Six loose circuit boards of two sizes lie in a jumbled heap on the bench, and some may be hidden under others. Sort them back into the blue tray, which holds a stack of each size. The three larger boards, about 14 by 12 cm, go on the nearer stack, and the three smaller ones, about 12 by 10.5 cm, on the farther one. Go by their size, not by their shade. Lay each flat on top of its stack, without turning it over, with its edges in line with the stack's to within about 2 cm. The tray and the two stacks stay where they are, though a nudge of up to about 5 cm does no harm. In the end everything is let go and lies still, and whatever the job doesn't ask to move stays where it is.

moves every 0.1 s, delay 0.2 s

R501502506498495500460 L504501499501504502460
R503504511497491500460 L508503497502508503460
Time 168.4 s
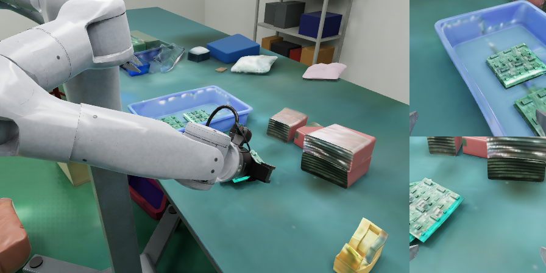C531 R526610399549558566580500440082e425543340 L431612568581558506508499400083e333527522

R505504514496489500460 L511503497502510504460
R505504514496488500460 L510504497502510505460
R505504515496488500462 L511503497502510504462
R505504515496489499478 L511503496502510504478
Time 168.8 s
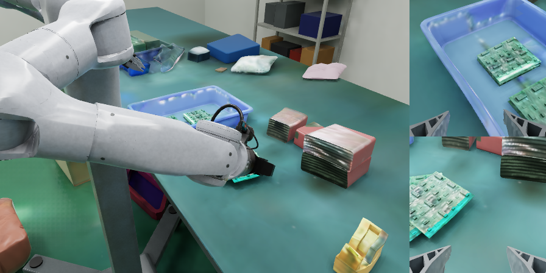C531 R526612403541561568586499450029e432542339 L435613566579562499498502400030e335528526

R505504515496488499500 L510504497502510505500
R505504515496488500500 L510504497502510505500
R506504515496488500500 L511503497502510504500
R505504515496488500500 L511503497502510504500
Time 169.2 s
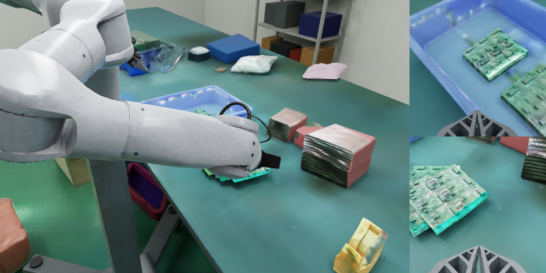C531 R528614409529565570593496464000e442542338 L439614565574567490483504401000e338529533

R505504515496489500500 L510504497502510504500
R505503515496489499500 L510504497502510504500
R505503515496488499500 L511503497502510504500
R505504515496488500500 L511503497502510504500
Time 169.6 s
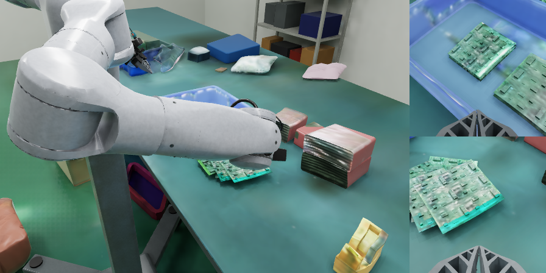C531 R529616414518569570598495480000e453541338 L443615563568571482469506405000e342530539

R505504515496488500500 L511503497502510504500
R505504515496488500500 L511504497502510505500
R505504515496488500500 L511503497502510505500
R504505515496488499500 L511503497502510504500
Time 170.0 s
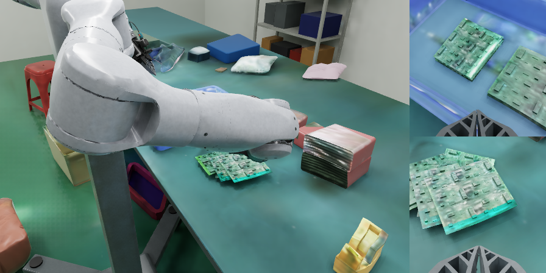C531 R531618419507572569600495496000e464540340 L447617562561576475456506411000e348531545

R503503509498493499500 L507502499502506502500
R502503509498493500500 L507502499502506502500
R503504511496491501500 L508503498502508504500
R504504515496488500500 L511503497502510504500
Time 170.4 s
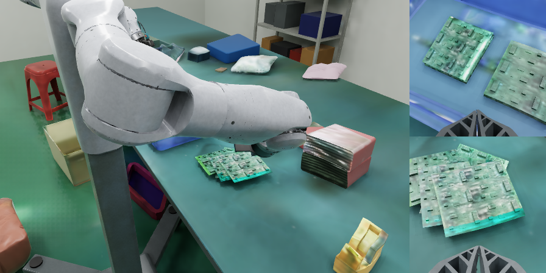C531 R532619424498575566599494509000e474539343 L450618561554579471445506417000e353533550

R503502510498493499500 L508501498501506502500
R503503508497493500500 L508500499501505502500
R503504509496492500500 L508501499501507503500
R504504512497491500500 L510501498502508503500
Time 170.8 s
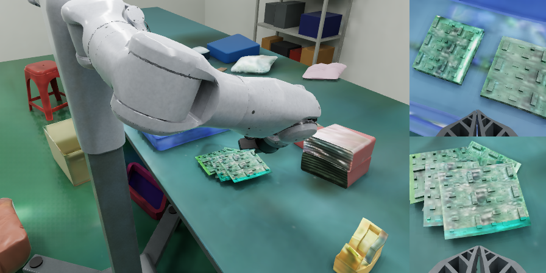C531 R533621428491578562598495521000e482538347 L453619560546582467436505423000e358535553

R502503510498492500500 L509502499502506502500
R502504508497493500500 L508501498501506502500
R502504508497493500500 L507501499501506502500
R502504508498493500500 L507500499501505502500
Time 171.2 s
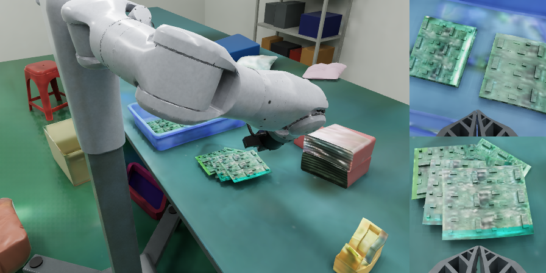C531 R534622432484580558595496532000e489537352 L456620559540585464429504430000e363536557

R501504506498494500500 L506501499501505502500
R501503505497495500500 L506501499501504501500
R501503505498495500500 L506500499501504501500
R501502504499496500500 L504500500501503501500
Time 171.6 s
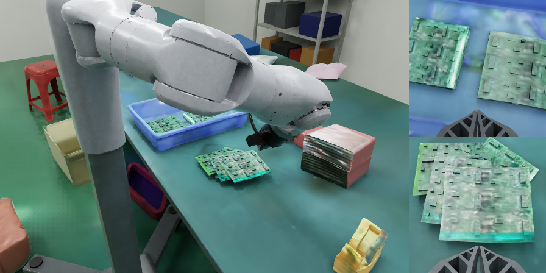C531 R535623434480582554592497540000e494537356 L458621558534586463424502435000e367537559

R500502503499497500500 L504500500501503501500
R500502503498497500500 L503500500501503501500
R501502504498497501500 L504500500
R501502504499497501500 L504500500501502501500
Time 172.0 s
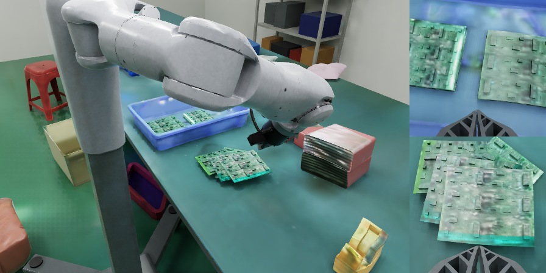C531 R535624436477583551590498544000e497536359 L459621558531587462421502438000e370538560

R501502504499497500500 L504500500501503501500
R500502503499497500500 L504500499501503501500
R500502503498496500500 L504500500500503501500
R501503503498496500500 L504500500500503501500
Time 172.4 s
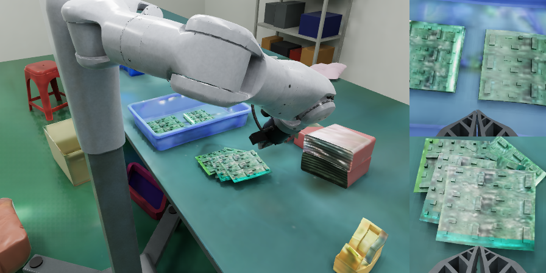C531 R536624437475583549588499548000e499536362 L460621558529588462419501441000e372539561

R501502504499497500500 L504500500501503501500
R501502504499497500500 L504500499501503501500
R500502504499497500500 L504500499
R500502503 L503499500501502500500
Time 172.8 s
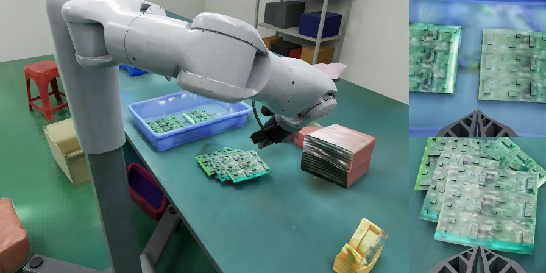C531 R536625439473584546586499551000e501536364 L461622557525589462417500445000e375539562

hold
hold
hold
hold
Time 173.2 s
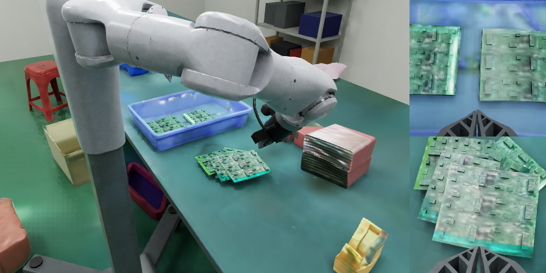C531 R536625440472585545585500553000e502536366 L462622557524589462416500446000e376539562

L506500496499500499500e504501501
L521499484497500497500e512502504
L540498467494501495500e525503507
L555497451492502493500e537504508
L563496438492502493500e547503508
L563496428492502495500e555500505
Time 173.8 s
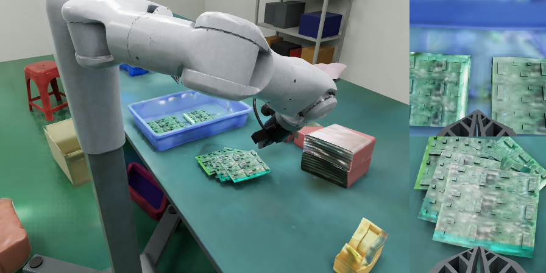C531 R536625440472585545585500553000e502536366 L474621548530585456416502446000e383540564

L558496420493502497500e561496501
L549499420495502499500e563492496
L538503424498502502500e563488490
L527508432502502504500e561485485
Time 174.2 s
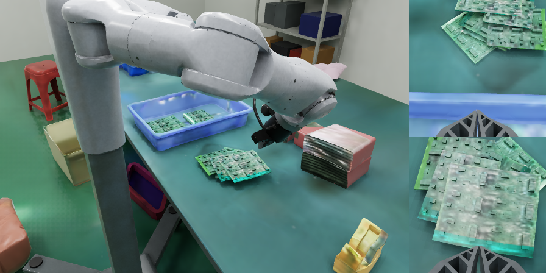C531 R536625440472585545585500553000e502536366 L499619519536577447416502446000e405540565

L517511441505502504500e555484481
L509514453507501504500e547484480
L503514466507501504500e538485480
L500512478507501504500e528488483
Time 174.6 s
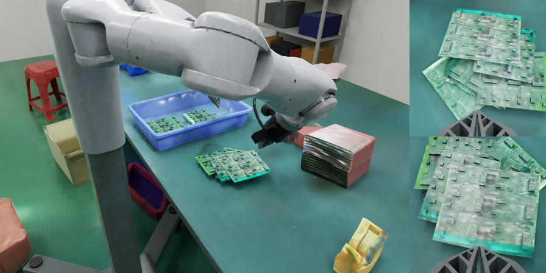C531 R536625440472585545585500553000e502536366 L510621494532580449416499445000e427534559

L499509489505501502500e517493489
L499504496e507497495
L499502500
hold
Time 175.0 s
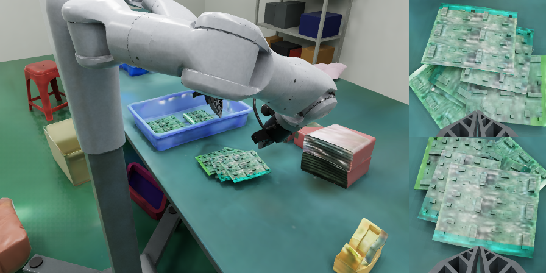C531 R536625440472585545585500553000e502536366 L510625486529584455416500446000e437530554

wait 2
R500505499499500500500 L502504497502501501500
R501510498498501499500 L506508494503501502500
R500514498 L508511492503502503500
R499511498499502500500 L506510494502502502500
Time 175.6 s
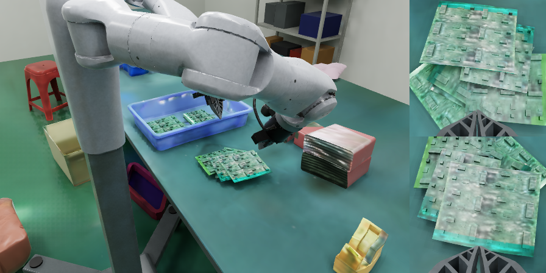C531 R537626439472585545585500553000e503536366 L511626485528585456415500447000e439530552

R499511499498502500500 L506509494503502502500
R500512500498503499500 L506510493504502503500
R499513500498503499500 L507511491505503503500
R498512499498502499500 L507510492504503503500
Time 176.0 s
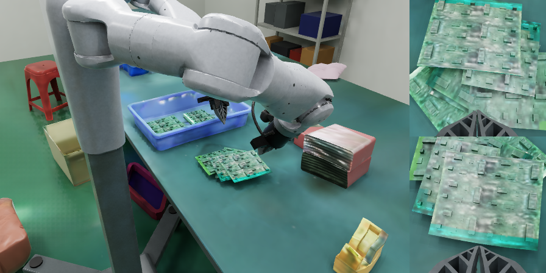C531 R537631439474586544586500551000e503537367 L514630483524588459414500449000e445531548

R498511500499502499500 L507509492504503503500
R498511501499503500500 L507510494505502502500
R497511500498503500500 L506510493504502502500
R498509501 L505509494503502502500
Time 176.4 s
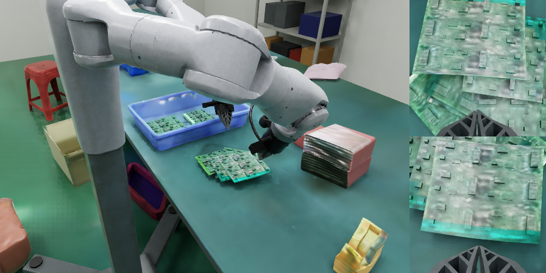C531 R537635439478588543588499547000e503538367 L517633479520591464412500452000e451532542

R498508501499501500500 L504508495503502502500
R499505501 L502506497502501502500
R499505500499502500500 L501506497502501502500
R500506500 L502506497502501501500
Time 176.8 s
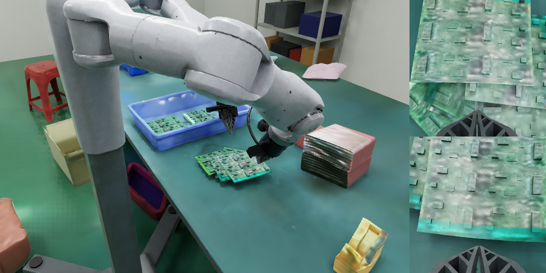C531 R537639439479588542589500545000e504538368 L519636477517593467411500455000e456533536

R499506500499501500500 L502506496502502501500
R500505500 L502506497502501502500
R501505500499501499500 L502506498502501502500
R500505500 L502506497
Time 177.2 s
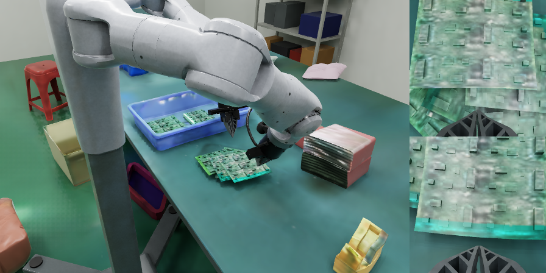C531 R537641439480589541590500544000e504539368 L520638476515594469410500457000e458534533

R499504500499501500500 L501505498502501501500
R498504500 L500505498
R499504500 L501504498
R499504500500501500500 L501504498501500501500
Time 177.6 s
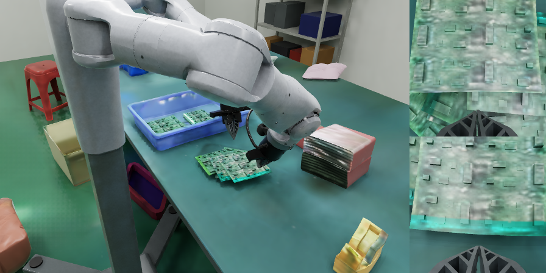C531 R537642439481590540590500543000e505539369 L521639474514595471409500458000e460535530

R500503500 L500503499
R500503500 L500504499
R500503500499501500500 L500505499501501501500
R500503499 L500505498
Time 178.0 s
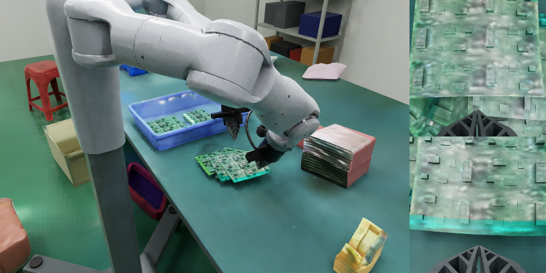C531 R537643439482590540591500542000e505540369 L522640474513595472409500458000e461536529

R500503499 L501504497
R500504500 L501504498501500501500
R501504500 L500505498
R500503500500501500500 L500504499
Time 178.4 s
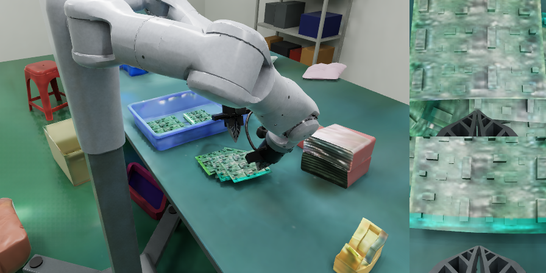C531 R537645439482590540591500542000e505540370 L523641473513595473409500459000e461536527

R500502499 L499503500
L499502500
L499502500
hold
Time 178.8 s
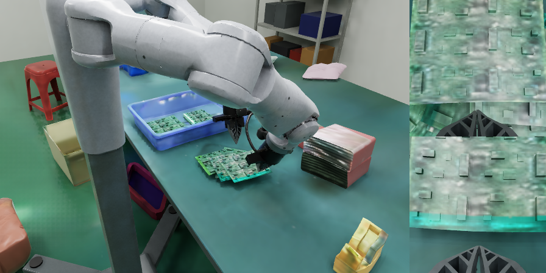C531 R538645439482590540591500541000e505540370 L523642472512596473409500459000e462537526

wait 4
R499506501 L500506500501501500500
R498512502500501500500 L500512499
R497515503499501500500 L500515498
R497515503499501501500 L501515499500501500500
R498513503 L501512499
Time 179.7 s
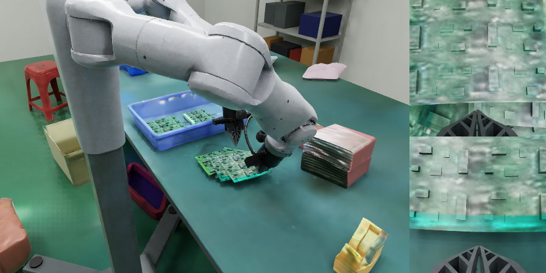C531 R537648439483590540592500540000e506541371 L523645472512596474408500460000e462539525

R499510502 L500509498
R499507502 L501507498
R499505503 L502505497
R499504505 L502504495
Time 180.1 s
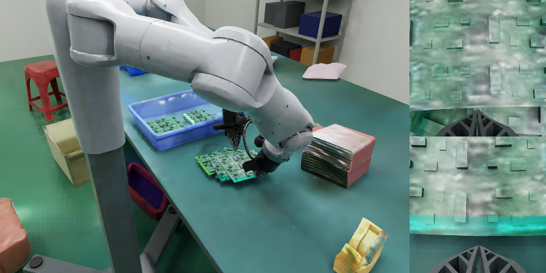C531 R536653440483590540592501539000e507543373 L523650472511596474408500460000e463542523

R499503505 L502503493
R499502505 L503503493
R499501505 L503502494
R499501505 L502502494
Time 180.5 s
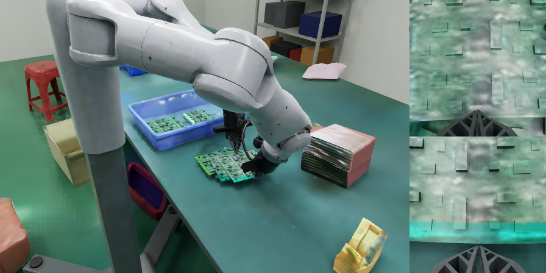C531 R536654441482590539592501539000e507544374 L524651470511596475408500460000e464544521

R498500506 L502501495
R498498506 L501499496
R498497506 L501499496
R499497507 L501499495
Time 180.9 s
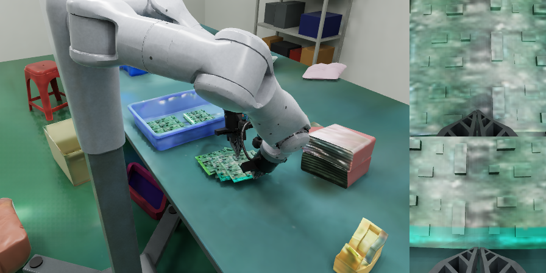C531 R535655442483590539592501538000e508544375 L525652469511596475408500460000e464545519

R499496507 L502498494
R499495507 L501497494499501501500
R499491508500499499500 L500493494500501501500
R499487507 L501489494501501500500
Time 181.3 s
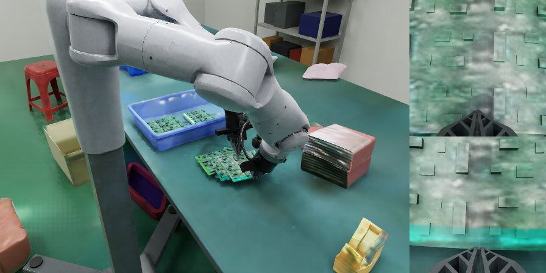C531 R535655442483591538592502538000e508544375 L525652469511596476408500460000e465545518

R500483507499499498500 L501485493502501501500
R500482506498500498500 L502482492502501501500
R500483507499499498500 L502484493
R498484509500498499500 L499485495499500499500
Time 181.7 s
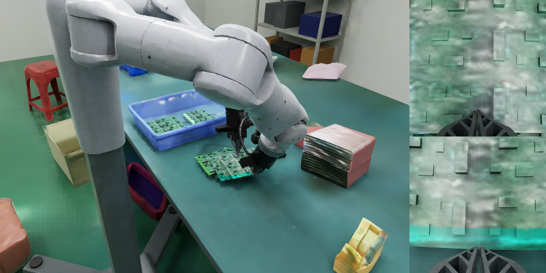C531 R535651442485592535593501538000e507542374 L525649469509597479408500460000e465542518

R495483511500497500500 L495485497498498499500
R494482513500496499500 L495484499497498499500
R495482514501496499500 L495484499497498499500
R496486512501497499500 L498488498
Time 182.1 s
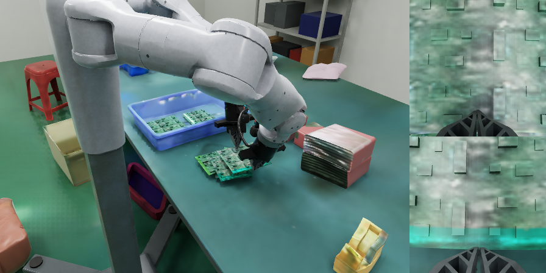C531 R534647443485594532592501539000e507540372 L523644470509598480409500459000e465539519

R497486511501497499500 L497488497497499499500
R495485512501497500500 L496487498497498498500
R495483514501496499500 L495485499497498498500
R496485512501497499500 L496487498497499499500
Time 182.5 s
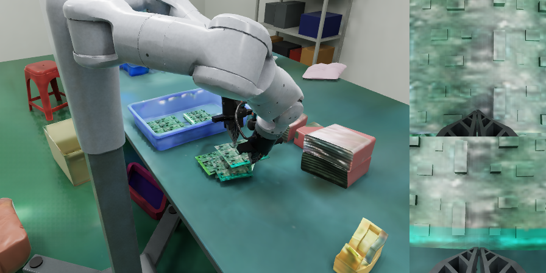C531 R533642445485594530591501542000e507538372 L521641472510597479410500456000e463536524

R497490510 L500491496
R498494507 L502494494
R498495507 L502496494
R498495507 L502496494
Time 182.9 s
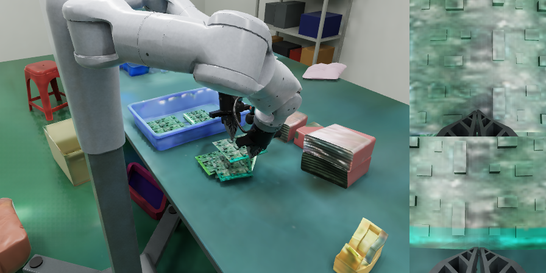C531 R532639447485595529590501543000e507537372 L520638473511597478411500454000e461534528

R499496507 L502496494
R499496507 L502496494
R498496507 L502496494
R498496507 L502496494
R498496507 L502496494
R498496507 L502496494
R498496507 L502496494
R498496507 L502496494
R498496507 L502496494
R494496511 L498496498
R490495515501498500500 L493496502
R487496518 L491496505
R487496519 L491496505498500499500
R491496514 L495496501
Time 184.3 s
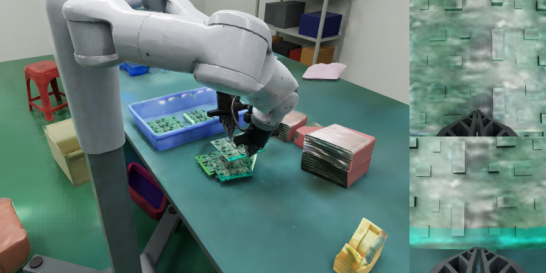C531 R530639448486595529590500544000e507537373 L518638475511597478411500454000e460533530

R490496514501497500500 L495497501
R489496516 L493497503498500498500
R486496518502497500500 L491497506
R486497518 L491496505498499499500e493492509
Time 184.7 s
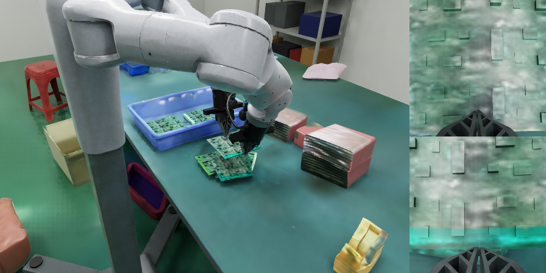C531 R527639452486595528590500544000e508537374 L514638478511597478411500454000e457532534

R490497514 L495496501
R490496514 L495496502
R488496516500498501500 L493497503
R486496518 L492497506
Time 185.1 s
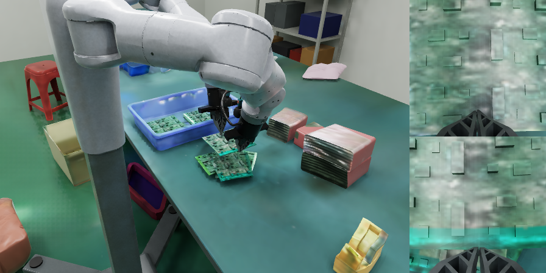C531 R524639456486595528589500545000e509537376 L511638481512597478412500452000e455531537

R486496518501497500500 L492497506498499499500
R489497514502497500500 L496496502
R489497513 L495496501
R487497515 L494496503
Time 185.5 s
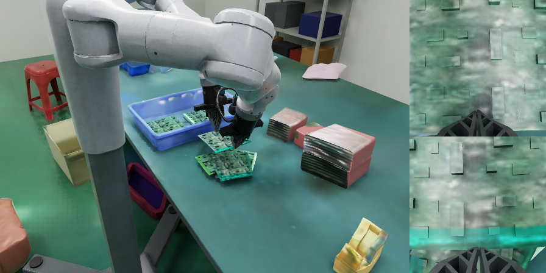C531 R521639460486595527589500546000e510537379 L507638485512597478413500451000e452530541

R485496517501497500500 L492497505498500498500
R485496518500497500500 L492497506498499498500
R489496514 L495496502
R489496514 L496496502
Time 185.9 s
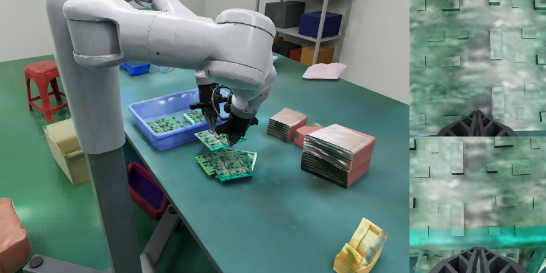C531 R517639463486595527588500547000e511537380 L503638488513596477413500451000e449529544

R488497515 L494496503
R485497517501497501500 L492496505498500499500
R485496517501497500500 L492496505497499498500
R489496514501497500500 L496496502498500498500
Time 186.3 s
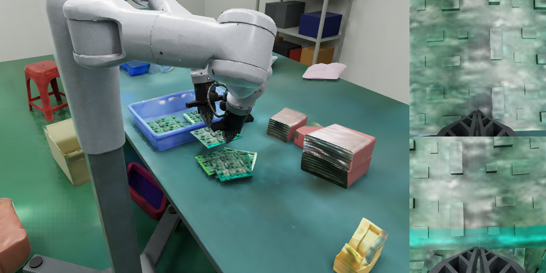C531 R514638466485595526588501548000e512538383 L500638492513596477413500450000e445528547

R488497514502497501500 L495497502
R487497515 L494496503498500499500
R486496517 L492496505
R485496517501498500500 L492496506
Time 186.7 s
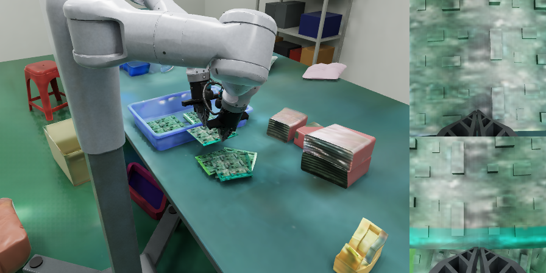C531 R511638470485596526587500549000e513538386 L497638495514596477414500449000e442527550

R489497513 L496496502
R488497513 L496496501
R487497515 L494496503
R484496517 L492496505
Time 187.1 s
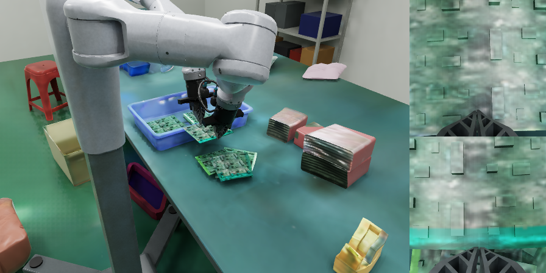C531 R508638474486596525587500549000e514539389 L493638499514596476414500449000e438526553

R484496517 L492496505498500498500
R488496513 L496496501
R488497513 L496496502
R487497515 L495496504
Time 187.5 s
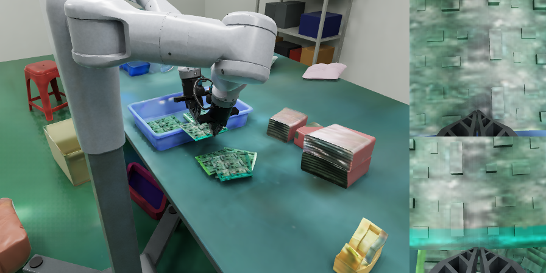C531 R504638477486596525587500549000e515540392 L489638502514596476414500448000e434525555

R484497516 L492496505
R484496516 L492496505
R488496512 L496496501
R488497513 L496496502
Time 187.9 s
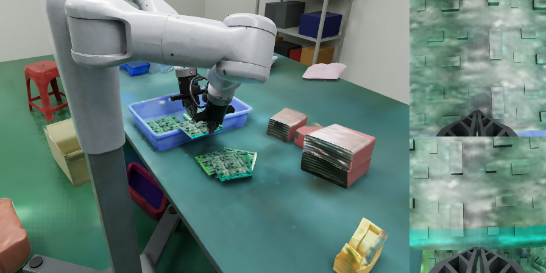C531 R501638481486596525587500549000e515541395 L486638506515596476414500448000e430525557

R486497515e502497515 L494496503
R484497517e503496517 L492496505
R485496516501497500500 L492496505
R489496512 L496496501
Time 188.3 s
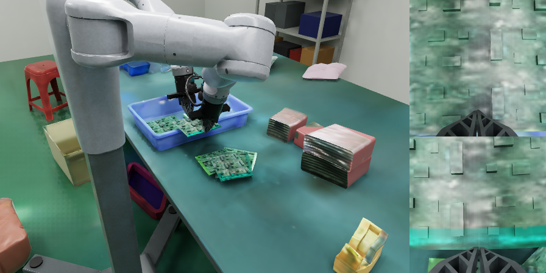C531 R497639484485596525587501549000e516542399 L483638509515596476414500448000e427524558

R490496513 L496496501
R488496515 L494496503
R486496517 L492496505
R486496517 L492496505
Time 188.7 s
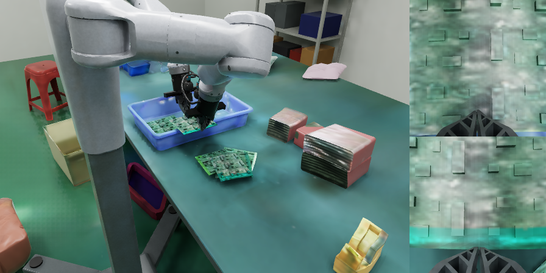C531 R494638487485596524587501550000e516542403 L480638513515596476414500448000e423523560

R490497513e501493514 L496497501
R489497513e501492515 L496497501
R489495515 L495496503
R487495517 L492496505
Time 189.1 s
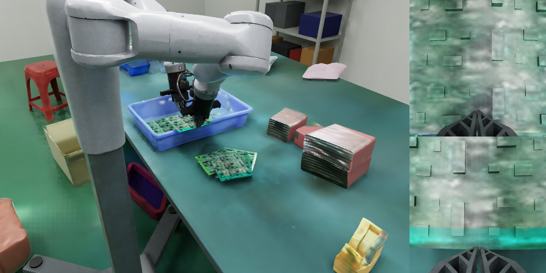C531 R490639491485596524587501550000e516542407 L476638516514596476414500448000e419522561

R486496518 L492496505
R490497513 L496496501
R490497513e500492515 L496496501
R488497515e499490518 L494496503
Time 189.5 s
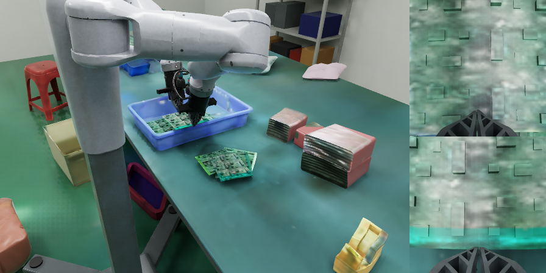C531 R487638495485596524586501550000e516542412 L473638520515596476414500448000e414521562

R487496517 L492497505
R487496517 L492497505
R490496513 L496497500
R490498513e498493515 L496498501
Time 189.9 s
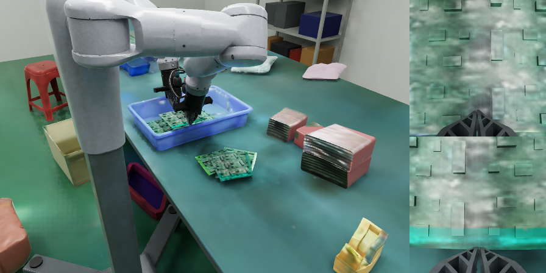C531 R483638498485596524586501550000e516540417 L469638524515596476414500448000e410521563

R488499515e497492518 L494499503
R488499516 L493499504
R488501516 L493501504
R487503516 L493503503
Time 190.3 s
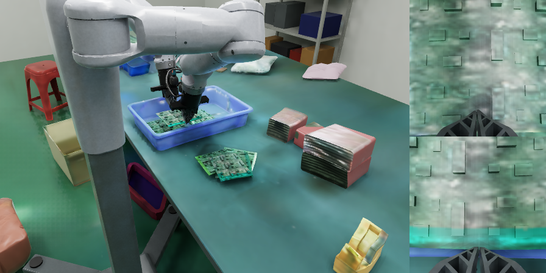C531 R480639501485596524587501550000e515540422 L466639527515596476414500448000e407521564

R487504516e495499519 L493504504
R487504516e495497520 L494504504
R492500512 L498501500
R491500512 L498502500
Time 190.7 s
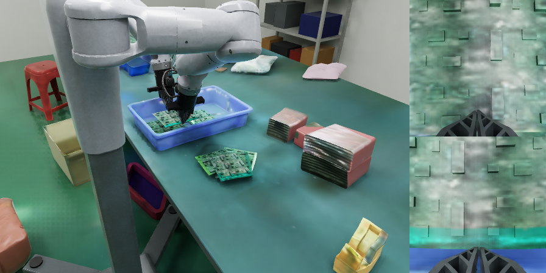C531 R477642505485596524587501550000e514541427 L462641530515596476414500449000e403522564

R489502514 L496503502
R486504516 L493505504
R486504516e493500518 L493505504
R490501512e495495515 L497502500
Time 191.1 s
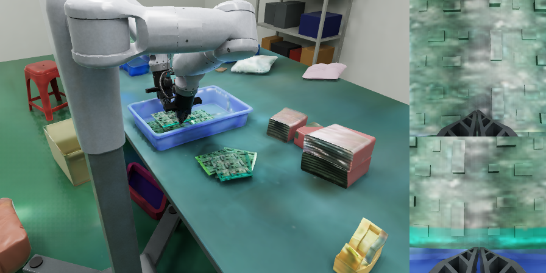C531 R474644508485596524586500550000e513541432 L460643533515596476414500449000e401522564

R491501512 L497502500
R491502514 L496504501
R488503514 L494505502
R488503513 L495504501
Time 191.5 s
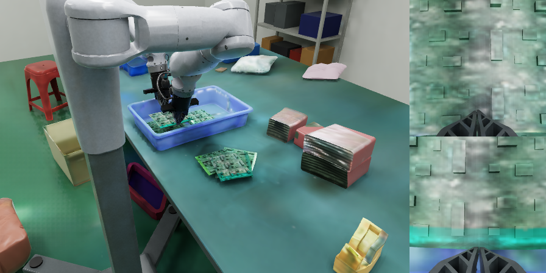C531 R472646511485596524586501551000e511542436 L457645536515596476414501449000e400523565

R489502513 L495503501
R492500511e495497510 L498501499
R492499510e495496510 L499502498
R494500510 L500502498
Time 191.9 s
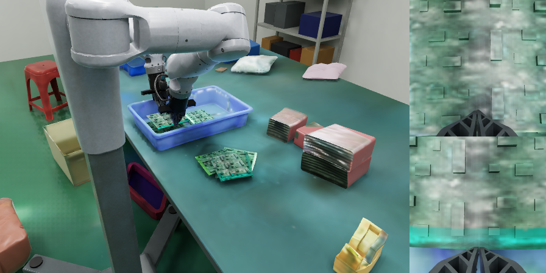C531 R469649513485596524586501551000e509544440 L454648539515596476414500448000e398524565

R493501511 L498503498
R492501510 L499503498
R493501510 L499502498
R493501509 L499502497
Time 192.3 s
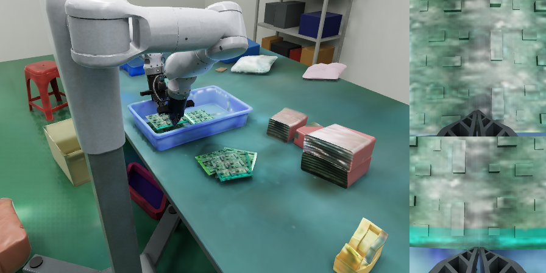C531 R467650515485596524586500551000e508544442 L453649540515596476414500449000e398525565

R493500508 L500501496
R494500507 L501501496
R495500507 L502501496
R495501507 L502502495
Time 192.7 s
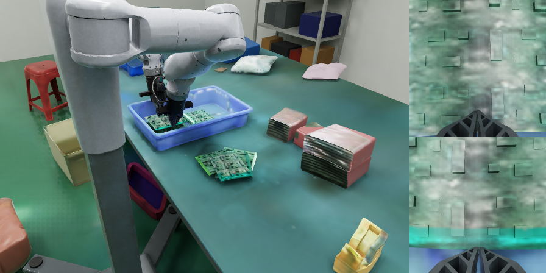C531 R466651516485596524586500551000e507545443 L452651541515596476414500448000e397526565

R496501507e497498506 L503502495
R496501507e497498506 L503502495
R497500507 L504501495
R497500507 L504501495
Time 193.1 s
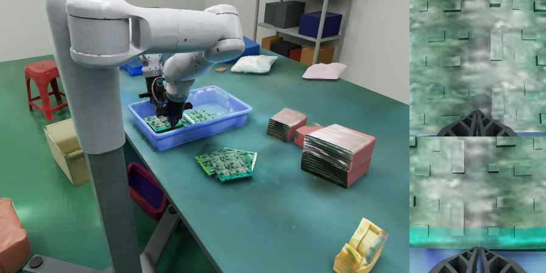C531 R466653516485596524586501551000e506546444 L451652541514596476414500448000e398526565

R496501506 L503502495
R496501506 L503501495
R496500506 L503501495
R497501506 L504501495
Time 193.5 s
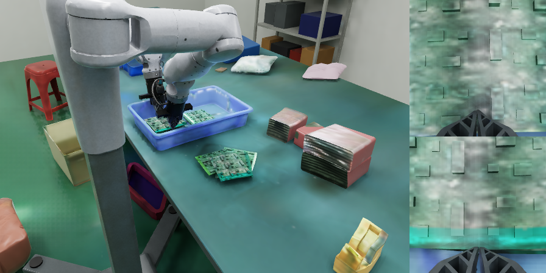C531 R466654516485596524586501551000e506546445 L451654542515596476414500448000e399527565

R496500506 L504500494
R496498505 L504499494
R496497505 L504498494
R497497506 L504498494
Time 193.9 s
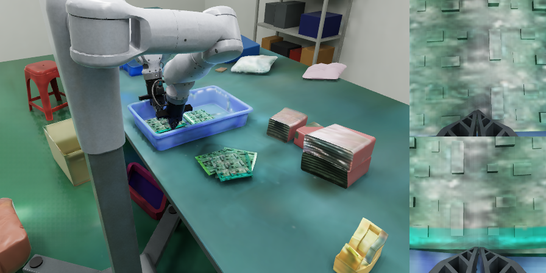C531 R466655517485596524586500551000e506547445 L451655542514596476414500448000e399527565

R497497506 L504497494
R496497505 L504497494
R496497505 L504497494
R496497506 L504497494
R496497505 L504497494
R496497505 L504497494
R496497505 L504497494
R496497505 L504497494
R496497505 L504497494
R498497502 L502497497
R500497499 L501497501
R502495497 L498496506
R505495496 L496495511
R506495496 L495495512
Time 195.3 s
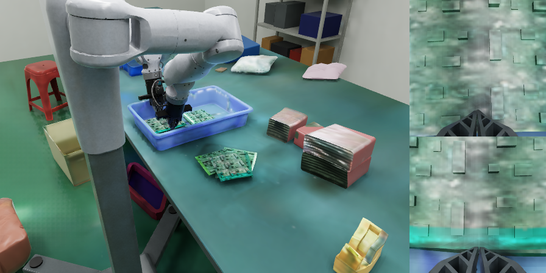C531 R465655516484596525586501551000e506547445 L450654542515596475414500449000e398527565

R504491498 L499491507
R503486499 L501487502
R503483500 L503484499
R503483500 L503483499
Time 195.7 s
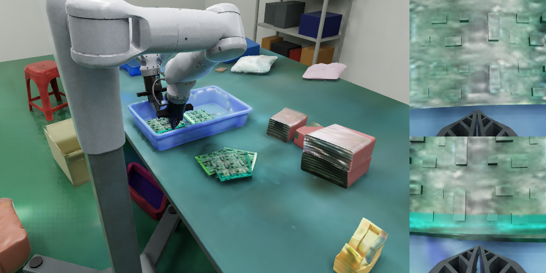C531 R466652514484595525586501551000e508545443 L449652545515596475414500449000e395526565

R502488501 L503488499
R503488500 L503489499
R503486499 L502487498
R504484498 L504485498
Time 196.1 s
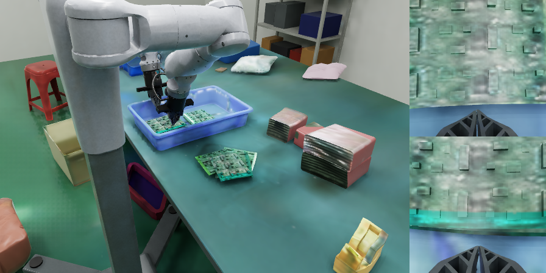C531 R467647514484595525586501551000e509541441 L449647545515596475414500449000e391524564

R504485498 L504486499
R504485498 L503486499
R504484498 L503485498
R504484497 L504485498
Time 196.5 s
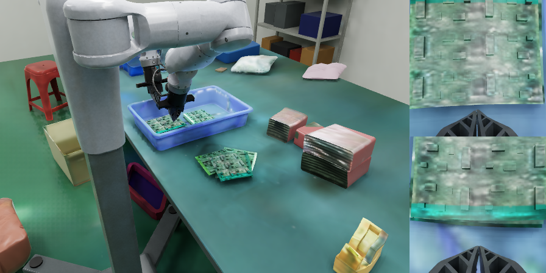C531 R468642512484595525586500551000e510538439 L449642544515596475414500449000e387522564

R504485498e501483496 L504486499
R504485498e500482497 L503486499
R505485498 L503485498
R504484497 L504485498
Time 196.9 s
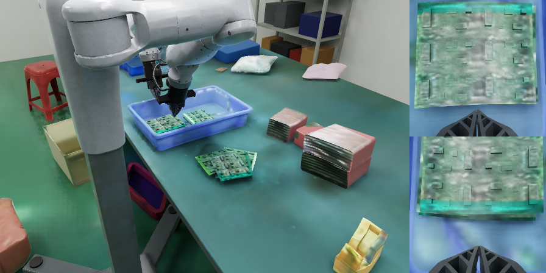C531 R469637511484595525586501551000e511533436 L449637544515596475414500449000e384521563

R504485497 L504486498
R503487499 L503488498
R502490499 L503490498
R501494500e498490501 L503494498
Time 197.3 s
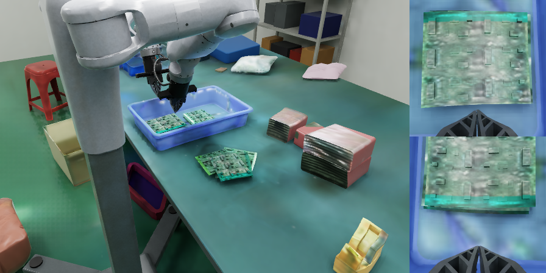C531 R470632509484595525586500551000e512528434 L450631543515596475414500449000e382519562

R501497501e498492502 L502498499
hold
hold
hold
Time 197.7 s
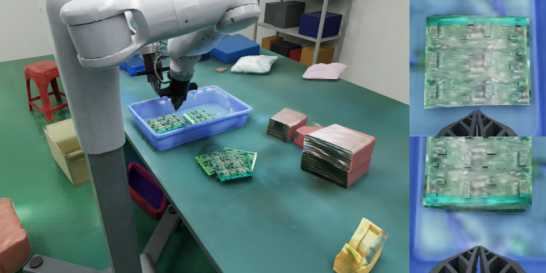C531 R471630509484595526586500551000e512526434 L450630543515596475414500449000e381519561

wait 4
R504498502501501501500e501500496
R517496505504503503500e505500486
R537492507508505504500e509501472
R558489504511507505500e512502458
R573487495513508506500e512503446
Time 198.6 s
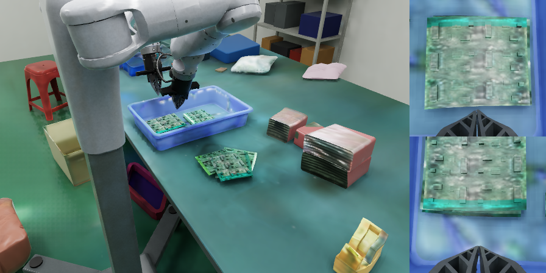C531 R474628510482594530586501550000e512526430 L451630543515595475414500449000e381519561

R585487480513507505500e509504437
R590489461512505503500e504506430
R587493440510503501500e497507427
R578500419506502500500e490509426
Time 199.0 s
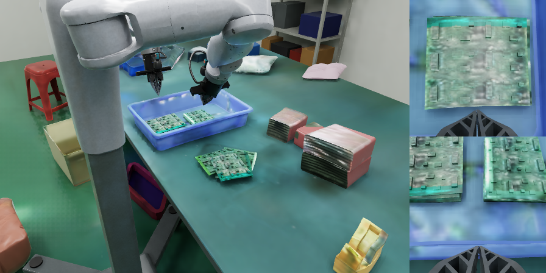C531 R500623507477585547588499547000e516527410 L451630543516595475414500449000e381519561

R565507403502500500500e483510429
R550512395499499500500e478510436
R533516395496499500500e476509444
R519515405494499501500e476508455
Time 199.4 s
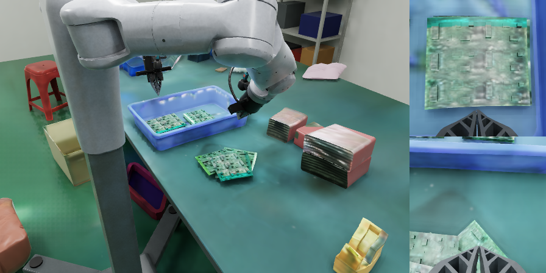C531 R527624474474582552586495550000e512530384 L451630543516595475414500449000e381519561

R510511425495499501500e480507467
R505507454497500501500e487505480
R502503481e494502491
R500501496
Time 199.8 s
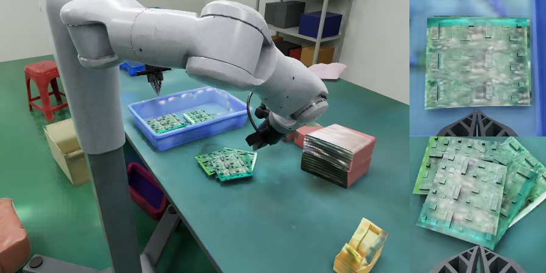C531 R533629441471585545584500554000e504533368 L451630543516595475414500449000e381519561

hold
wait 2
L503499501e503498500
L510497504502499500500e511495501
L520496507504498499500e521490502
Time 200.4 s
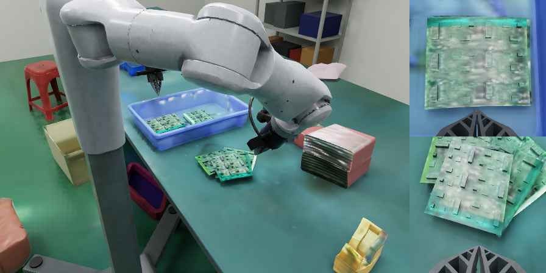C531 R534629438471585544584500554000e503533366 L451630543516595474414500449000e381518562

L531496506505498499500e532488503
L541497500504499498500e543490503
L552499487503501497500e552494501
L558503470501502497500e559501499
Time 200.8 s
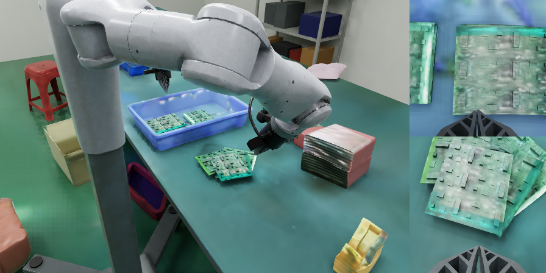C531 R533629438471585544584500554000e503534366 L461627544519596479416505446000e390516562

L562506449497503496500e563509497
L560509431494503496500e563518493
L554510417491503496500e560525490
L546509408488503497500e555530487
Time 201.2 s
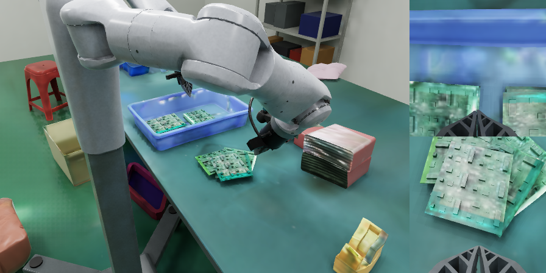C531 R533630438471585544584500554000e503534366 L486627530526594477416510446000e412517561

L535506409487502499500e547532485
L524503418487501500500e538530485
L515501435490501500500e527524487
L507501460494500501500e516516491
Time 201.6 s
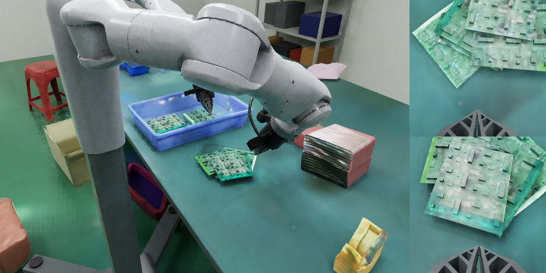C531 R533630438471585544584500554000e503534366 L503629495529588462416505446000e432527556

L502501483e507507496
L501501496
L500501499
hold
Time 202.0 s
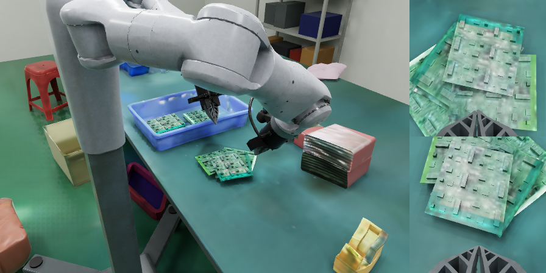C531 R533630438471585544584500554000e503534366 L506629481529585455416500446000e438532553

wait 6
R497505499500502500500 L502505499502502501500
R494510499499504499500 L503509497503504502500
R491513497499504499500 L503511495504505502500
R490513497499504500500 L502511496504505502500
R494509498 L501507497503503502500
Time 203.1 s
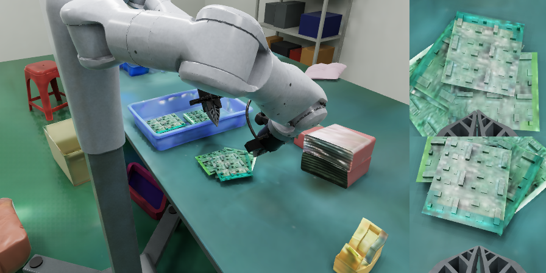C531 R533632438474585545586499551000e502534365 L507631480526586457414500449000e441532551

R493508499499503500500 L502506497503504502500
R492510500498504500500 L503507495504505503500
R489511499498505500500 L504508495505505503500
R491510500498505500500 L504508495505505502500
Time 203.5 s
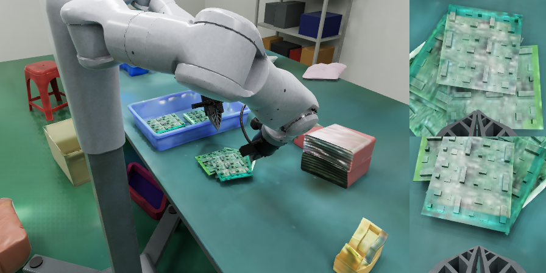C531 R530636437477586545589499546000e501535364 L508634479521589460411500454000e446533547

R493507499 L502505498503504501500
R494506500499502500500 L501505497503503502500
R495507500499503500500 L502506498503503502500
R493507500499503501500 L503506496503504502500
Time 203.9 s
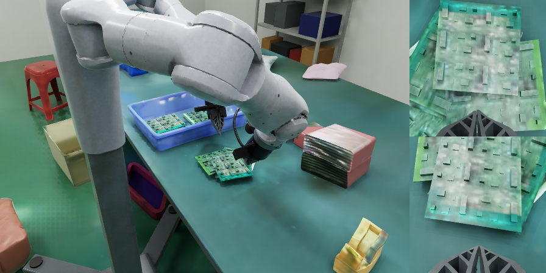C531 R528639437480587544591500541000e500536363 L510636477516592464409500459000e451533542

R494507500499503501500 L502506497503503502500
R494506500499503500500 L501505497503503501500
R495506500 L501505497503503501500
R495505500499502501500 L501505498502502501500
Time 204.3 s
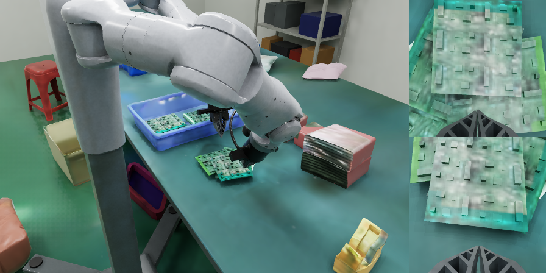C531 R526641438482588544593500537000e500536362 L511638476513593467407499463000e454533538

R496505500 L501504498502502501500
R495504501499502500500 L500504499502502501500
R496504500 L500503499
R496503500 L499503500501501501500
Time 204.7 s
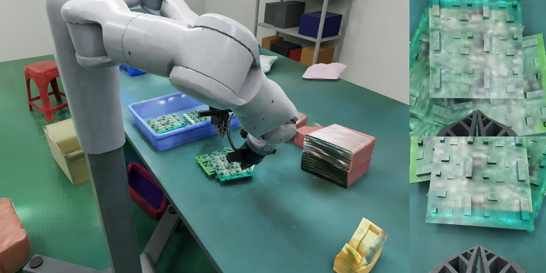C531 R525643438484589543594501534000e499537362 L512640475511595469406500466000e456533535

R497504499499501501500 L499504499501502501500
R497504500 L500504499502502501500
R497504500499501500500 L500504498
R497504501 L500504499501501501500
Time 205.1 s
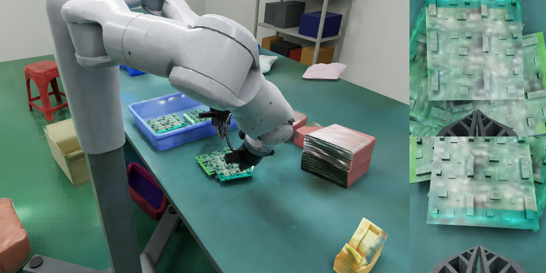C531 R524644438484589543595501532000e499537362 L512641474509595471405499468000e458534533

R496504500500501501500 L499504499501501501500
R496505500 L500504499501502501500
R497505500499501500500 L499504499
R497504500 L500504499501501501500
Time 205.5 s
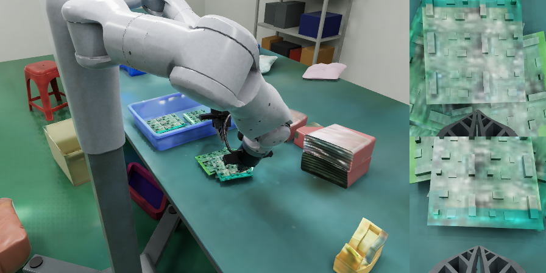C531 R523646438485589543595501531000e500537362 L512642473508596472405499469000e459534531

R497502501 L499503499
R498501500 L499501500
hold
hold
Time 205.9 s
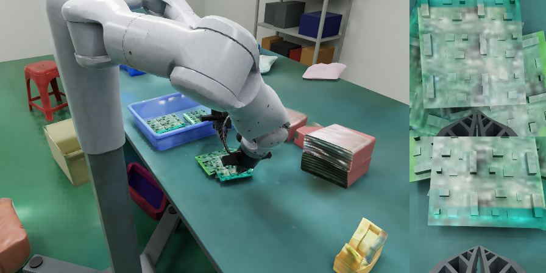C531 R522647438486589542595501530000e500537363 L512643473507596473405498470000e460535530

R499506502 L499506501
R498512503 L499512500
R498516503 L499516499
R498516502 L500516499500499500500
R498515502499499501500 L500514499
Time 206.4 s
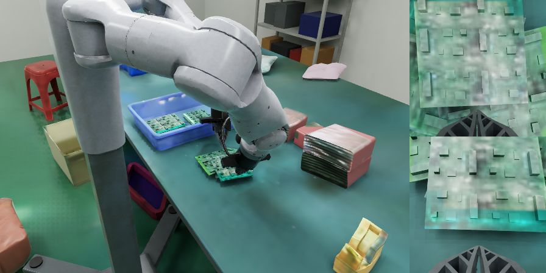C531 R522650439486589543595501530000e501538364 L512646473506596473405498470000e460536529

R498511502 L499510498
R499508502 L500508498
R500505502 L502506496
R500504503 L502505494
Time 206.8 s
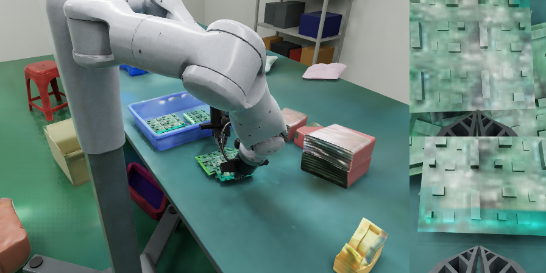C531 R521654440485590542595502531000e504540368 L512651473507596473405498469000e461540528

R500503504 L502504493
R500502505 L502503493
R500501504 L503502493
R500501503 L503501494
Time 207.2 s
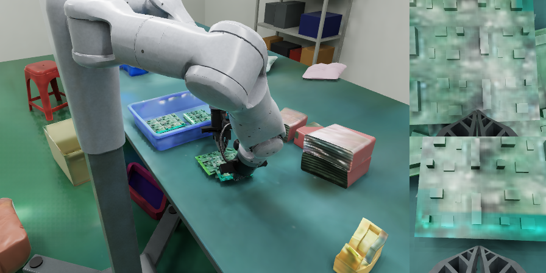C531 R521656441484590542595502531000e505540369 L512653471507596473405498470000e461542526

R500500503 L502500495
R500499504 L501499495
R500498505 L501499495
R499498506 L501499494
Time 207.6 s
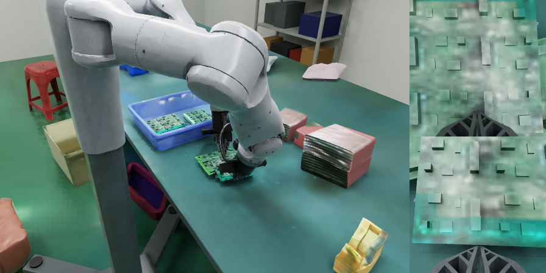C531 R521656442485590541595502530000e505541370 L513653469507596474405498469000e462542525

R499497506 L501498494
R499495506 L501497494
R499491506500500500500 L501493494501500500500
R499488506499500499500 L501489493
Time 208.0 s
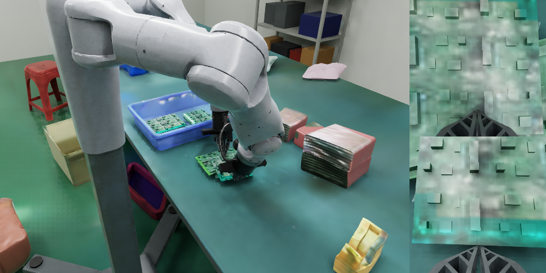C531 R521657442485590540595503530000e505540370 L513653469507596474405498469000e462542524

R500484506498500499500 L502484493502501500500
R500481506498499499500 L501483493502501500500
R501483506 L501484493502501500500
R501484510500498498500 L499486496500500500500
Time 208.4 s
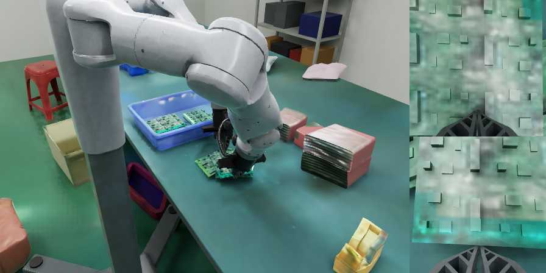C531 R520653442486592536596503529000e505539369 L513650469506597479405499468000e463540524

R500484512500497499500 L498485497498499499500
R499482515501496499500 L498485501497498499500
R499482515501496499500 L498485501497497499500
R499486513501497499500 L499489499497498499500
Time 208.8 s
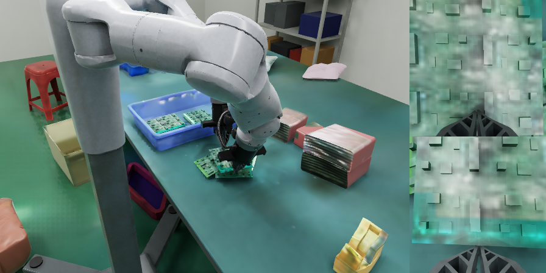C531 R520648443486593533595503531000e504537369 L512645470506598480406499467000e462536525

R500487513501497499500 L499489498497499498500
R499485513501496499500 L498487499497498498500
R499483515501495499500 L497485501497498499500
R499483515501496499500 L498485501497498499500
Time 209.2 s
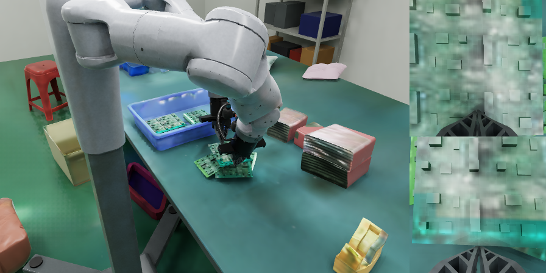C531 R520644445486594532594503534000e505535369 L511642473508597479407500463000e460534529

R499486513501497499500 L499488499
R499490510501497499500 L500492496
R499493508 L501495495
R498495507 L501496494
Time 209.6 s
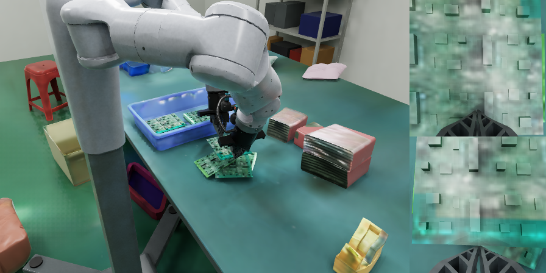C531 R520640448486594530593502537000e506534370 L510638475509597478408500461000e458532533

R498495507 L501496494
R498496506 L501496493
R498496506 L501496493
R498496506 L501496493
R498496506 L501496493
R498496506 L501496493
R498496506 L501496493
R498496506 L501496493
R498496506 L501496493
R498496506 L501496493
R498496506 L501496493
R497496512 L499496499498500499500
R495495518 L497496505
R494496521 L497497508498499499500
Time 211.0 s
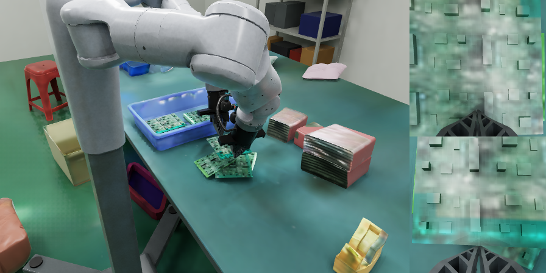C531 R520640449486594530592502538000e506533371 L510638475509597478408500460000e457531534

R493496521501497500500 L496497508
R494496515 L498497503
R495496516 L498497503
R495497518 L497497505498500499500
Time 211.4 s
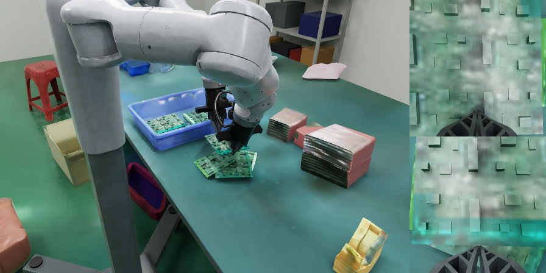C531 R519639454486595529592501539000e508533375 L508638480510597478409500459000e455531537

R495497521502498500500 L496497507
R495496521501497500500 L497497507497499499500
R496496516 L498497502
R495496516 L498496503
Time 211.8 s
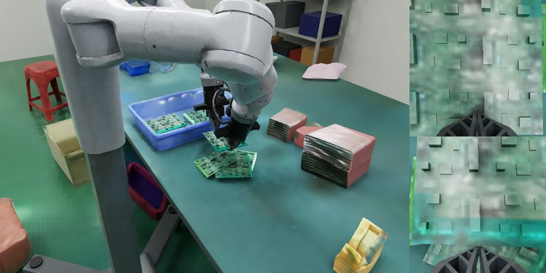C531 R518639458486595529592501540000e510533378 L507638485510597478409500458000e452530540

R495497518501498500500 L497496505498500498500
R494496521501497500500 L497497508
R494496521 L497497508
R496496516 L499497502498500499500
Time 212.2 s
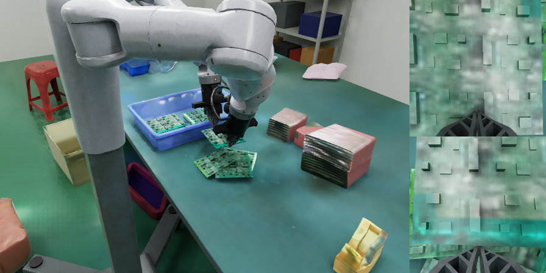C531 R517639463486595528591501542000e512533382 L506638489511597477410500456000e450529543

R496497516502498500500 L498497502
R495497518501498500500 L497497504497499499500
R494496521 L496496507497499499500
R494496521501497500500 L497496508
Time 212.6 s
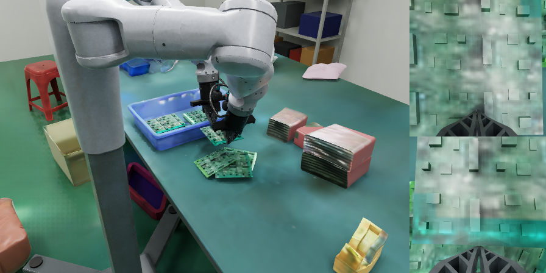C531 R516639467485595527590501543000e513534386 L504638494512597477411501455000e447528546

R495496516 L499497503
R495496516 L498497503498500499500
R494496518501498500500 L497497505
R494496521 L497497508498499499500
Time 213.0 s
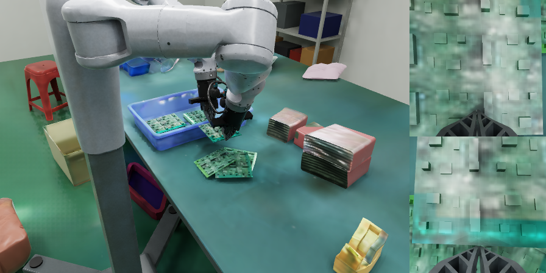C531 R515639472485595526589501545000e515534391 L503638498513596476411500454000e444528548

R493497521 L497497508
R495497516 L499496503
R494497516 L499496503
R494496518501498500500 L498496505497501498500
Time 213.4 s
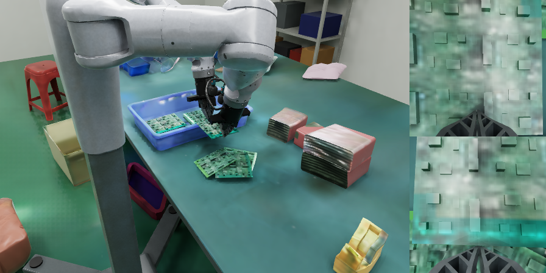C531 R513639477486596526589501546000e516535396 L501638503513596476412500452000e441527551

R493496521 L497497508
R493496521 L497497508498500499500
R494497515 L499497503
R494497516 L499497503
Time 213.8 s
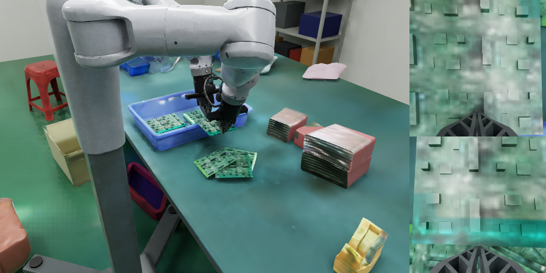C531 R512639482486596525589501546000e516535400 L500638508514596475412500452000e438526553

R494497518 L498496505
R493496521 L497496508
R493496521 L498496508
R494496515 L499497503
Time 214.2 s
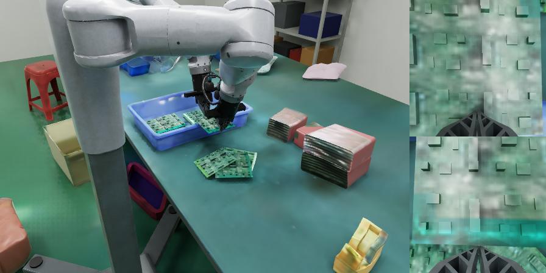C531 R511639487486596525589501546000e517536404 L498638512514596475413501452000e436526554

R494496516 L500497504
R494497518 L499497506
R493496522 L498496509
R492496521 L498496509
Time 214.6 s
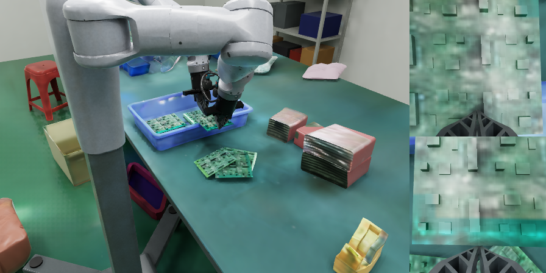C531 R510639491486596525589501546000e517537408 L497638516514596475412500452000e434525555

R494496516 L500497504
R494497516 L500497504
R493497518 L499497506
R492496521 L498496509
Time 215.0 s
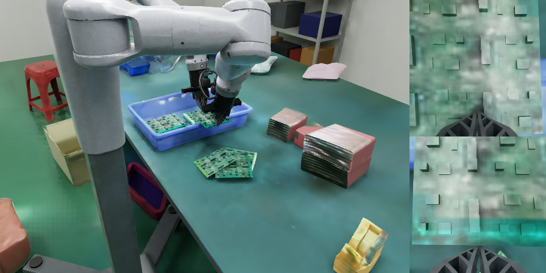C531 R509639496486596525588501547000e517538412 L495638521514596475412500452000e431525557

R492496521 L498496509
R494496516 L500497504
R493496515 L500497504
R492496518 L500497507
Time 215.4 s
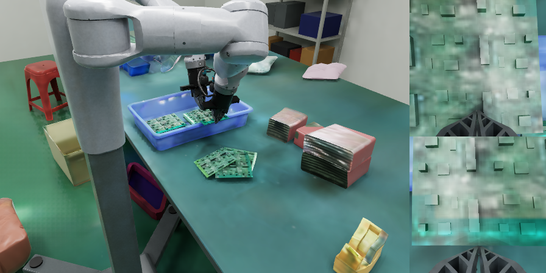C531 R507638501486596525588501547000e516539417 L494638526514596475412500452000e429524558

R492496521 L499497510
R492497521 L499497510
R493497515 L500497504
R492497515 L500497504
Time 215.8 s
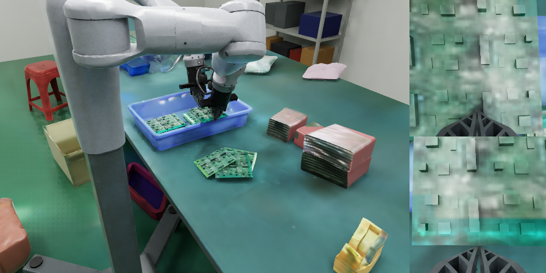C531 R506638506486596525589501547000e516539420 L493638531514596475412500452000e427524558

R492496518 L499497506
R491496521 L498497510
R491496521 L498497510
R493497515 L500497504
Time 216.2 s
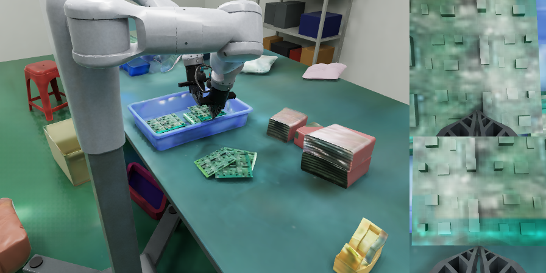C531 R505638510486596525589500546000e515540424 L491638535514596475412500452000e425524559

R493498515 L500498504
R492500517 L500500506
R490500519 L499501508
R490502518e494501517 L498504507
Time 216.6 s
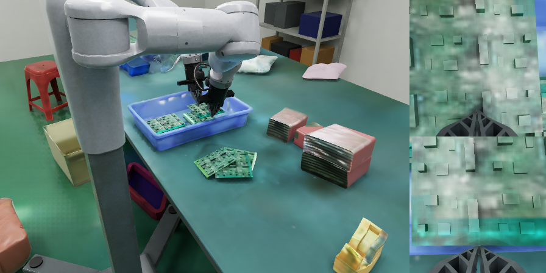C531 R504639514486596525589500547000e514541429 L490638540514596475412500452000e424524560

R491504518e493501518 L498506507
R492505519 L498507506
R492505519 L497507506
R492502513 L498504501
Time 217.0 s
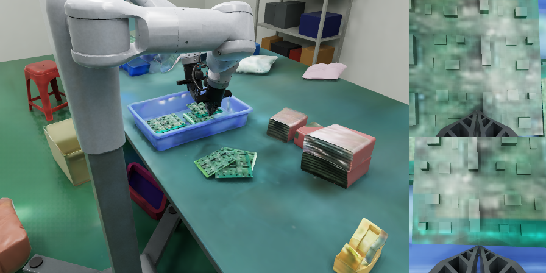C531 R502641519486596525589501546000e512542434 L489640545515596475412501452000e423525560

R492502512 L499504501
R493504515 L499506503
R491506517 L497508505
R491506517 L497508505
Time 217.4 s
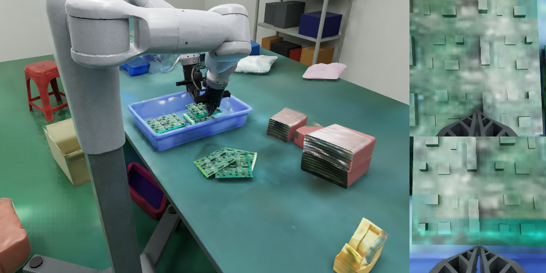C531 R501643523486596525589500546000e510544438 L488642549515596475412501452000e423527561

R492503513 L499504501
R492503512 L499504501
R493503513 L500505501
R492504513 L499506502
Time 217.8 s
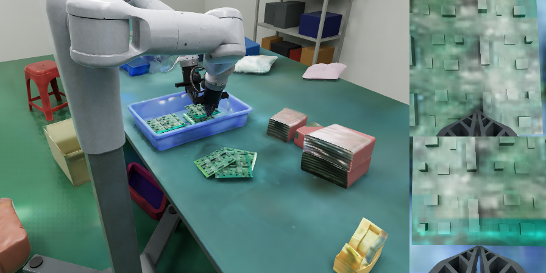C531 R500646527486596525589500546000e507547442 L487645552514596475413501452000e423529561

R492503513 L499505501
R492503512 L499504501
R493502511 L500504500
R493501509 L500503498
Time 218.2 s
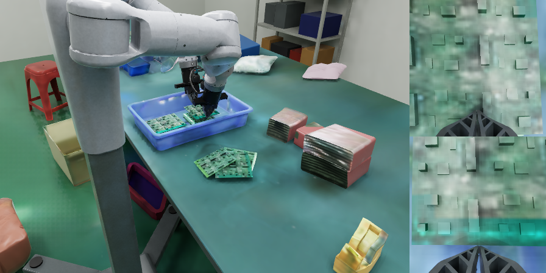C531 R499649530486596526589500546000e505549445 L486648555515596475413501451000e423530561

R494501508 L501503497
R494502508 L501503497
R494502508 L501503496
R494502507 L501503496
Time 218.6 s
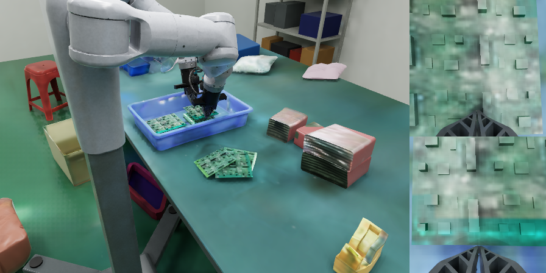C531 R499650532486596526589500546000e504550447 L485649557515596475413501451000e423532561

R495502507 L502503496
R495501507 L502502495
R495501506 L502502495
R495501505 L503503494
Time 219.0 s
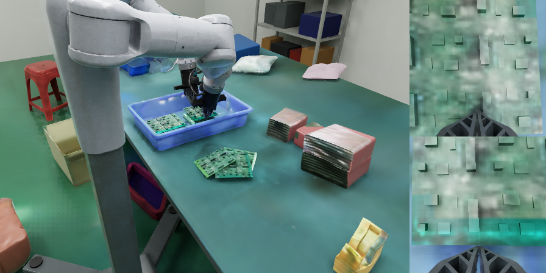C531 R498652533486596526589500547000e503552449 L485651558514596475413501451000e423533561

R495501505 L503503494
R495501505 L503503494
R495502505 L503503494
R496502505 L504503494
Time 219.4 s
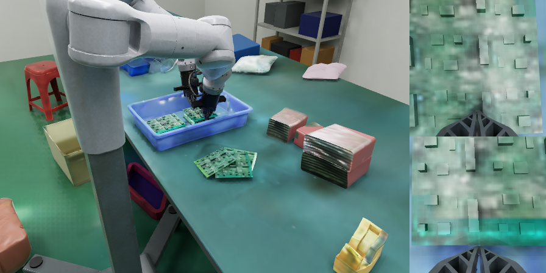C531 R498653533486596526588500547000e502553449 L485652559514596475413500452000e424534561

R496502505 L504502494
R496502505 L504502494
R495502505 L504502494
R495500504 L504501493
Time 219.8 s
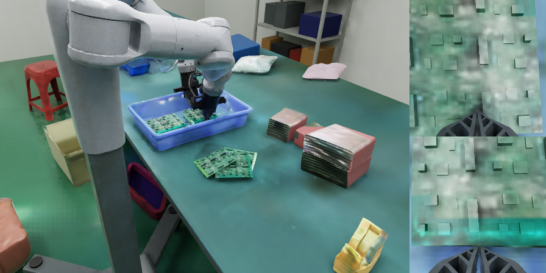C531 R498655534486596526588500547000e501554450 L484654559514596475413500452000e425535561

R496499504 L504499493
R496498504 L504499493
R496498504 L504499493
R496498504 L504498493
R496498504 L504498493
R496498504 L504498493
R496498504 L504498494
R496498504 L504498493
R496498504 L504498493
R496498504 L504498494
R496498504 L504498494
R496498504 L504498493
R498498501 L502498497
R500498497 L500498500
R501496496 L497497505
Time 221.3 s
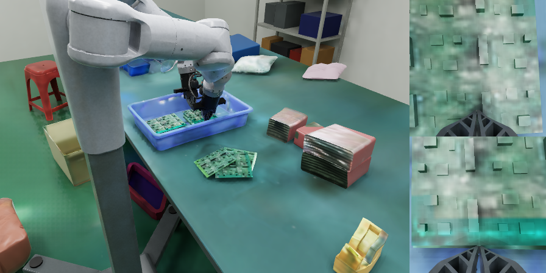C531 R498655534486596526588500547000e501554450 L484655559514596475412500452000e425535561

R503495496 L494496511
R506495496 L493496515
R506491495 L496491511
R505486497 L498487505
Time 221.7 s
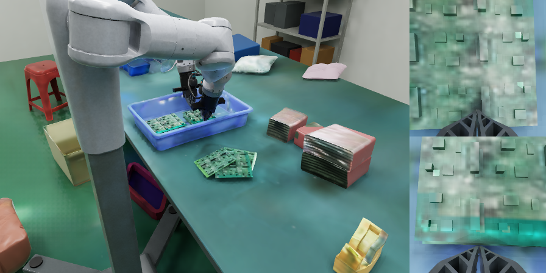C531 R497654532485595527588501548000e502553448 L483654560515595473412500453000e424535561

R505483498 L500484503
R505486498 L499486503
R506486497 L500487503
R507486496 L500487502
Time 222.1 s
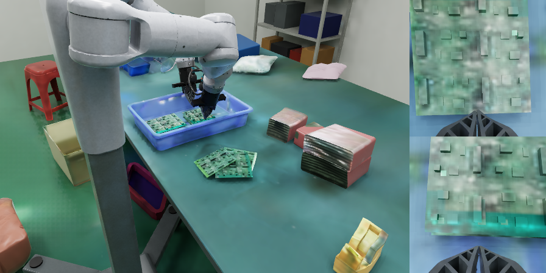C531 R498650531485595527588501548000e504550446 L483649561515595473412500453000e421532562

R508484495 L500485502
R507486495 L499486502
R506486495 L499487503
R506485495 L499487502
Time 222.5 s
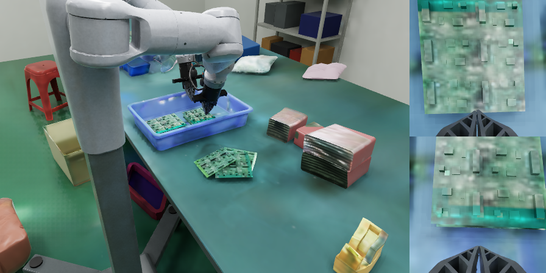C531 R499644530485595527588501548000e506546444 L484644561515595473412500453000e420529562

R507484495 L500486502
R507485495 L500486502
R506485494 L500486503
R506485494 L500486502
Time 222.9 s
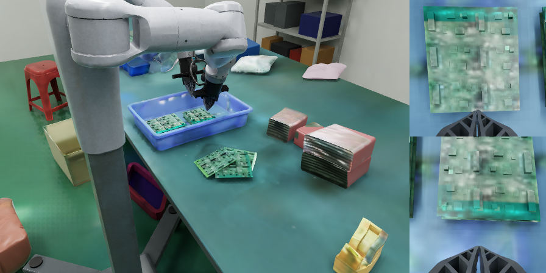C531 R500639529485595527588501548000e508543442 L484638560515595473412500453000e418526562

R507485495 L500486502
R507485495 L500486502
R506486496 L500487502
R505487496 L500488501
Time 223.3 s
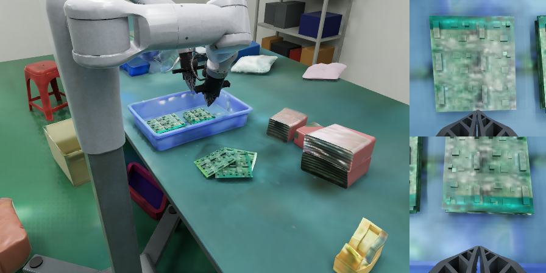C531 R501634527485595527588501548000e510539439 L484633560515595473412500453000e416523562

R504492497 L499493502
R504496498 L499497503
R503499499 L498500503
R503499499 L498500503
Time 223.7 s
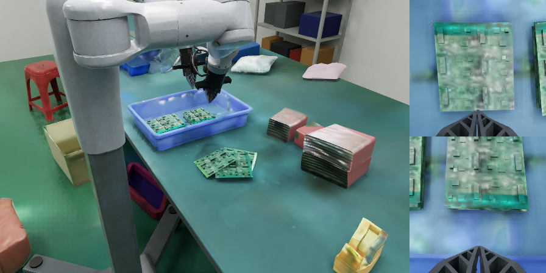C531 R502630526485595527588501548000e511537437 L485629559515595473412501453000e415521562

R503499499 L498500503
R503499499
R502500499
hold
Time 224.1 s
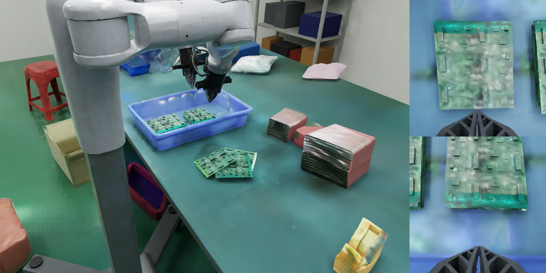C531 R502630526485595527588501548000e511537437 L484629560515595474412500452000e415521562

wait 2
R504500497e501499497
R515500490501500500500e505498489
R530500478503500500500e509496476
R544500464504501500500e512495463
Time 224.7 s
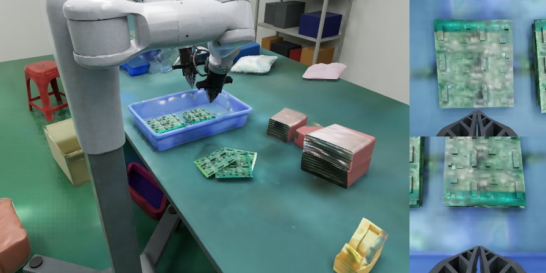C531 R503630525485595527588501548000e512536435 L484629560515595474412500452000e414521562

R553499451504502501500e513494452
R555499439504502501500e511493444
R552499428504501501500e507493437
R544499419504500502500e501494432
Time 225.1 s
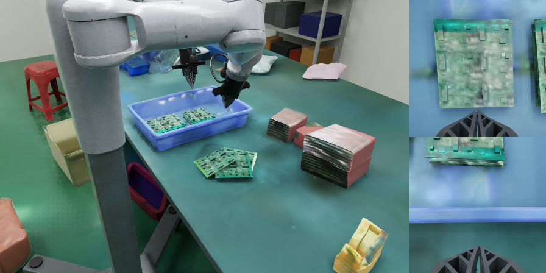C531 R519629510484593533588498548000e515534421 L484629560515595474412500452000e414521562

R535499414505500503500e495496430
R523500412505500504500e488497430
R511501415504500505500e483499435
R502501422504499505500e479501441
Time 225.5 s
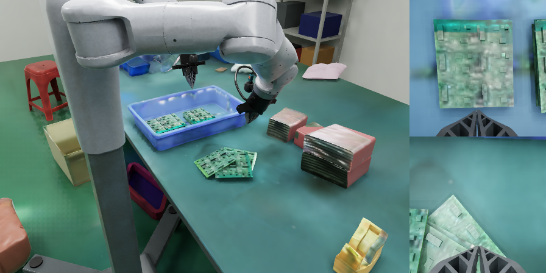C531 R534629479480590538586498551000e515532396 L484629560515595474412500452000e414521562

R495501432504499504500e477502449
R491502445504499503500e478503458
R490501460503499503500e482503469
R493501476e488502482
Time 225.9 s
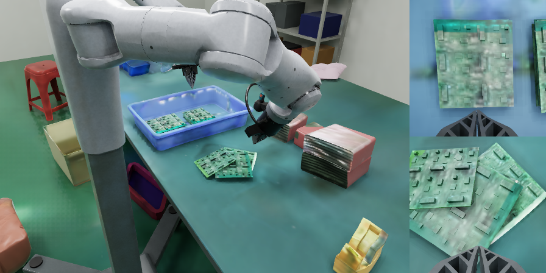C531 R534629450473586543585500553000e508533374 L484629560515595474412500452000e414521562

R497500490e495500492
R498500498
hold
hold
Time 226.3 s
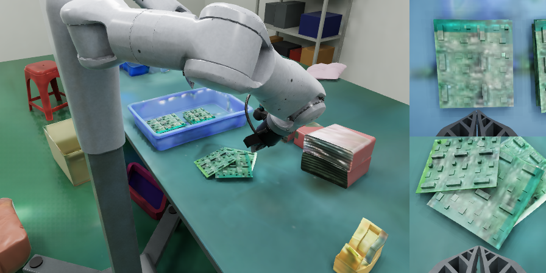C531 R532630441472585544585501553000e504534367 L484629560515595474412500452000e415521562

hold
L506501492499499499500e503501499
L521502469497499496500e510503498
L538504438495499493500e519506496
L545505410492499492500e527510494
L541504392490499493500e531514492
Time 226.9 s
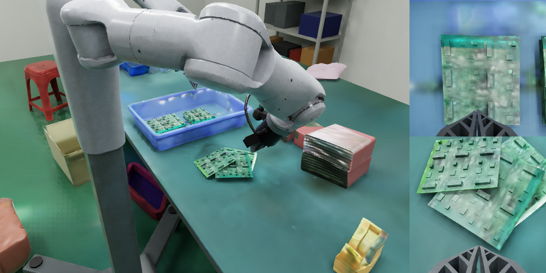C531 R531630441471585544584501554000e504534367 L490630553520594472414503450000e417522562

L530503385489500496500e533516490
L516500386490500498500e531517489
L503498399492501499500e526517489
L495496419493502500500e520514491
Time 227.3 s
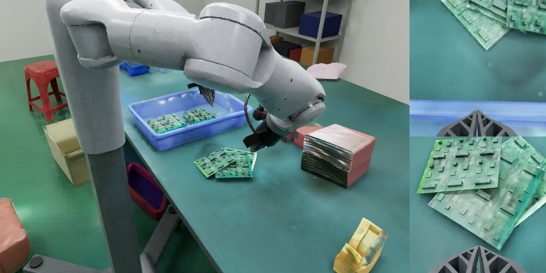C531 R531630441471585544584501554000e504534367 L505631513529588462416504445000e428527558

L494497450496501501500e513510494
L496499478e506505497
L499500493
L500501498
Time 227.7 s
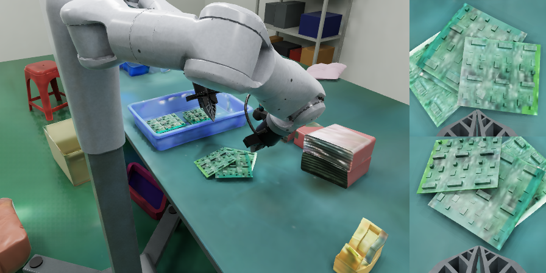C531 R531630441471585544584501554000e504533367 L504629486529585456416500446000e435531555

L500501498
L500500498
L500500498
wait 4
R495500501 L496500500
R491500502501500500500 L491500501
R490500502 L490500503499501500500
R492500501 L491500504
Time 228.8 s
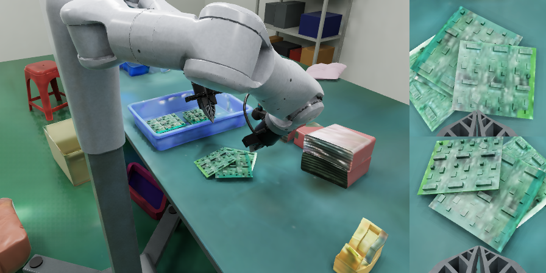C531 R530630442471585544584500554000e503533367 L503629485529585455416500446000e435532555

R492500501 L492500504
R493500501 L493500503
R495500500 L495499503
R496500500 L496499503
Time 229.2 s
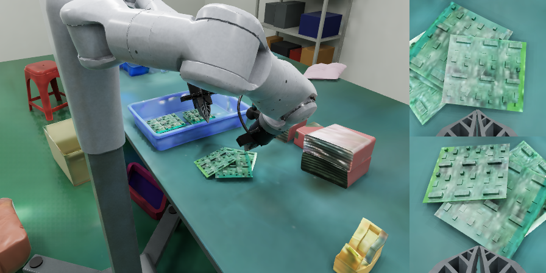C531 R527630443471585545584500554000e502534366 L499630486528585454415499447000e432532557

R495500500 L496499503
R495500500 L496499503
R496500500 L496499503
R497500500 L496500503
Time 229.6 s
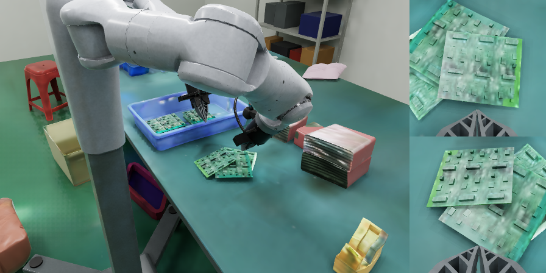C531 R525630444471585545584500554000e502534365 L498630486528585454415499447000e430531558

R497500500 L496500503
R496500500 L496499503
R496500500 L497499503
R496500500 L497499503
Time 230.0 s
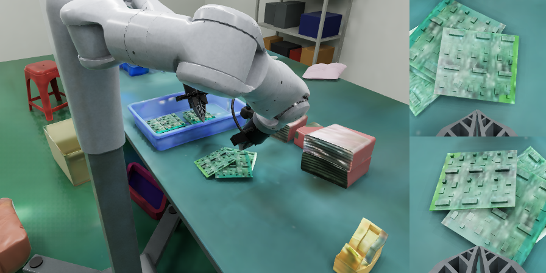C531 R523630444471585545584500554000e501534364 L496630487528585454415499447000e429531558

R497500500 L497499503
R497500500 L497499502
R497500500 L497499502
R497500500 L496500503
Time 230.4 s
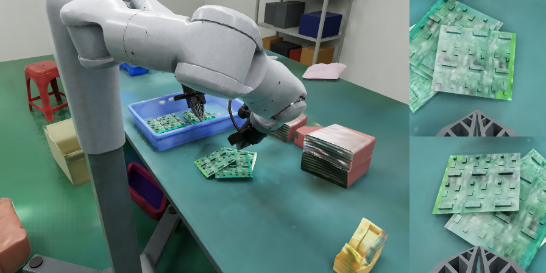C531 R521630444471585545584500554000e501534363 L494630487528585454415499447000e428531559

R497500500 L497500503
L499499502
hold
hold
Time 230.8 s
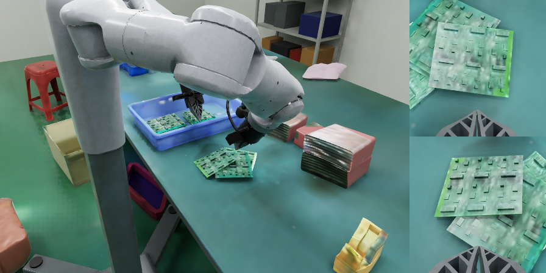C531 R520630445471585545584500554000e501534363 L493630488528585454415499447000e427531560

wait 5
R503503503500495499500 L496504498501494499500
R506506507499490498500 L493508495502489499500
R505508508498490497500 L488509492501490501500
R504506510498489497500 L489508491500490500500
R504505511499487497500 L490508490500488500500
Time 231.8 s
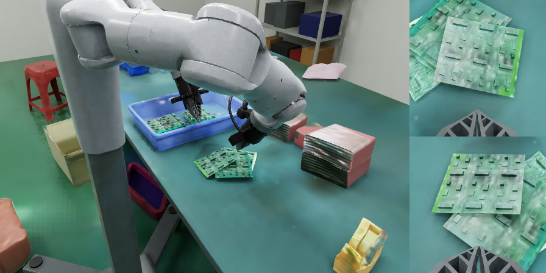C531 R522631446470585542580499560000e503533367 L492631487534585460421502438000e425533560

R505505511499487497500 L488509489500489501500
R504505511498488497500 L490508488500489500500
R504505512498487497500 L491508487500488500500
R502503510499489498500 L492506488500491501500
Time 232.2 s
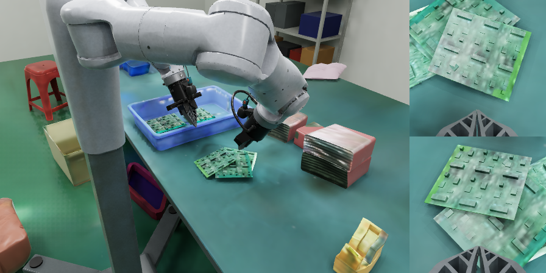C531 R524633449467588535569497573000e508533375 L489634485541585467433504426000e424538561

R502503510498489498500 L493506487500491501500
R502504512498487497500 L494507487500488500500
R502503512499489497500 L493507486499491500500
R500503512498489497500 L493507486498491500500
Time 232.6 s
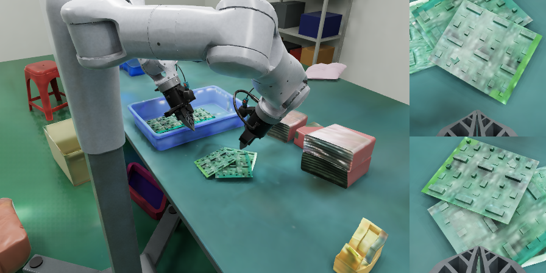C531 R525634453465590528556496583000e512533382 L487637482546585476447505416000e426544559

R501503512498486496500 L495507486499488500500
R500502513499488497500 L494507486499490501500
R499503512498488497500 L495507484498490501500
R499504513497486496500 L497507486498487500500
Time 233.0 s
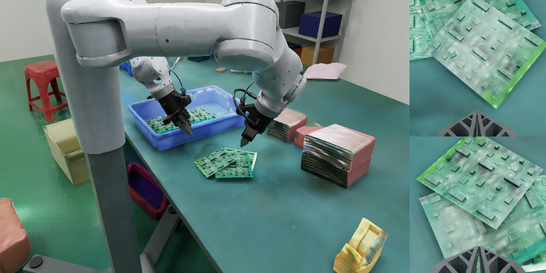C531 R526635457466592520541495591000e514532390 L485639478550585483461505408000e429552556

R498502513498488497500 L496507486498490500500
R497503513498488497500 L497507486498489501500
R497504513498485496500 L499508487498486501500
R496503512498488498500 L499506486498490501500
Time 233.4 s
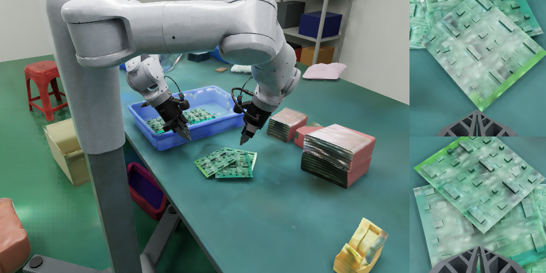C531 R526636461468594511525497597000e516532398 L484641474553584491477504403000e433560552

R496503512498488498500 L498507487498490501500
R496504512498486496500 L501507487498486500500
R495503511498489497500 L499507488497490500500
R494503511498490498500 L500506488497492500500
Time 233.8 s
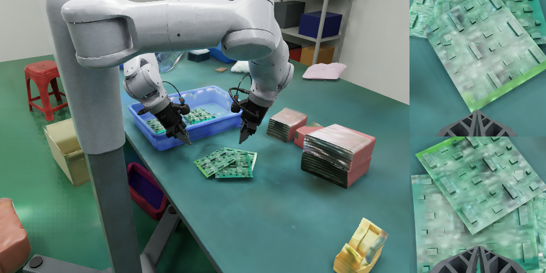C531 R525638465471596503507499600000e517532406 L485644471554584499495502400000e436567546

R495504510498488497500 L501506491498489501500e509510485
R494504510498489497500 L501505489497490501500e511508485
R494504509498490498500 L502505490497492500500
R494504508498490498500 L501506493498492500500
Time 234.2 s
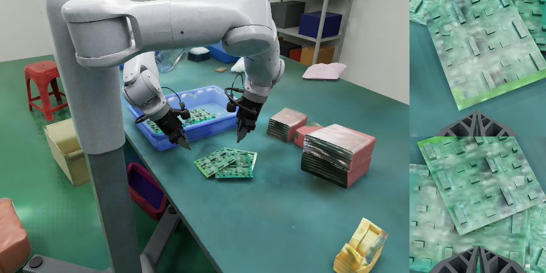C531 R524639469476597496492502600000e517532412 L485646467553585504510498401000e438573540

R494504507499491498500 L501505492498492500500
R495503506499493499500 L501503493498494500500
R494504505499494499500 L501503494498495500500e510498492
R495504504498494498500 L502504495498494500500e511496492
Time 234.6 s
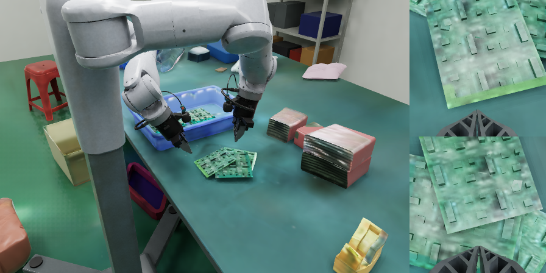C531 R523640471480598492480504598000e516532417 L486648465553585508522496402000e440576536

R495504504498494499500 L503503496499496500500
R495503504499495499500 L502503497499496500500
R496503503499495499500 L501503497499496500500
R496503503499495499500 L501502495499496500500e509497493
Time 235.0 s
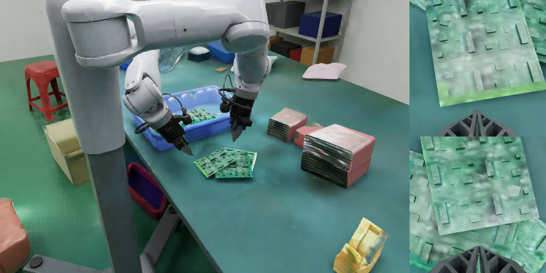C531 R521641473483598488472506596000e516533420 L486649463552585510529493404000e443575533

R495503503499495499500 L501502495499496500500e511494493
R496503502 L502501497
R496503502499497500500 L501502499499498500500
R496503502499497500500 L501502499499497500500
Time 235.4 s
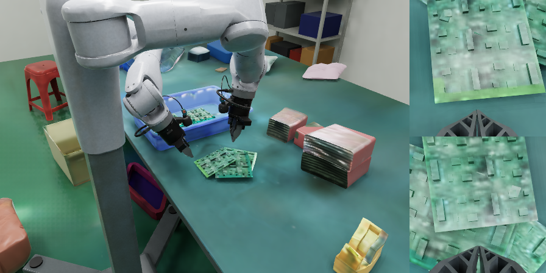C531 R521642474485598487467508594000e515533422 L487650462552585511534492406000e445575531

R496503503499496500500 L501503497499497501500e510493494
R497504502499496499500 L501503496499497501500e512491493
R497504502499496499500 L504501497499497499500
R496504503499496500500 L502502498499497499500
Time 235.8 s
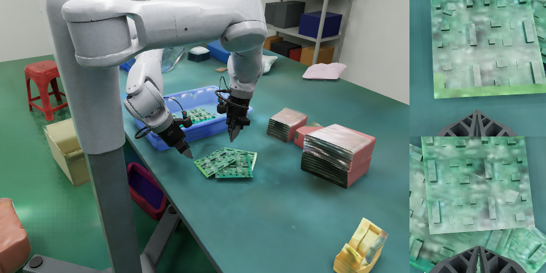C531 R520642475486598485463509593000e515533424 L487651462550586512538491408000e447574530

R495504503499496500500 L500503497499497500500
R497503502 L499502497e510491494
R497502501 L500501498e510490495
R498501501 L503499499
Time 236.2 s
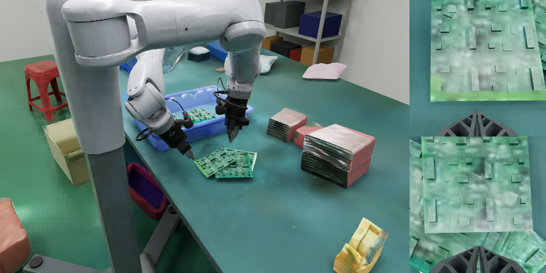C531 R519644476488598483459510591000e515534426 L487652461550586514542490410000e448573528

hold
hold
hold
hold
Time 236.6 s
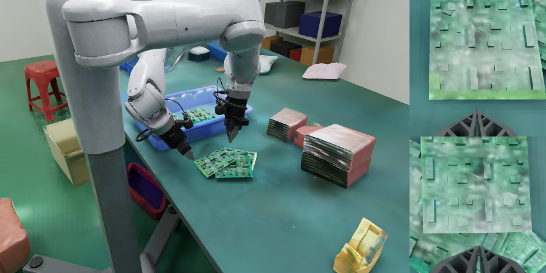C531 R519644476488598483459511590000e515534426 L488652461550585514542489410000e450571527

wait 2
R500506499 L502505500
R501512499 L504511501
R501516498 L504515501
R501516499500499499500 L504515501e505497495
R500514499 L503513500e507495495
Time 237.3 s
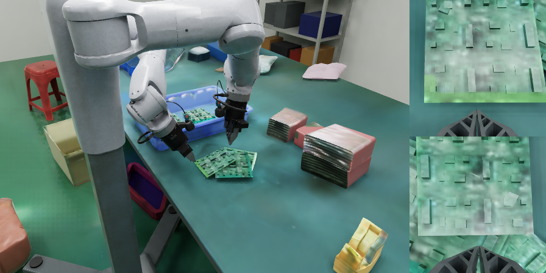C531 R519647476488598483459510590000e514536427 L489654461551585513542489410000e451572526

R499510499 L505507502
R500507499 L504506502
R498506498 L503504501
R496505497 L503504501
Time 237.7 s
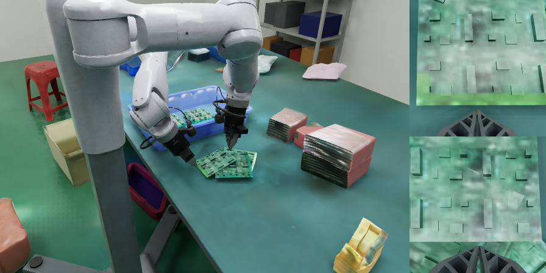C531 R519651475489598483458511590000e514539428 L490659461550585513542489410000e452572525

R494505496 L503503501e505493499
R494504496 L503502502e507491499
R495503496 L505499502
R496503496 L504499502
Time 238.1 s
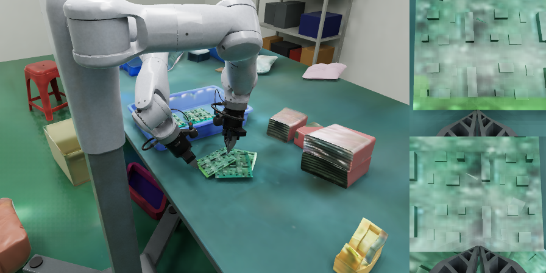C531 R518653475489598483458511590000e514540428 L491660462550586513542489410000e452571524

R496502496 L504499502
R496501496 L504498502
R497500497 L504498502
R497499498 L505497503e505491501
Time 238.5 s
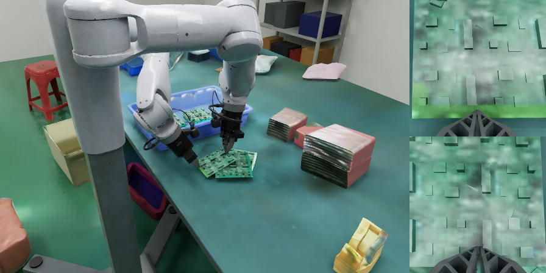C531 R516654474489598483458511590000e514540428 L492660462550586513542490410000e453570524

R497499498 L505497503e506490501
R497498498 L506495503
R497495498500500499500 L505492502
R497492498501500497500 L505489502
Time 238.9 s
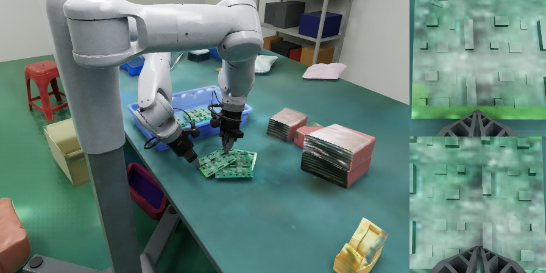C531 R516654474490598483458511590000e514539427 L492660462549586513542490410000e455568524

R497488498502499496500 L505485502
R497486498502499496500 L505483503
R497487498502499497500 L506485503e507483502
R497488498502503500500 L505486506500503499500e506479506
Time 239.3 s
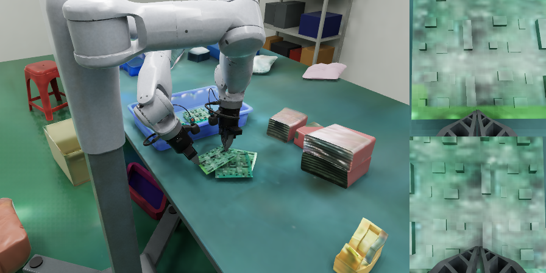C531 R516650473495599485459511590000e515536425 L492656462549586513542490410000e456565525

R498488498502507502500 L505485509501507499500
R498488499502509502500 L504485513503508500500
R498489499502508502500 L503485512503508500500
R497489499502508502500 L504485511502508500500
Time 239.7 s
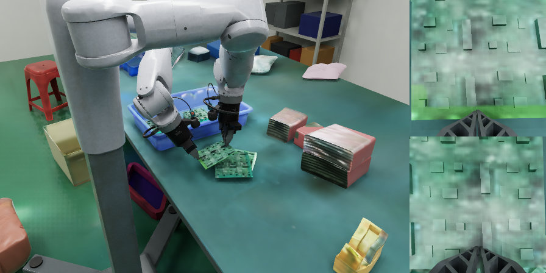C531 R516645473496599489464509593000e516532421 L492652463549587510536491407000e457559527

R497489499502509503500 L504485512502508500500
R497488499502509503500 L504485512502508500500
R497488499502508502500 L505485512502508499500
R497488499502508502500 L505485512502507499500e498477510
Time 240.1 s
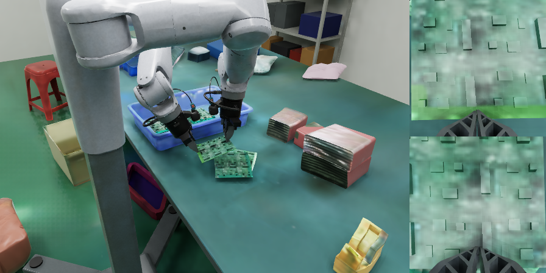C531 R516641473493599492476506597000e516530417 L491647467548588507524495403000e456552532

R496489499502509503500 L505484511502508500500e497477510
R497489499502509503500 L505484511502508500500
R496488500502508503500 L505484512502508499500
R496491500502506502500 L506487509502506499500
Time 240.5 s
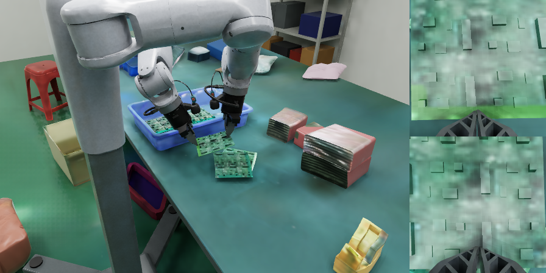C531 R516637473490599496489503599000e516528413 L490642470546589503511497401000e455545536

R496493500501504501500 L506489507501504499500
R495497500 L506493504
R496498500 L506495503
R495500500 L506496502
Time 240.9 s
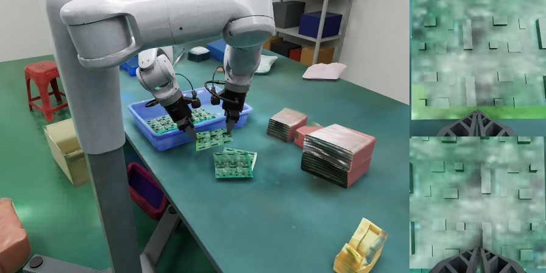C531 R517634473489599498497501600000e516527410 L490639473545589501503499400000e453540539

R495500500 L506496502
R495500499 L505497502
R495500499 L506497501
R495500500 L505497501
R496500500 L505497501
R496500500 L506497501
R496500500 L506497501
R496500500 L505497501
R496500500 L505497501
R496500500 L506497501
R495500503501503502500 L505497507501503499500
R494501506501507503500 L504497513501506499500
R495502508502508503500 L504496517501507499500
R494502507502507502500 L504496518502507500500
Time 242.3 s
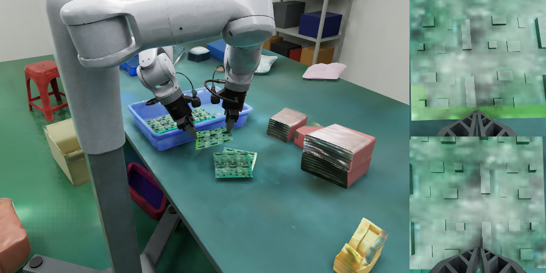C531 R516633474488599499500501600000e516527410 L490639474545589499499499400000e452538540

R495502504501504502500 L505497512501503499500
R494502504501505502500 L505497511501504499500
R493502505501509503500 L504497513501508500500
R493502506502510503500 L505496517502510500500
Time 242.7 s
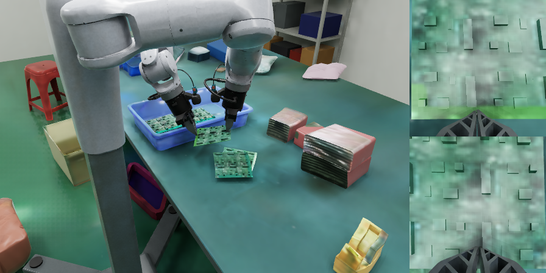C531 R516633476487599503510499600000e516528410 L489638479543590497490501400000e449534544

R494502505502508503500 L506495516502508499500
R494502504501509503500 L506495515502508499500
R493502505501510503500 L506496516501510500500
R493502505502511503500 L506496517501510500500
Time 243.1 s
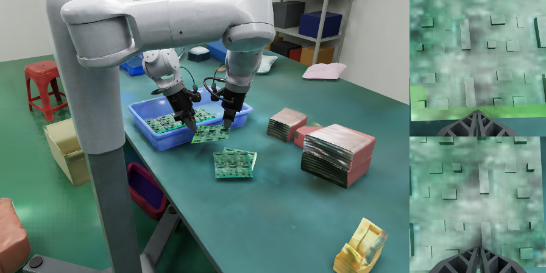C531 R515634478485599506523497597000e516529409 L489638484540591493477502403000e445529547

R494501503502507502500 L507496513501505499500
R493501503501506503500 L507496512501506499500
R492501505501509503500 L506496513501510500500
R492502506502512503500 L507496517502511500500
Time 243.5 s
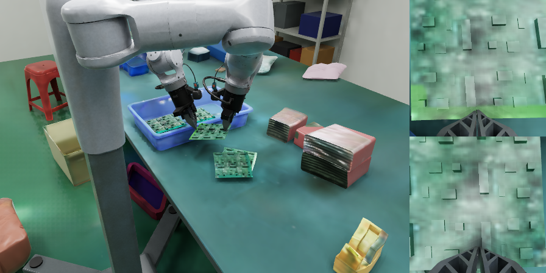C531 R514634480484598510536496593000e517531408 L489638489537592488464503407000e442525549

R493501503502507503500 L507496511501506499500
R492501503501506503500 L507496511501506499500
R491501506501510503500 L506496512501510500500
R490501507502512503500 L507496516501512501500
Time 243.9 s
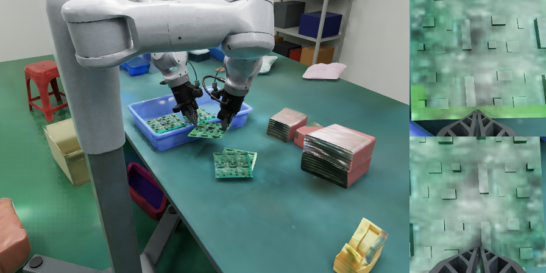C531 R514635481483598514548496588000e517532406 L489638493534593485452503412000e440521550

R491500504502506502500 L507496510501507500500
R491500505501506502500 L508496510501506499500
R491500507501510503500 L507497510500510500500
R490500508502511504500 L507496514500511500500
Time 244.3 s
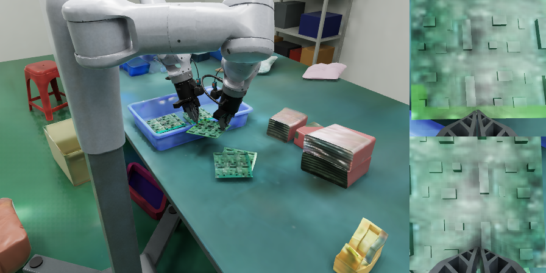C531 R512636483484597517560496580000e517534405 L490638498529594482441503420000e438518551

R489500508502510503500 L508496514500511500500
R489500508501510503500 L508496513500511500500
R489500508501510503500 L508497511500510500500
R490500510501509503500 L507497510500510500500
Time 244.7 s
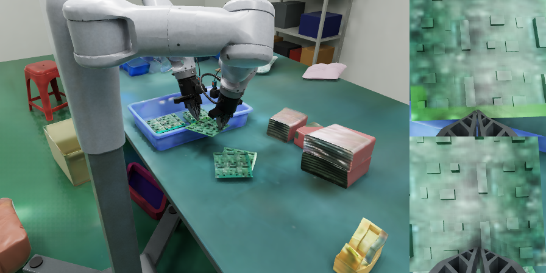C531 R510636485484597521572497569000e517536403 L491637504524595478428502430000e438516550

R489500511501509503500 L506497511500511500500
R490499512502510503500 L506497511499511501500
R491499509502506502500 L505498506499507500500
R492499510501504501500 L505498506499505499500
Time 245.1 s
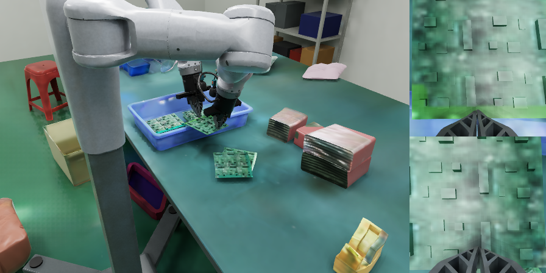C531 R508637488485596524582499557000e516539403 L492637510518595476419501442000e438514549

R492498513501504501500 L503498507499506500500
R491498516501504502500 L502498510499506501500
R493499513501503502500 L502498506499504500500
R495499514 L502498506
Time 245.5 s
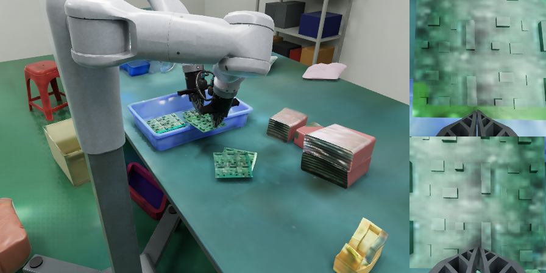C531 R506637491486596525587500550000e516542404 L492637515515596475414500449000e439513548

R495498517 L500499507
R495498520 L500499510
R495498520e500496519 L499499510
R496498514e500494514 L500498504
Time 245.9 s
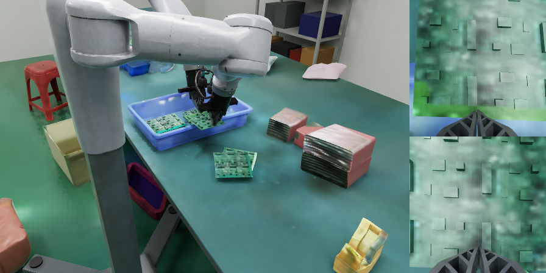C531 R505637495485596525588501548000e516543408 L492637520514596475413500451000e438513549

R497497514 L501498504
R497497517 L500498507
R496497520 L500499509e493504506
R495498520 L499499509e493504506
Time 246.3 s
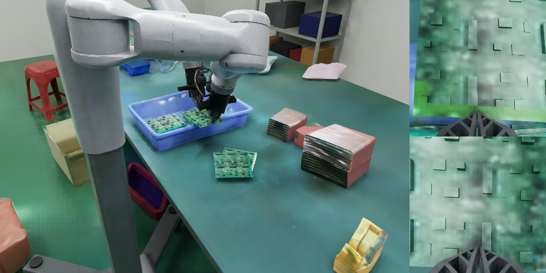C531 R504638500485596525588501548000e516543413 L492637525514596475413500451000e436513550

R496498513 L500500503
R495498513 L499500503
R495498517e498495516 L499500506
R494498520e497495519 L498500509
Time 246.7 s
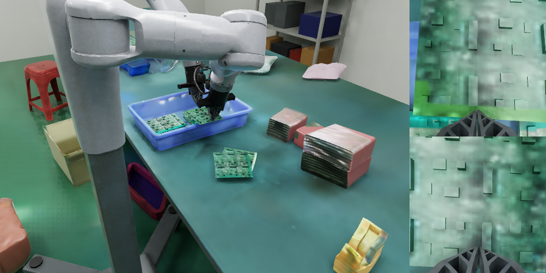C531 R504638505485596526588501548000e516543418 L491637530514596475413500451000e434514552

R496497520 L499500509
R497497514 L499500503
R496497514 L499501503
R495498517 L498501506
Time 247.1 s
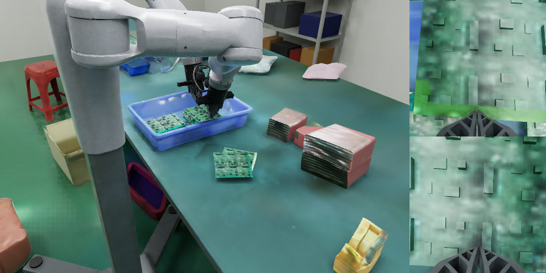C531 R503638510485596525588501548000e515543424 L491637535515596475413501451000e433514553

R494498520 L497502509
R494498520 L497502509
R495500519 L497504508
R495503519e494499519 L498506508
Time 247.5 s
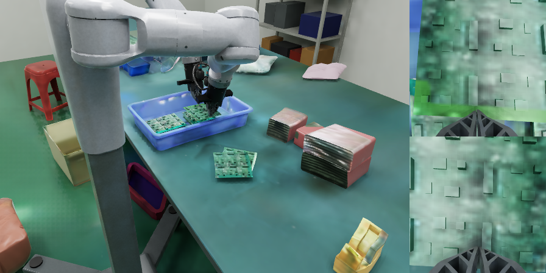C531 R503638515485596525588501548000e514543428 L490637540515596475413501451000e432515553

R494504519e493499519 L497507508
R495503518 L498507507
R495503518 L498507507
R494505517 L498508506
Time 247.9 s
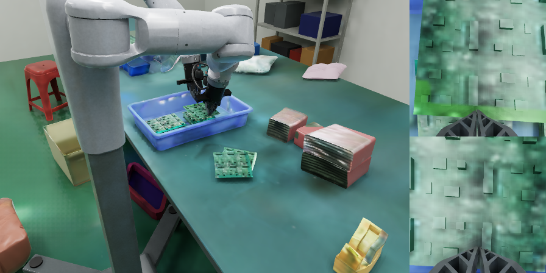C531 R502640520485596526588501547000e512544434 L489639545515596475413501451000e431517554

R494506517 L498508506
R494506517 L497509506
R495503512 L498506502
R495503512 L498505502
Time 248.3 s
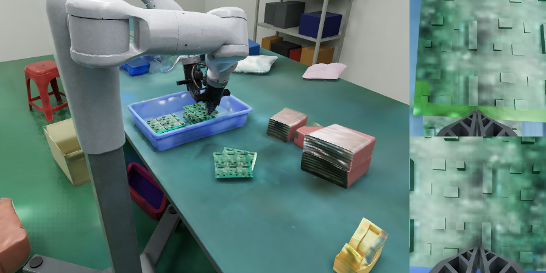C531 R501643526485596526588501547000e509546439 L489642551515596475413501451000e432520555

R495504514 L499506503
R494505515 L498507505
R494504514 L498507504
R494504513 L499506503
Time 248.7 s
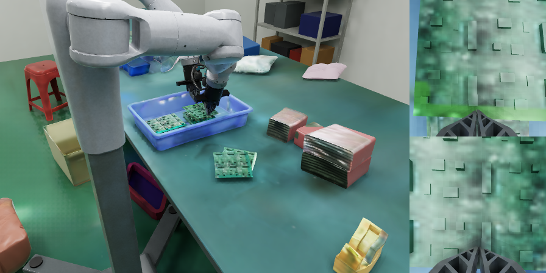C531 R501645530486596526588501547000e507548443 L488644554515596475413501451000e432522556

R495502509 L499504499
R495502508 L499504498
R496502509 L500505499
R495503510 L499506500
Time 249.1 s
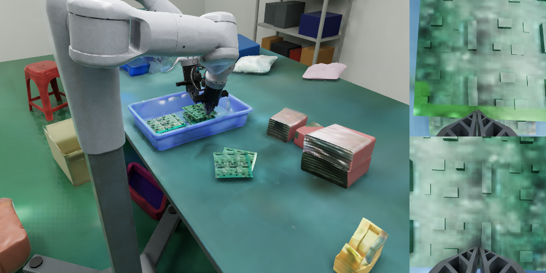C531 R500647533485596526588501547000e504550447 L487646557515596475413501451000e432524556

R495503509 L500505499
R495502508 L500504498
R496501506 L500503496
R496501505 L501503495
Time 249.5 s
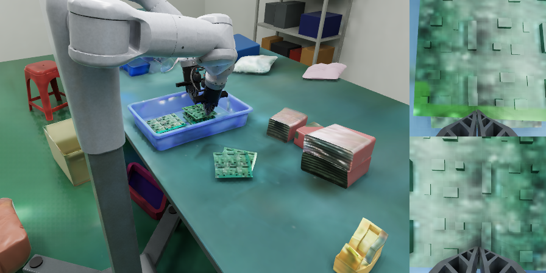C531 R500649535485596526588501548000e502551449 L487648559515596475413500451000e432526556

R496502505 L501504495
R496502505 L501505495
R497503505 L501505495
R497503504 L501504494
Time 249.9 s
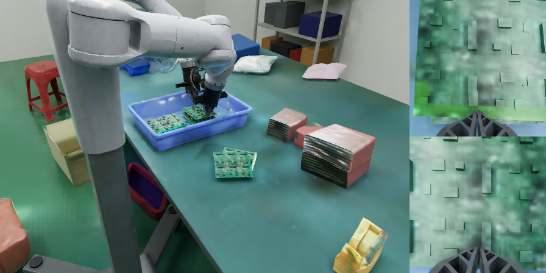C531 R500650536485595526588501548000e501552450 L487649560515596475413500451000e432527556

R497503504 L502504494
R497501504 L502503494
R497501504 L502503494
R497502503 L502504493
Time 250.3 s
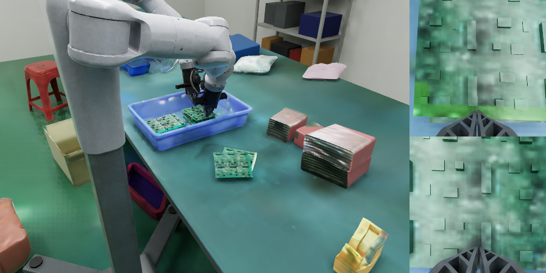C531 R500651536485595526588501548000e500553451 L487651561514596475413500451000e433528556

R497503503 L502505493
R497503503 L502504493
R497503503 L502504493
R498502503 L503504493
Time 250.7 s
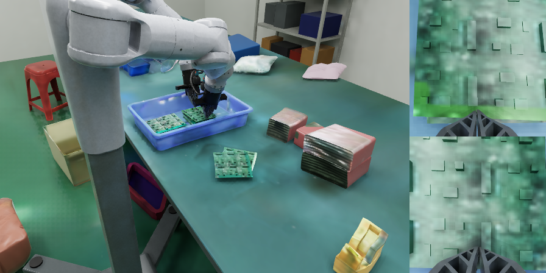C531 R499653537485595526588501548000e499554452 L486652561514596475413500451000e433529556

R498500503 L503502493
R497499503 L503501493
R497499503 L503500493
R497499503 L502500493
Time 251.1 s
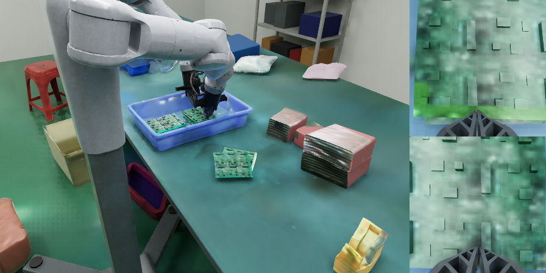C531 R500654537485595526588501548000e499555452 L486653561514596475413500451000e433530556

R497499502 L502500493
R497499502 L502500493
R497499502 L502500493
R497499502 L502500493
R497499502 L502500493
R497499502 L502500493
R497499502 L502500493
R497499502 L502500493
R497499502 L502500493
R499499499 L500500496
R501498496 L499500500
R503497491 L497498503
R507495488 L495497506
R512495488 L495497507
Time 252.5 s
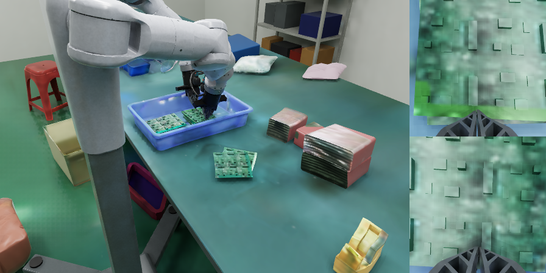C531 R499653536485595526587501549000e500555451 L487653561515595474412500452000e433530556

R511491493 L496493505
R507487496 L497488503
R506484498 L498486502
R507485498 L497487502
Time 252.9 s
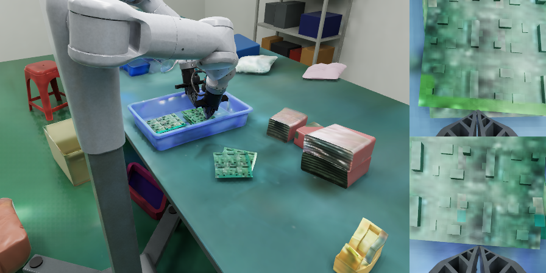C531 R500651533484595526587501549000e503552448 L486650562515595473412500452000e432529557

R507486496 L497488502
R507485495 L498487502
R508485494 L498486502
R509485495 L498487501
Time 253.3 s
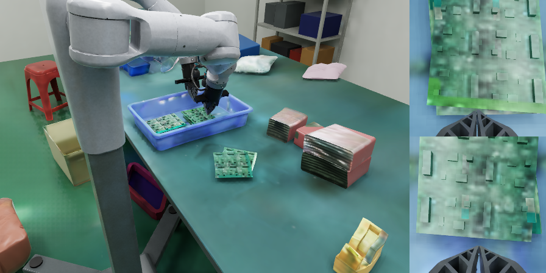C531 R500646532484595526587501549000e505549446 L486645561515595473412500452000e430525557

R508486495 L498488501
R508485494 L498487501
R508485494 L498486502
R508485494 L498487502
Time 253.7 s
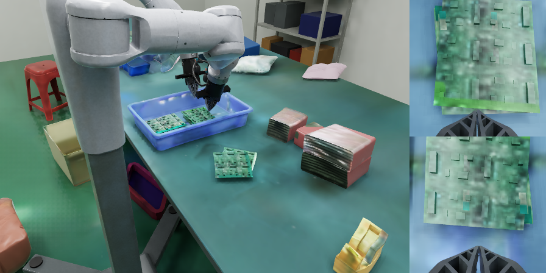C531 R502640530484595526587501549000e507545443 L487639561515595473412500452000e429521557

R508485494 L498488501
R508485494 L498487500
R508484495 L498486500
R507485495 L499487501
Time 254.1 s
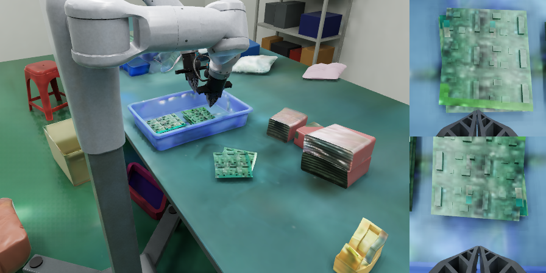C531 R503635528484595526587501549000e509542440 L487634561515595473412500452000e427517557

R507489496 L498492502
R506493497 L498496502
R505496498 L497499502
R504498499 L497500502
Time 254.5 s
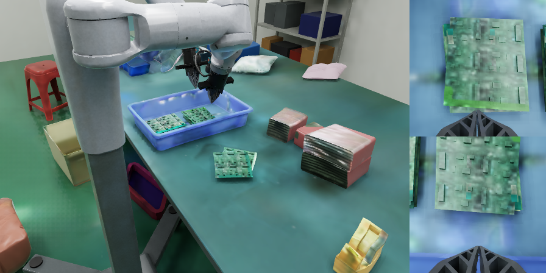C531 R504631527484595526587501549000e510539438 L488629560515595473412500452000e426514556

R504499499 L497501502
R504499499 L497501502
R503499499 L498501501
R502499500
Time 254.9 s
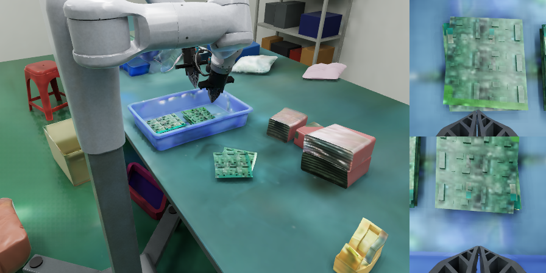C531 R504630526484595526587501549000e511538438 L487629560515595473412500452000e425514556

hold
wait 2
R505500497e502500497
R516501488501500500500e505498487
R531501475503501500500e510496474
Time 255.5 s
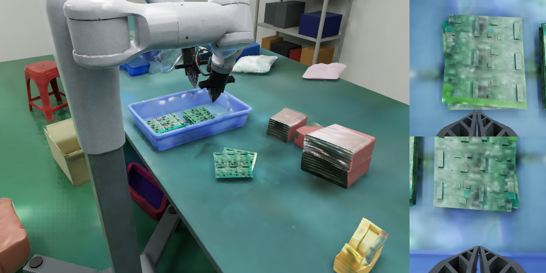C531 R505630526485595526587501549000e511538436 L487629561515595473413500451000e425514556

R545501459503501500500e514494460
R552501445504501501500e514493449
R554500433505501502500e511493440
R550500421504501502500e507493433
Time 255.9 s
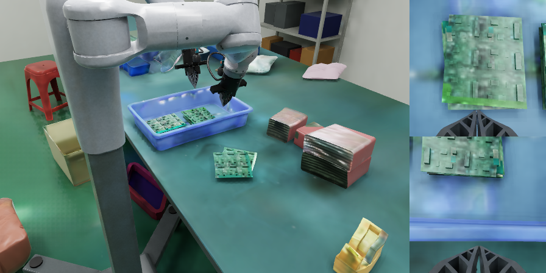C531 R517630515484594531587499549000e514536426 L487629561515595473413500451000e425514556

R541500414504501503500e501494430
R529500411505500504500e494495429
R518500412505500505500e488497431
R507501417505500505500e483499437
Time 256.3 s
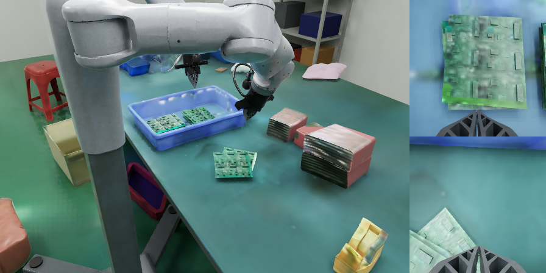C531 R534629485480591537586498551000e516534401 L487629561515595473413500451000e425514556

R499501427505500504500e480500445
R493501440504500504500e480501455
R491500456504500503500e483502467
R493501474503500502500e489502480
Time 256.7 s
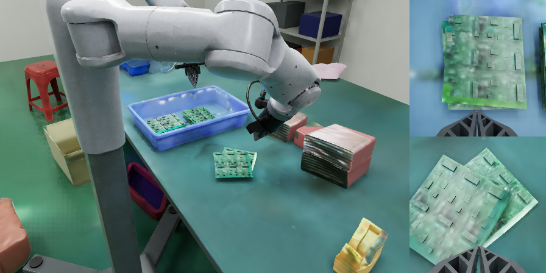C531 R536630455474587542585500553000e510533379 L487629561515595473413500451000e425514556

R496500489e495501492
R498500498
hold
hold
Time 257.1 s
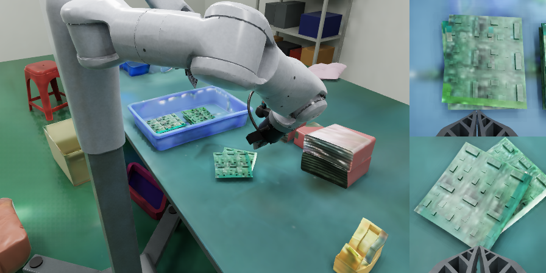C531 R534630445472585545585500553000e506534371 L487629561515595473413500451000e425514556

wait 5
L504502492499500499500e501502500
L516507469497499498500e505507500
L530512438494499496500e510514500
L537514411491499494500e514520499
L535510394490499494500e516523499
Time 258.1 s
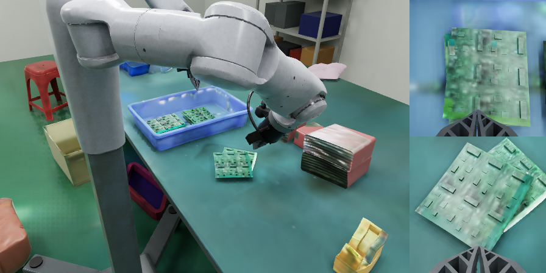C531 R534630445472585545585500553000e506534371 L491631553518594472414501449000e427516557

L527503388490499495500e515526498
L519494392490500496500e514526498
L511489406491501497500e512524497
L506487427493501498500e509520497
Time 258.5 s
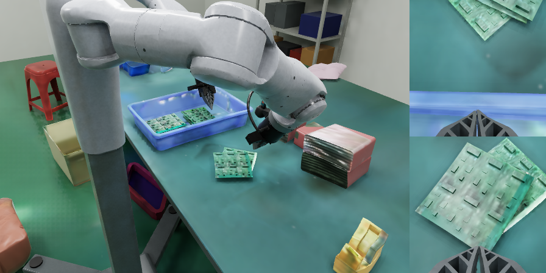C531 R534630445472585545585500553000e506534371 L504634514526589462416502446000e432524556

L501490455495501499500e505513498
L500495480e502506499
L500499495
hold
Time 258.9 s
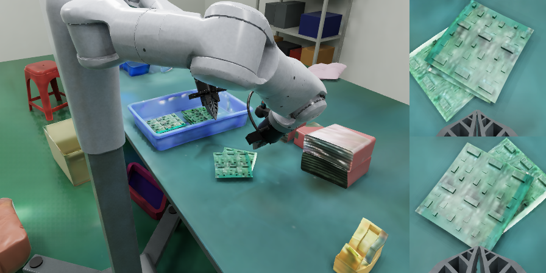C531 R534630445472585545585500553000e506534371 L506629490528585455416500446000e435531555

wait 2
R503504502499496500500 L498504495501496500500
R505508504498491499500 L496508491502492500500
R507510505498490499500 L492509487502491501500
R505507504498494499500 L495505491501495501500
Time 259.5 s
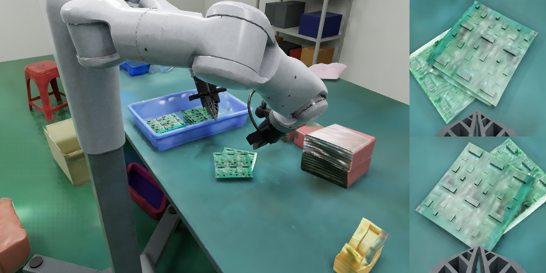C531 R534630446470585544582500557000e507534372 L507630489531585458418501442000e435532555

R505506505498493499500 L495505490500494501500
R506507507499490499500 L496506490501490501500
R507508508499489498500 L492507487501490502500
R506509508498488498500 L493507486501490502500
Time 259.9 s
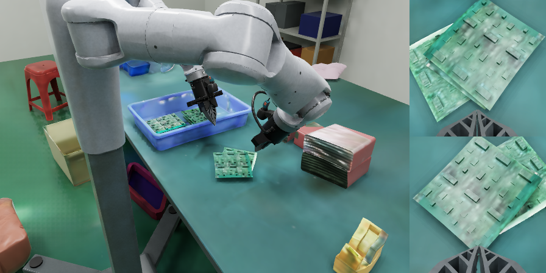C531 R536633448466586538575500566000e511535380 L505633486535586464426501433000e435535555

R506508509498488498500 L494507485501489502500
R505506508499491498500 L495505487501492501500
R504506508499491498500 L496505487501492501500
R504506509499488498500 L496506487501489502500
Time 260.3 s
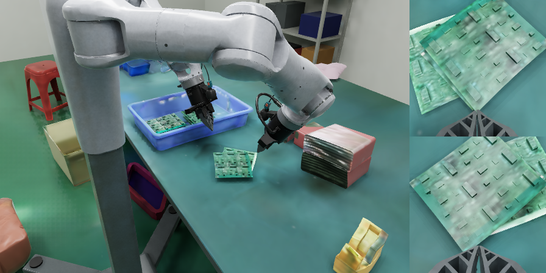C531 R538636451462587531563500577000e514537389 L503636482538588471438501422000e437541554

R503505509499490498500 L496505487500492502500
R503506509499490498500 L497505486500492501500
R503507509499488497500 L499506487501488501500
R502506509499490498500 L497505486500491502500
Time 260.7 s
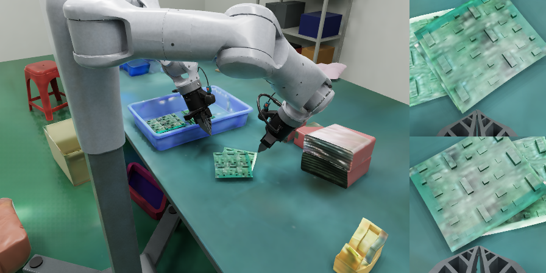C531 R539638453461589524551499586000e516538396 L502638478539589479449502414000e440545551

R501505509499490498500 L499505486500491502500
R502506509499489497500 L501505488501489501500
R501506509499490498500 L500505488500492501500
R500506507500491498500 L500505489500492501500
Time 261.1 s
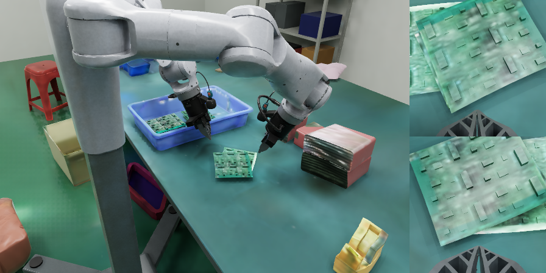C531 R540640456460590517538499593000e516540403 L501640474540591487463502407000e443550547

R501506506500491498500 L502505491501490501500
R500505507500492498500 L500505489500492501500
R500504505499495499500 L501503492500495501500
R500503504500495499500 L501503494500495501500
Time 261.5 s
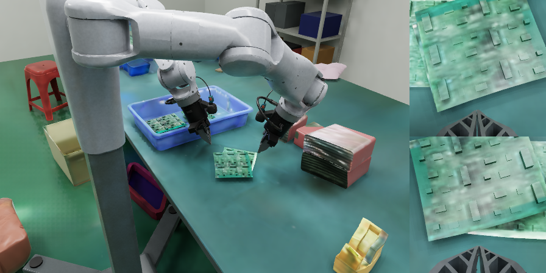C531 R540642459461591512525498597000e517542409 L501642470540591493476503403000e447554543

R500504504500494499500 L502503494500494500500
R500504504500494498500 L501504493500494501500
R500504504499494498500 L501504494500494501500
R499504503500495499500 L502503494500495500500
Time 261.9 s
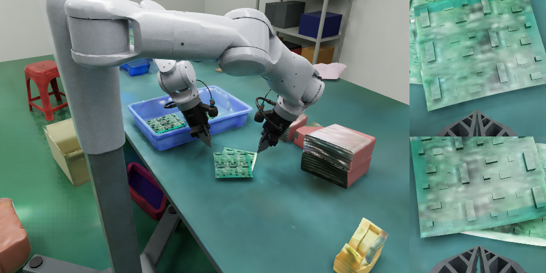C531 R540644461462592509517498599000e516543412 L501644468539592496483503401000e449557539

R500504503500496499500 L501503495500496501500
R500503501500497499500 L501502496500497501500
R500502502500497499500 L502502497500497500500
R500503502500497499500 L502503497499497500500
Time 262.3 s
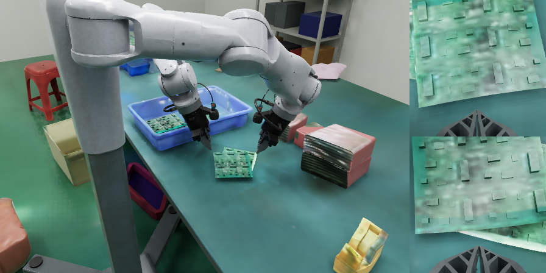C531 R540645462463593506510498599000e516544414 L501645466538592499490503401000e451559536

R500503502500497499500 L501503497499497500500
R500503501499497500500e499507501 L502503497500496500500
R500503501499497500500e499508501 L501503496500497501500
R499504503501498499500 L501503496500497501500
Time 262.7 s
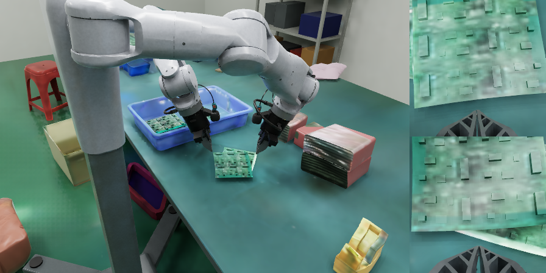C531 R540646462463593504505498600000e516544415 L502646465538593500494503400000e451561535

R499504502501498499500 L502502497500497500500
R499503502500497500500 L502502496500497500500
R500503502500497499500 L501503497500497500500
R500503503500497499500 L501503497500496500500
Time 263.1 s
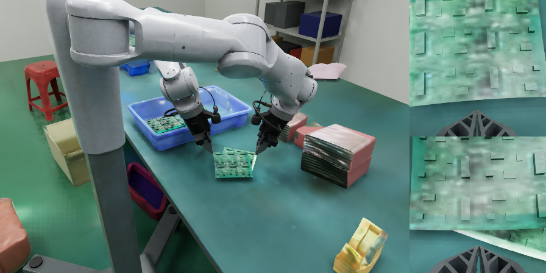C531 R539647463464593503502498600000e516546416 L502647464537593502498503400000e452562533

R500501501 L501502498
R500501500 L501501498e504496498
Le503495499
L502499501
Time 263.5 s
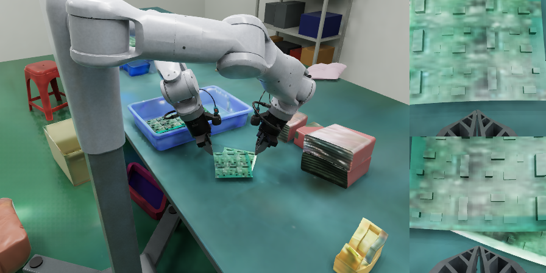C531 R539648464464593502498498600000e516546417 L502648463536593504502503400000e453563531

hold
hold
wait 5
R500506501 L501506500
R499512501 L502511501
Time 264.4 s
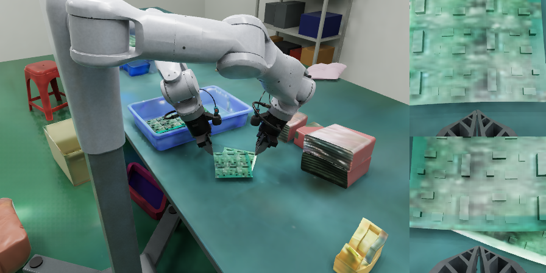C531 R539648463464593501498498600000e515547417 L503648463537593504502503400000e453562531

R497515501 L501514502499500500500
R497515501 L501515501
R497515501 L500515503
R497512501 L500511502
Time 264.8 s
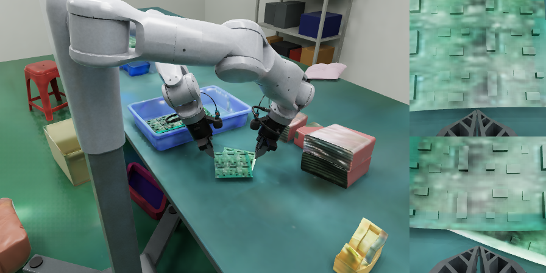C531 R539652464465593502499498600000e515550418 L504651463537593503502502400000e453563530

R497508501 L500508500
R497505501 L503506499
R496504500 L504505500
R495503500 L505504499
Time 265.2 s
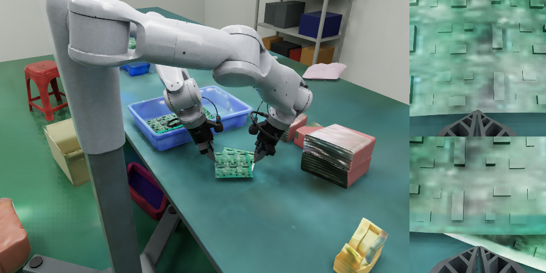C531 R538656464464593502499498600000e514552420 L505655464537593503502502400000e453565530

R494503500 L505503499
R495502499 L505502499
R496501498 L504502499
R496500499 L504501499
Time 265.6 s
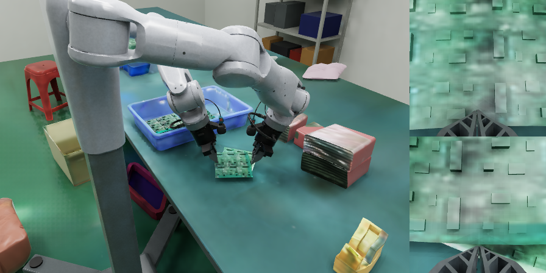C531 R537658464464593502498498600000e514553420 L507657464537593503502503400000e453565528

R497498499e501500492 L503500499
R495498500e501501492 L504499500
R494499501 L504498500
R493499501 L505497500
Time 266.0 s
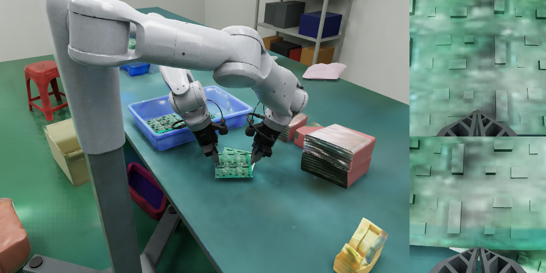C531 R536657464465594501498498600000e514552418 L508657464537593503502503400000e454565528

R494499501500500500500 L505496500
R494494502 L506492501500500501500
R494491502501499499500 L506488502
R496487501501499498500 L508483502500499501500
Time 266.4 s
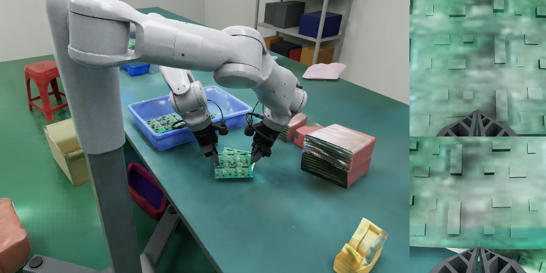C531 R536657463466594501500499600000e515551416 L508657464535594502501502400000e454565527

R495485501501499498500 L506482502500499502500
R496486501501499498500 L507483502500499501500
R494488501500503499500 L506484505500504500500
R492488500500507501500 L504484508500508499500
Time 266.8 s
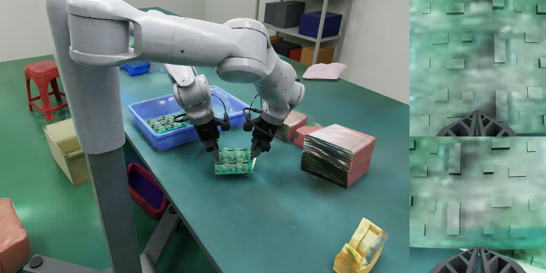C531 R536652463471596501500498600000e516547412 L508652464531595502501502400000e455562528

R491487500501508502500 L503484511500508499500
R491487500501509502500 L504484511500508499500
R492491501501505502500 L505489509500505498500
R492490502501505502500 L505488508500505498500
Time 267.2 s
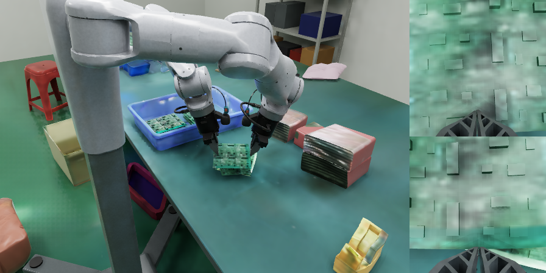C531 R535648463472596504510499599000e516543408 L507648465529596498490501400000e454558532

R490489502500507502500 L503486509500508499500
R490486502501508501500 L504484511501509498500
R490486502501508501500 L504484511501509498500
R490486502501509502500 L504484510500509498500
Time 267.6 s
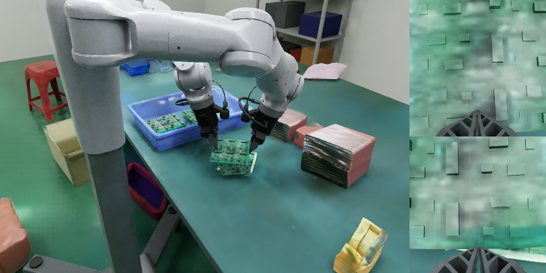C531 R534644462472596507521499598000e516541404 L506644468528596495480501402000e453554536

R490485502501509502500 L504484510500509498500
R490487502501507502500 L504486509500507498500
R492492503501502502500 L505491506
R493497504 L505495503
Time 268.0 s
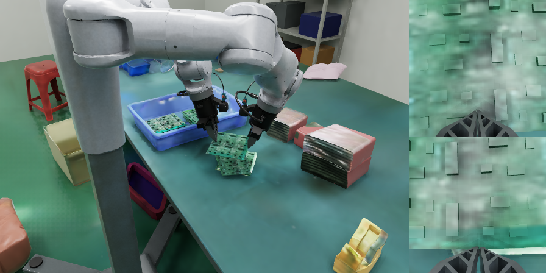C531 R532639462474596510534499594000e516538399 L505639471528596491466501406000e451550540

R493498504 L505497501
R493498504 L505497501
R493499504 L505497501
R493499504 L505497501
R493498504 L505497501
R493498504 L505497501
R493499504 L505497501
R493499504 L505497501
R493499504 L505497501
R493499504 L505497501
R493498504 L505497501
R489498507501501502500 L501497506500502499500
R485499510501504502500 L498497511500504499500
R483498512502504502500 L496497514500504499500
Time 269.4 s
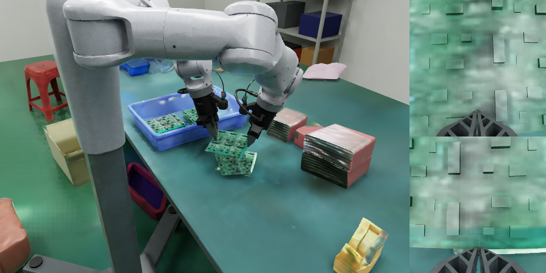C531 R532638462474596511536500593000e516537397 L505638472528596490464501407000e450548542

R483498511501504502500 L496496512500504499500
R483498510501505502500 L496496513500505499500
R482498511501505501500 L497497513500507498500
R482497511501506501500 L497497514500507498500
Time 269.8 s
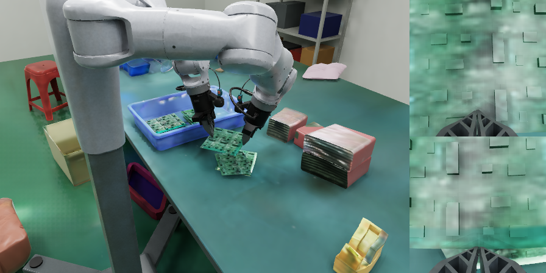C531 R528638465474596513543500590000e516537397 L502638477526596488458500409000e446547546

R482497511501506502500 L496497514500506499500e493484508
R482497510502507502500 L497496513500507499500e494480507
R482498510502507502500 L498496514500508498500
R480498509501507502500 L497496514500508499500
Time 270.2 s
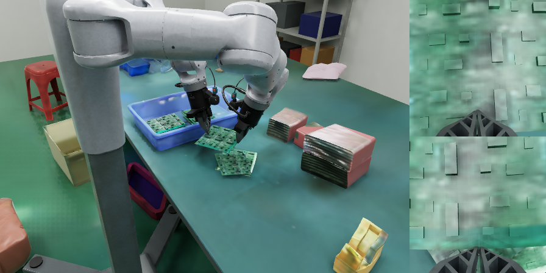C531 R524638468476596515553499585000e516537396 L499638482525596485449500414000e443543549

R480498509501507502500 L497497514500508499500
R480498509501507502500 L498497513500508499500e495482504
R479498510501508502500 L497497513499509499500e496480503
R480498510501508502500 L498496514500509498500
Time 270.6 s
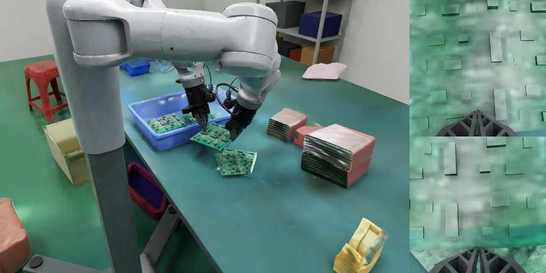C531 R519638470479596519563499578000e515537394 L496638487523596482438500421000e439539552

R480498510501507502500 L499496512500508498500
R481498509501507502500 L498496511499508499500
R480497510501507502500 L498496511499508499500
R480497511501507502500 L498497512499508498500
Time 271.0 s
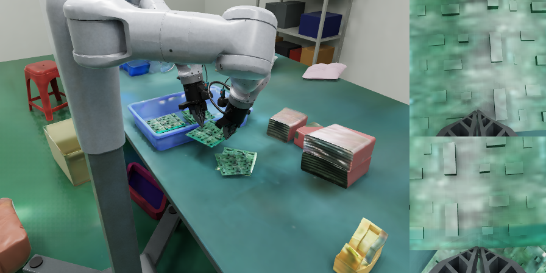C531 R515638473481596521573499569000e515538393 L494638493520596479428500430000e437533554

R481498510501506502500 L498497510499507498500
R481498511501505502500 L498497509499506499500e496488501
R481497511501505502500 L497497509499506499500e496488501
R480497512501505502500 L497497510500507499500
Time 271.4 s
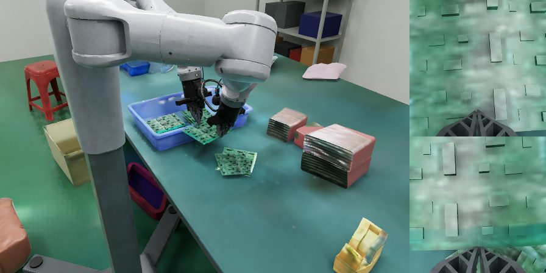C531 R510638476483596523580500560000e515540393 L491638498517596476421499438000e434529555

R480497512501504501500 L496497509499506499500
R481497513502502501500 L496497508499504499500
R481497514 L494497508499503499500
R482498514501500502500 L493497507499503499500
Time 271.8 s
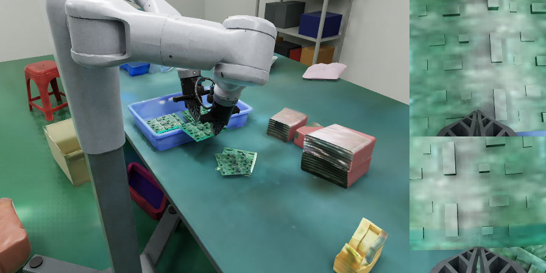C531 R505638479485596524585500553000e515542393 L489637502515596475416499445000e433526556

R482497515501501501500 L492497507
R486497511 L495498503
R486497511 L494498503
R485497513e502496513 L493497504
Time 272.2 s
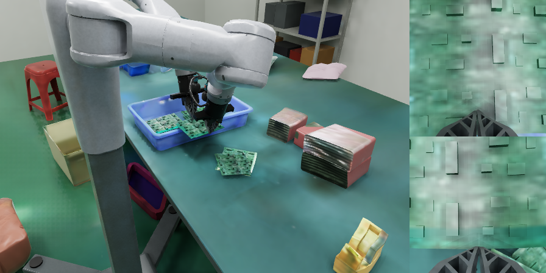C531 R501638482486596525587500550000e515544396 L486637507515596475415500447000e429524558

R483497515e503496516 L491497506
R484496515 L491498506
R488496512 L495498502
R487497512 L494498502
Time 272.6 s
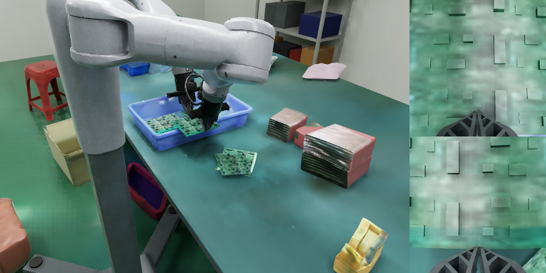C531 R497638486486596525587500550000e516544399 L483637511515596475415500448000e425523559

R486497513 L493497504
R484497515e501496516 L491497506
R484497516e501495518 L491497506
R489496512 L495497502
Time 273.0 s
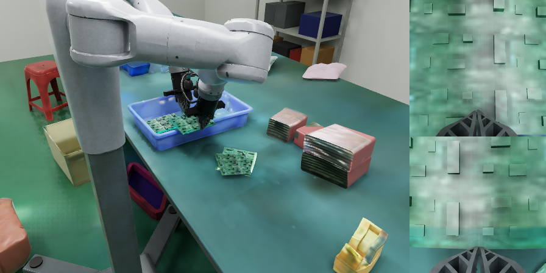C531 R494638489486596525587500550000e516545403 L479637514515596475415500448000e422523560

R489496512 L495498501
R488497513 L493498503
R485497516 L491498506
R484497516e500493519 L491497506
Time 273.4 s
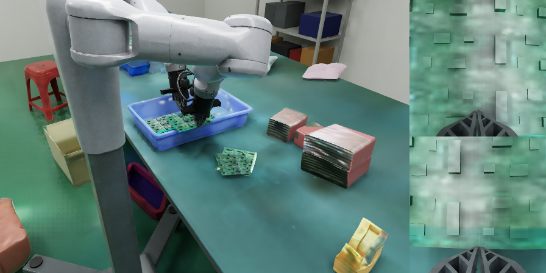C531 R491638493486596525586500550000e516544408 L476637517515596475415500448000e418522561

R488497512e500489516 L495497502
R490496512 L495497501
R488496514 L493498503
R485496515 L491498505
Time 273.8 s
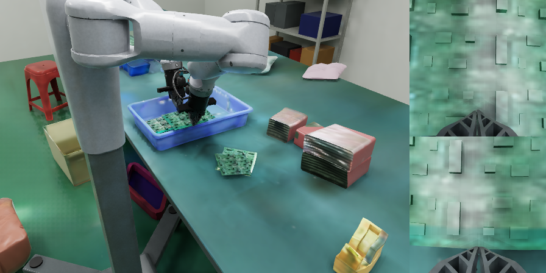C531 R487638496485596525587500550000e516543413 L473637521515596475415500447000e413521563

R485497516e498494518 L491498506
R489497512e499489516 L494498502
R490497512 L495499501
R489499513 L493500503
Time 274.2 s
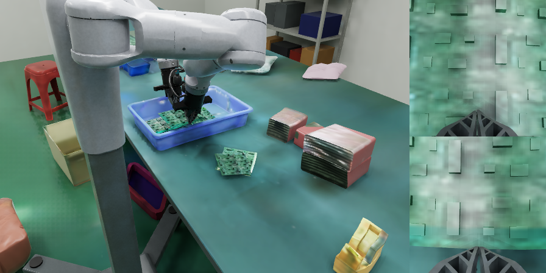C531 R483639500485596525587501550000e516543418 L469637525515596475415500447000e409521563

R486500515 L491501504
R487500513e497494517 L493501503
R487501513e496492518 L493502503
R488502514 L494504504
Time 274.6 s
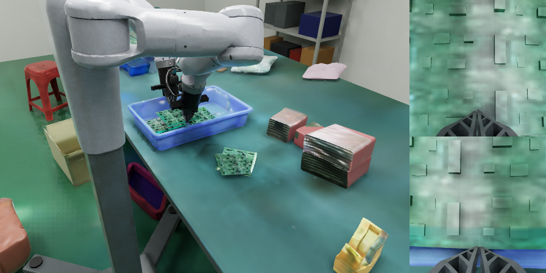C531 R480639503485596525586500550000e515542422 L466638528515596475415500448000e405521564

R487503515 L493505505
R485504514 L492505504
R488501511e496496514 L495502501
R489501511e495494515 L495503501
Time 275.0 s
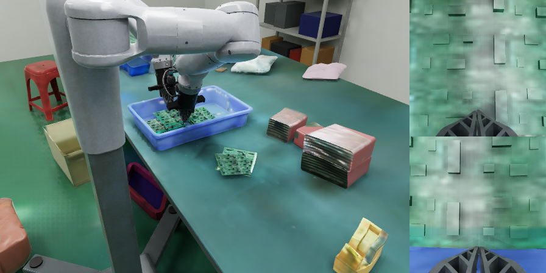C531 R477642507486596525586500551000e514541428 L463640532515596475415500448000e403522564

R489502513 L495504503
R487503515 L493505505
R485504514 L492505505
R489501511 L496503502
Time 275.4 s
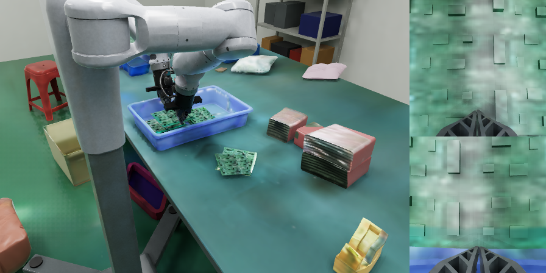C531 R474644510486596524586500551000e512541433 L460643534515596475415500448000e400523564

R489501510e495496513 L496503501
R489502511e494496515 L496503502
R489502512 L494504502
R489502512 L495504501
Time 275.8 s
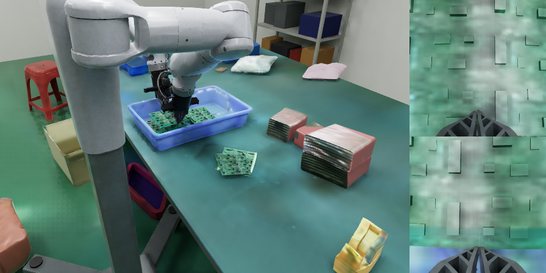C531 R472646512485596525586500550000e511543437 L457644537515596475415500448000e398523565

R489502511 L495504501
R489501510 L496503500
R490501509 L496503499
R491501508e495498510 L497504498
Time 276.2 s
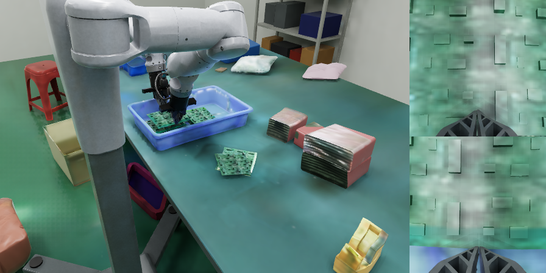C531 R469648515486596525586500551000e509543441 L455646540515596475415500448000e397524565

R491501508e495497510 L497504498
R493500508 L498503498
R494499508 L499502497
R494500507 L500503496
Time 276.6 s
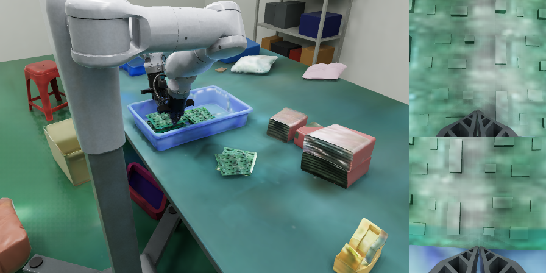C531 R468650516485596524586500551000e507544443 L454648541515596475415500448000e396525565

R494501506 L500503496
R495501505 L500503495
R495501505 L501503495
R495502505 L502503495
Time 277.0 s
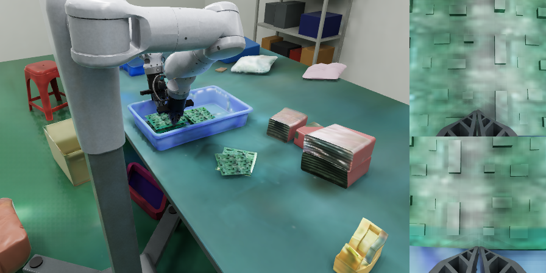C531 R467651517485596525586500551000e507544444 L453649542515596475415500447000e397525565

R495502505 L502503496
R495502505 L502503496
R495501505 L502503495
R495501505 L502502495
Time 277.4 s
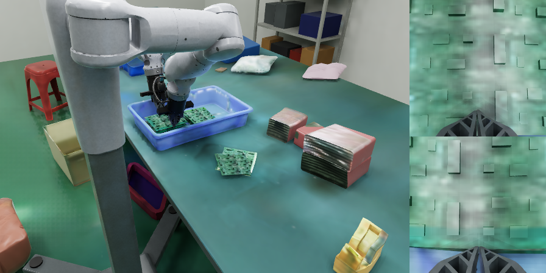C531 R467652518486596525586500551000e506545445 L452651542515596475415500447000e397526565

R495501504 L502502495
R495501504 L502502495
R495500504 L502501494
R495499504 L502499494
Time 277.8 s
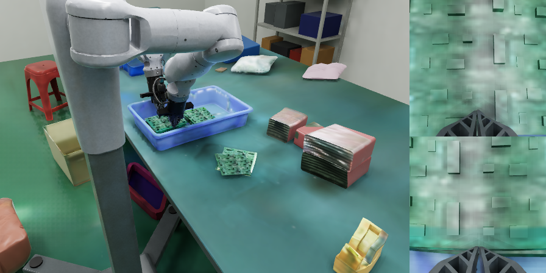C531 R467653518486596525586500551000e506546445 L452652543515596475415500447000e398527565

R495498503 L503498494
R495498503 L503498494
R495498503 L503498494
R495498504 L503498494
R495498504 L503498494
R495498503 L503498494
R495498503 L503498494
R495498503 L503498494
R495498503 L503498494
R495498504 L503498494
R495498504 L503498494
R497498500 L501498497
R499498497 L499498501
R501497495 L496497506
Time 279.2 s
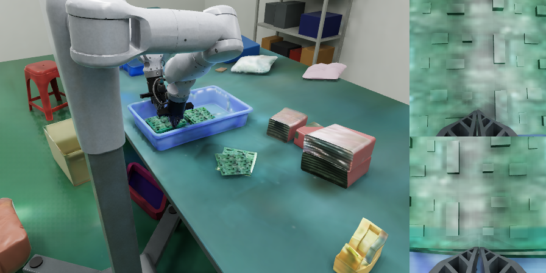C531 R467654518486596525586500551000e506546445 L452653543515596475415500448000e398527565

R503495495 L494497511
R504495494 L493497512
R504491496 L496492507
R503487498 L499487502
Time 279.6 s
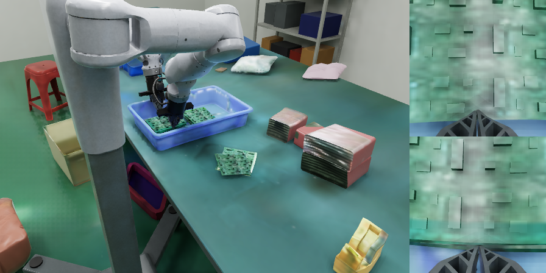C531 R467653516484595526586500551000e507545444 L450652545515595474414499448000e396526565

R502484499 L502485499
R502485499 L502487499
R503486498 L501487499
R503485497 L501487498
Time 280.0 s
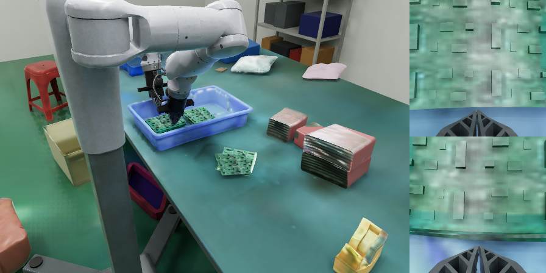C531 R467648515485595526586500551000e508542442 L450647546515595474415499448000e391525565

R503484496 L502486498
R504485497 L502487498
R504485497e502483496 L502487499
R504485496e502482496 L501487499
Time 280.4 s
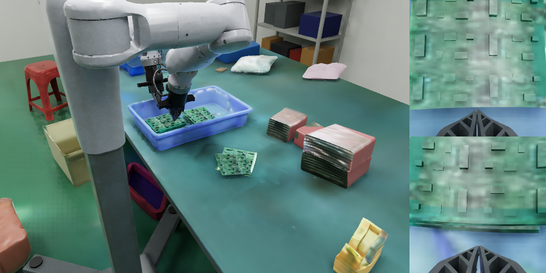C531 R468643514485595526586500551000e510539440 L450642545515595474415499448000e388523564

R505485495 L502486498
R504486495 L502487498
R503485495 L502486498
R503484496 L502486498
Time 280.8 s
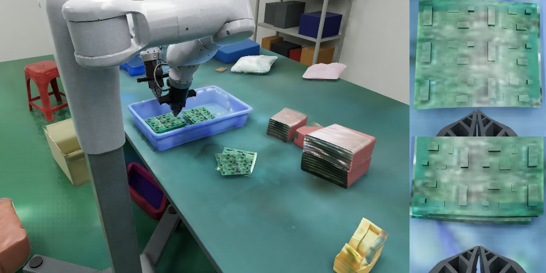C531 R470638512485595526586500551000e511533438 L451636545515595474415499448000e384522563

R504484496 L502486498
R504485496e500482496 L502487498
R502490498e498484499 L502491498
R503494499 L501495499
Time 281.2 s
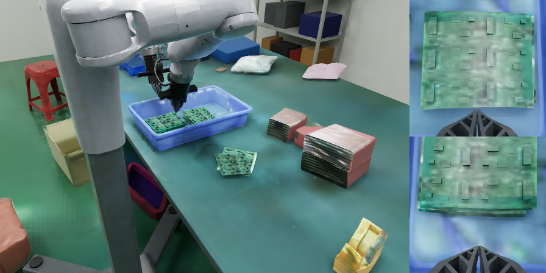C531 R471632510484595526586500551000e511529435 L451631544515595474415499448000e381520562

R499497499 L500498499
R499498499
hold
hold
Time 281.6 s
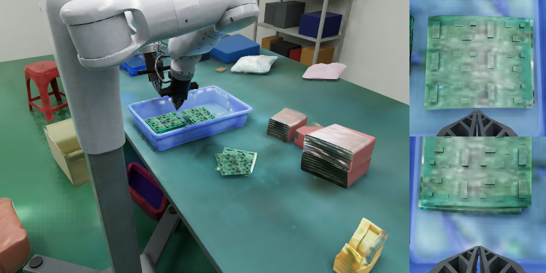C531 R471630510485595526586500551000e511526434 L451629544516595474415500448000e380520562

hold
R503499501501500501500e501500497
R514496507504502503500e504501489
R531493513508505506500e508504479
R550490514511507507500e511506468
R566489507513507507500e512508458
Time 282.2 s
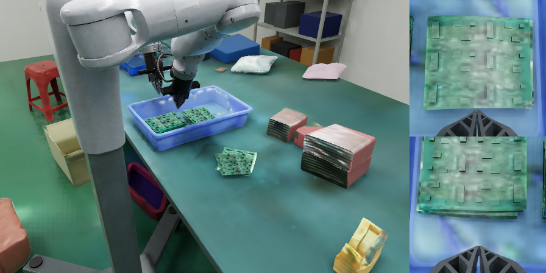C531 R474628512481594530586501551000e512526431 L451629544515595474415500448000e380520562

R579488495514506506500e511510451
R587491476512505504500e508511445
R590496456509503502500e504512442
R586503435506501501500e499512442
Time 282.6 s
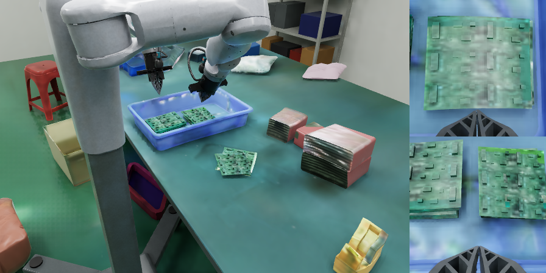C531 R499623513475584548588500547000e516529416 L451629544516595474415500448000e380520562

R578509417502500499500e494511443
R565514405498499498500e491510447
R550516403496498499500e488509453
R536516410494498500500e488507462
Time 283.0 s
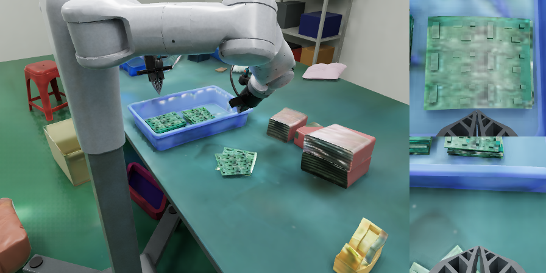C531 R529624487473581552586496550000e515533394 L451629544516595474415500448000e380520562

R523513426494499500500e490505472
R513508454496500500500e493503482
R506504480e497502492
R502501496
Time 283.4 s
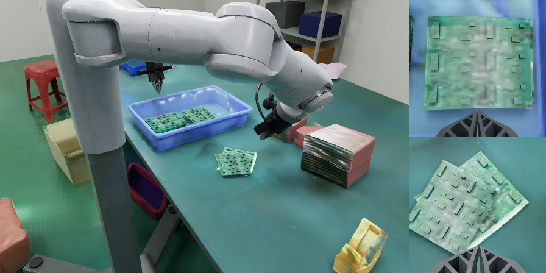C531 R541629455471584545584500554000e511535381 L451629544516595474415500448000e380520562

hold
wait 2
L503499503e504498500
L512497510502499500500e515491501
L527495516505498500500e532484502
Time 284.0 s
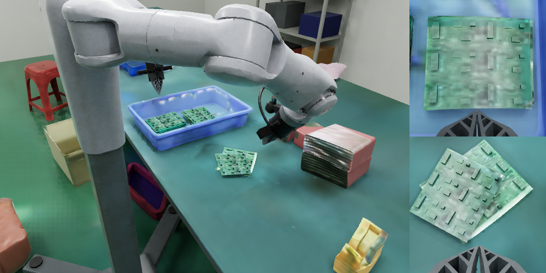C531 R542630452471585545584500554000e511536379 L452629544516595474415500448000e381519562

L546494514506498499500e549482502
L563495501504500497500e564486500
L578500478500502495500e575494496
L587505449496503494500e581507491
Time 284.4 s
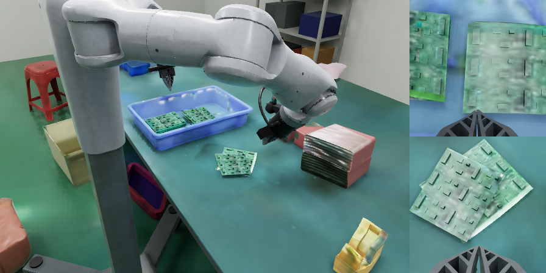C531 R542630452471585545584500554000e510536379 L466626548519596479417504444000e395515562

L586510422491504494500e581519485
L575512403487504495500e573528480
L560511400485503496500e561531478
L541507413486502498500e545528480
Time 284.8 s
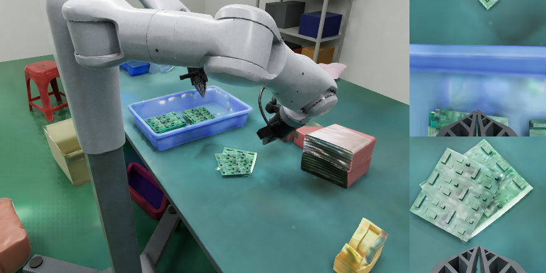C531 R542630452471585545584500554000e510536379 L500627525527592470417506445000e424517558

L523504443491501499500e527519486
L509503476497501499500e511509494
L502502495
hold
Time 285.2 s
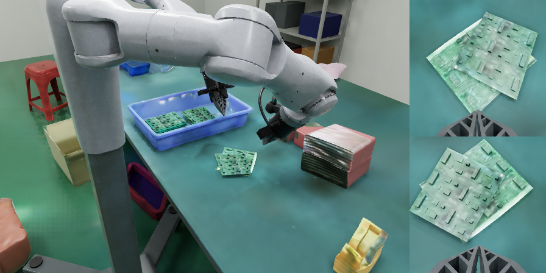C531 R542630452471585545584500554000e510536379 L514629496528585455416500446000e440526551

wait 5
R496504498499503499500 L502505499501502500500
R492509497499505499500 L504510498502504500500
R488510497499506500500 L503512496502506500500
R489510496498506499500 L502512496502506501500
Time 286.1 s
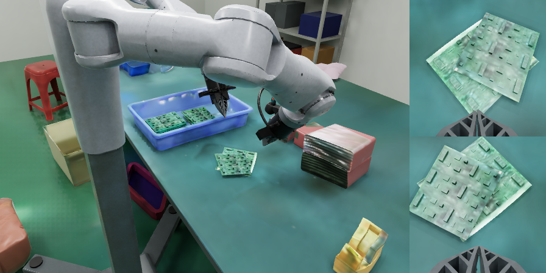C531 R541631452473585545586500552000e510536378 L515630495528585456415501448000e442527550

R488511496497506499500 L503511496502506501500
R488510498498507499500 L505511495503507500500
R488509499498507499500 L504511495504508500500
R489508498498506500500 L503509496503506500500
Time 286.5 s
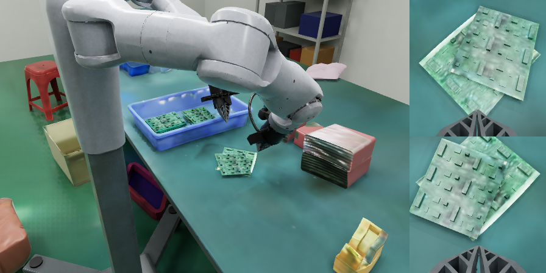C531 R538635450479587544590500543000e508536374 L517635494524587457410502455000e446529547

R488508499498506500500 L504509496503506500500
R488509499497507500500 L504510496503508500500
R486510499497508500500 L504510494503509500500
R488509499498507500500 L503509496503507500500
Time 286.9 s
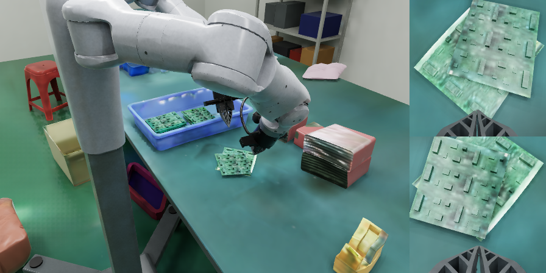C531 R534638450485589543594499534000e506537371 L519638492520589459407505465000e450531542

R488508499498505500500 L502509495503506500500
R490508500498505500500 L502508496502506500500
R490508501498505500500 L502508495502505500500
R491507500498505500500 L502507497502504499500
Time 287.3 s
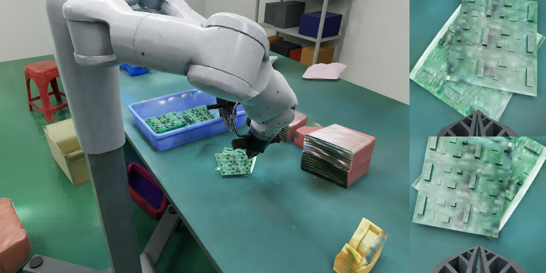C531 R531642450490590542597499525000e505537369 L520642491517590461404507474000e454533538

R491506500498504500500 L500506496502505499500
R493505500498504500500 L501506497502504500500
R493505500499503501500 L501505497501504500500
R495503501 L500504498
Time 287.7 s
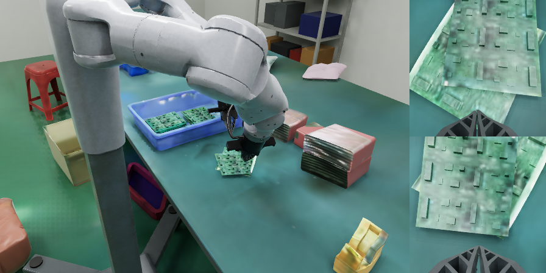C531 R528644450494592540598499518000e505538369 L521644489515591462402508481000e456534535

R496503500499502500500 L499504499501502500500
R496503501 L499504498
R495504501499502500500 L500504497501502500500
R496504501 L500504498
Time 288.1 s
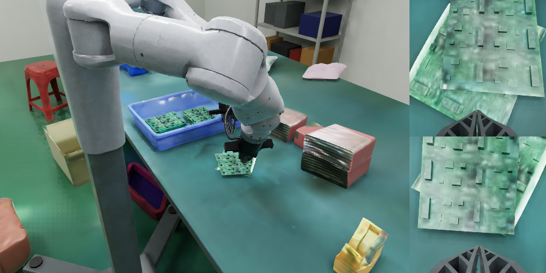C531 R527646450495592539599500515000e505539369 L521646488514592463402509484000e458535533

R495503501500501500500 L500504498501502500500
R495503501500502500500 L499504499501503500500
R496503501 L499504498
R496503500499501501500 L499504498501502500500
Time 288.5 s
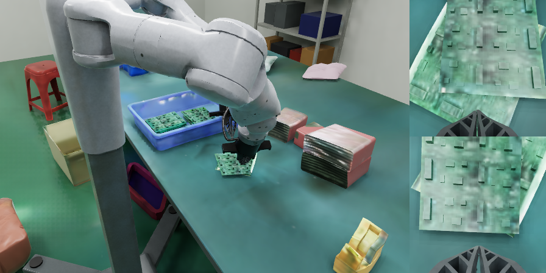C531 R526647450496592538599499512000e505539369 L522647487514592464401510487000e458536532

R496503501499502501500 L499504498
R496504502 L500504498500502500500
R495504502499501500500 L500504499500502500500
R495503501 L499504499501502500500
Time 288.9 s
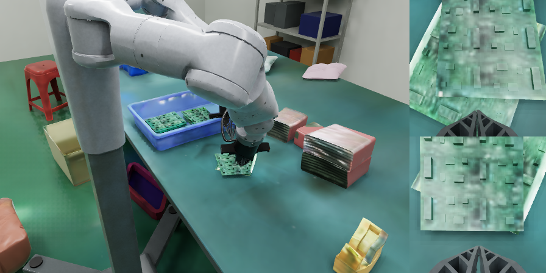C531 R525649449497593537600500509000e505540369 L522648487513593465401510489000e459537531

R496502502500501500500 L499503499
R497501501 L499502499
R498501501
hold
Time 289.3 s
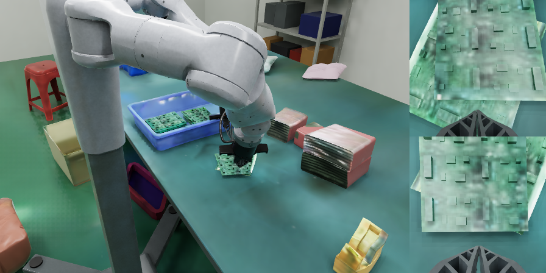C531 R524650449498593537600499507000e505540369 L522649486513593465401510491000e460538530

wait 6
R499506501 L500506499
R499512502 L500512498500501500500
R498515502 L500515498500502500500
R499515502499500501500 L500515498
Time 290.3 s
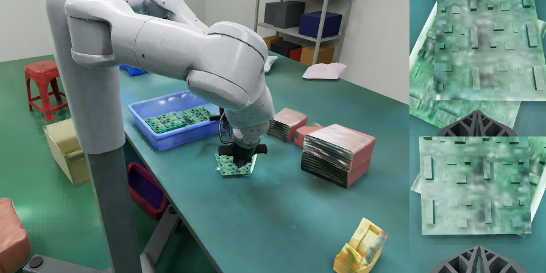C531 R524651450498593537600499507000e505541370 L522651486513593465401510492000e460539529

R499514502 L500513499
R499510502 L500510499
R499507502 L501507499
R499505504 L500505498
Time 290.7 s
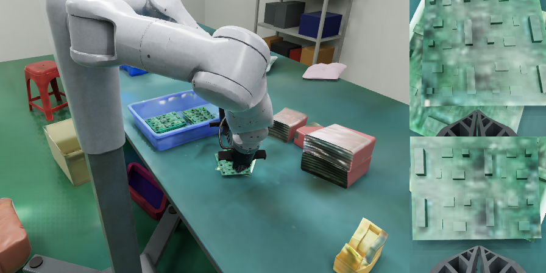C531 R524656451497593536600500507000e507543373 L522657485512593465401510493000e461543527

R499504506 L500504497
R499503507 L500503497
R500503507 L501502497
R500502506 L501502497
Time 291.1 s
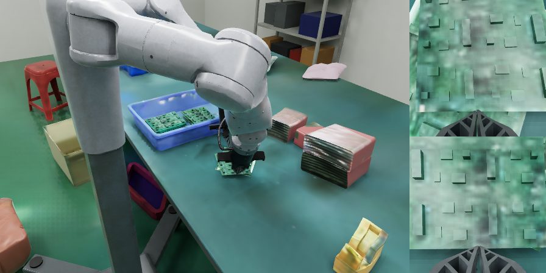C531 R523658453497593536600500507000e508544375 L522659484512593465401510493000e461545526

R499502506 L501501498
R500500505 L501500497
R500499504 L501499497
R500498505 L500499496
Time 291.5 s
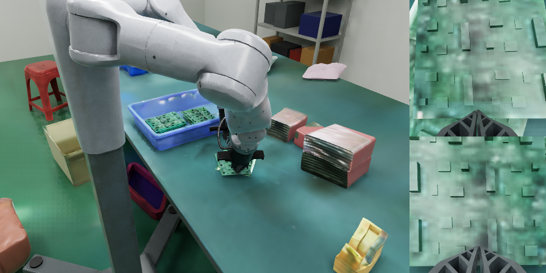C531 R523659455497593536600500507000e509545377 L522659483512593465401510494000e461545526

R499498506 L500498495
R500497506 L500497494500501501500
R500496506 L500497493
R500492505499500500500 L500493493500501500500
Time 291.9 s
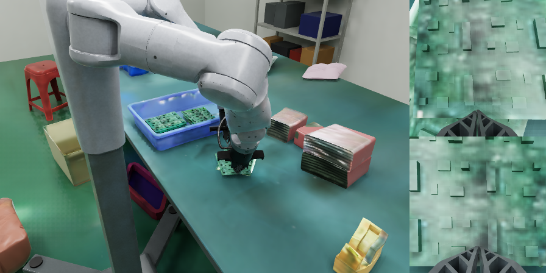C531 R523659455497594535600500506000e509545378 L522659483512593466401510493000e462545525

R500488506 L500489494501500500500
R500483507499499499500 L501485495502500500500
R500481506498499499500 L501482494502500500500
R500483506498499500500 L501484494502500500500
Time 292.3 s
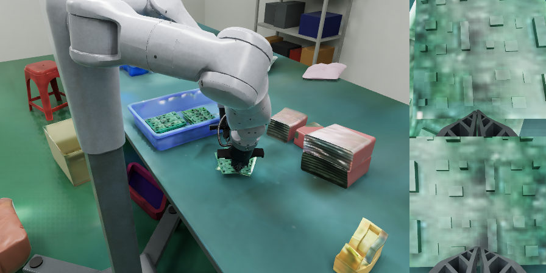C531 R523657455497595532600501506000e509544378 L522657483511594469401510494000e462543525

R501484508500498500500 L499484496500498500500
R500484511501495499500 L497485498499496500500
R500483513502494499500 L496484500499495500500
R500483513502494500500 L496484500499495500500
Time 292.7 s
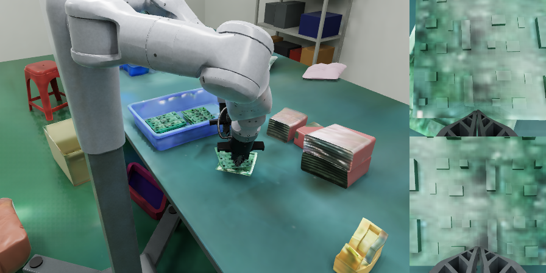C531 R523652456497596529600501508000e510542378 L521652484512595472401510491000e462538526

R500484512501494500500 L496483499498496499500
R500484512501494499500 L496483499498496499500
R499483512501494499500 L495483499498495500500
R499484512501494500500 L496484499498495500500
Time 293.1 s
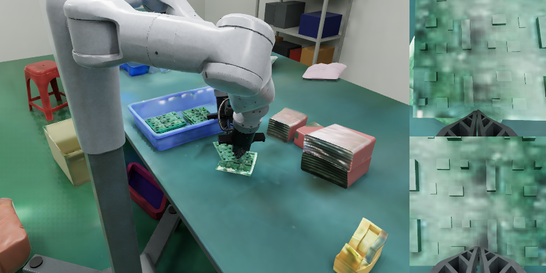C531 R524647459495596529599501515000e510539379 L520647487514595474402510484000e460533530

R499484513502493500500 L496483499498495500500
R499484512502493500500 L497483499498495499500
R500483512501494500500 L497482499498496499500
R500486511501495500500 L497485498498497499500
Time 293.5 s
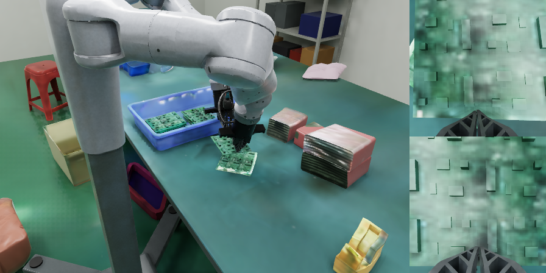C531 R523642461492596528597501523000e511537381 L517642489516595475403510476000e457529534

R500492508502497499500 L500490496
R500496506 L501494493
R498497504 L501496493
R498497504 L501496493
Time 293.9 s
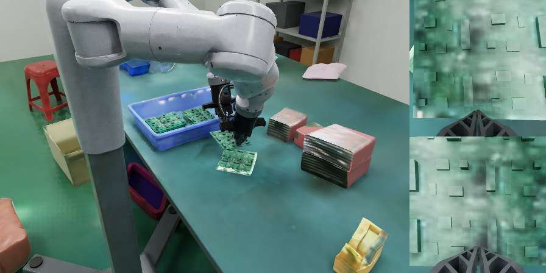C531 R524638463492596528596501527000e512535382 L516639491517595475404510472000e455526537

R498497504 L501496493
R498497504 L501496493
R498497504 L501496493
R498497504 L501496493
R498497504 L501496493
R498497504 L501496493
R498497504 L501496493
R498497504 L501496493
R498497504 L501496493
R496497510501498500500 L499495498498499500500
R495497515501497500500 L496495503
R494496519501497500500 L495495507499498500500
R493497520501497500500 L495496508
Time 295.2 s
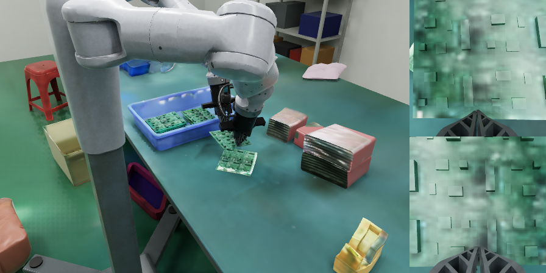C531 R523638464492596528596500528000e512535383 L516639492517595475405510471000e454526537

R494497515502497500500 L497497503498499499500
R494497515502497501500 L496497503498498499500
R494497517501496501500 L495496504498498500500
R494497520501495500500 L494496507498497500500
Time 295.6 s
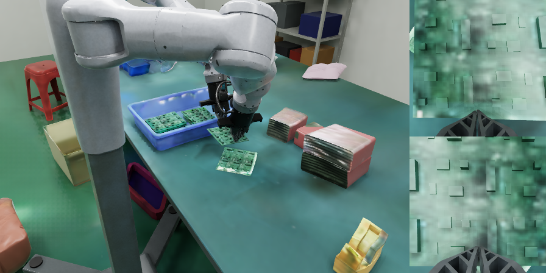C531 R522638469491596528595500530000e513535387 L514639496518595476406510469000e451525540

R493497520501495500500 L494496507498497500500
R494497514502497501500 L496496502
R494497515502497501500 L497496503499498499500
R494497517501496500500 L495496505499497499500
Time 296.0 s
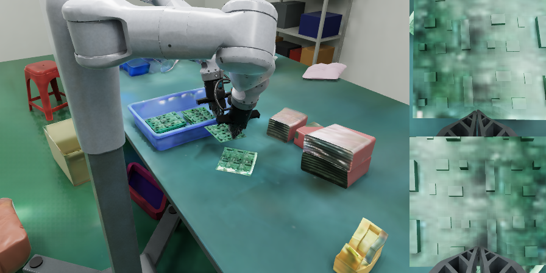C531 R521638474490596527594500535000e515535392 L511639501519595476407510465000e448524543

R493497520501495500500 L494496508499497500500
R493497520501495501500 L494496508498497500500
R494497515502496501500 L497496503
R494498515502497500500 L497496503499498499500
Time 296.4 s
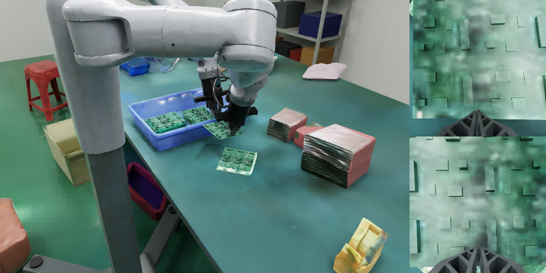C531 R520638479489596526592500538000e516535397 L509638505520595477408510461000e446524546

R494498516501496500500 L496496505499498499500
R492497519501495500500 L495496507498497499500
R492497520501495500500 L495496508498497499500
R493498515501497501500 L497496503
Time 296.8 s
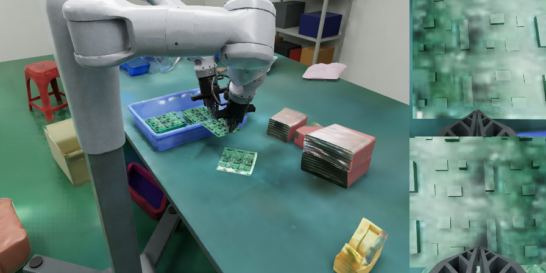C531 R519638484488596526591500542000e516535401 L507638509521595478410510457000e443523548

R494498514501497501500 L498496503499499499500
R493498516501497501500 L498496505499499499500
R491497519502497501500 L496496508498498499500
R491498519502497501500 L496496509
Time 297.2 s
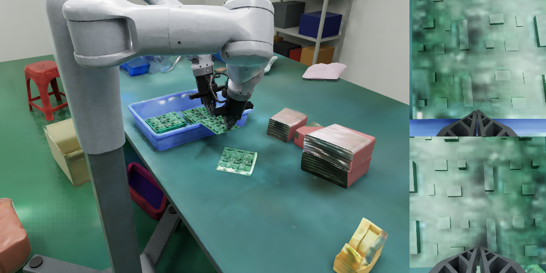C531 R517638488487596525589500545000e517536406 L504638513522595479412510454000e440523551

R493498514501497501500 L498496504499499500500
R492498514 L498496504
R491498516 L498496506
R490498519 L497496508
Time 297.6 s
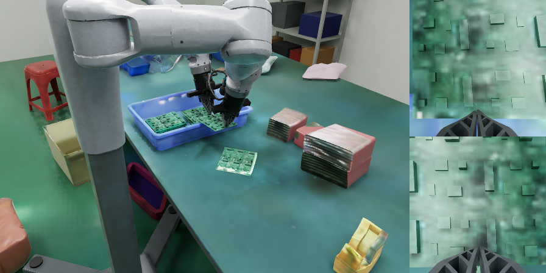C531 R516638493486596525588501547000e517536410 L502638518522595479413510452000e437522553

R490498519 L497496509
R492497514 L499496504
R492497514 L499496504
R492498516 L499496506
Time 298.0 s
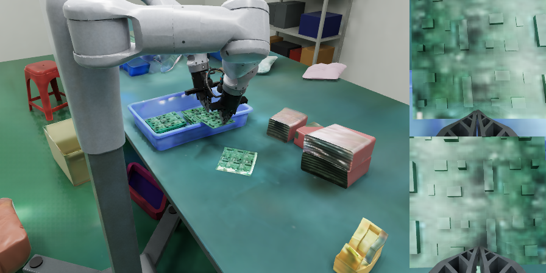C531 R514638498486596525588501548000e516537415 L500638523522595480413510452000e434521554

R490498519 L498496509
R490498519 L498496509
R492498514 L500496504
R492498513 L500496504
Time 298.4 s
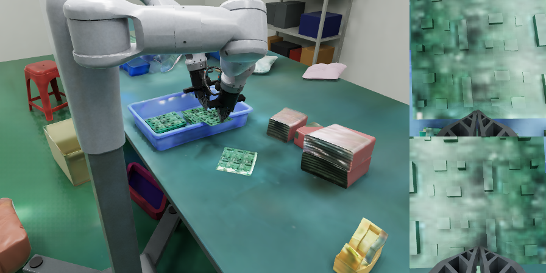C531 R512638503486596525588501547000e516538418 L499638527522595480413509452000e432521555

R491497516 L499496506
R490497519 L498496510
R489497519 L497496510
R491498514 L499496504
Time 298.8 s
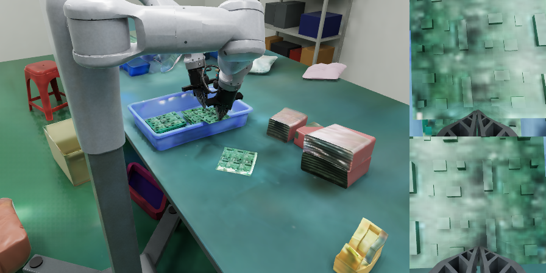C531 R511638507486596525588501547000e515539422 L497639531522595479413509452000e430521556

R492498514 L500496504
R491498516 L499496507
R489497518 L498496510
R489498518 L498496510
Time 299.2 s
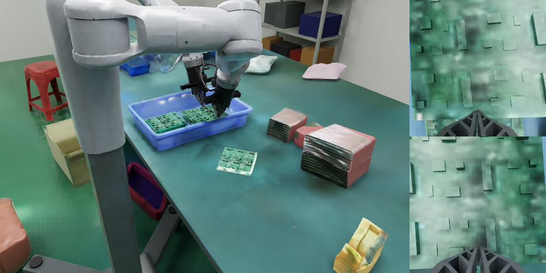C531 R509638511486596525588500547000e514540426 L495638536522595479413509452000e428521557

R491498513 L500496504
R491499513 L500497504
R490500515 L499498506
R488500518 L498499509
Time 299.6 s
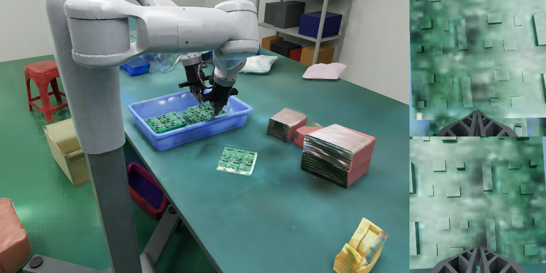C531 R508638516486596525588500548000e513541430 L493639540522595479413509452000e426520558

R490500515 L499499507
R490502515 L499500506
R489504516 L498502507
R488504517 L497504508
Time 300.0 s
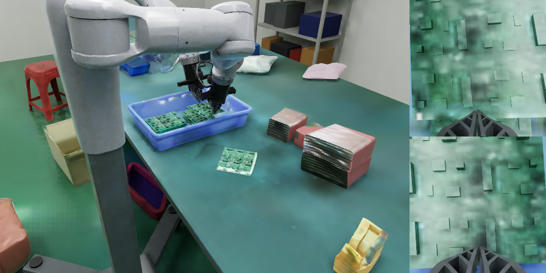C531 R506639521486596525588500547000e512542435 L492639545522595480413510452000e424521559

R488504517 L497505508
R490502512 L499503503
R490502512 L499503503
R491503514 L498503505
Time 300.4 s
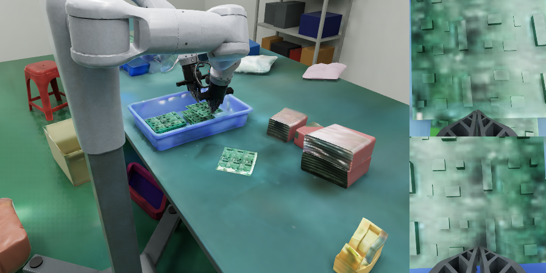C531 R504641525486596525588500547000e509545439 L490641550522595480413510452000e423522560

R489504516 L497504506
R489504515 L497504505
R490503512 L498503503
R491503511 L499503502
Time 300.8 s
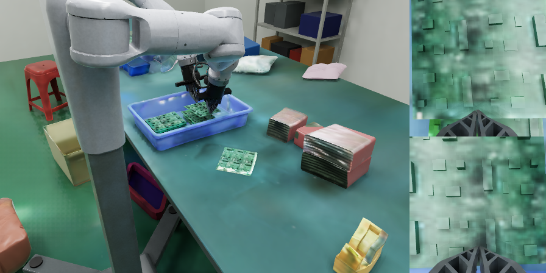C531 R503643529486596525588500547000e507547443 L489643554522595480413510452000e423524560

R492503511 L500503501
R491503511 L499503501
R491503510 L499503500
R492503509 L500502500
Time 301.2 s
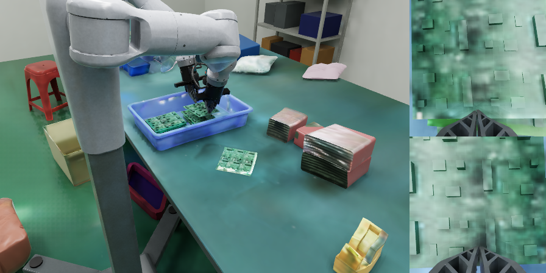C531 R502645532486596525588500547000e505548446 L488645557522595480413510452000e423525560

R492502508 L500502499
R492501508 L501501498
R493502507 L501502497
R494502506 L501502496
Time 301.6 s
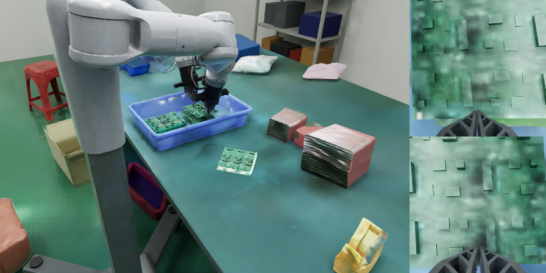C531 R501646534486596525588500547000e503550449 L487647559522595480413510452000e422526561

R494503505 L502502496
R494502505 L502502496
R494503504 L503502496
R494503504 L503502495
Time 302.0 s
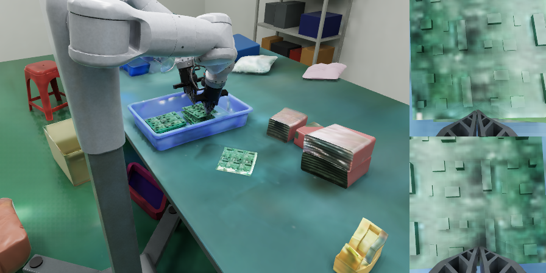C531 R500648536486596525588500547000e502551450 L486648560522595480413510452000e423527561

R494502504 L504501495
R495502503 L504500495
R495502503 L504501495
R495503503 L504502494
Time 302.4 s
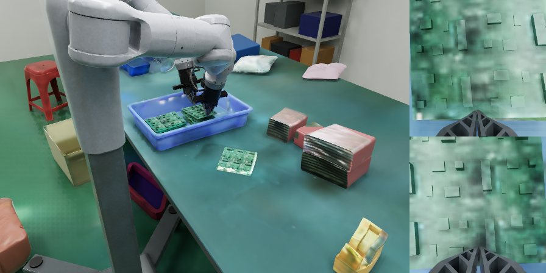C531 R500649536486596525588500547000e501552451 L486650560522595480413509452000e423528561

R495503503 L504502494
R495503503 L505501494
R495502503 L505500494
R495501503 L505499494
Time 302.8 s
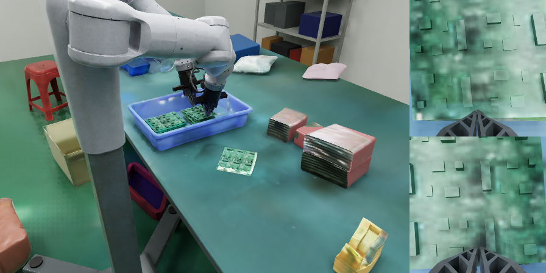C531 R500650536486596525588500547000e500553451 L485651560522596480413509452000e423529561

R495499503 L505499494
R495499502 L505498494
R495499502 L504498494
R495499502 L504498494
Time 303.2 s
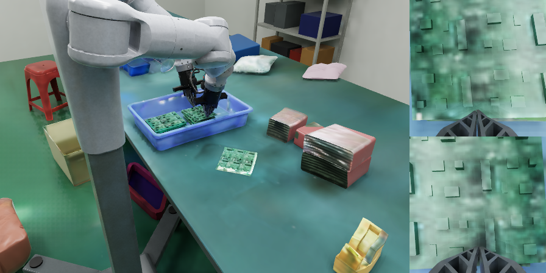C531 R500651536486596525588500547000e500553451 L486652561522595480413509452000e424530561

R495499502 L504498494
R496499502 L504498494
R496499502 L504498493
R496499502 L504498493
R496499502 L504498493
R496499502 L504498493
R496499502 L504498493
R496499502 L504498493
R498498499 L502498497
R500498496 L500498500
R503496492 L498496503
R508495489 L496495507
R510496489 L497495508
R509492493 L499491505
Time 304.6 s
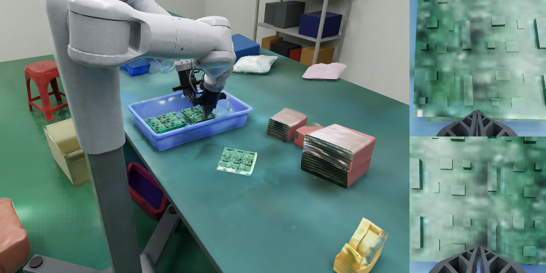C531 R499650535484595526587501549000e502553450 L485651561522595478412509453000e423529561

R505487496 L501486502
R506484497 L502483501
R506486497 L501486501
R507487495 L501486500
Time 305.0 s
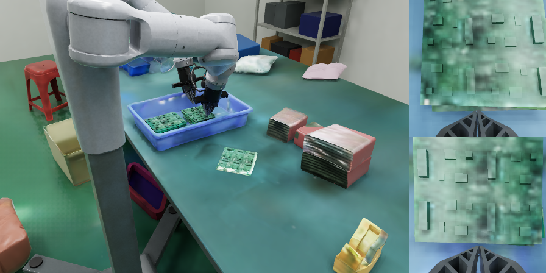C531 R500647532484595526587501549000e504550447 L485647562522595478412509453000e421527561

R507487494 L501485500
R508485493 L502484500
R507486494 L501486500
R507487494 L501486500
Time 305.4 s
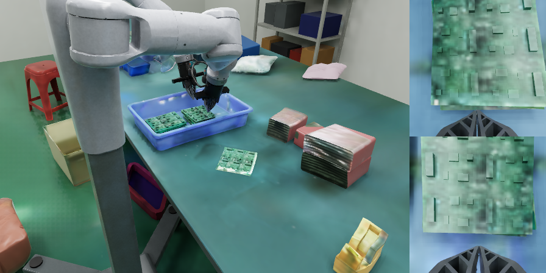C531 R501642531484595526587501549000e506547444 L485642562522595478412510453000e419524561

R507486493 L501485500
R508485493 L502484500
R508486493 L501485500
R508487493 L501486499
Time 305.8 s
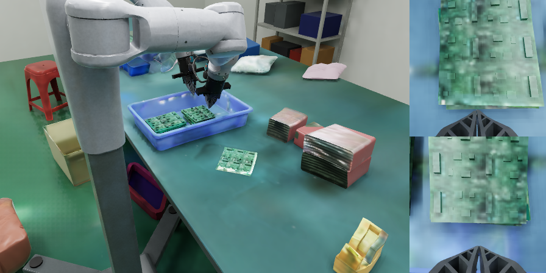C531 R502637529484595526587501549000e508543442 L485637561522595478412510453000e417521561

R507486493 L501485499
R507485494 L502484499
R506489495 L502489500
R505495497 L501495500
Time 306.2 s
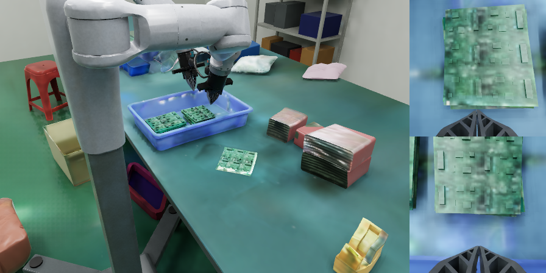C531 R503632527484595526587501549000e510540439 L486632560522595478412510453000e416518561

R504499498 L500498500
R503499498
R503499498
R503499498
R502500499
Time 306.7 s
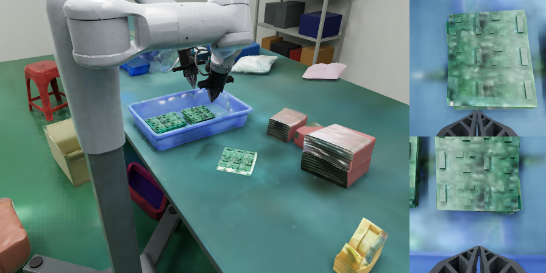C531 R504630526484595526587501549000e511538438 L486630560522595478412510453000e415517561

hold
hold
R505500497e502500495
R518500489503501501500e506500485
R534500477505501503500e511500470
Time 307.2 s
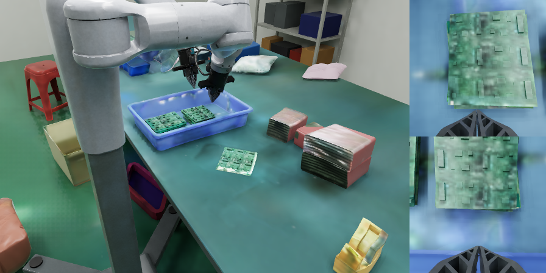C531 R505629526485595526587501549000e511538436 L486630560522595478413510452000e415517561

R550501460506502504500e514500456
R558500447507502504500e514500445
R561501431507502504500e511500436
R556501419507501504500e505500431
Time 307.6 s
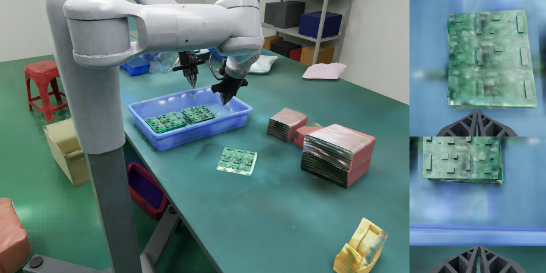C531 R518629516480592534587501549000e514538425 L486630560522595478413510452000e415517561

R548502409506500503500e499500430
R537502406505500503500e493500432
R526503409504499503500e488500439
R516503419503499502500e486500449
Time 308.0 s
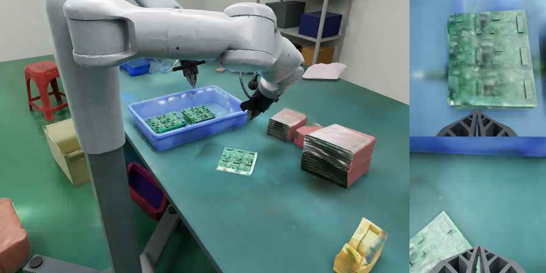C531 R537629485475587542586500552000e516538400 L486630560522595478413510452000e415517561

R509503436e487500461
R504501461501500501500e491500476
R501500484e496500491
R500501496
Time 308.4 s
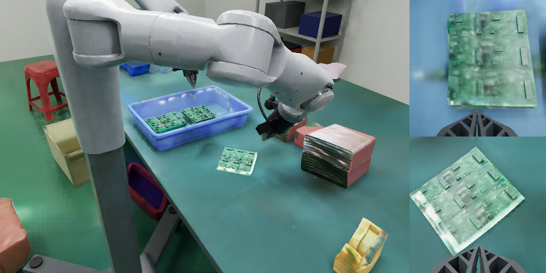C531 R542630456472585545585500553000e511538382 L486630560522595478413510452000e415517561

hold
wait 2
L510500489498500498500e505501499
L536499459495499496500e521504495
L560500418491498495500e542509489
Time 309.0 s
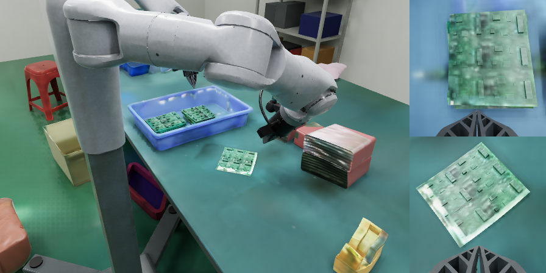C531 R542630454471584545584500554000e511538380 L487629560523595478413510452000e416517561

L567502382487499495500e554515482
L553504366484500498500e555521478
L533504374485501502500e547522477
L515503413490502503500e531517483
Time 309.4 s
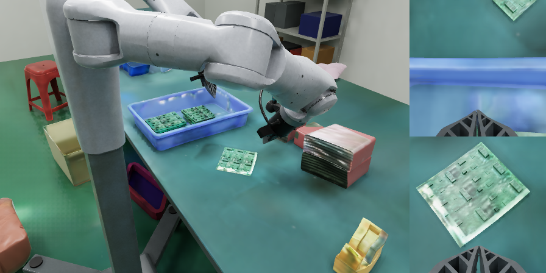C531 R542630454471584545584500554000e511538380 L509629526531589466416508446000e429521556

L504502461495502501500e514508492
L500502492
hold
hold
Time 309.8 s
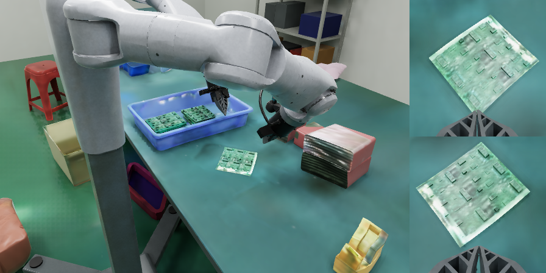C531 R542630454471584545584500554000e511538380 L515629498528585455416500446000e441526551

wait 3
R501504502499497499500 L498506496501497500500
R502509504498494499500 L496510493502493501500
R502512506498492499500 L492512490502493502500
R501513506498492499500 L493511490501493501500
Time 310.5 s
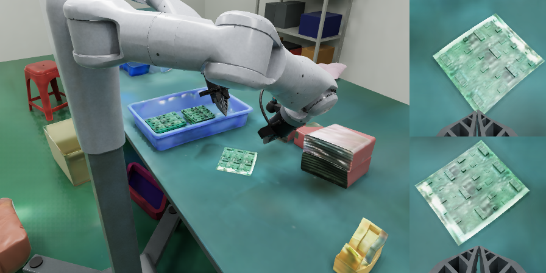C531 R543631454471585544583500556000e511538381 L515631497530585457418501443000e441526551

R500510505498494499500 L494508492501495501500
R500509506498493499500 L494508491501494502500
R501510508498491498500 L496508491502492502500
R501511509497490498500 L493510487502491502500
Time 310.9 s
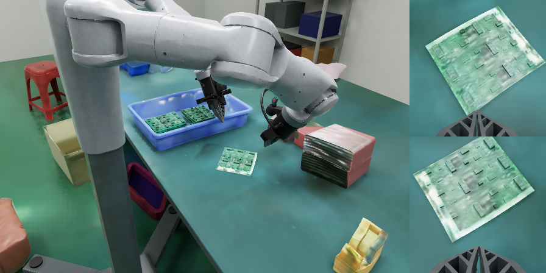C531 R544634456469586539577499563000e513540387 L513635495533587463424501435000e441529551

R499509507498492499500 L494507489501494501500
R500509508498492499500 L494508489500494502500
R500511508498490498500 L496509490501491502500
R499511511498488497500 L495510487502490502500
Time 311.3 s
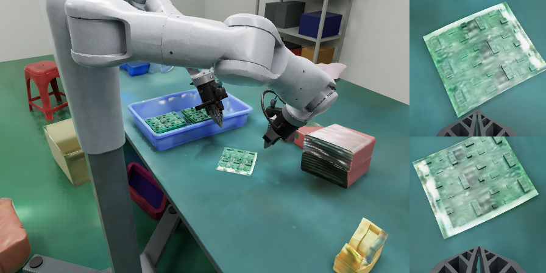C531 R545638458467588533569499572000e515542395 L511638491536588469432502427000e442531550

R498509508498491498500 L495507488501493502500
R498508508498492499500 L496507488501493502500
R499509507498491498500 L497508491501492502500
R498510509499491498500 L496508488501493503500
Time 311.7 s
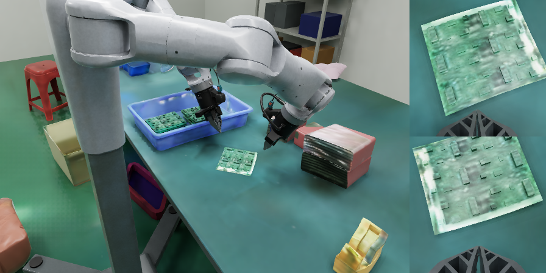C531 R545641461465590527559499581000e516544402 L510641488537590476443502418000e444535549

R498509508499492498500 L497507490501493502500
R498507505499494499500 L499504492500495501500
R497506505499495499500 L498505493500496501500
R498506504499495499500 L500505494500495501500
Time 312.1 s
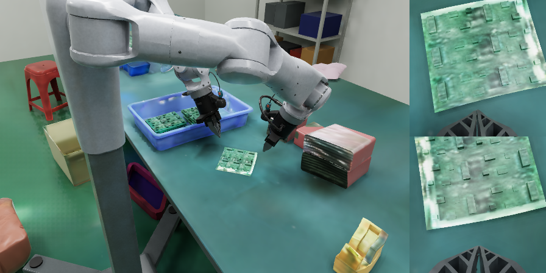C531 R545644463465591521549498587000e516546408 L509644485537591482452502412000e447539546

R497506505499495499500 L499506493500495501500
R498506505499495499500 L500505495500496501500
R497506505500495499500 L500504494500497501500
R498506504500496499500 L501503496501497500500
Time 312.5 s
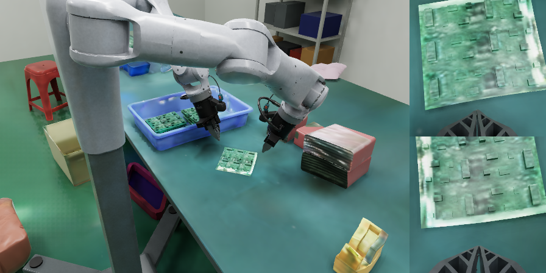C531 R545646465466592518543498590000e516547411 L509647483537592485458502409000e448542545

R498505503499497499500 L500503495500497500500
R498505503499497499500 L500503495500497501500
R498504503500497499500 L500503496500497501500
R498503502 L500502497
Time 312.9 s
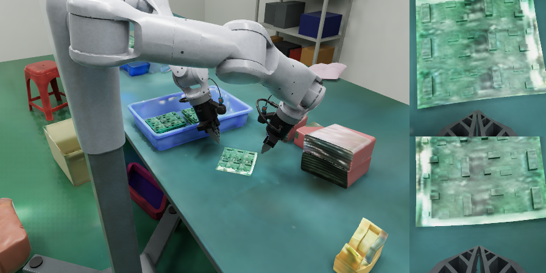C531 R545648466466593516539498592000e516548413 L509648482537592487462502407000e449543543

R498503502499498500500 L500502498500498500500
R497504502499497500500 L501503498
R497505502 L500503497500498501500
R498505502500498500500 L500503497
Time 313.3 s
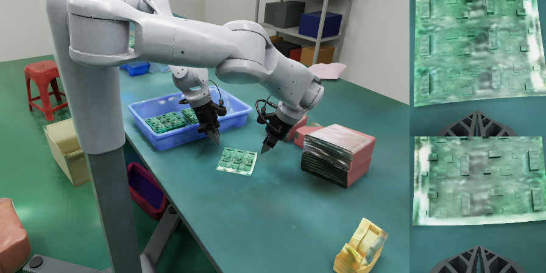C531 R545649466467593515536498593000e515549414 L509649481537592489465503406000e450545542

R498505502500497499500 L501503497500498500500
R498505503 L500503497
R497504503499498500500 L500503497500498501500
R497504503500497500500 L501503497500497501500
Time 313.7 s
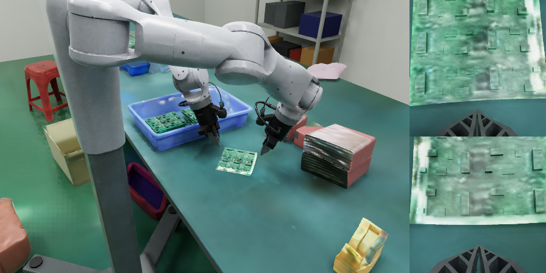C531 R544650467467593514533498594000e515550416 L509651480536593490467503406000e451546541

R498503501 L501502498
R498502500
hold
hold
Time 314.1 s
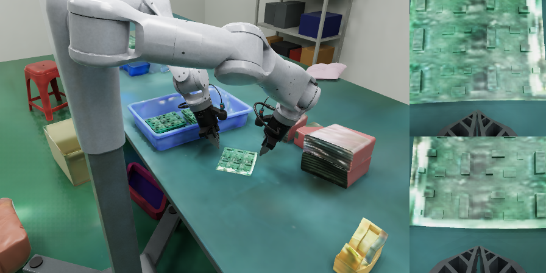C531 R544651467467594513531498595000e515551417 L508652479536593491470503405000e451547540

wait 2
R498507501 L501505500
R498513501 L502510500
R497516501 L501513499
R496516502 L501513499500501500500
R496515502499500500500 L501514499
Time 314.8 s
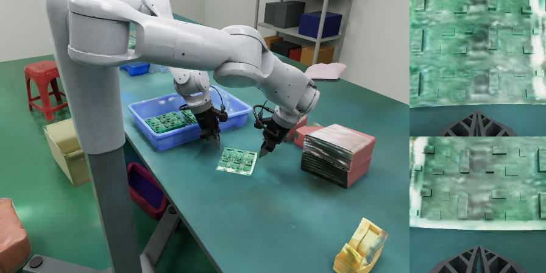C531 R543654468467594513531498595000e514552418 L509654479536593491470503405000e452549539

R497510501 L500509500
R498506501 L500506500
R499505501 L501505499
R498505501 L503506499
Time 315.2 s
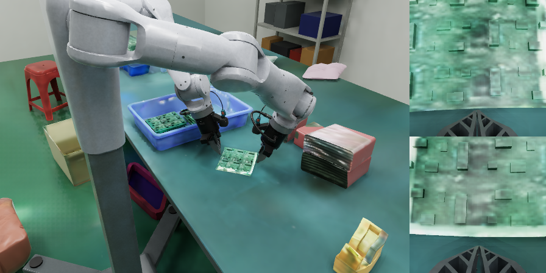C531 R542659468467594512531498595000e513556420 L510658479536593491470503405000e452551538

R496505502 L504505498
R495504502 L505504498
R494503502 L505503497
R495502502 L505502498
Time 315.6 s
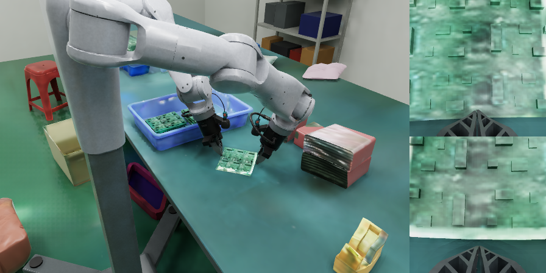C531 R542661468467594512531498595000e513557421 L512660479536593491470503405000e453552537

R497501501 L505501498
R496500501 L504500498
R495500501 L503499498
R494499501 L504498497
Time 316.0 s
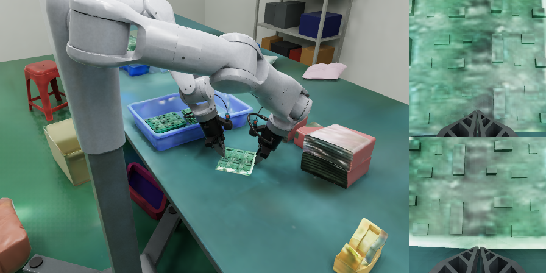C531 R540661469468594512531498595000e513557421 L513661478536593491470503405000e454553535

R494499502 L505497497
R494498503 L506496498
R494498504 L506495498
R494494504500499500500 L506491498499500500500
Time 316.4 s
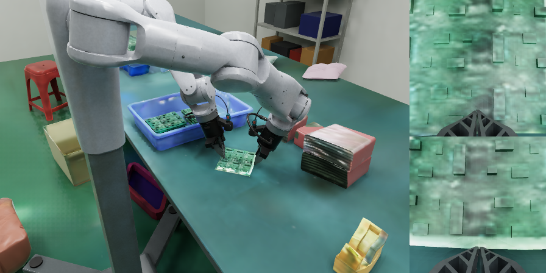C531 R540661468468594511531499595000e513555419 L513661478535593491469503405000e454553534

R494491504500499499500 L506487499500500501500
R495487505500499498500 L507483499501500501500
R495485504500500498500 L508480499501500501500
R495486504500500498500 L508482498500500501500
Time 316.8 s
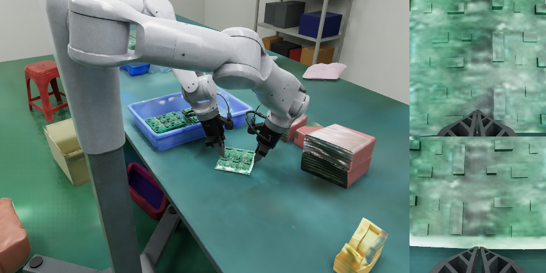C531 R540659468471595510531499595000e514552418 L513659478532594492470502405000e455552534

R493486504501502500500 L507482501500503499500
R490486504501505501500 L504482504500507499500
R488486505502507502500 L504482508500508498500
R488485506502507502500 L504482509500507498500
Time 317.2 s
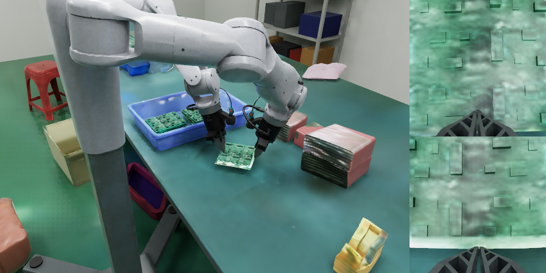C531 R540654468474596510535500594000e516547414 L513654478529595491466501406000e455548535

R490490505502503502500 L504487506500504498500
R490490506501503502500 L505487506500504498500
R488488506501506502500 L503485506500506499500
R487485507502507502500 L503482508500507499500
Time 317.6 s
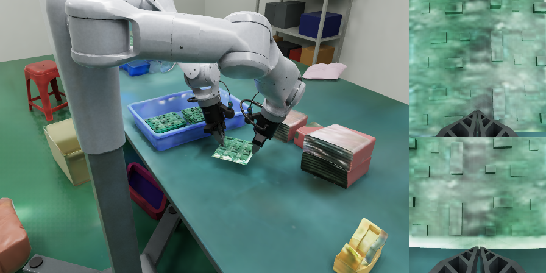C531 R538650468475596512543499590000e516543409 L512650480528595489458501409000e454543538

R488484506502507502500 L504482507499508498500
R490489506502503502500 L505488504499504498500
R490489507502503502500 L504487504500504499500
R488487507501506502500 L502485504500507499500
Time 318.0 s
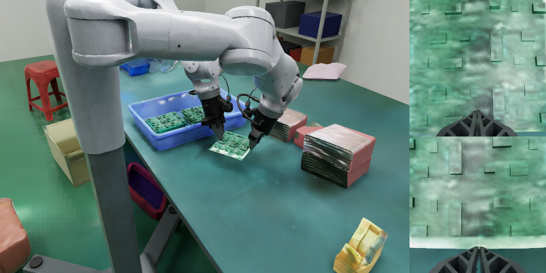C531 R536645468476596515552500586000e517540405 L511645483526595485449501414000e452538541

R488484507502507501500 L503482506500508498500
R487484507502506501500 L503482506499507498500
R488486507502505502500 L503485504499505499500
R490489507502503502500 L504488503500504499500
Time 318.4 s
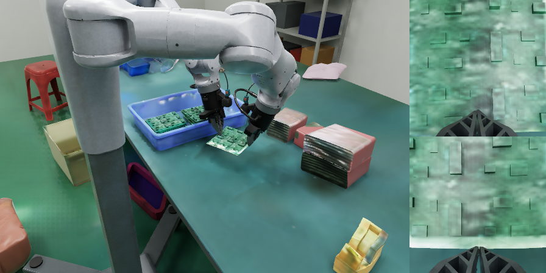C531 R533641468478596516559500580000e516538401 L510641485524596483441501419000e451534542

R492493507 L505492500
R493495507 L505495499
R494497506 L504496499
R494497506 L504496498
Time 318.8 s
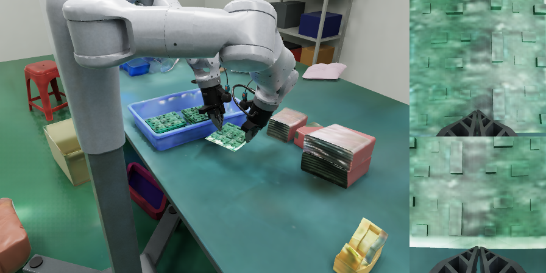C531 R532639468478596518563500578000e516536399 L510638487523596482438501422000e450532543

R494497506 L504496498
R494497506 L504496498
R494497506 L504496498
R494497506 L505496498
R494497506 L505496498
R494497506 L504496498
R494497506 L504496498
R494497506 L504496498
R494497506 L504496498
R489497510502500501500 L500496502499501498500
R484497513502502502500 L496496506499503498500
R481496514502502502500 L494495508499503499500
R481496514501502502500 L494495509499503499500
R485497511 L497495505499502498500
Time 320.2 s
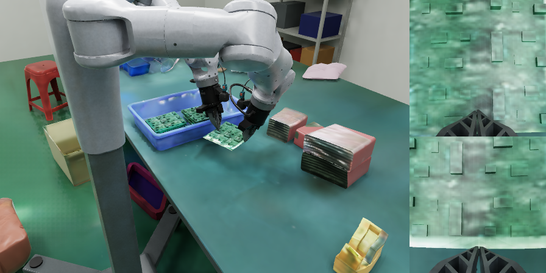C531 R530639470479596519565500576000e516536399 L508638489523596482436501423000e448531545

R485497512502502501500 L498496505499503498500
R483497512502503501500 L496496506499505499500
R480496513501503502500 L494496508499505499500
R480497513501504502500 L494495508499505499500
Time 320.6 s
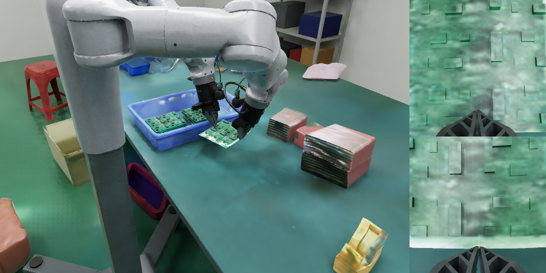C531 R526639473480596520569500573000e516536399 L505638492522596481432501426000e445529547

R484497511 L497496505499503499500
R484497510502502502500 L497496505499503499500
R483497512501504501500 L496496506499505499500
R480497513501504501500 L494496507499506499500
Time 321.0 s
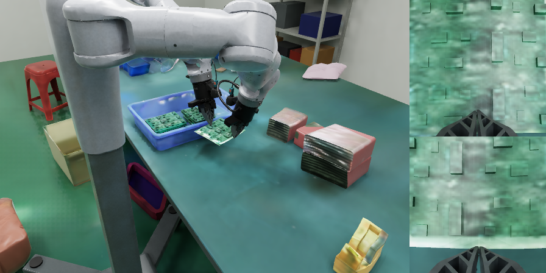C531 R522638476481596521573500569000e516536399 L502638496521596479428500430000e442527549

R481497512502503502500 L495496506499505499500
R481497512502503502500 L494496506499505499500
R481497512501504502500 L495496506498505499500
R480497513501504502500 L494496506498505499500
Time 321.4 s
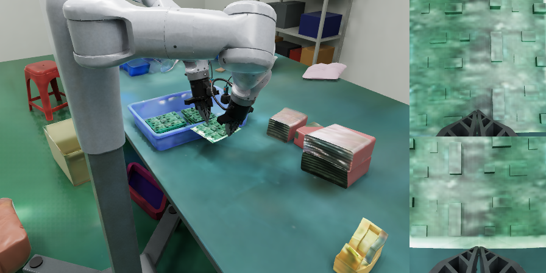C531 R517638478482596522578500563000e516537398 L499638500519596478424500435000e440525551

R481497512502503501500 L494496506499505499500
R481497512502502501500 L494496505499505499500
R481497513501503502500 L494496505499505499500
R480497514501503502500 L493496506499505499500
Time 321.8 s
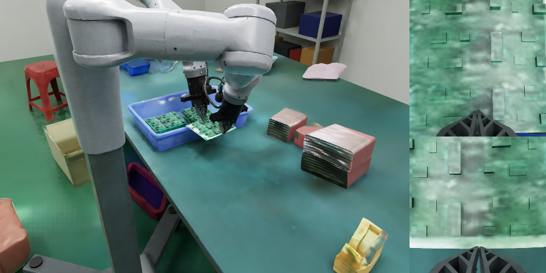C531 R512638481484596523582500557000e516538399 L495638504517596477419500441000e437523553

R481497513501502502500 L493496505498504499500
R481497513 L493497504498503499500
R482497514502500501500 L492497505
R481497515502501501500 L491497505499503500500
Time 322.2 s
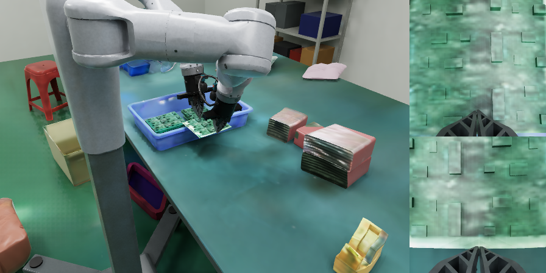C531 R508639484485596524585501553000e516540400 L492638508516596475416500445000e434522554

R480496514 L490496505499503500500
R485496512 L494496501
R485496512 L494497501
R484497514 L492497503
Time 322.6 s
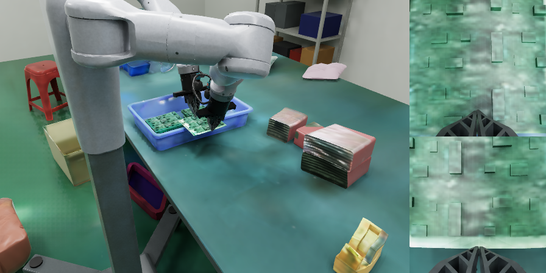C531 R503639487485596524586500550000e516542402 L488637512515596475415500448000e431520556

R482497516 L490497505
R481496515 L489497504
R486496512e501495511 L494497501
R486496512e501494512 L494497501
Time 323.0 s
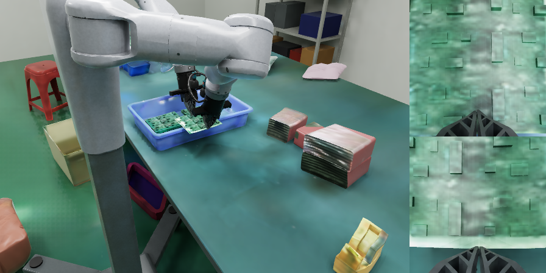C531 R499639491485596524586500550000e516543405 L484638515515596475415500448000e427520557

R486496514 L493496502
R483496515 L490496504
R482496515 L489497504
R486496512 L494497501
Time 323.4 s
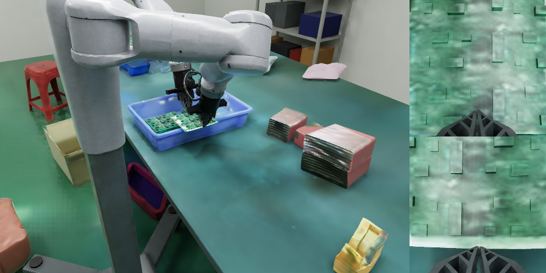C531 R496639493485596524586501550000e516542409 L481637518515596475415500448000e424519559

R486496512e500494513 L494497501
R484496514e500493516 L492496502
R483496515 L490496504
R483496515 L490497503
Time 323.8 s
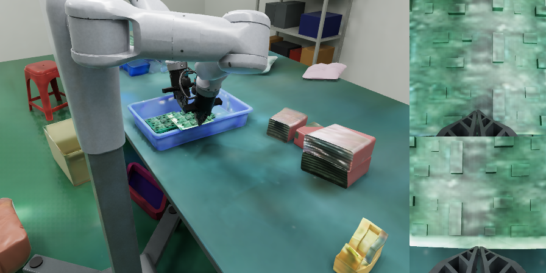C531 R492639496485596524587501550000e516543412 L477638521515596476415500448000e420518560

R487496512 L494497500
R487497512e499495513 L494497501
R485497514e498493516 L492497502
R484496516 L490498504
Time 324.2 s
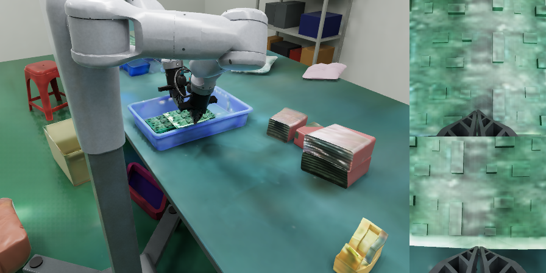C531 R488639499485596524586501551000e516542416 L473637525515596476415500448000e416518561

R484496516 L490498504
R488496512 L494497500
R488499512e497495514 L494499500
R486500513e497494517 L493501501
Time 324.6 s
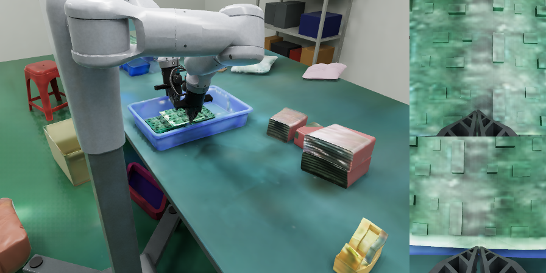C531 R484639503485596524586501551000e515541421 L469638528515596476415500448000e412517562

R485500515 L491502503
R485501516 L490502503
R488500512 L494500500
R488500511e496495514 L495500500
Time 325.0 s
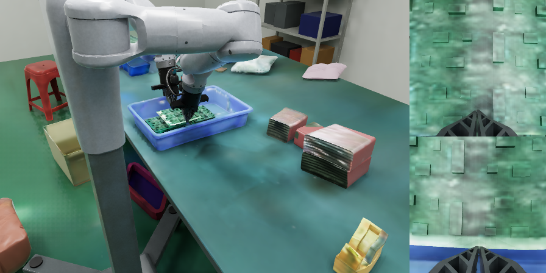C531 R480640506485596524586501551000e514541426 L466639531515596476415500448000e409517562

R487501513e495495517 L493501501
R486501515 L491503503
R485502515 L491504503
R487500512 L495501500
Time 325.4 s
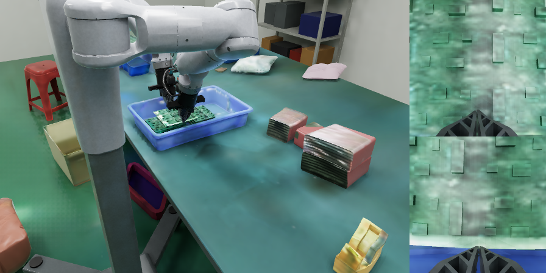C531 R477642508485596524586501551000e513541431 L463641533515596475415500448000e406518563

R487500512e495497514 L495501501
R487501514e494497516 L494502502
R486501514 L493503503
R486500514 L494502502
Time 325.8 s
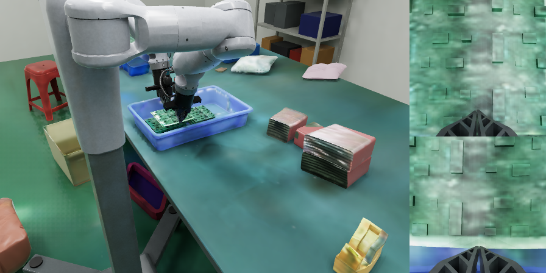C531 R474644511485596524586501551000e512542435 L459643536515596475415500448000e404519563

R486500512 L494501501
R488500512 L495501500
R489501511e494498512 L496502500
R489500511e494496513 L497502500
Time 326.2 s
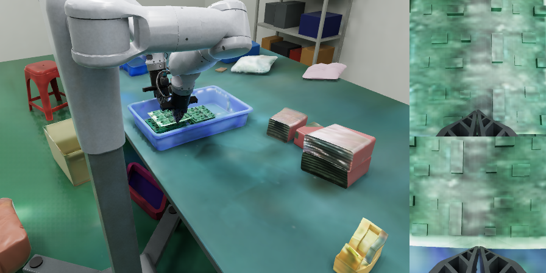C531 R471646514485596524586501551000e510542439 L456644539515596475415500448000e401519564

R490499510 L497501499
R491499510 L497501498
R492500510 L497501497
R493499509 L499500496
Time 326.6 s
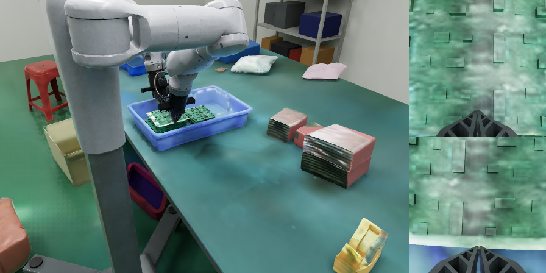C531 R468647516485596524586501551000e508542442 L454646541515596476415500448000e400520564

R493499507 L500501496
R493500507 L500502495
R493501507e496497507 L500502495
R494501507e496497507 L501502495
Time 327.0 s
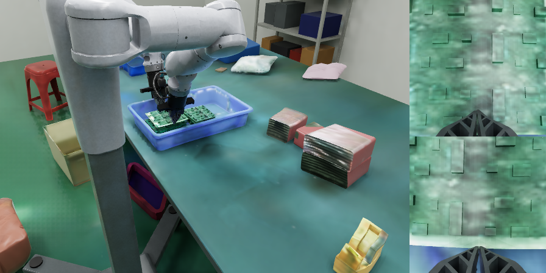C531 R467648517485596524586501551000e508543443 L453647541515596475415500448000e400520564

R495499508 L501502496
R495499508 L501502496
R494499507 L501501495
R494500506 L502501494
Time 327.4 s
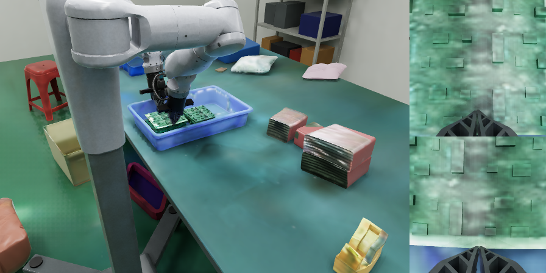C531 R467650517485596524586501551000e507543445 L452648542515596475415500448000e400521564

R495500506 L503501495
R495501506 L503502495
R495501506 L502502495
R495501506 L502502494
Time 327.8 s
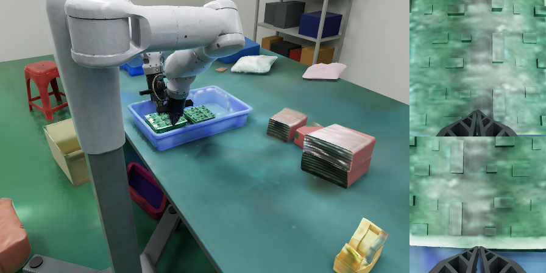C531 R467651517485596524586501551000e506543445 L452650542515596475415500448000e401522564

R495500506 L502501494
R495499505 L503499494
R495498505 L503498494
R495498505 L503498494
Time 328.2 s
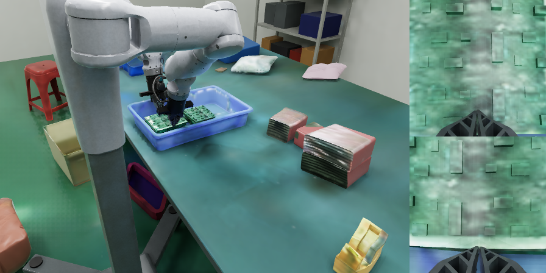C531 R467652517485596524586501551000e506544446 L452651542515596476415500448000e401523564

R495498505 L503498494
R495498505 L503498494
R495498505 L503498494
R495498505 L503498494
R495498505 L503498494
R495498505 L503498494
R495498505 L503498494
R495498505 L503497494
R495498505 L503497494
R495498505 L503498494
R497498502 L501497497
R499497499 L499497500
R500496497 L497496504
R502495497 L496496508
R504496497 L495497511
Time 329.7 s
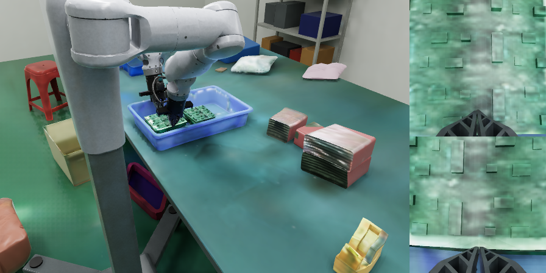C531 R466652517484595525586501552000e506544445 L452650542516595474414500448000e400522564

R504496497 L495497510
R502498499 L497498506
R503493500 L500493503
R503488501 L501488502
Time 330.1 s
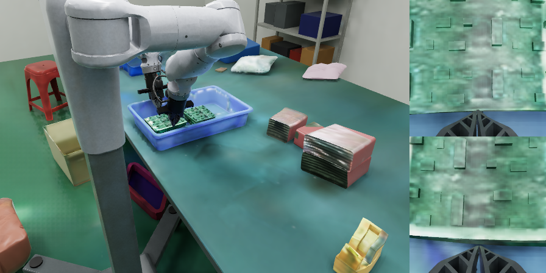C531 R467650516484595525586501552000e507543443 L450649545516595474414500448000e398522564

R503487502 L502488502
R505488503501501501500 L504489504499500499500
R508487502502500501500 L505489505498500499500
R511486503 L506488507
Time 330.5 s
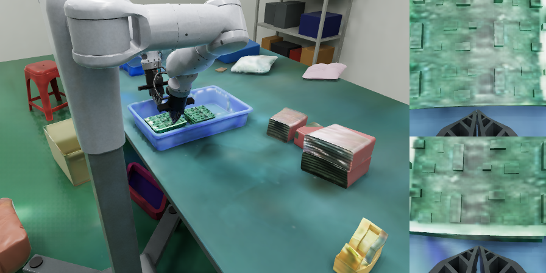C531 R468647516484595525586501552000e508540442 L450646546516595473414500449000e396520564

R508491502 L504492505499499499500
R504496502 L502497502
R500498501
R500498501
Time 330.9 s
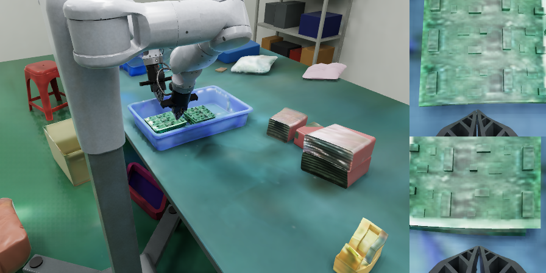C531 R471643516483595527586500552000e509538441 L452642548517594472414500448000e395519564

hold
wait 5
R504496501502500501540 L503496503499500499540
R508492501503500502540 L505492506498500499540
R513491501502500502540 L507490509498499498540
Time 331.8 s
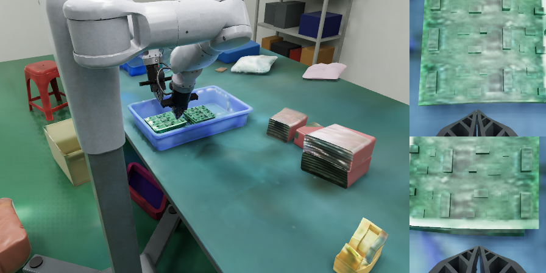C531 R471643516483595527585501552005e510537440 L452642548517594471414500448005e394519564

R513491500502500501540 L507490509498499498540
R515491501503500501539 L506491509498500498539
R514491500503500501524 L507491509498500498524
R514491499502500501508 L507490509497499498508
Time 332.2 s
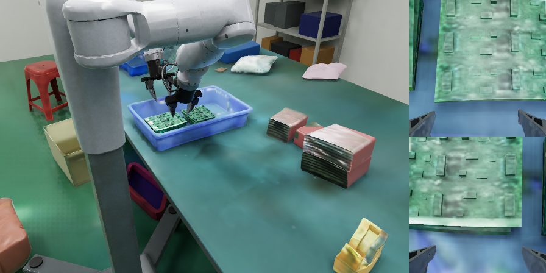C531 R474639517480593531585501553066e511535437 L454638551519593468415500448066e393518563

R513492499502500501500 L507490509497499498500
R514492500503500501500 L507490509498499498500
R514491500503500501500 L508490508498500498500
R514491500502501501500 L508490508498500498500
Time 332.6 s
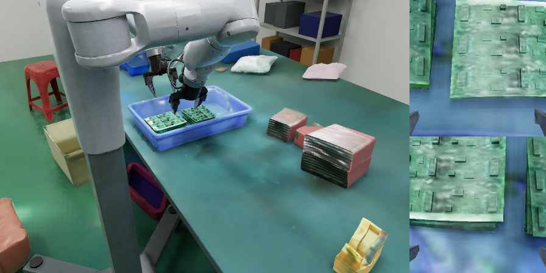C531 R479635517477591535585501553081e512533433 L456635554522591464415499447081e392518563

R513491500502501501500 L507491509498500498500
R513491501502500501500 L507491508
R514491502502500501500 L508491508499499499500
R515491502 L508490506498500499500
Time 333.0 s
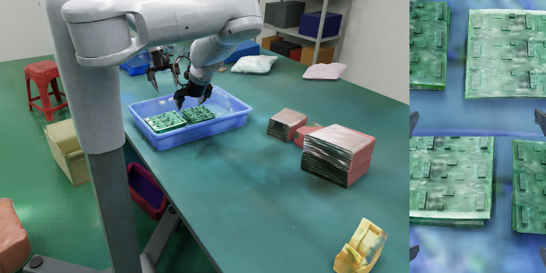C531 R483631517475589538584501554081e513531429 L459631557524589461415500447081e392518563

R514492502502500500500 L507491506498500498500
R509495501 L504495504
R505499500
R502501499
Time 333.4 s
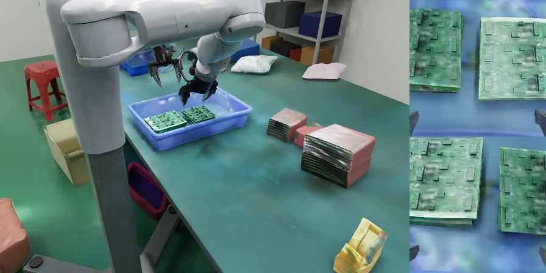C531 R487627518474588540584501554081e514529428 L462627559526587459416500446081e392518563

hold
hold
hold
hold
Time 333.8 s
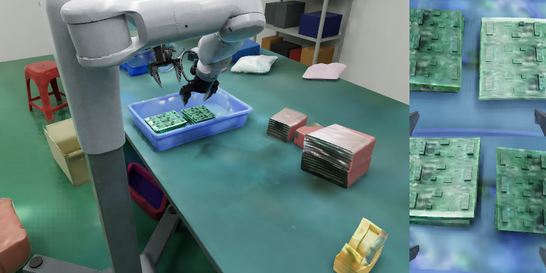C531 R487627518474588540584500554081e514529427 L462627559526587459416500446081e392518563

hold
hold
hold
hold
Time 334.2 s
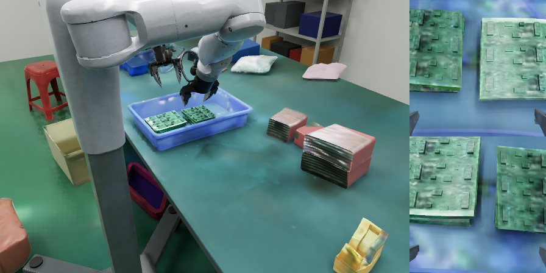C531 R488627518474588540584500554081e514529427 L462627559526587459416500446081e392518563

hold
hold
hold
hold
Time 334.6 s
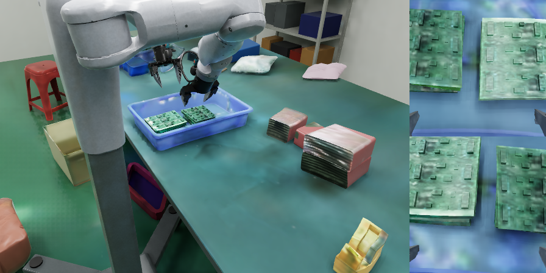C531 R488627518474588540584500554081e514529427 L462627559526587459416500446081e392518563

done
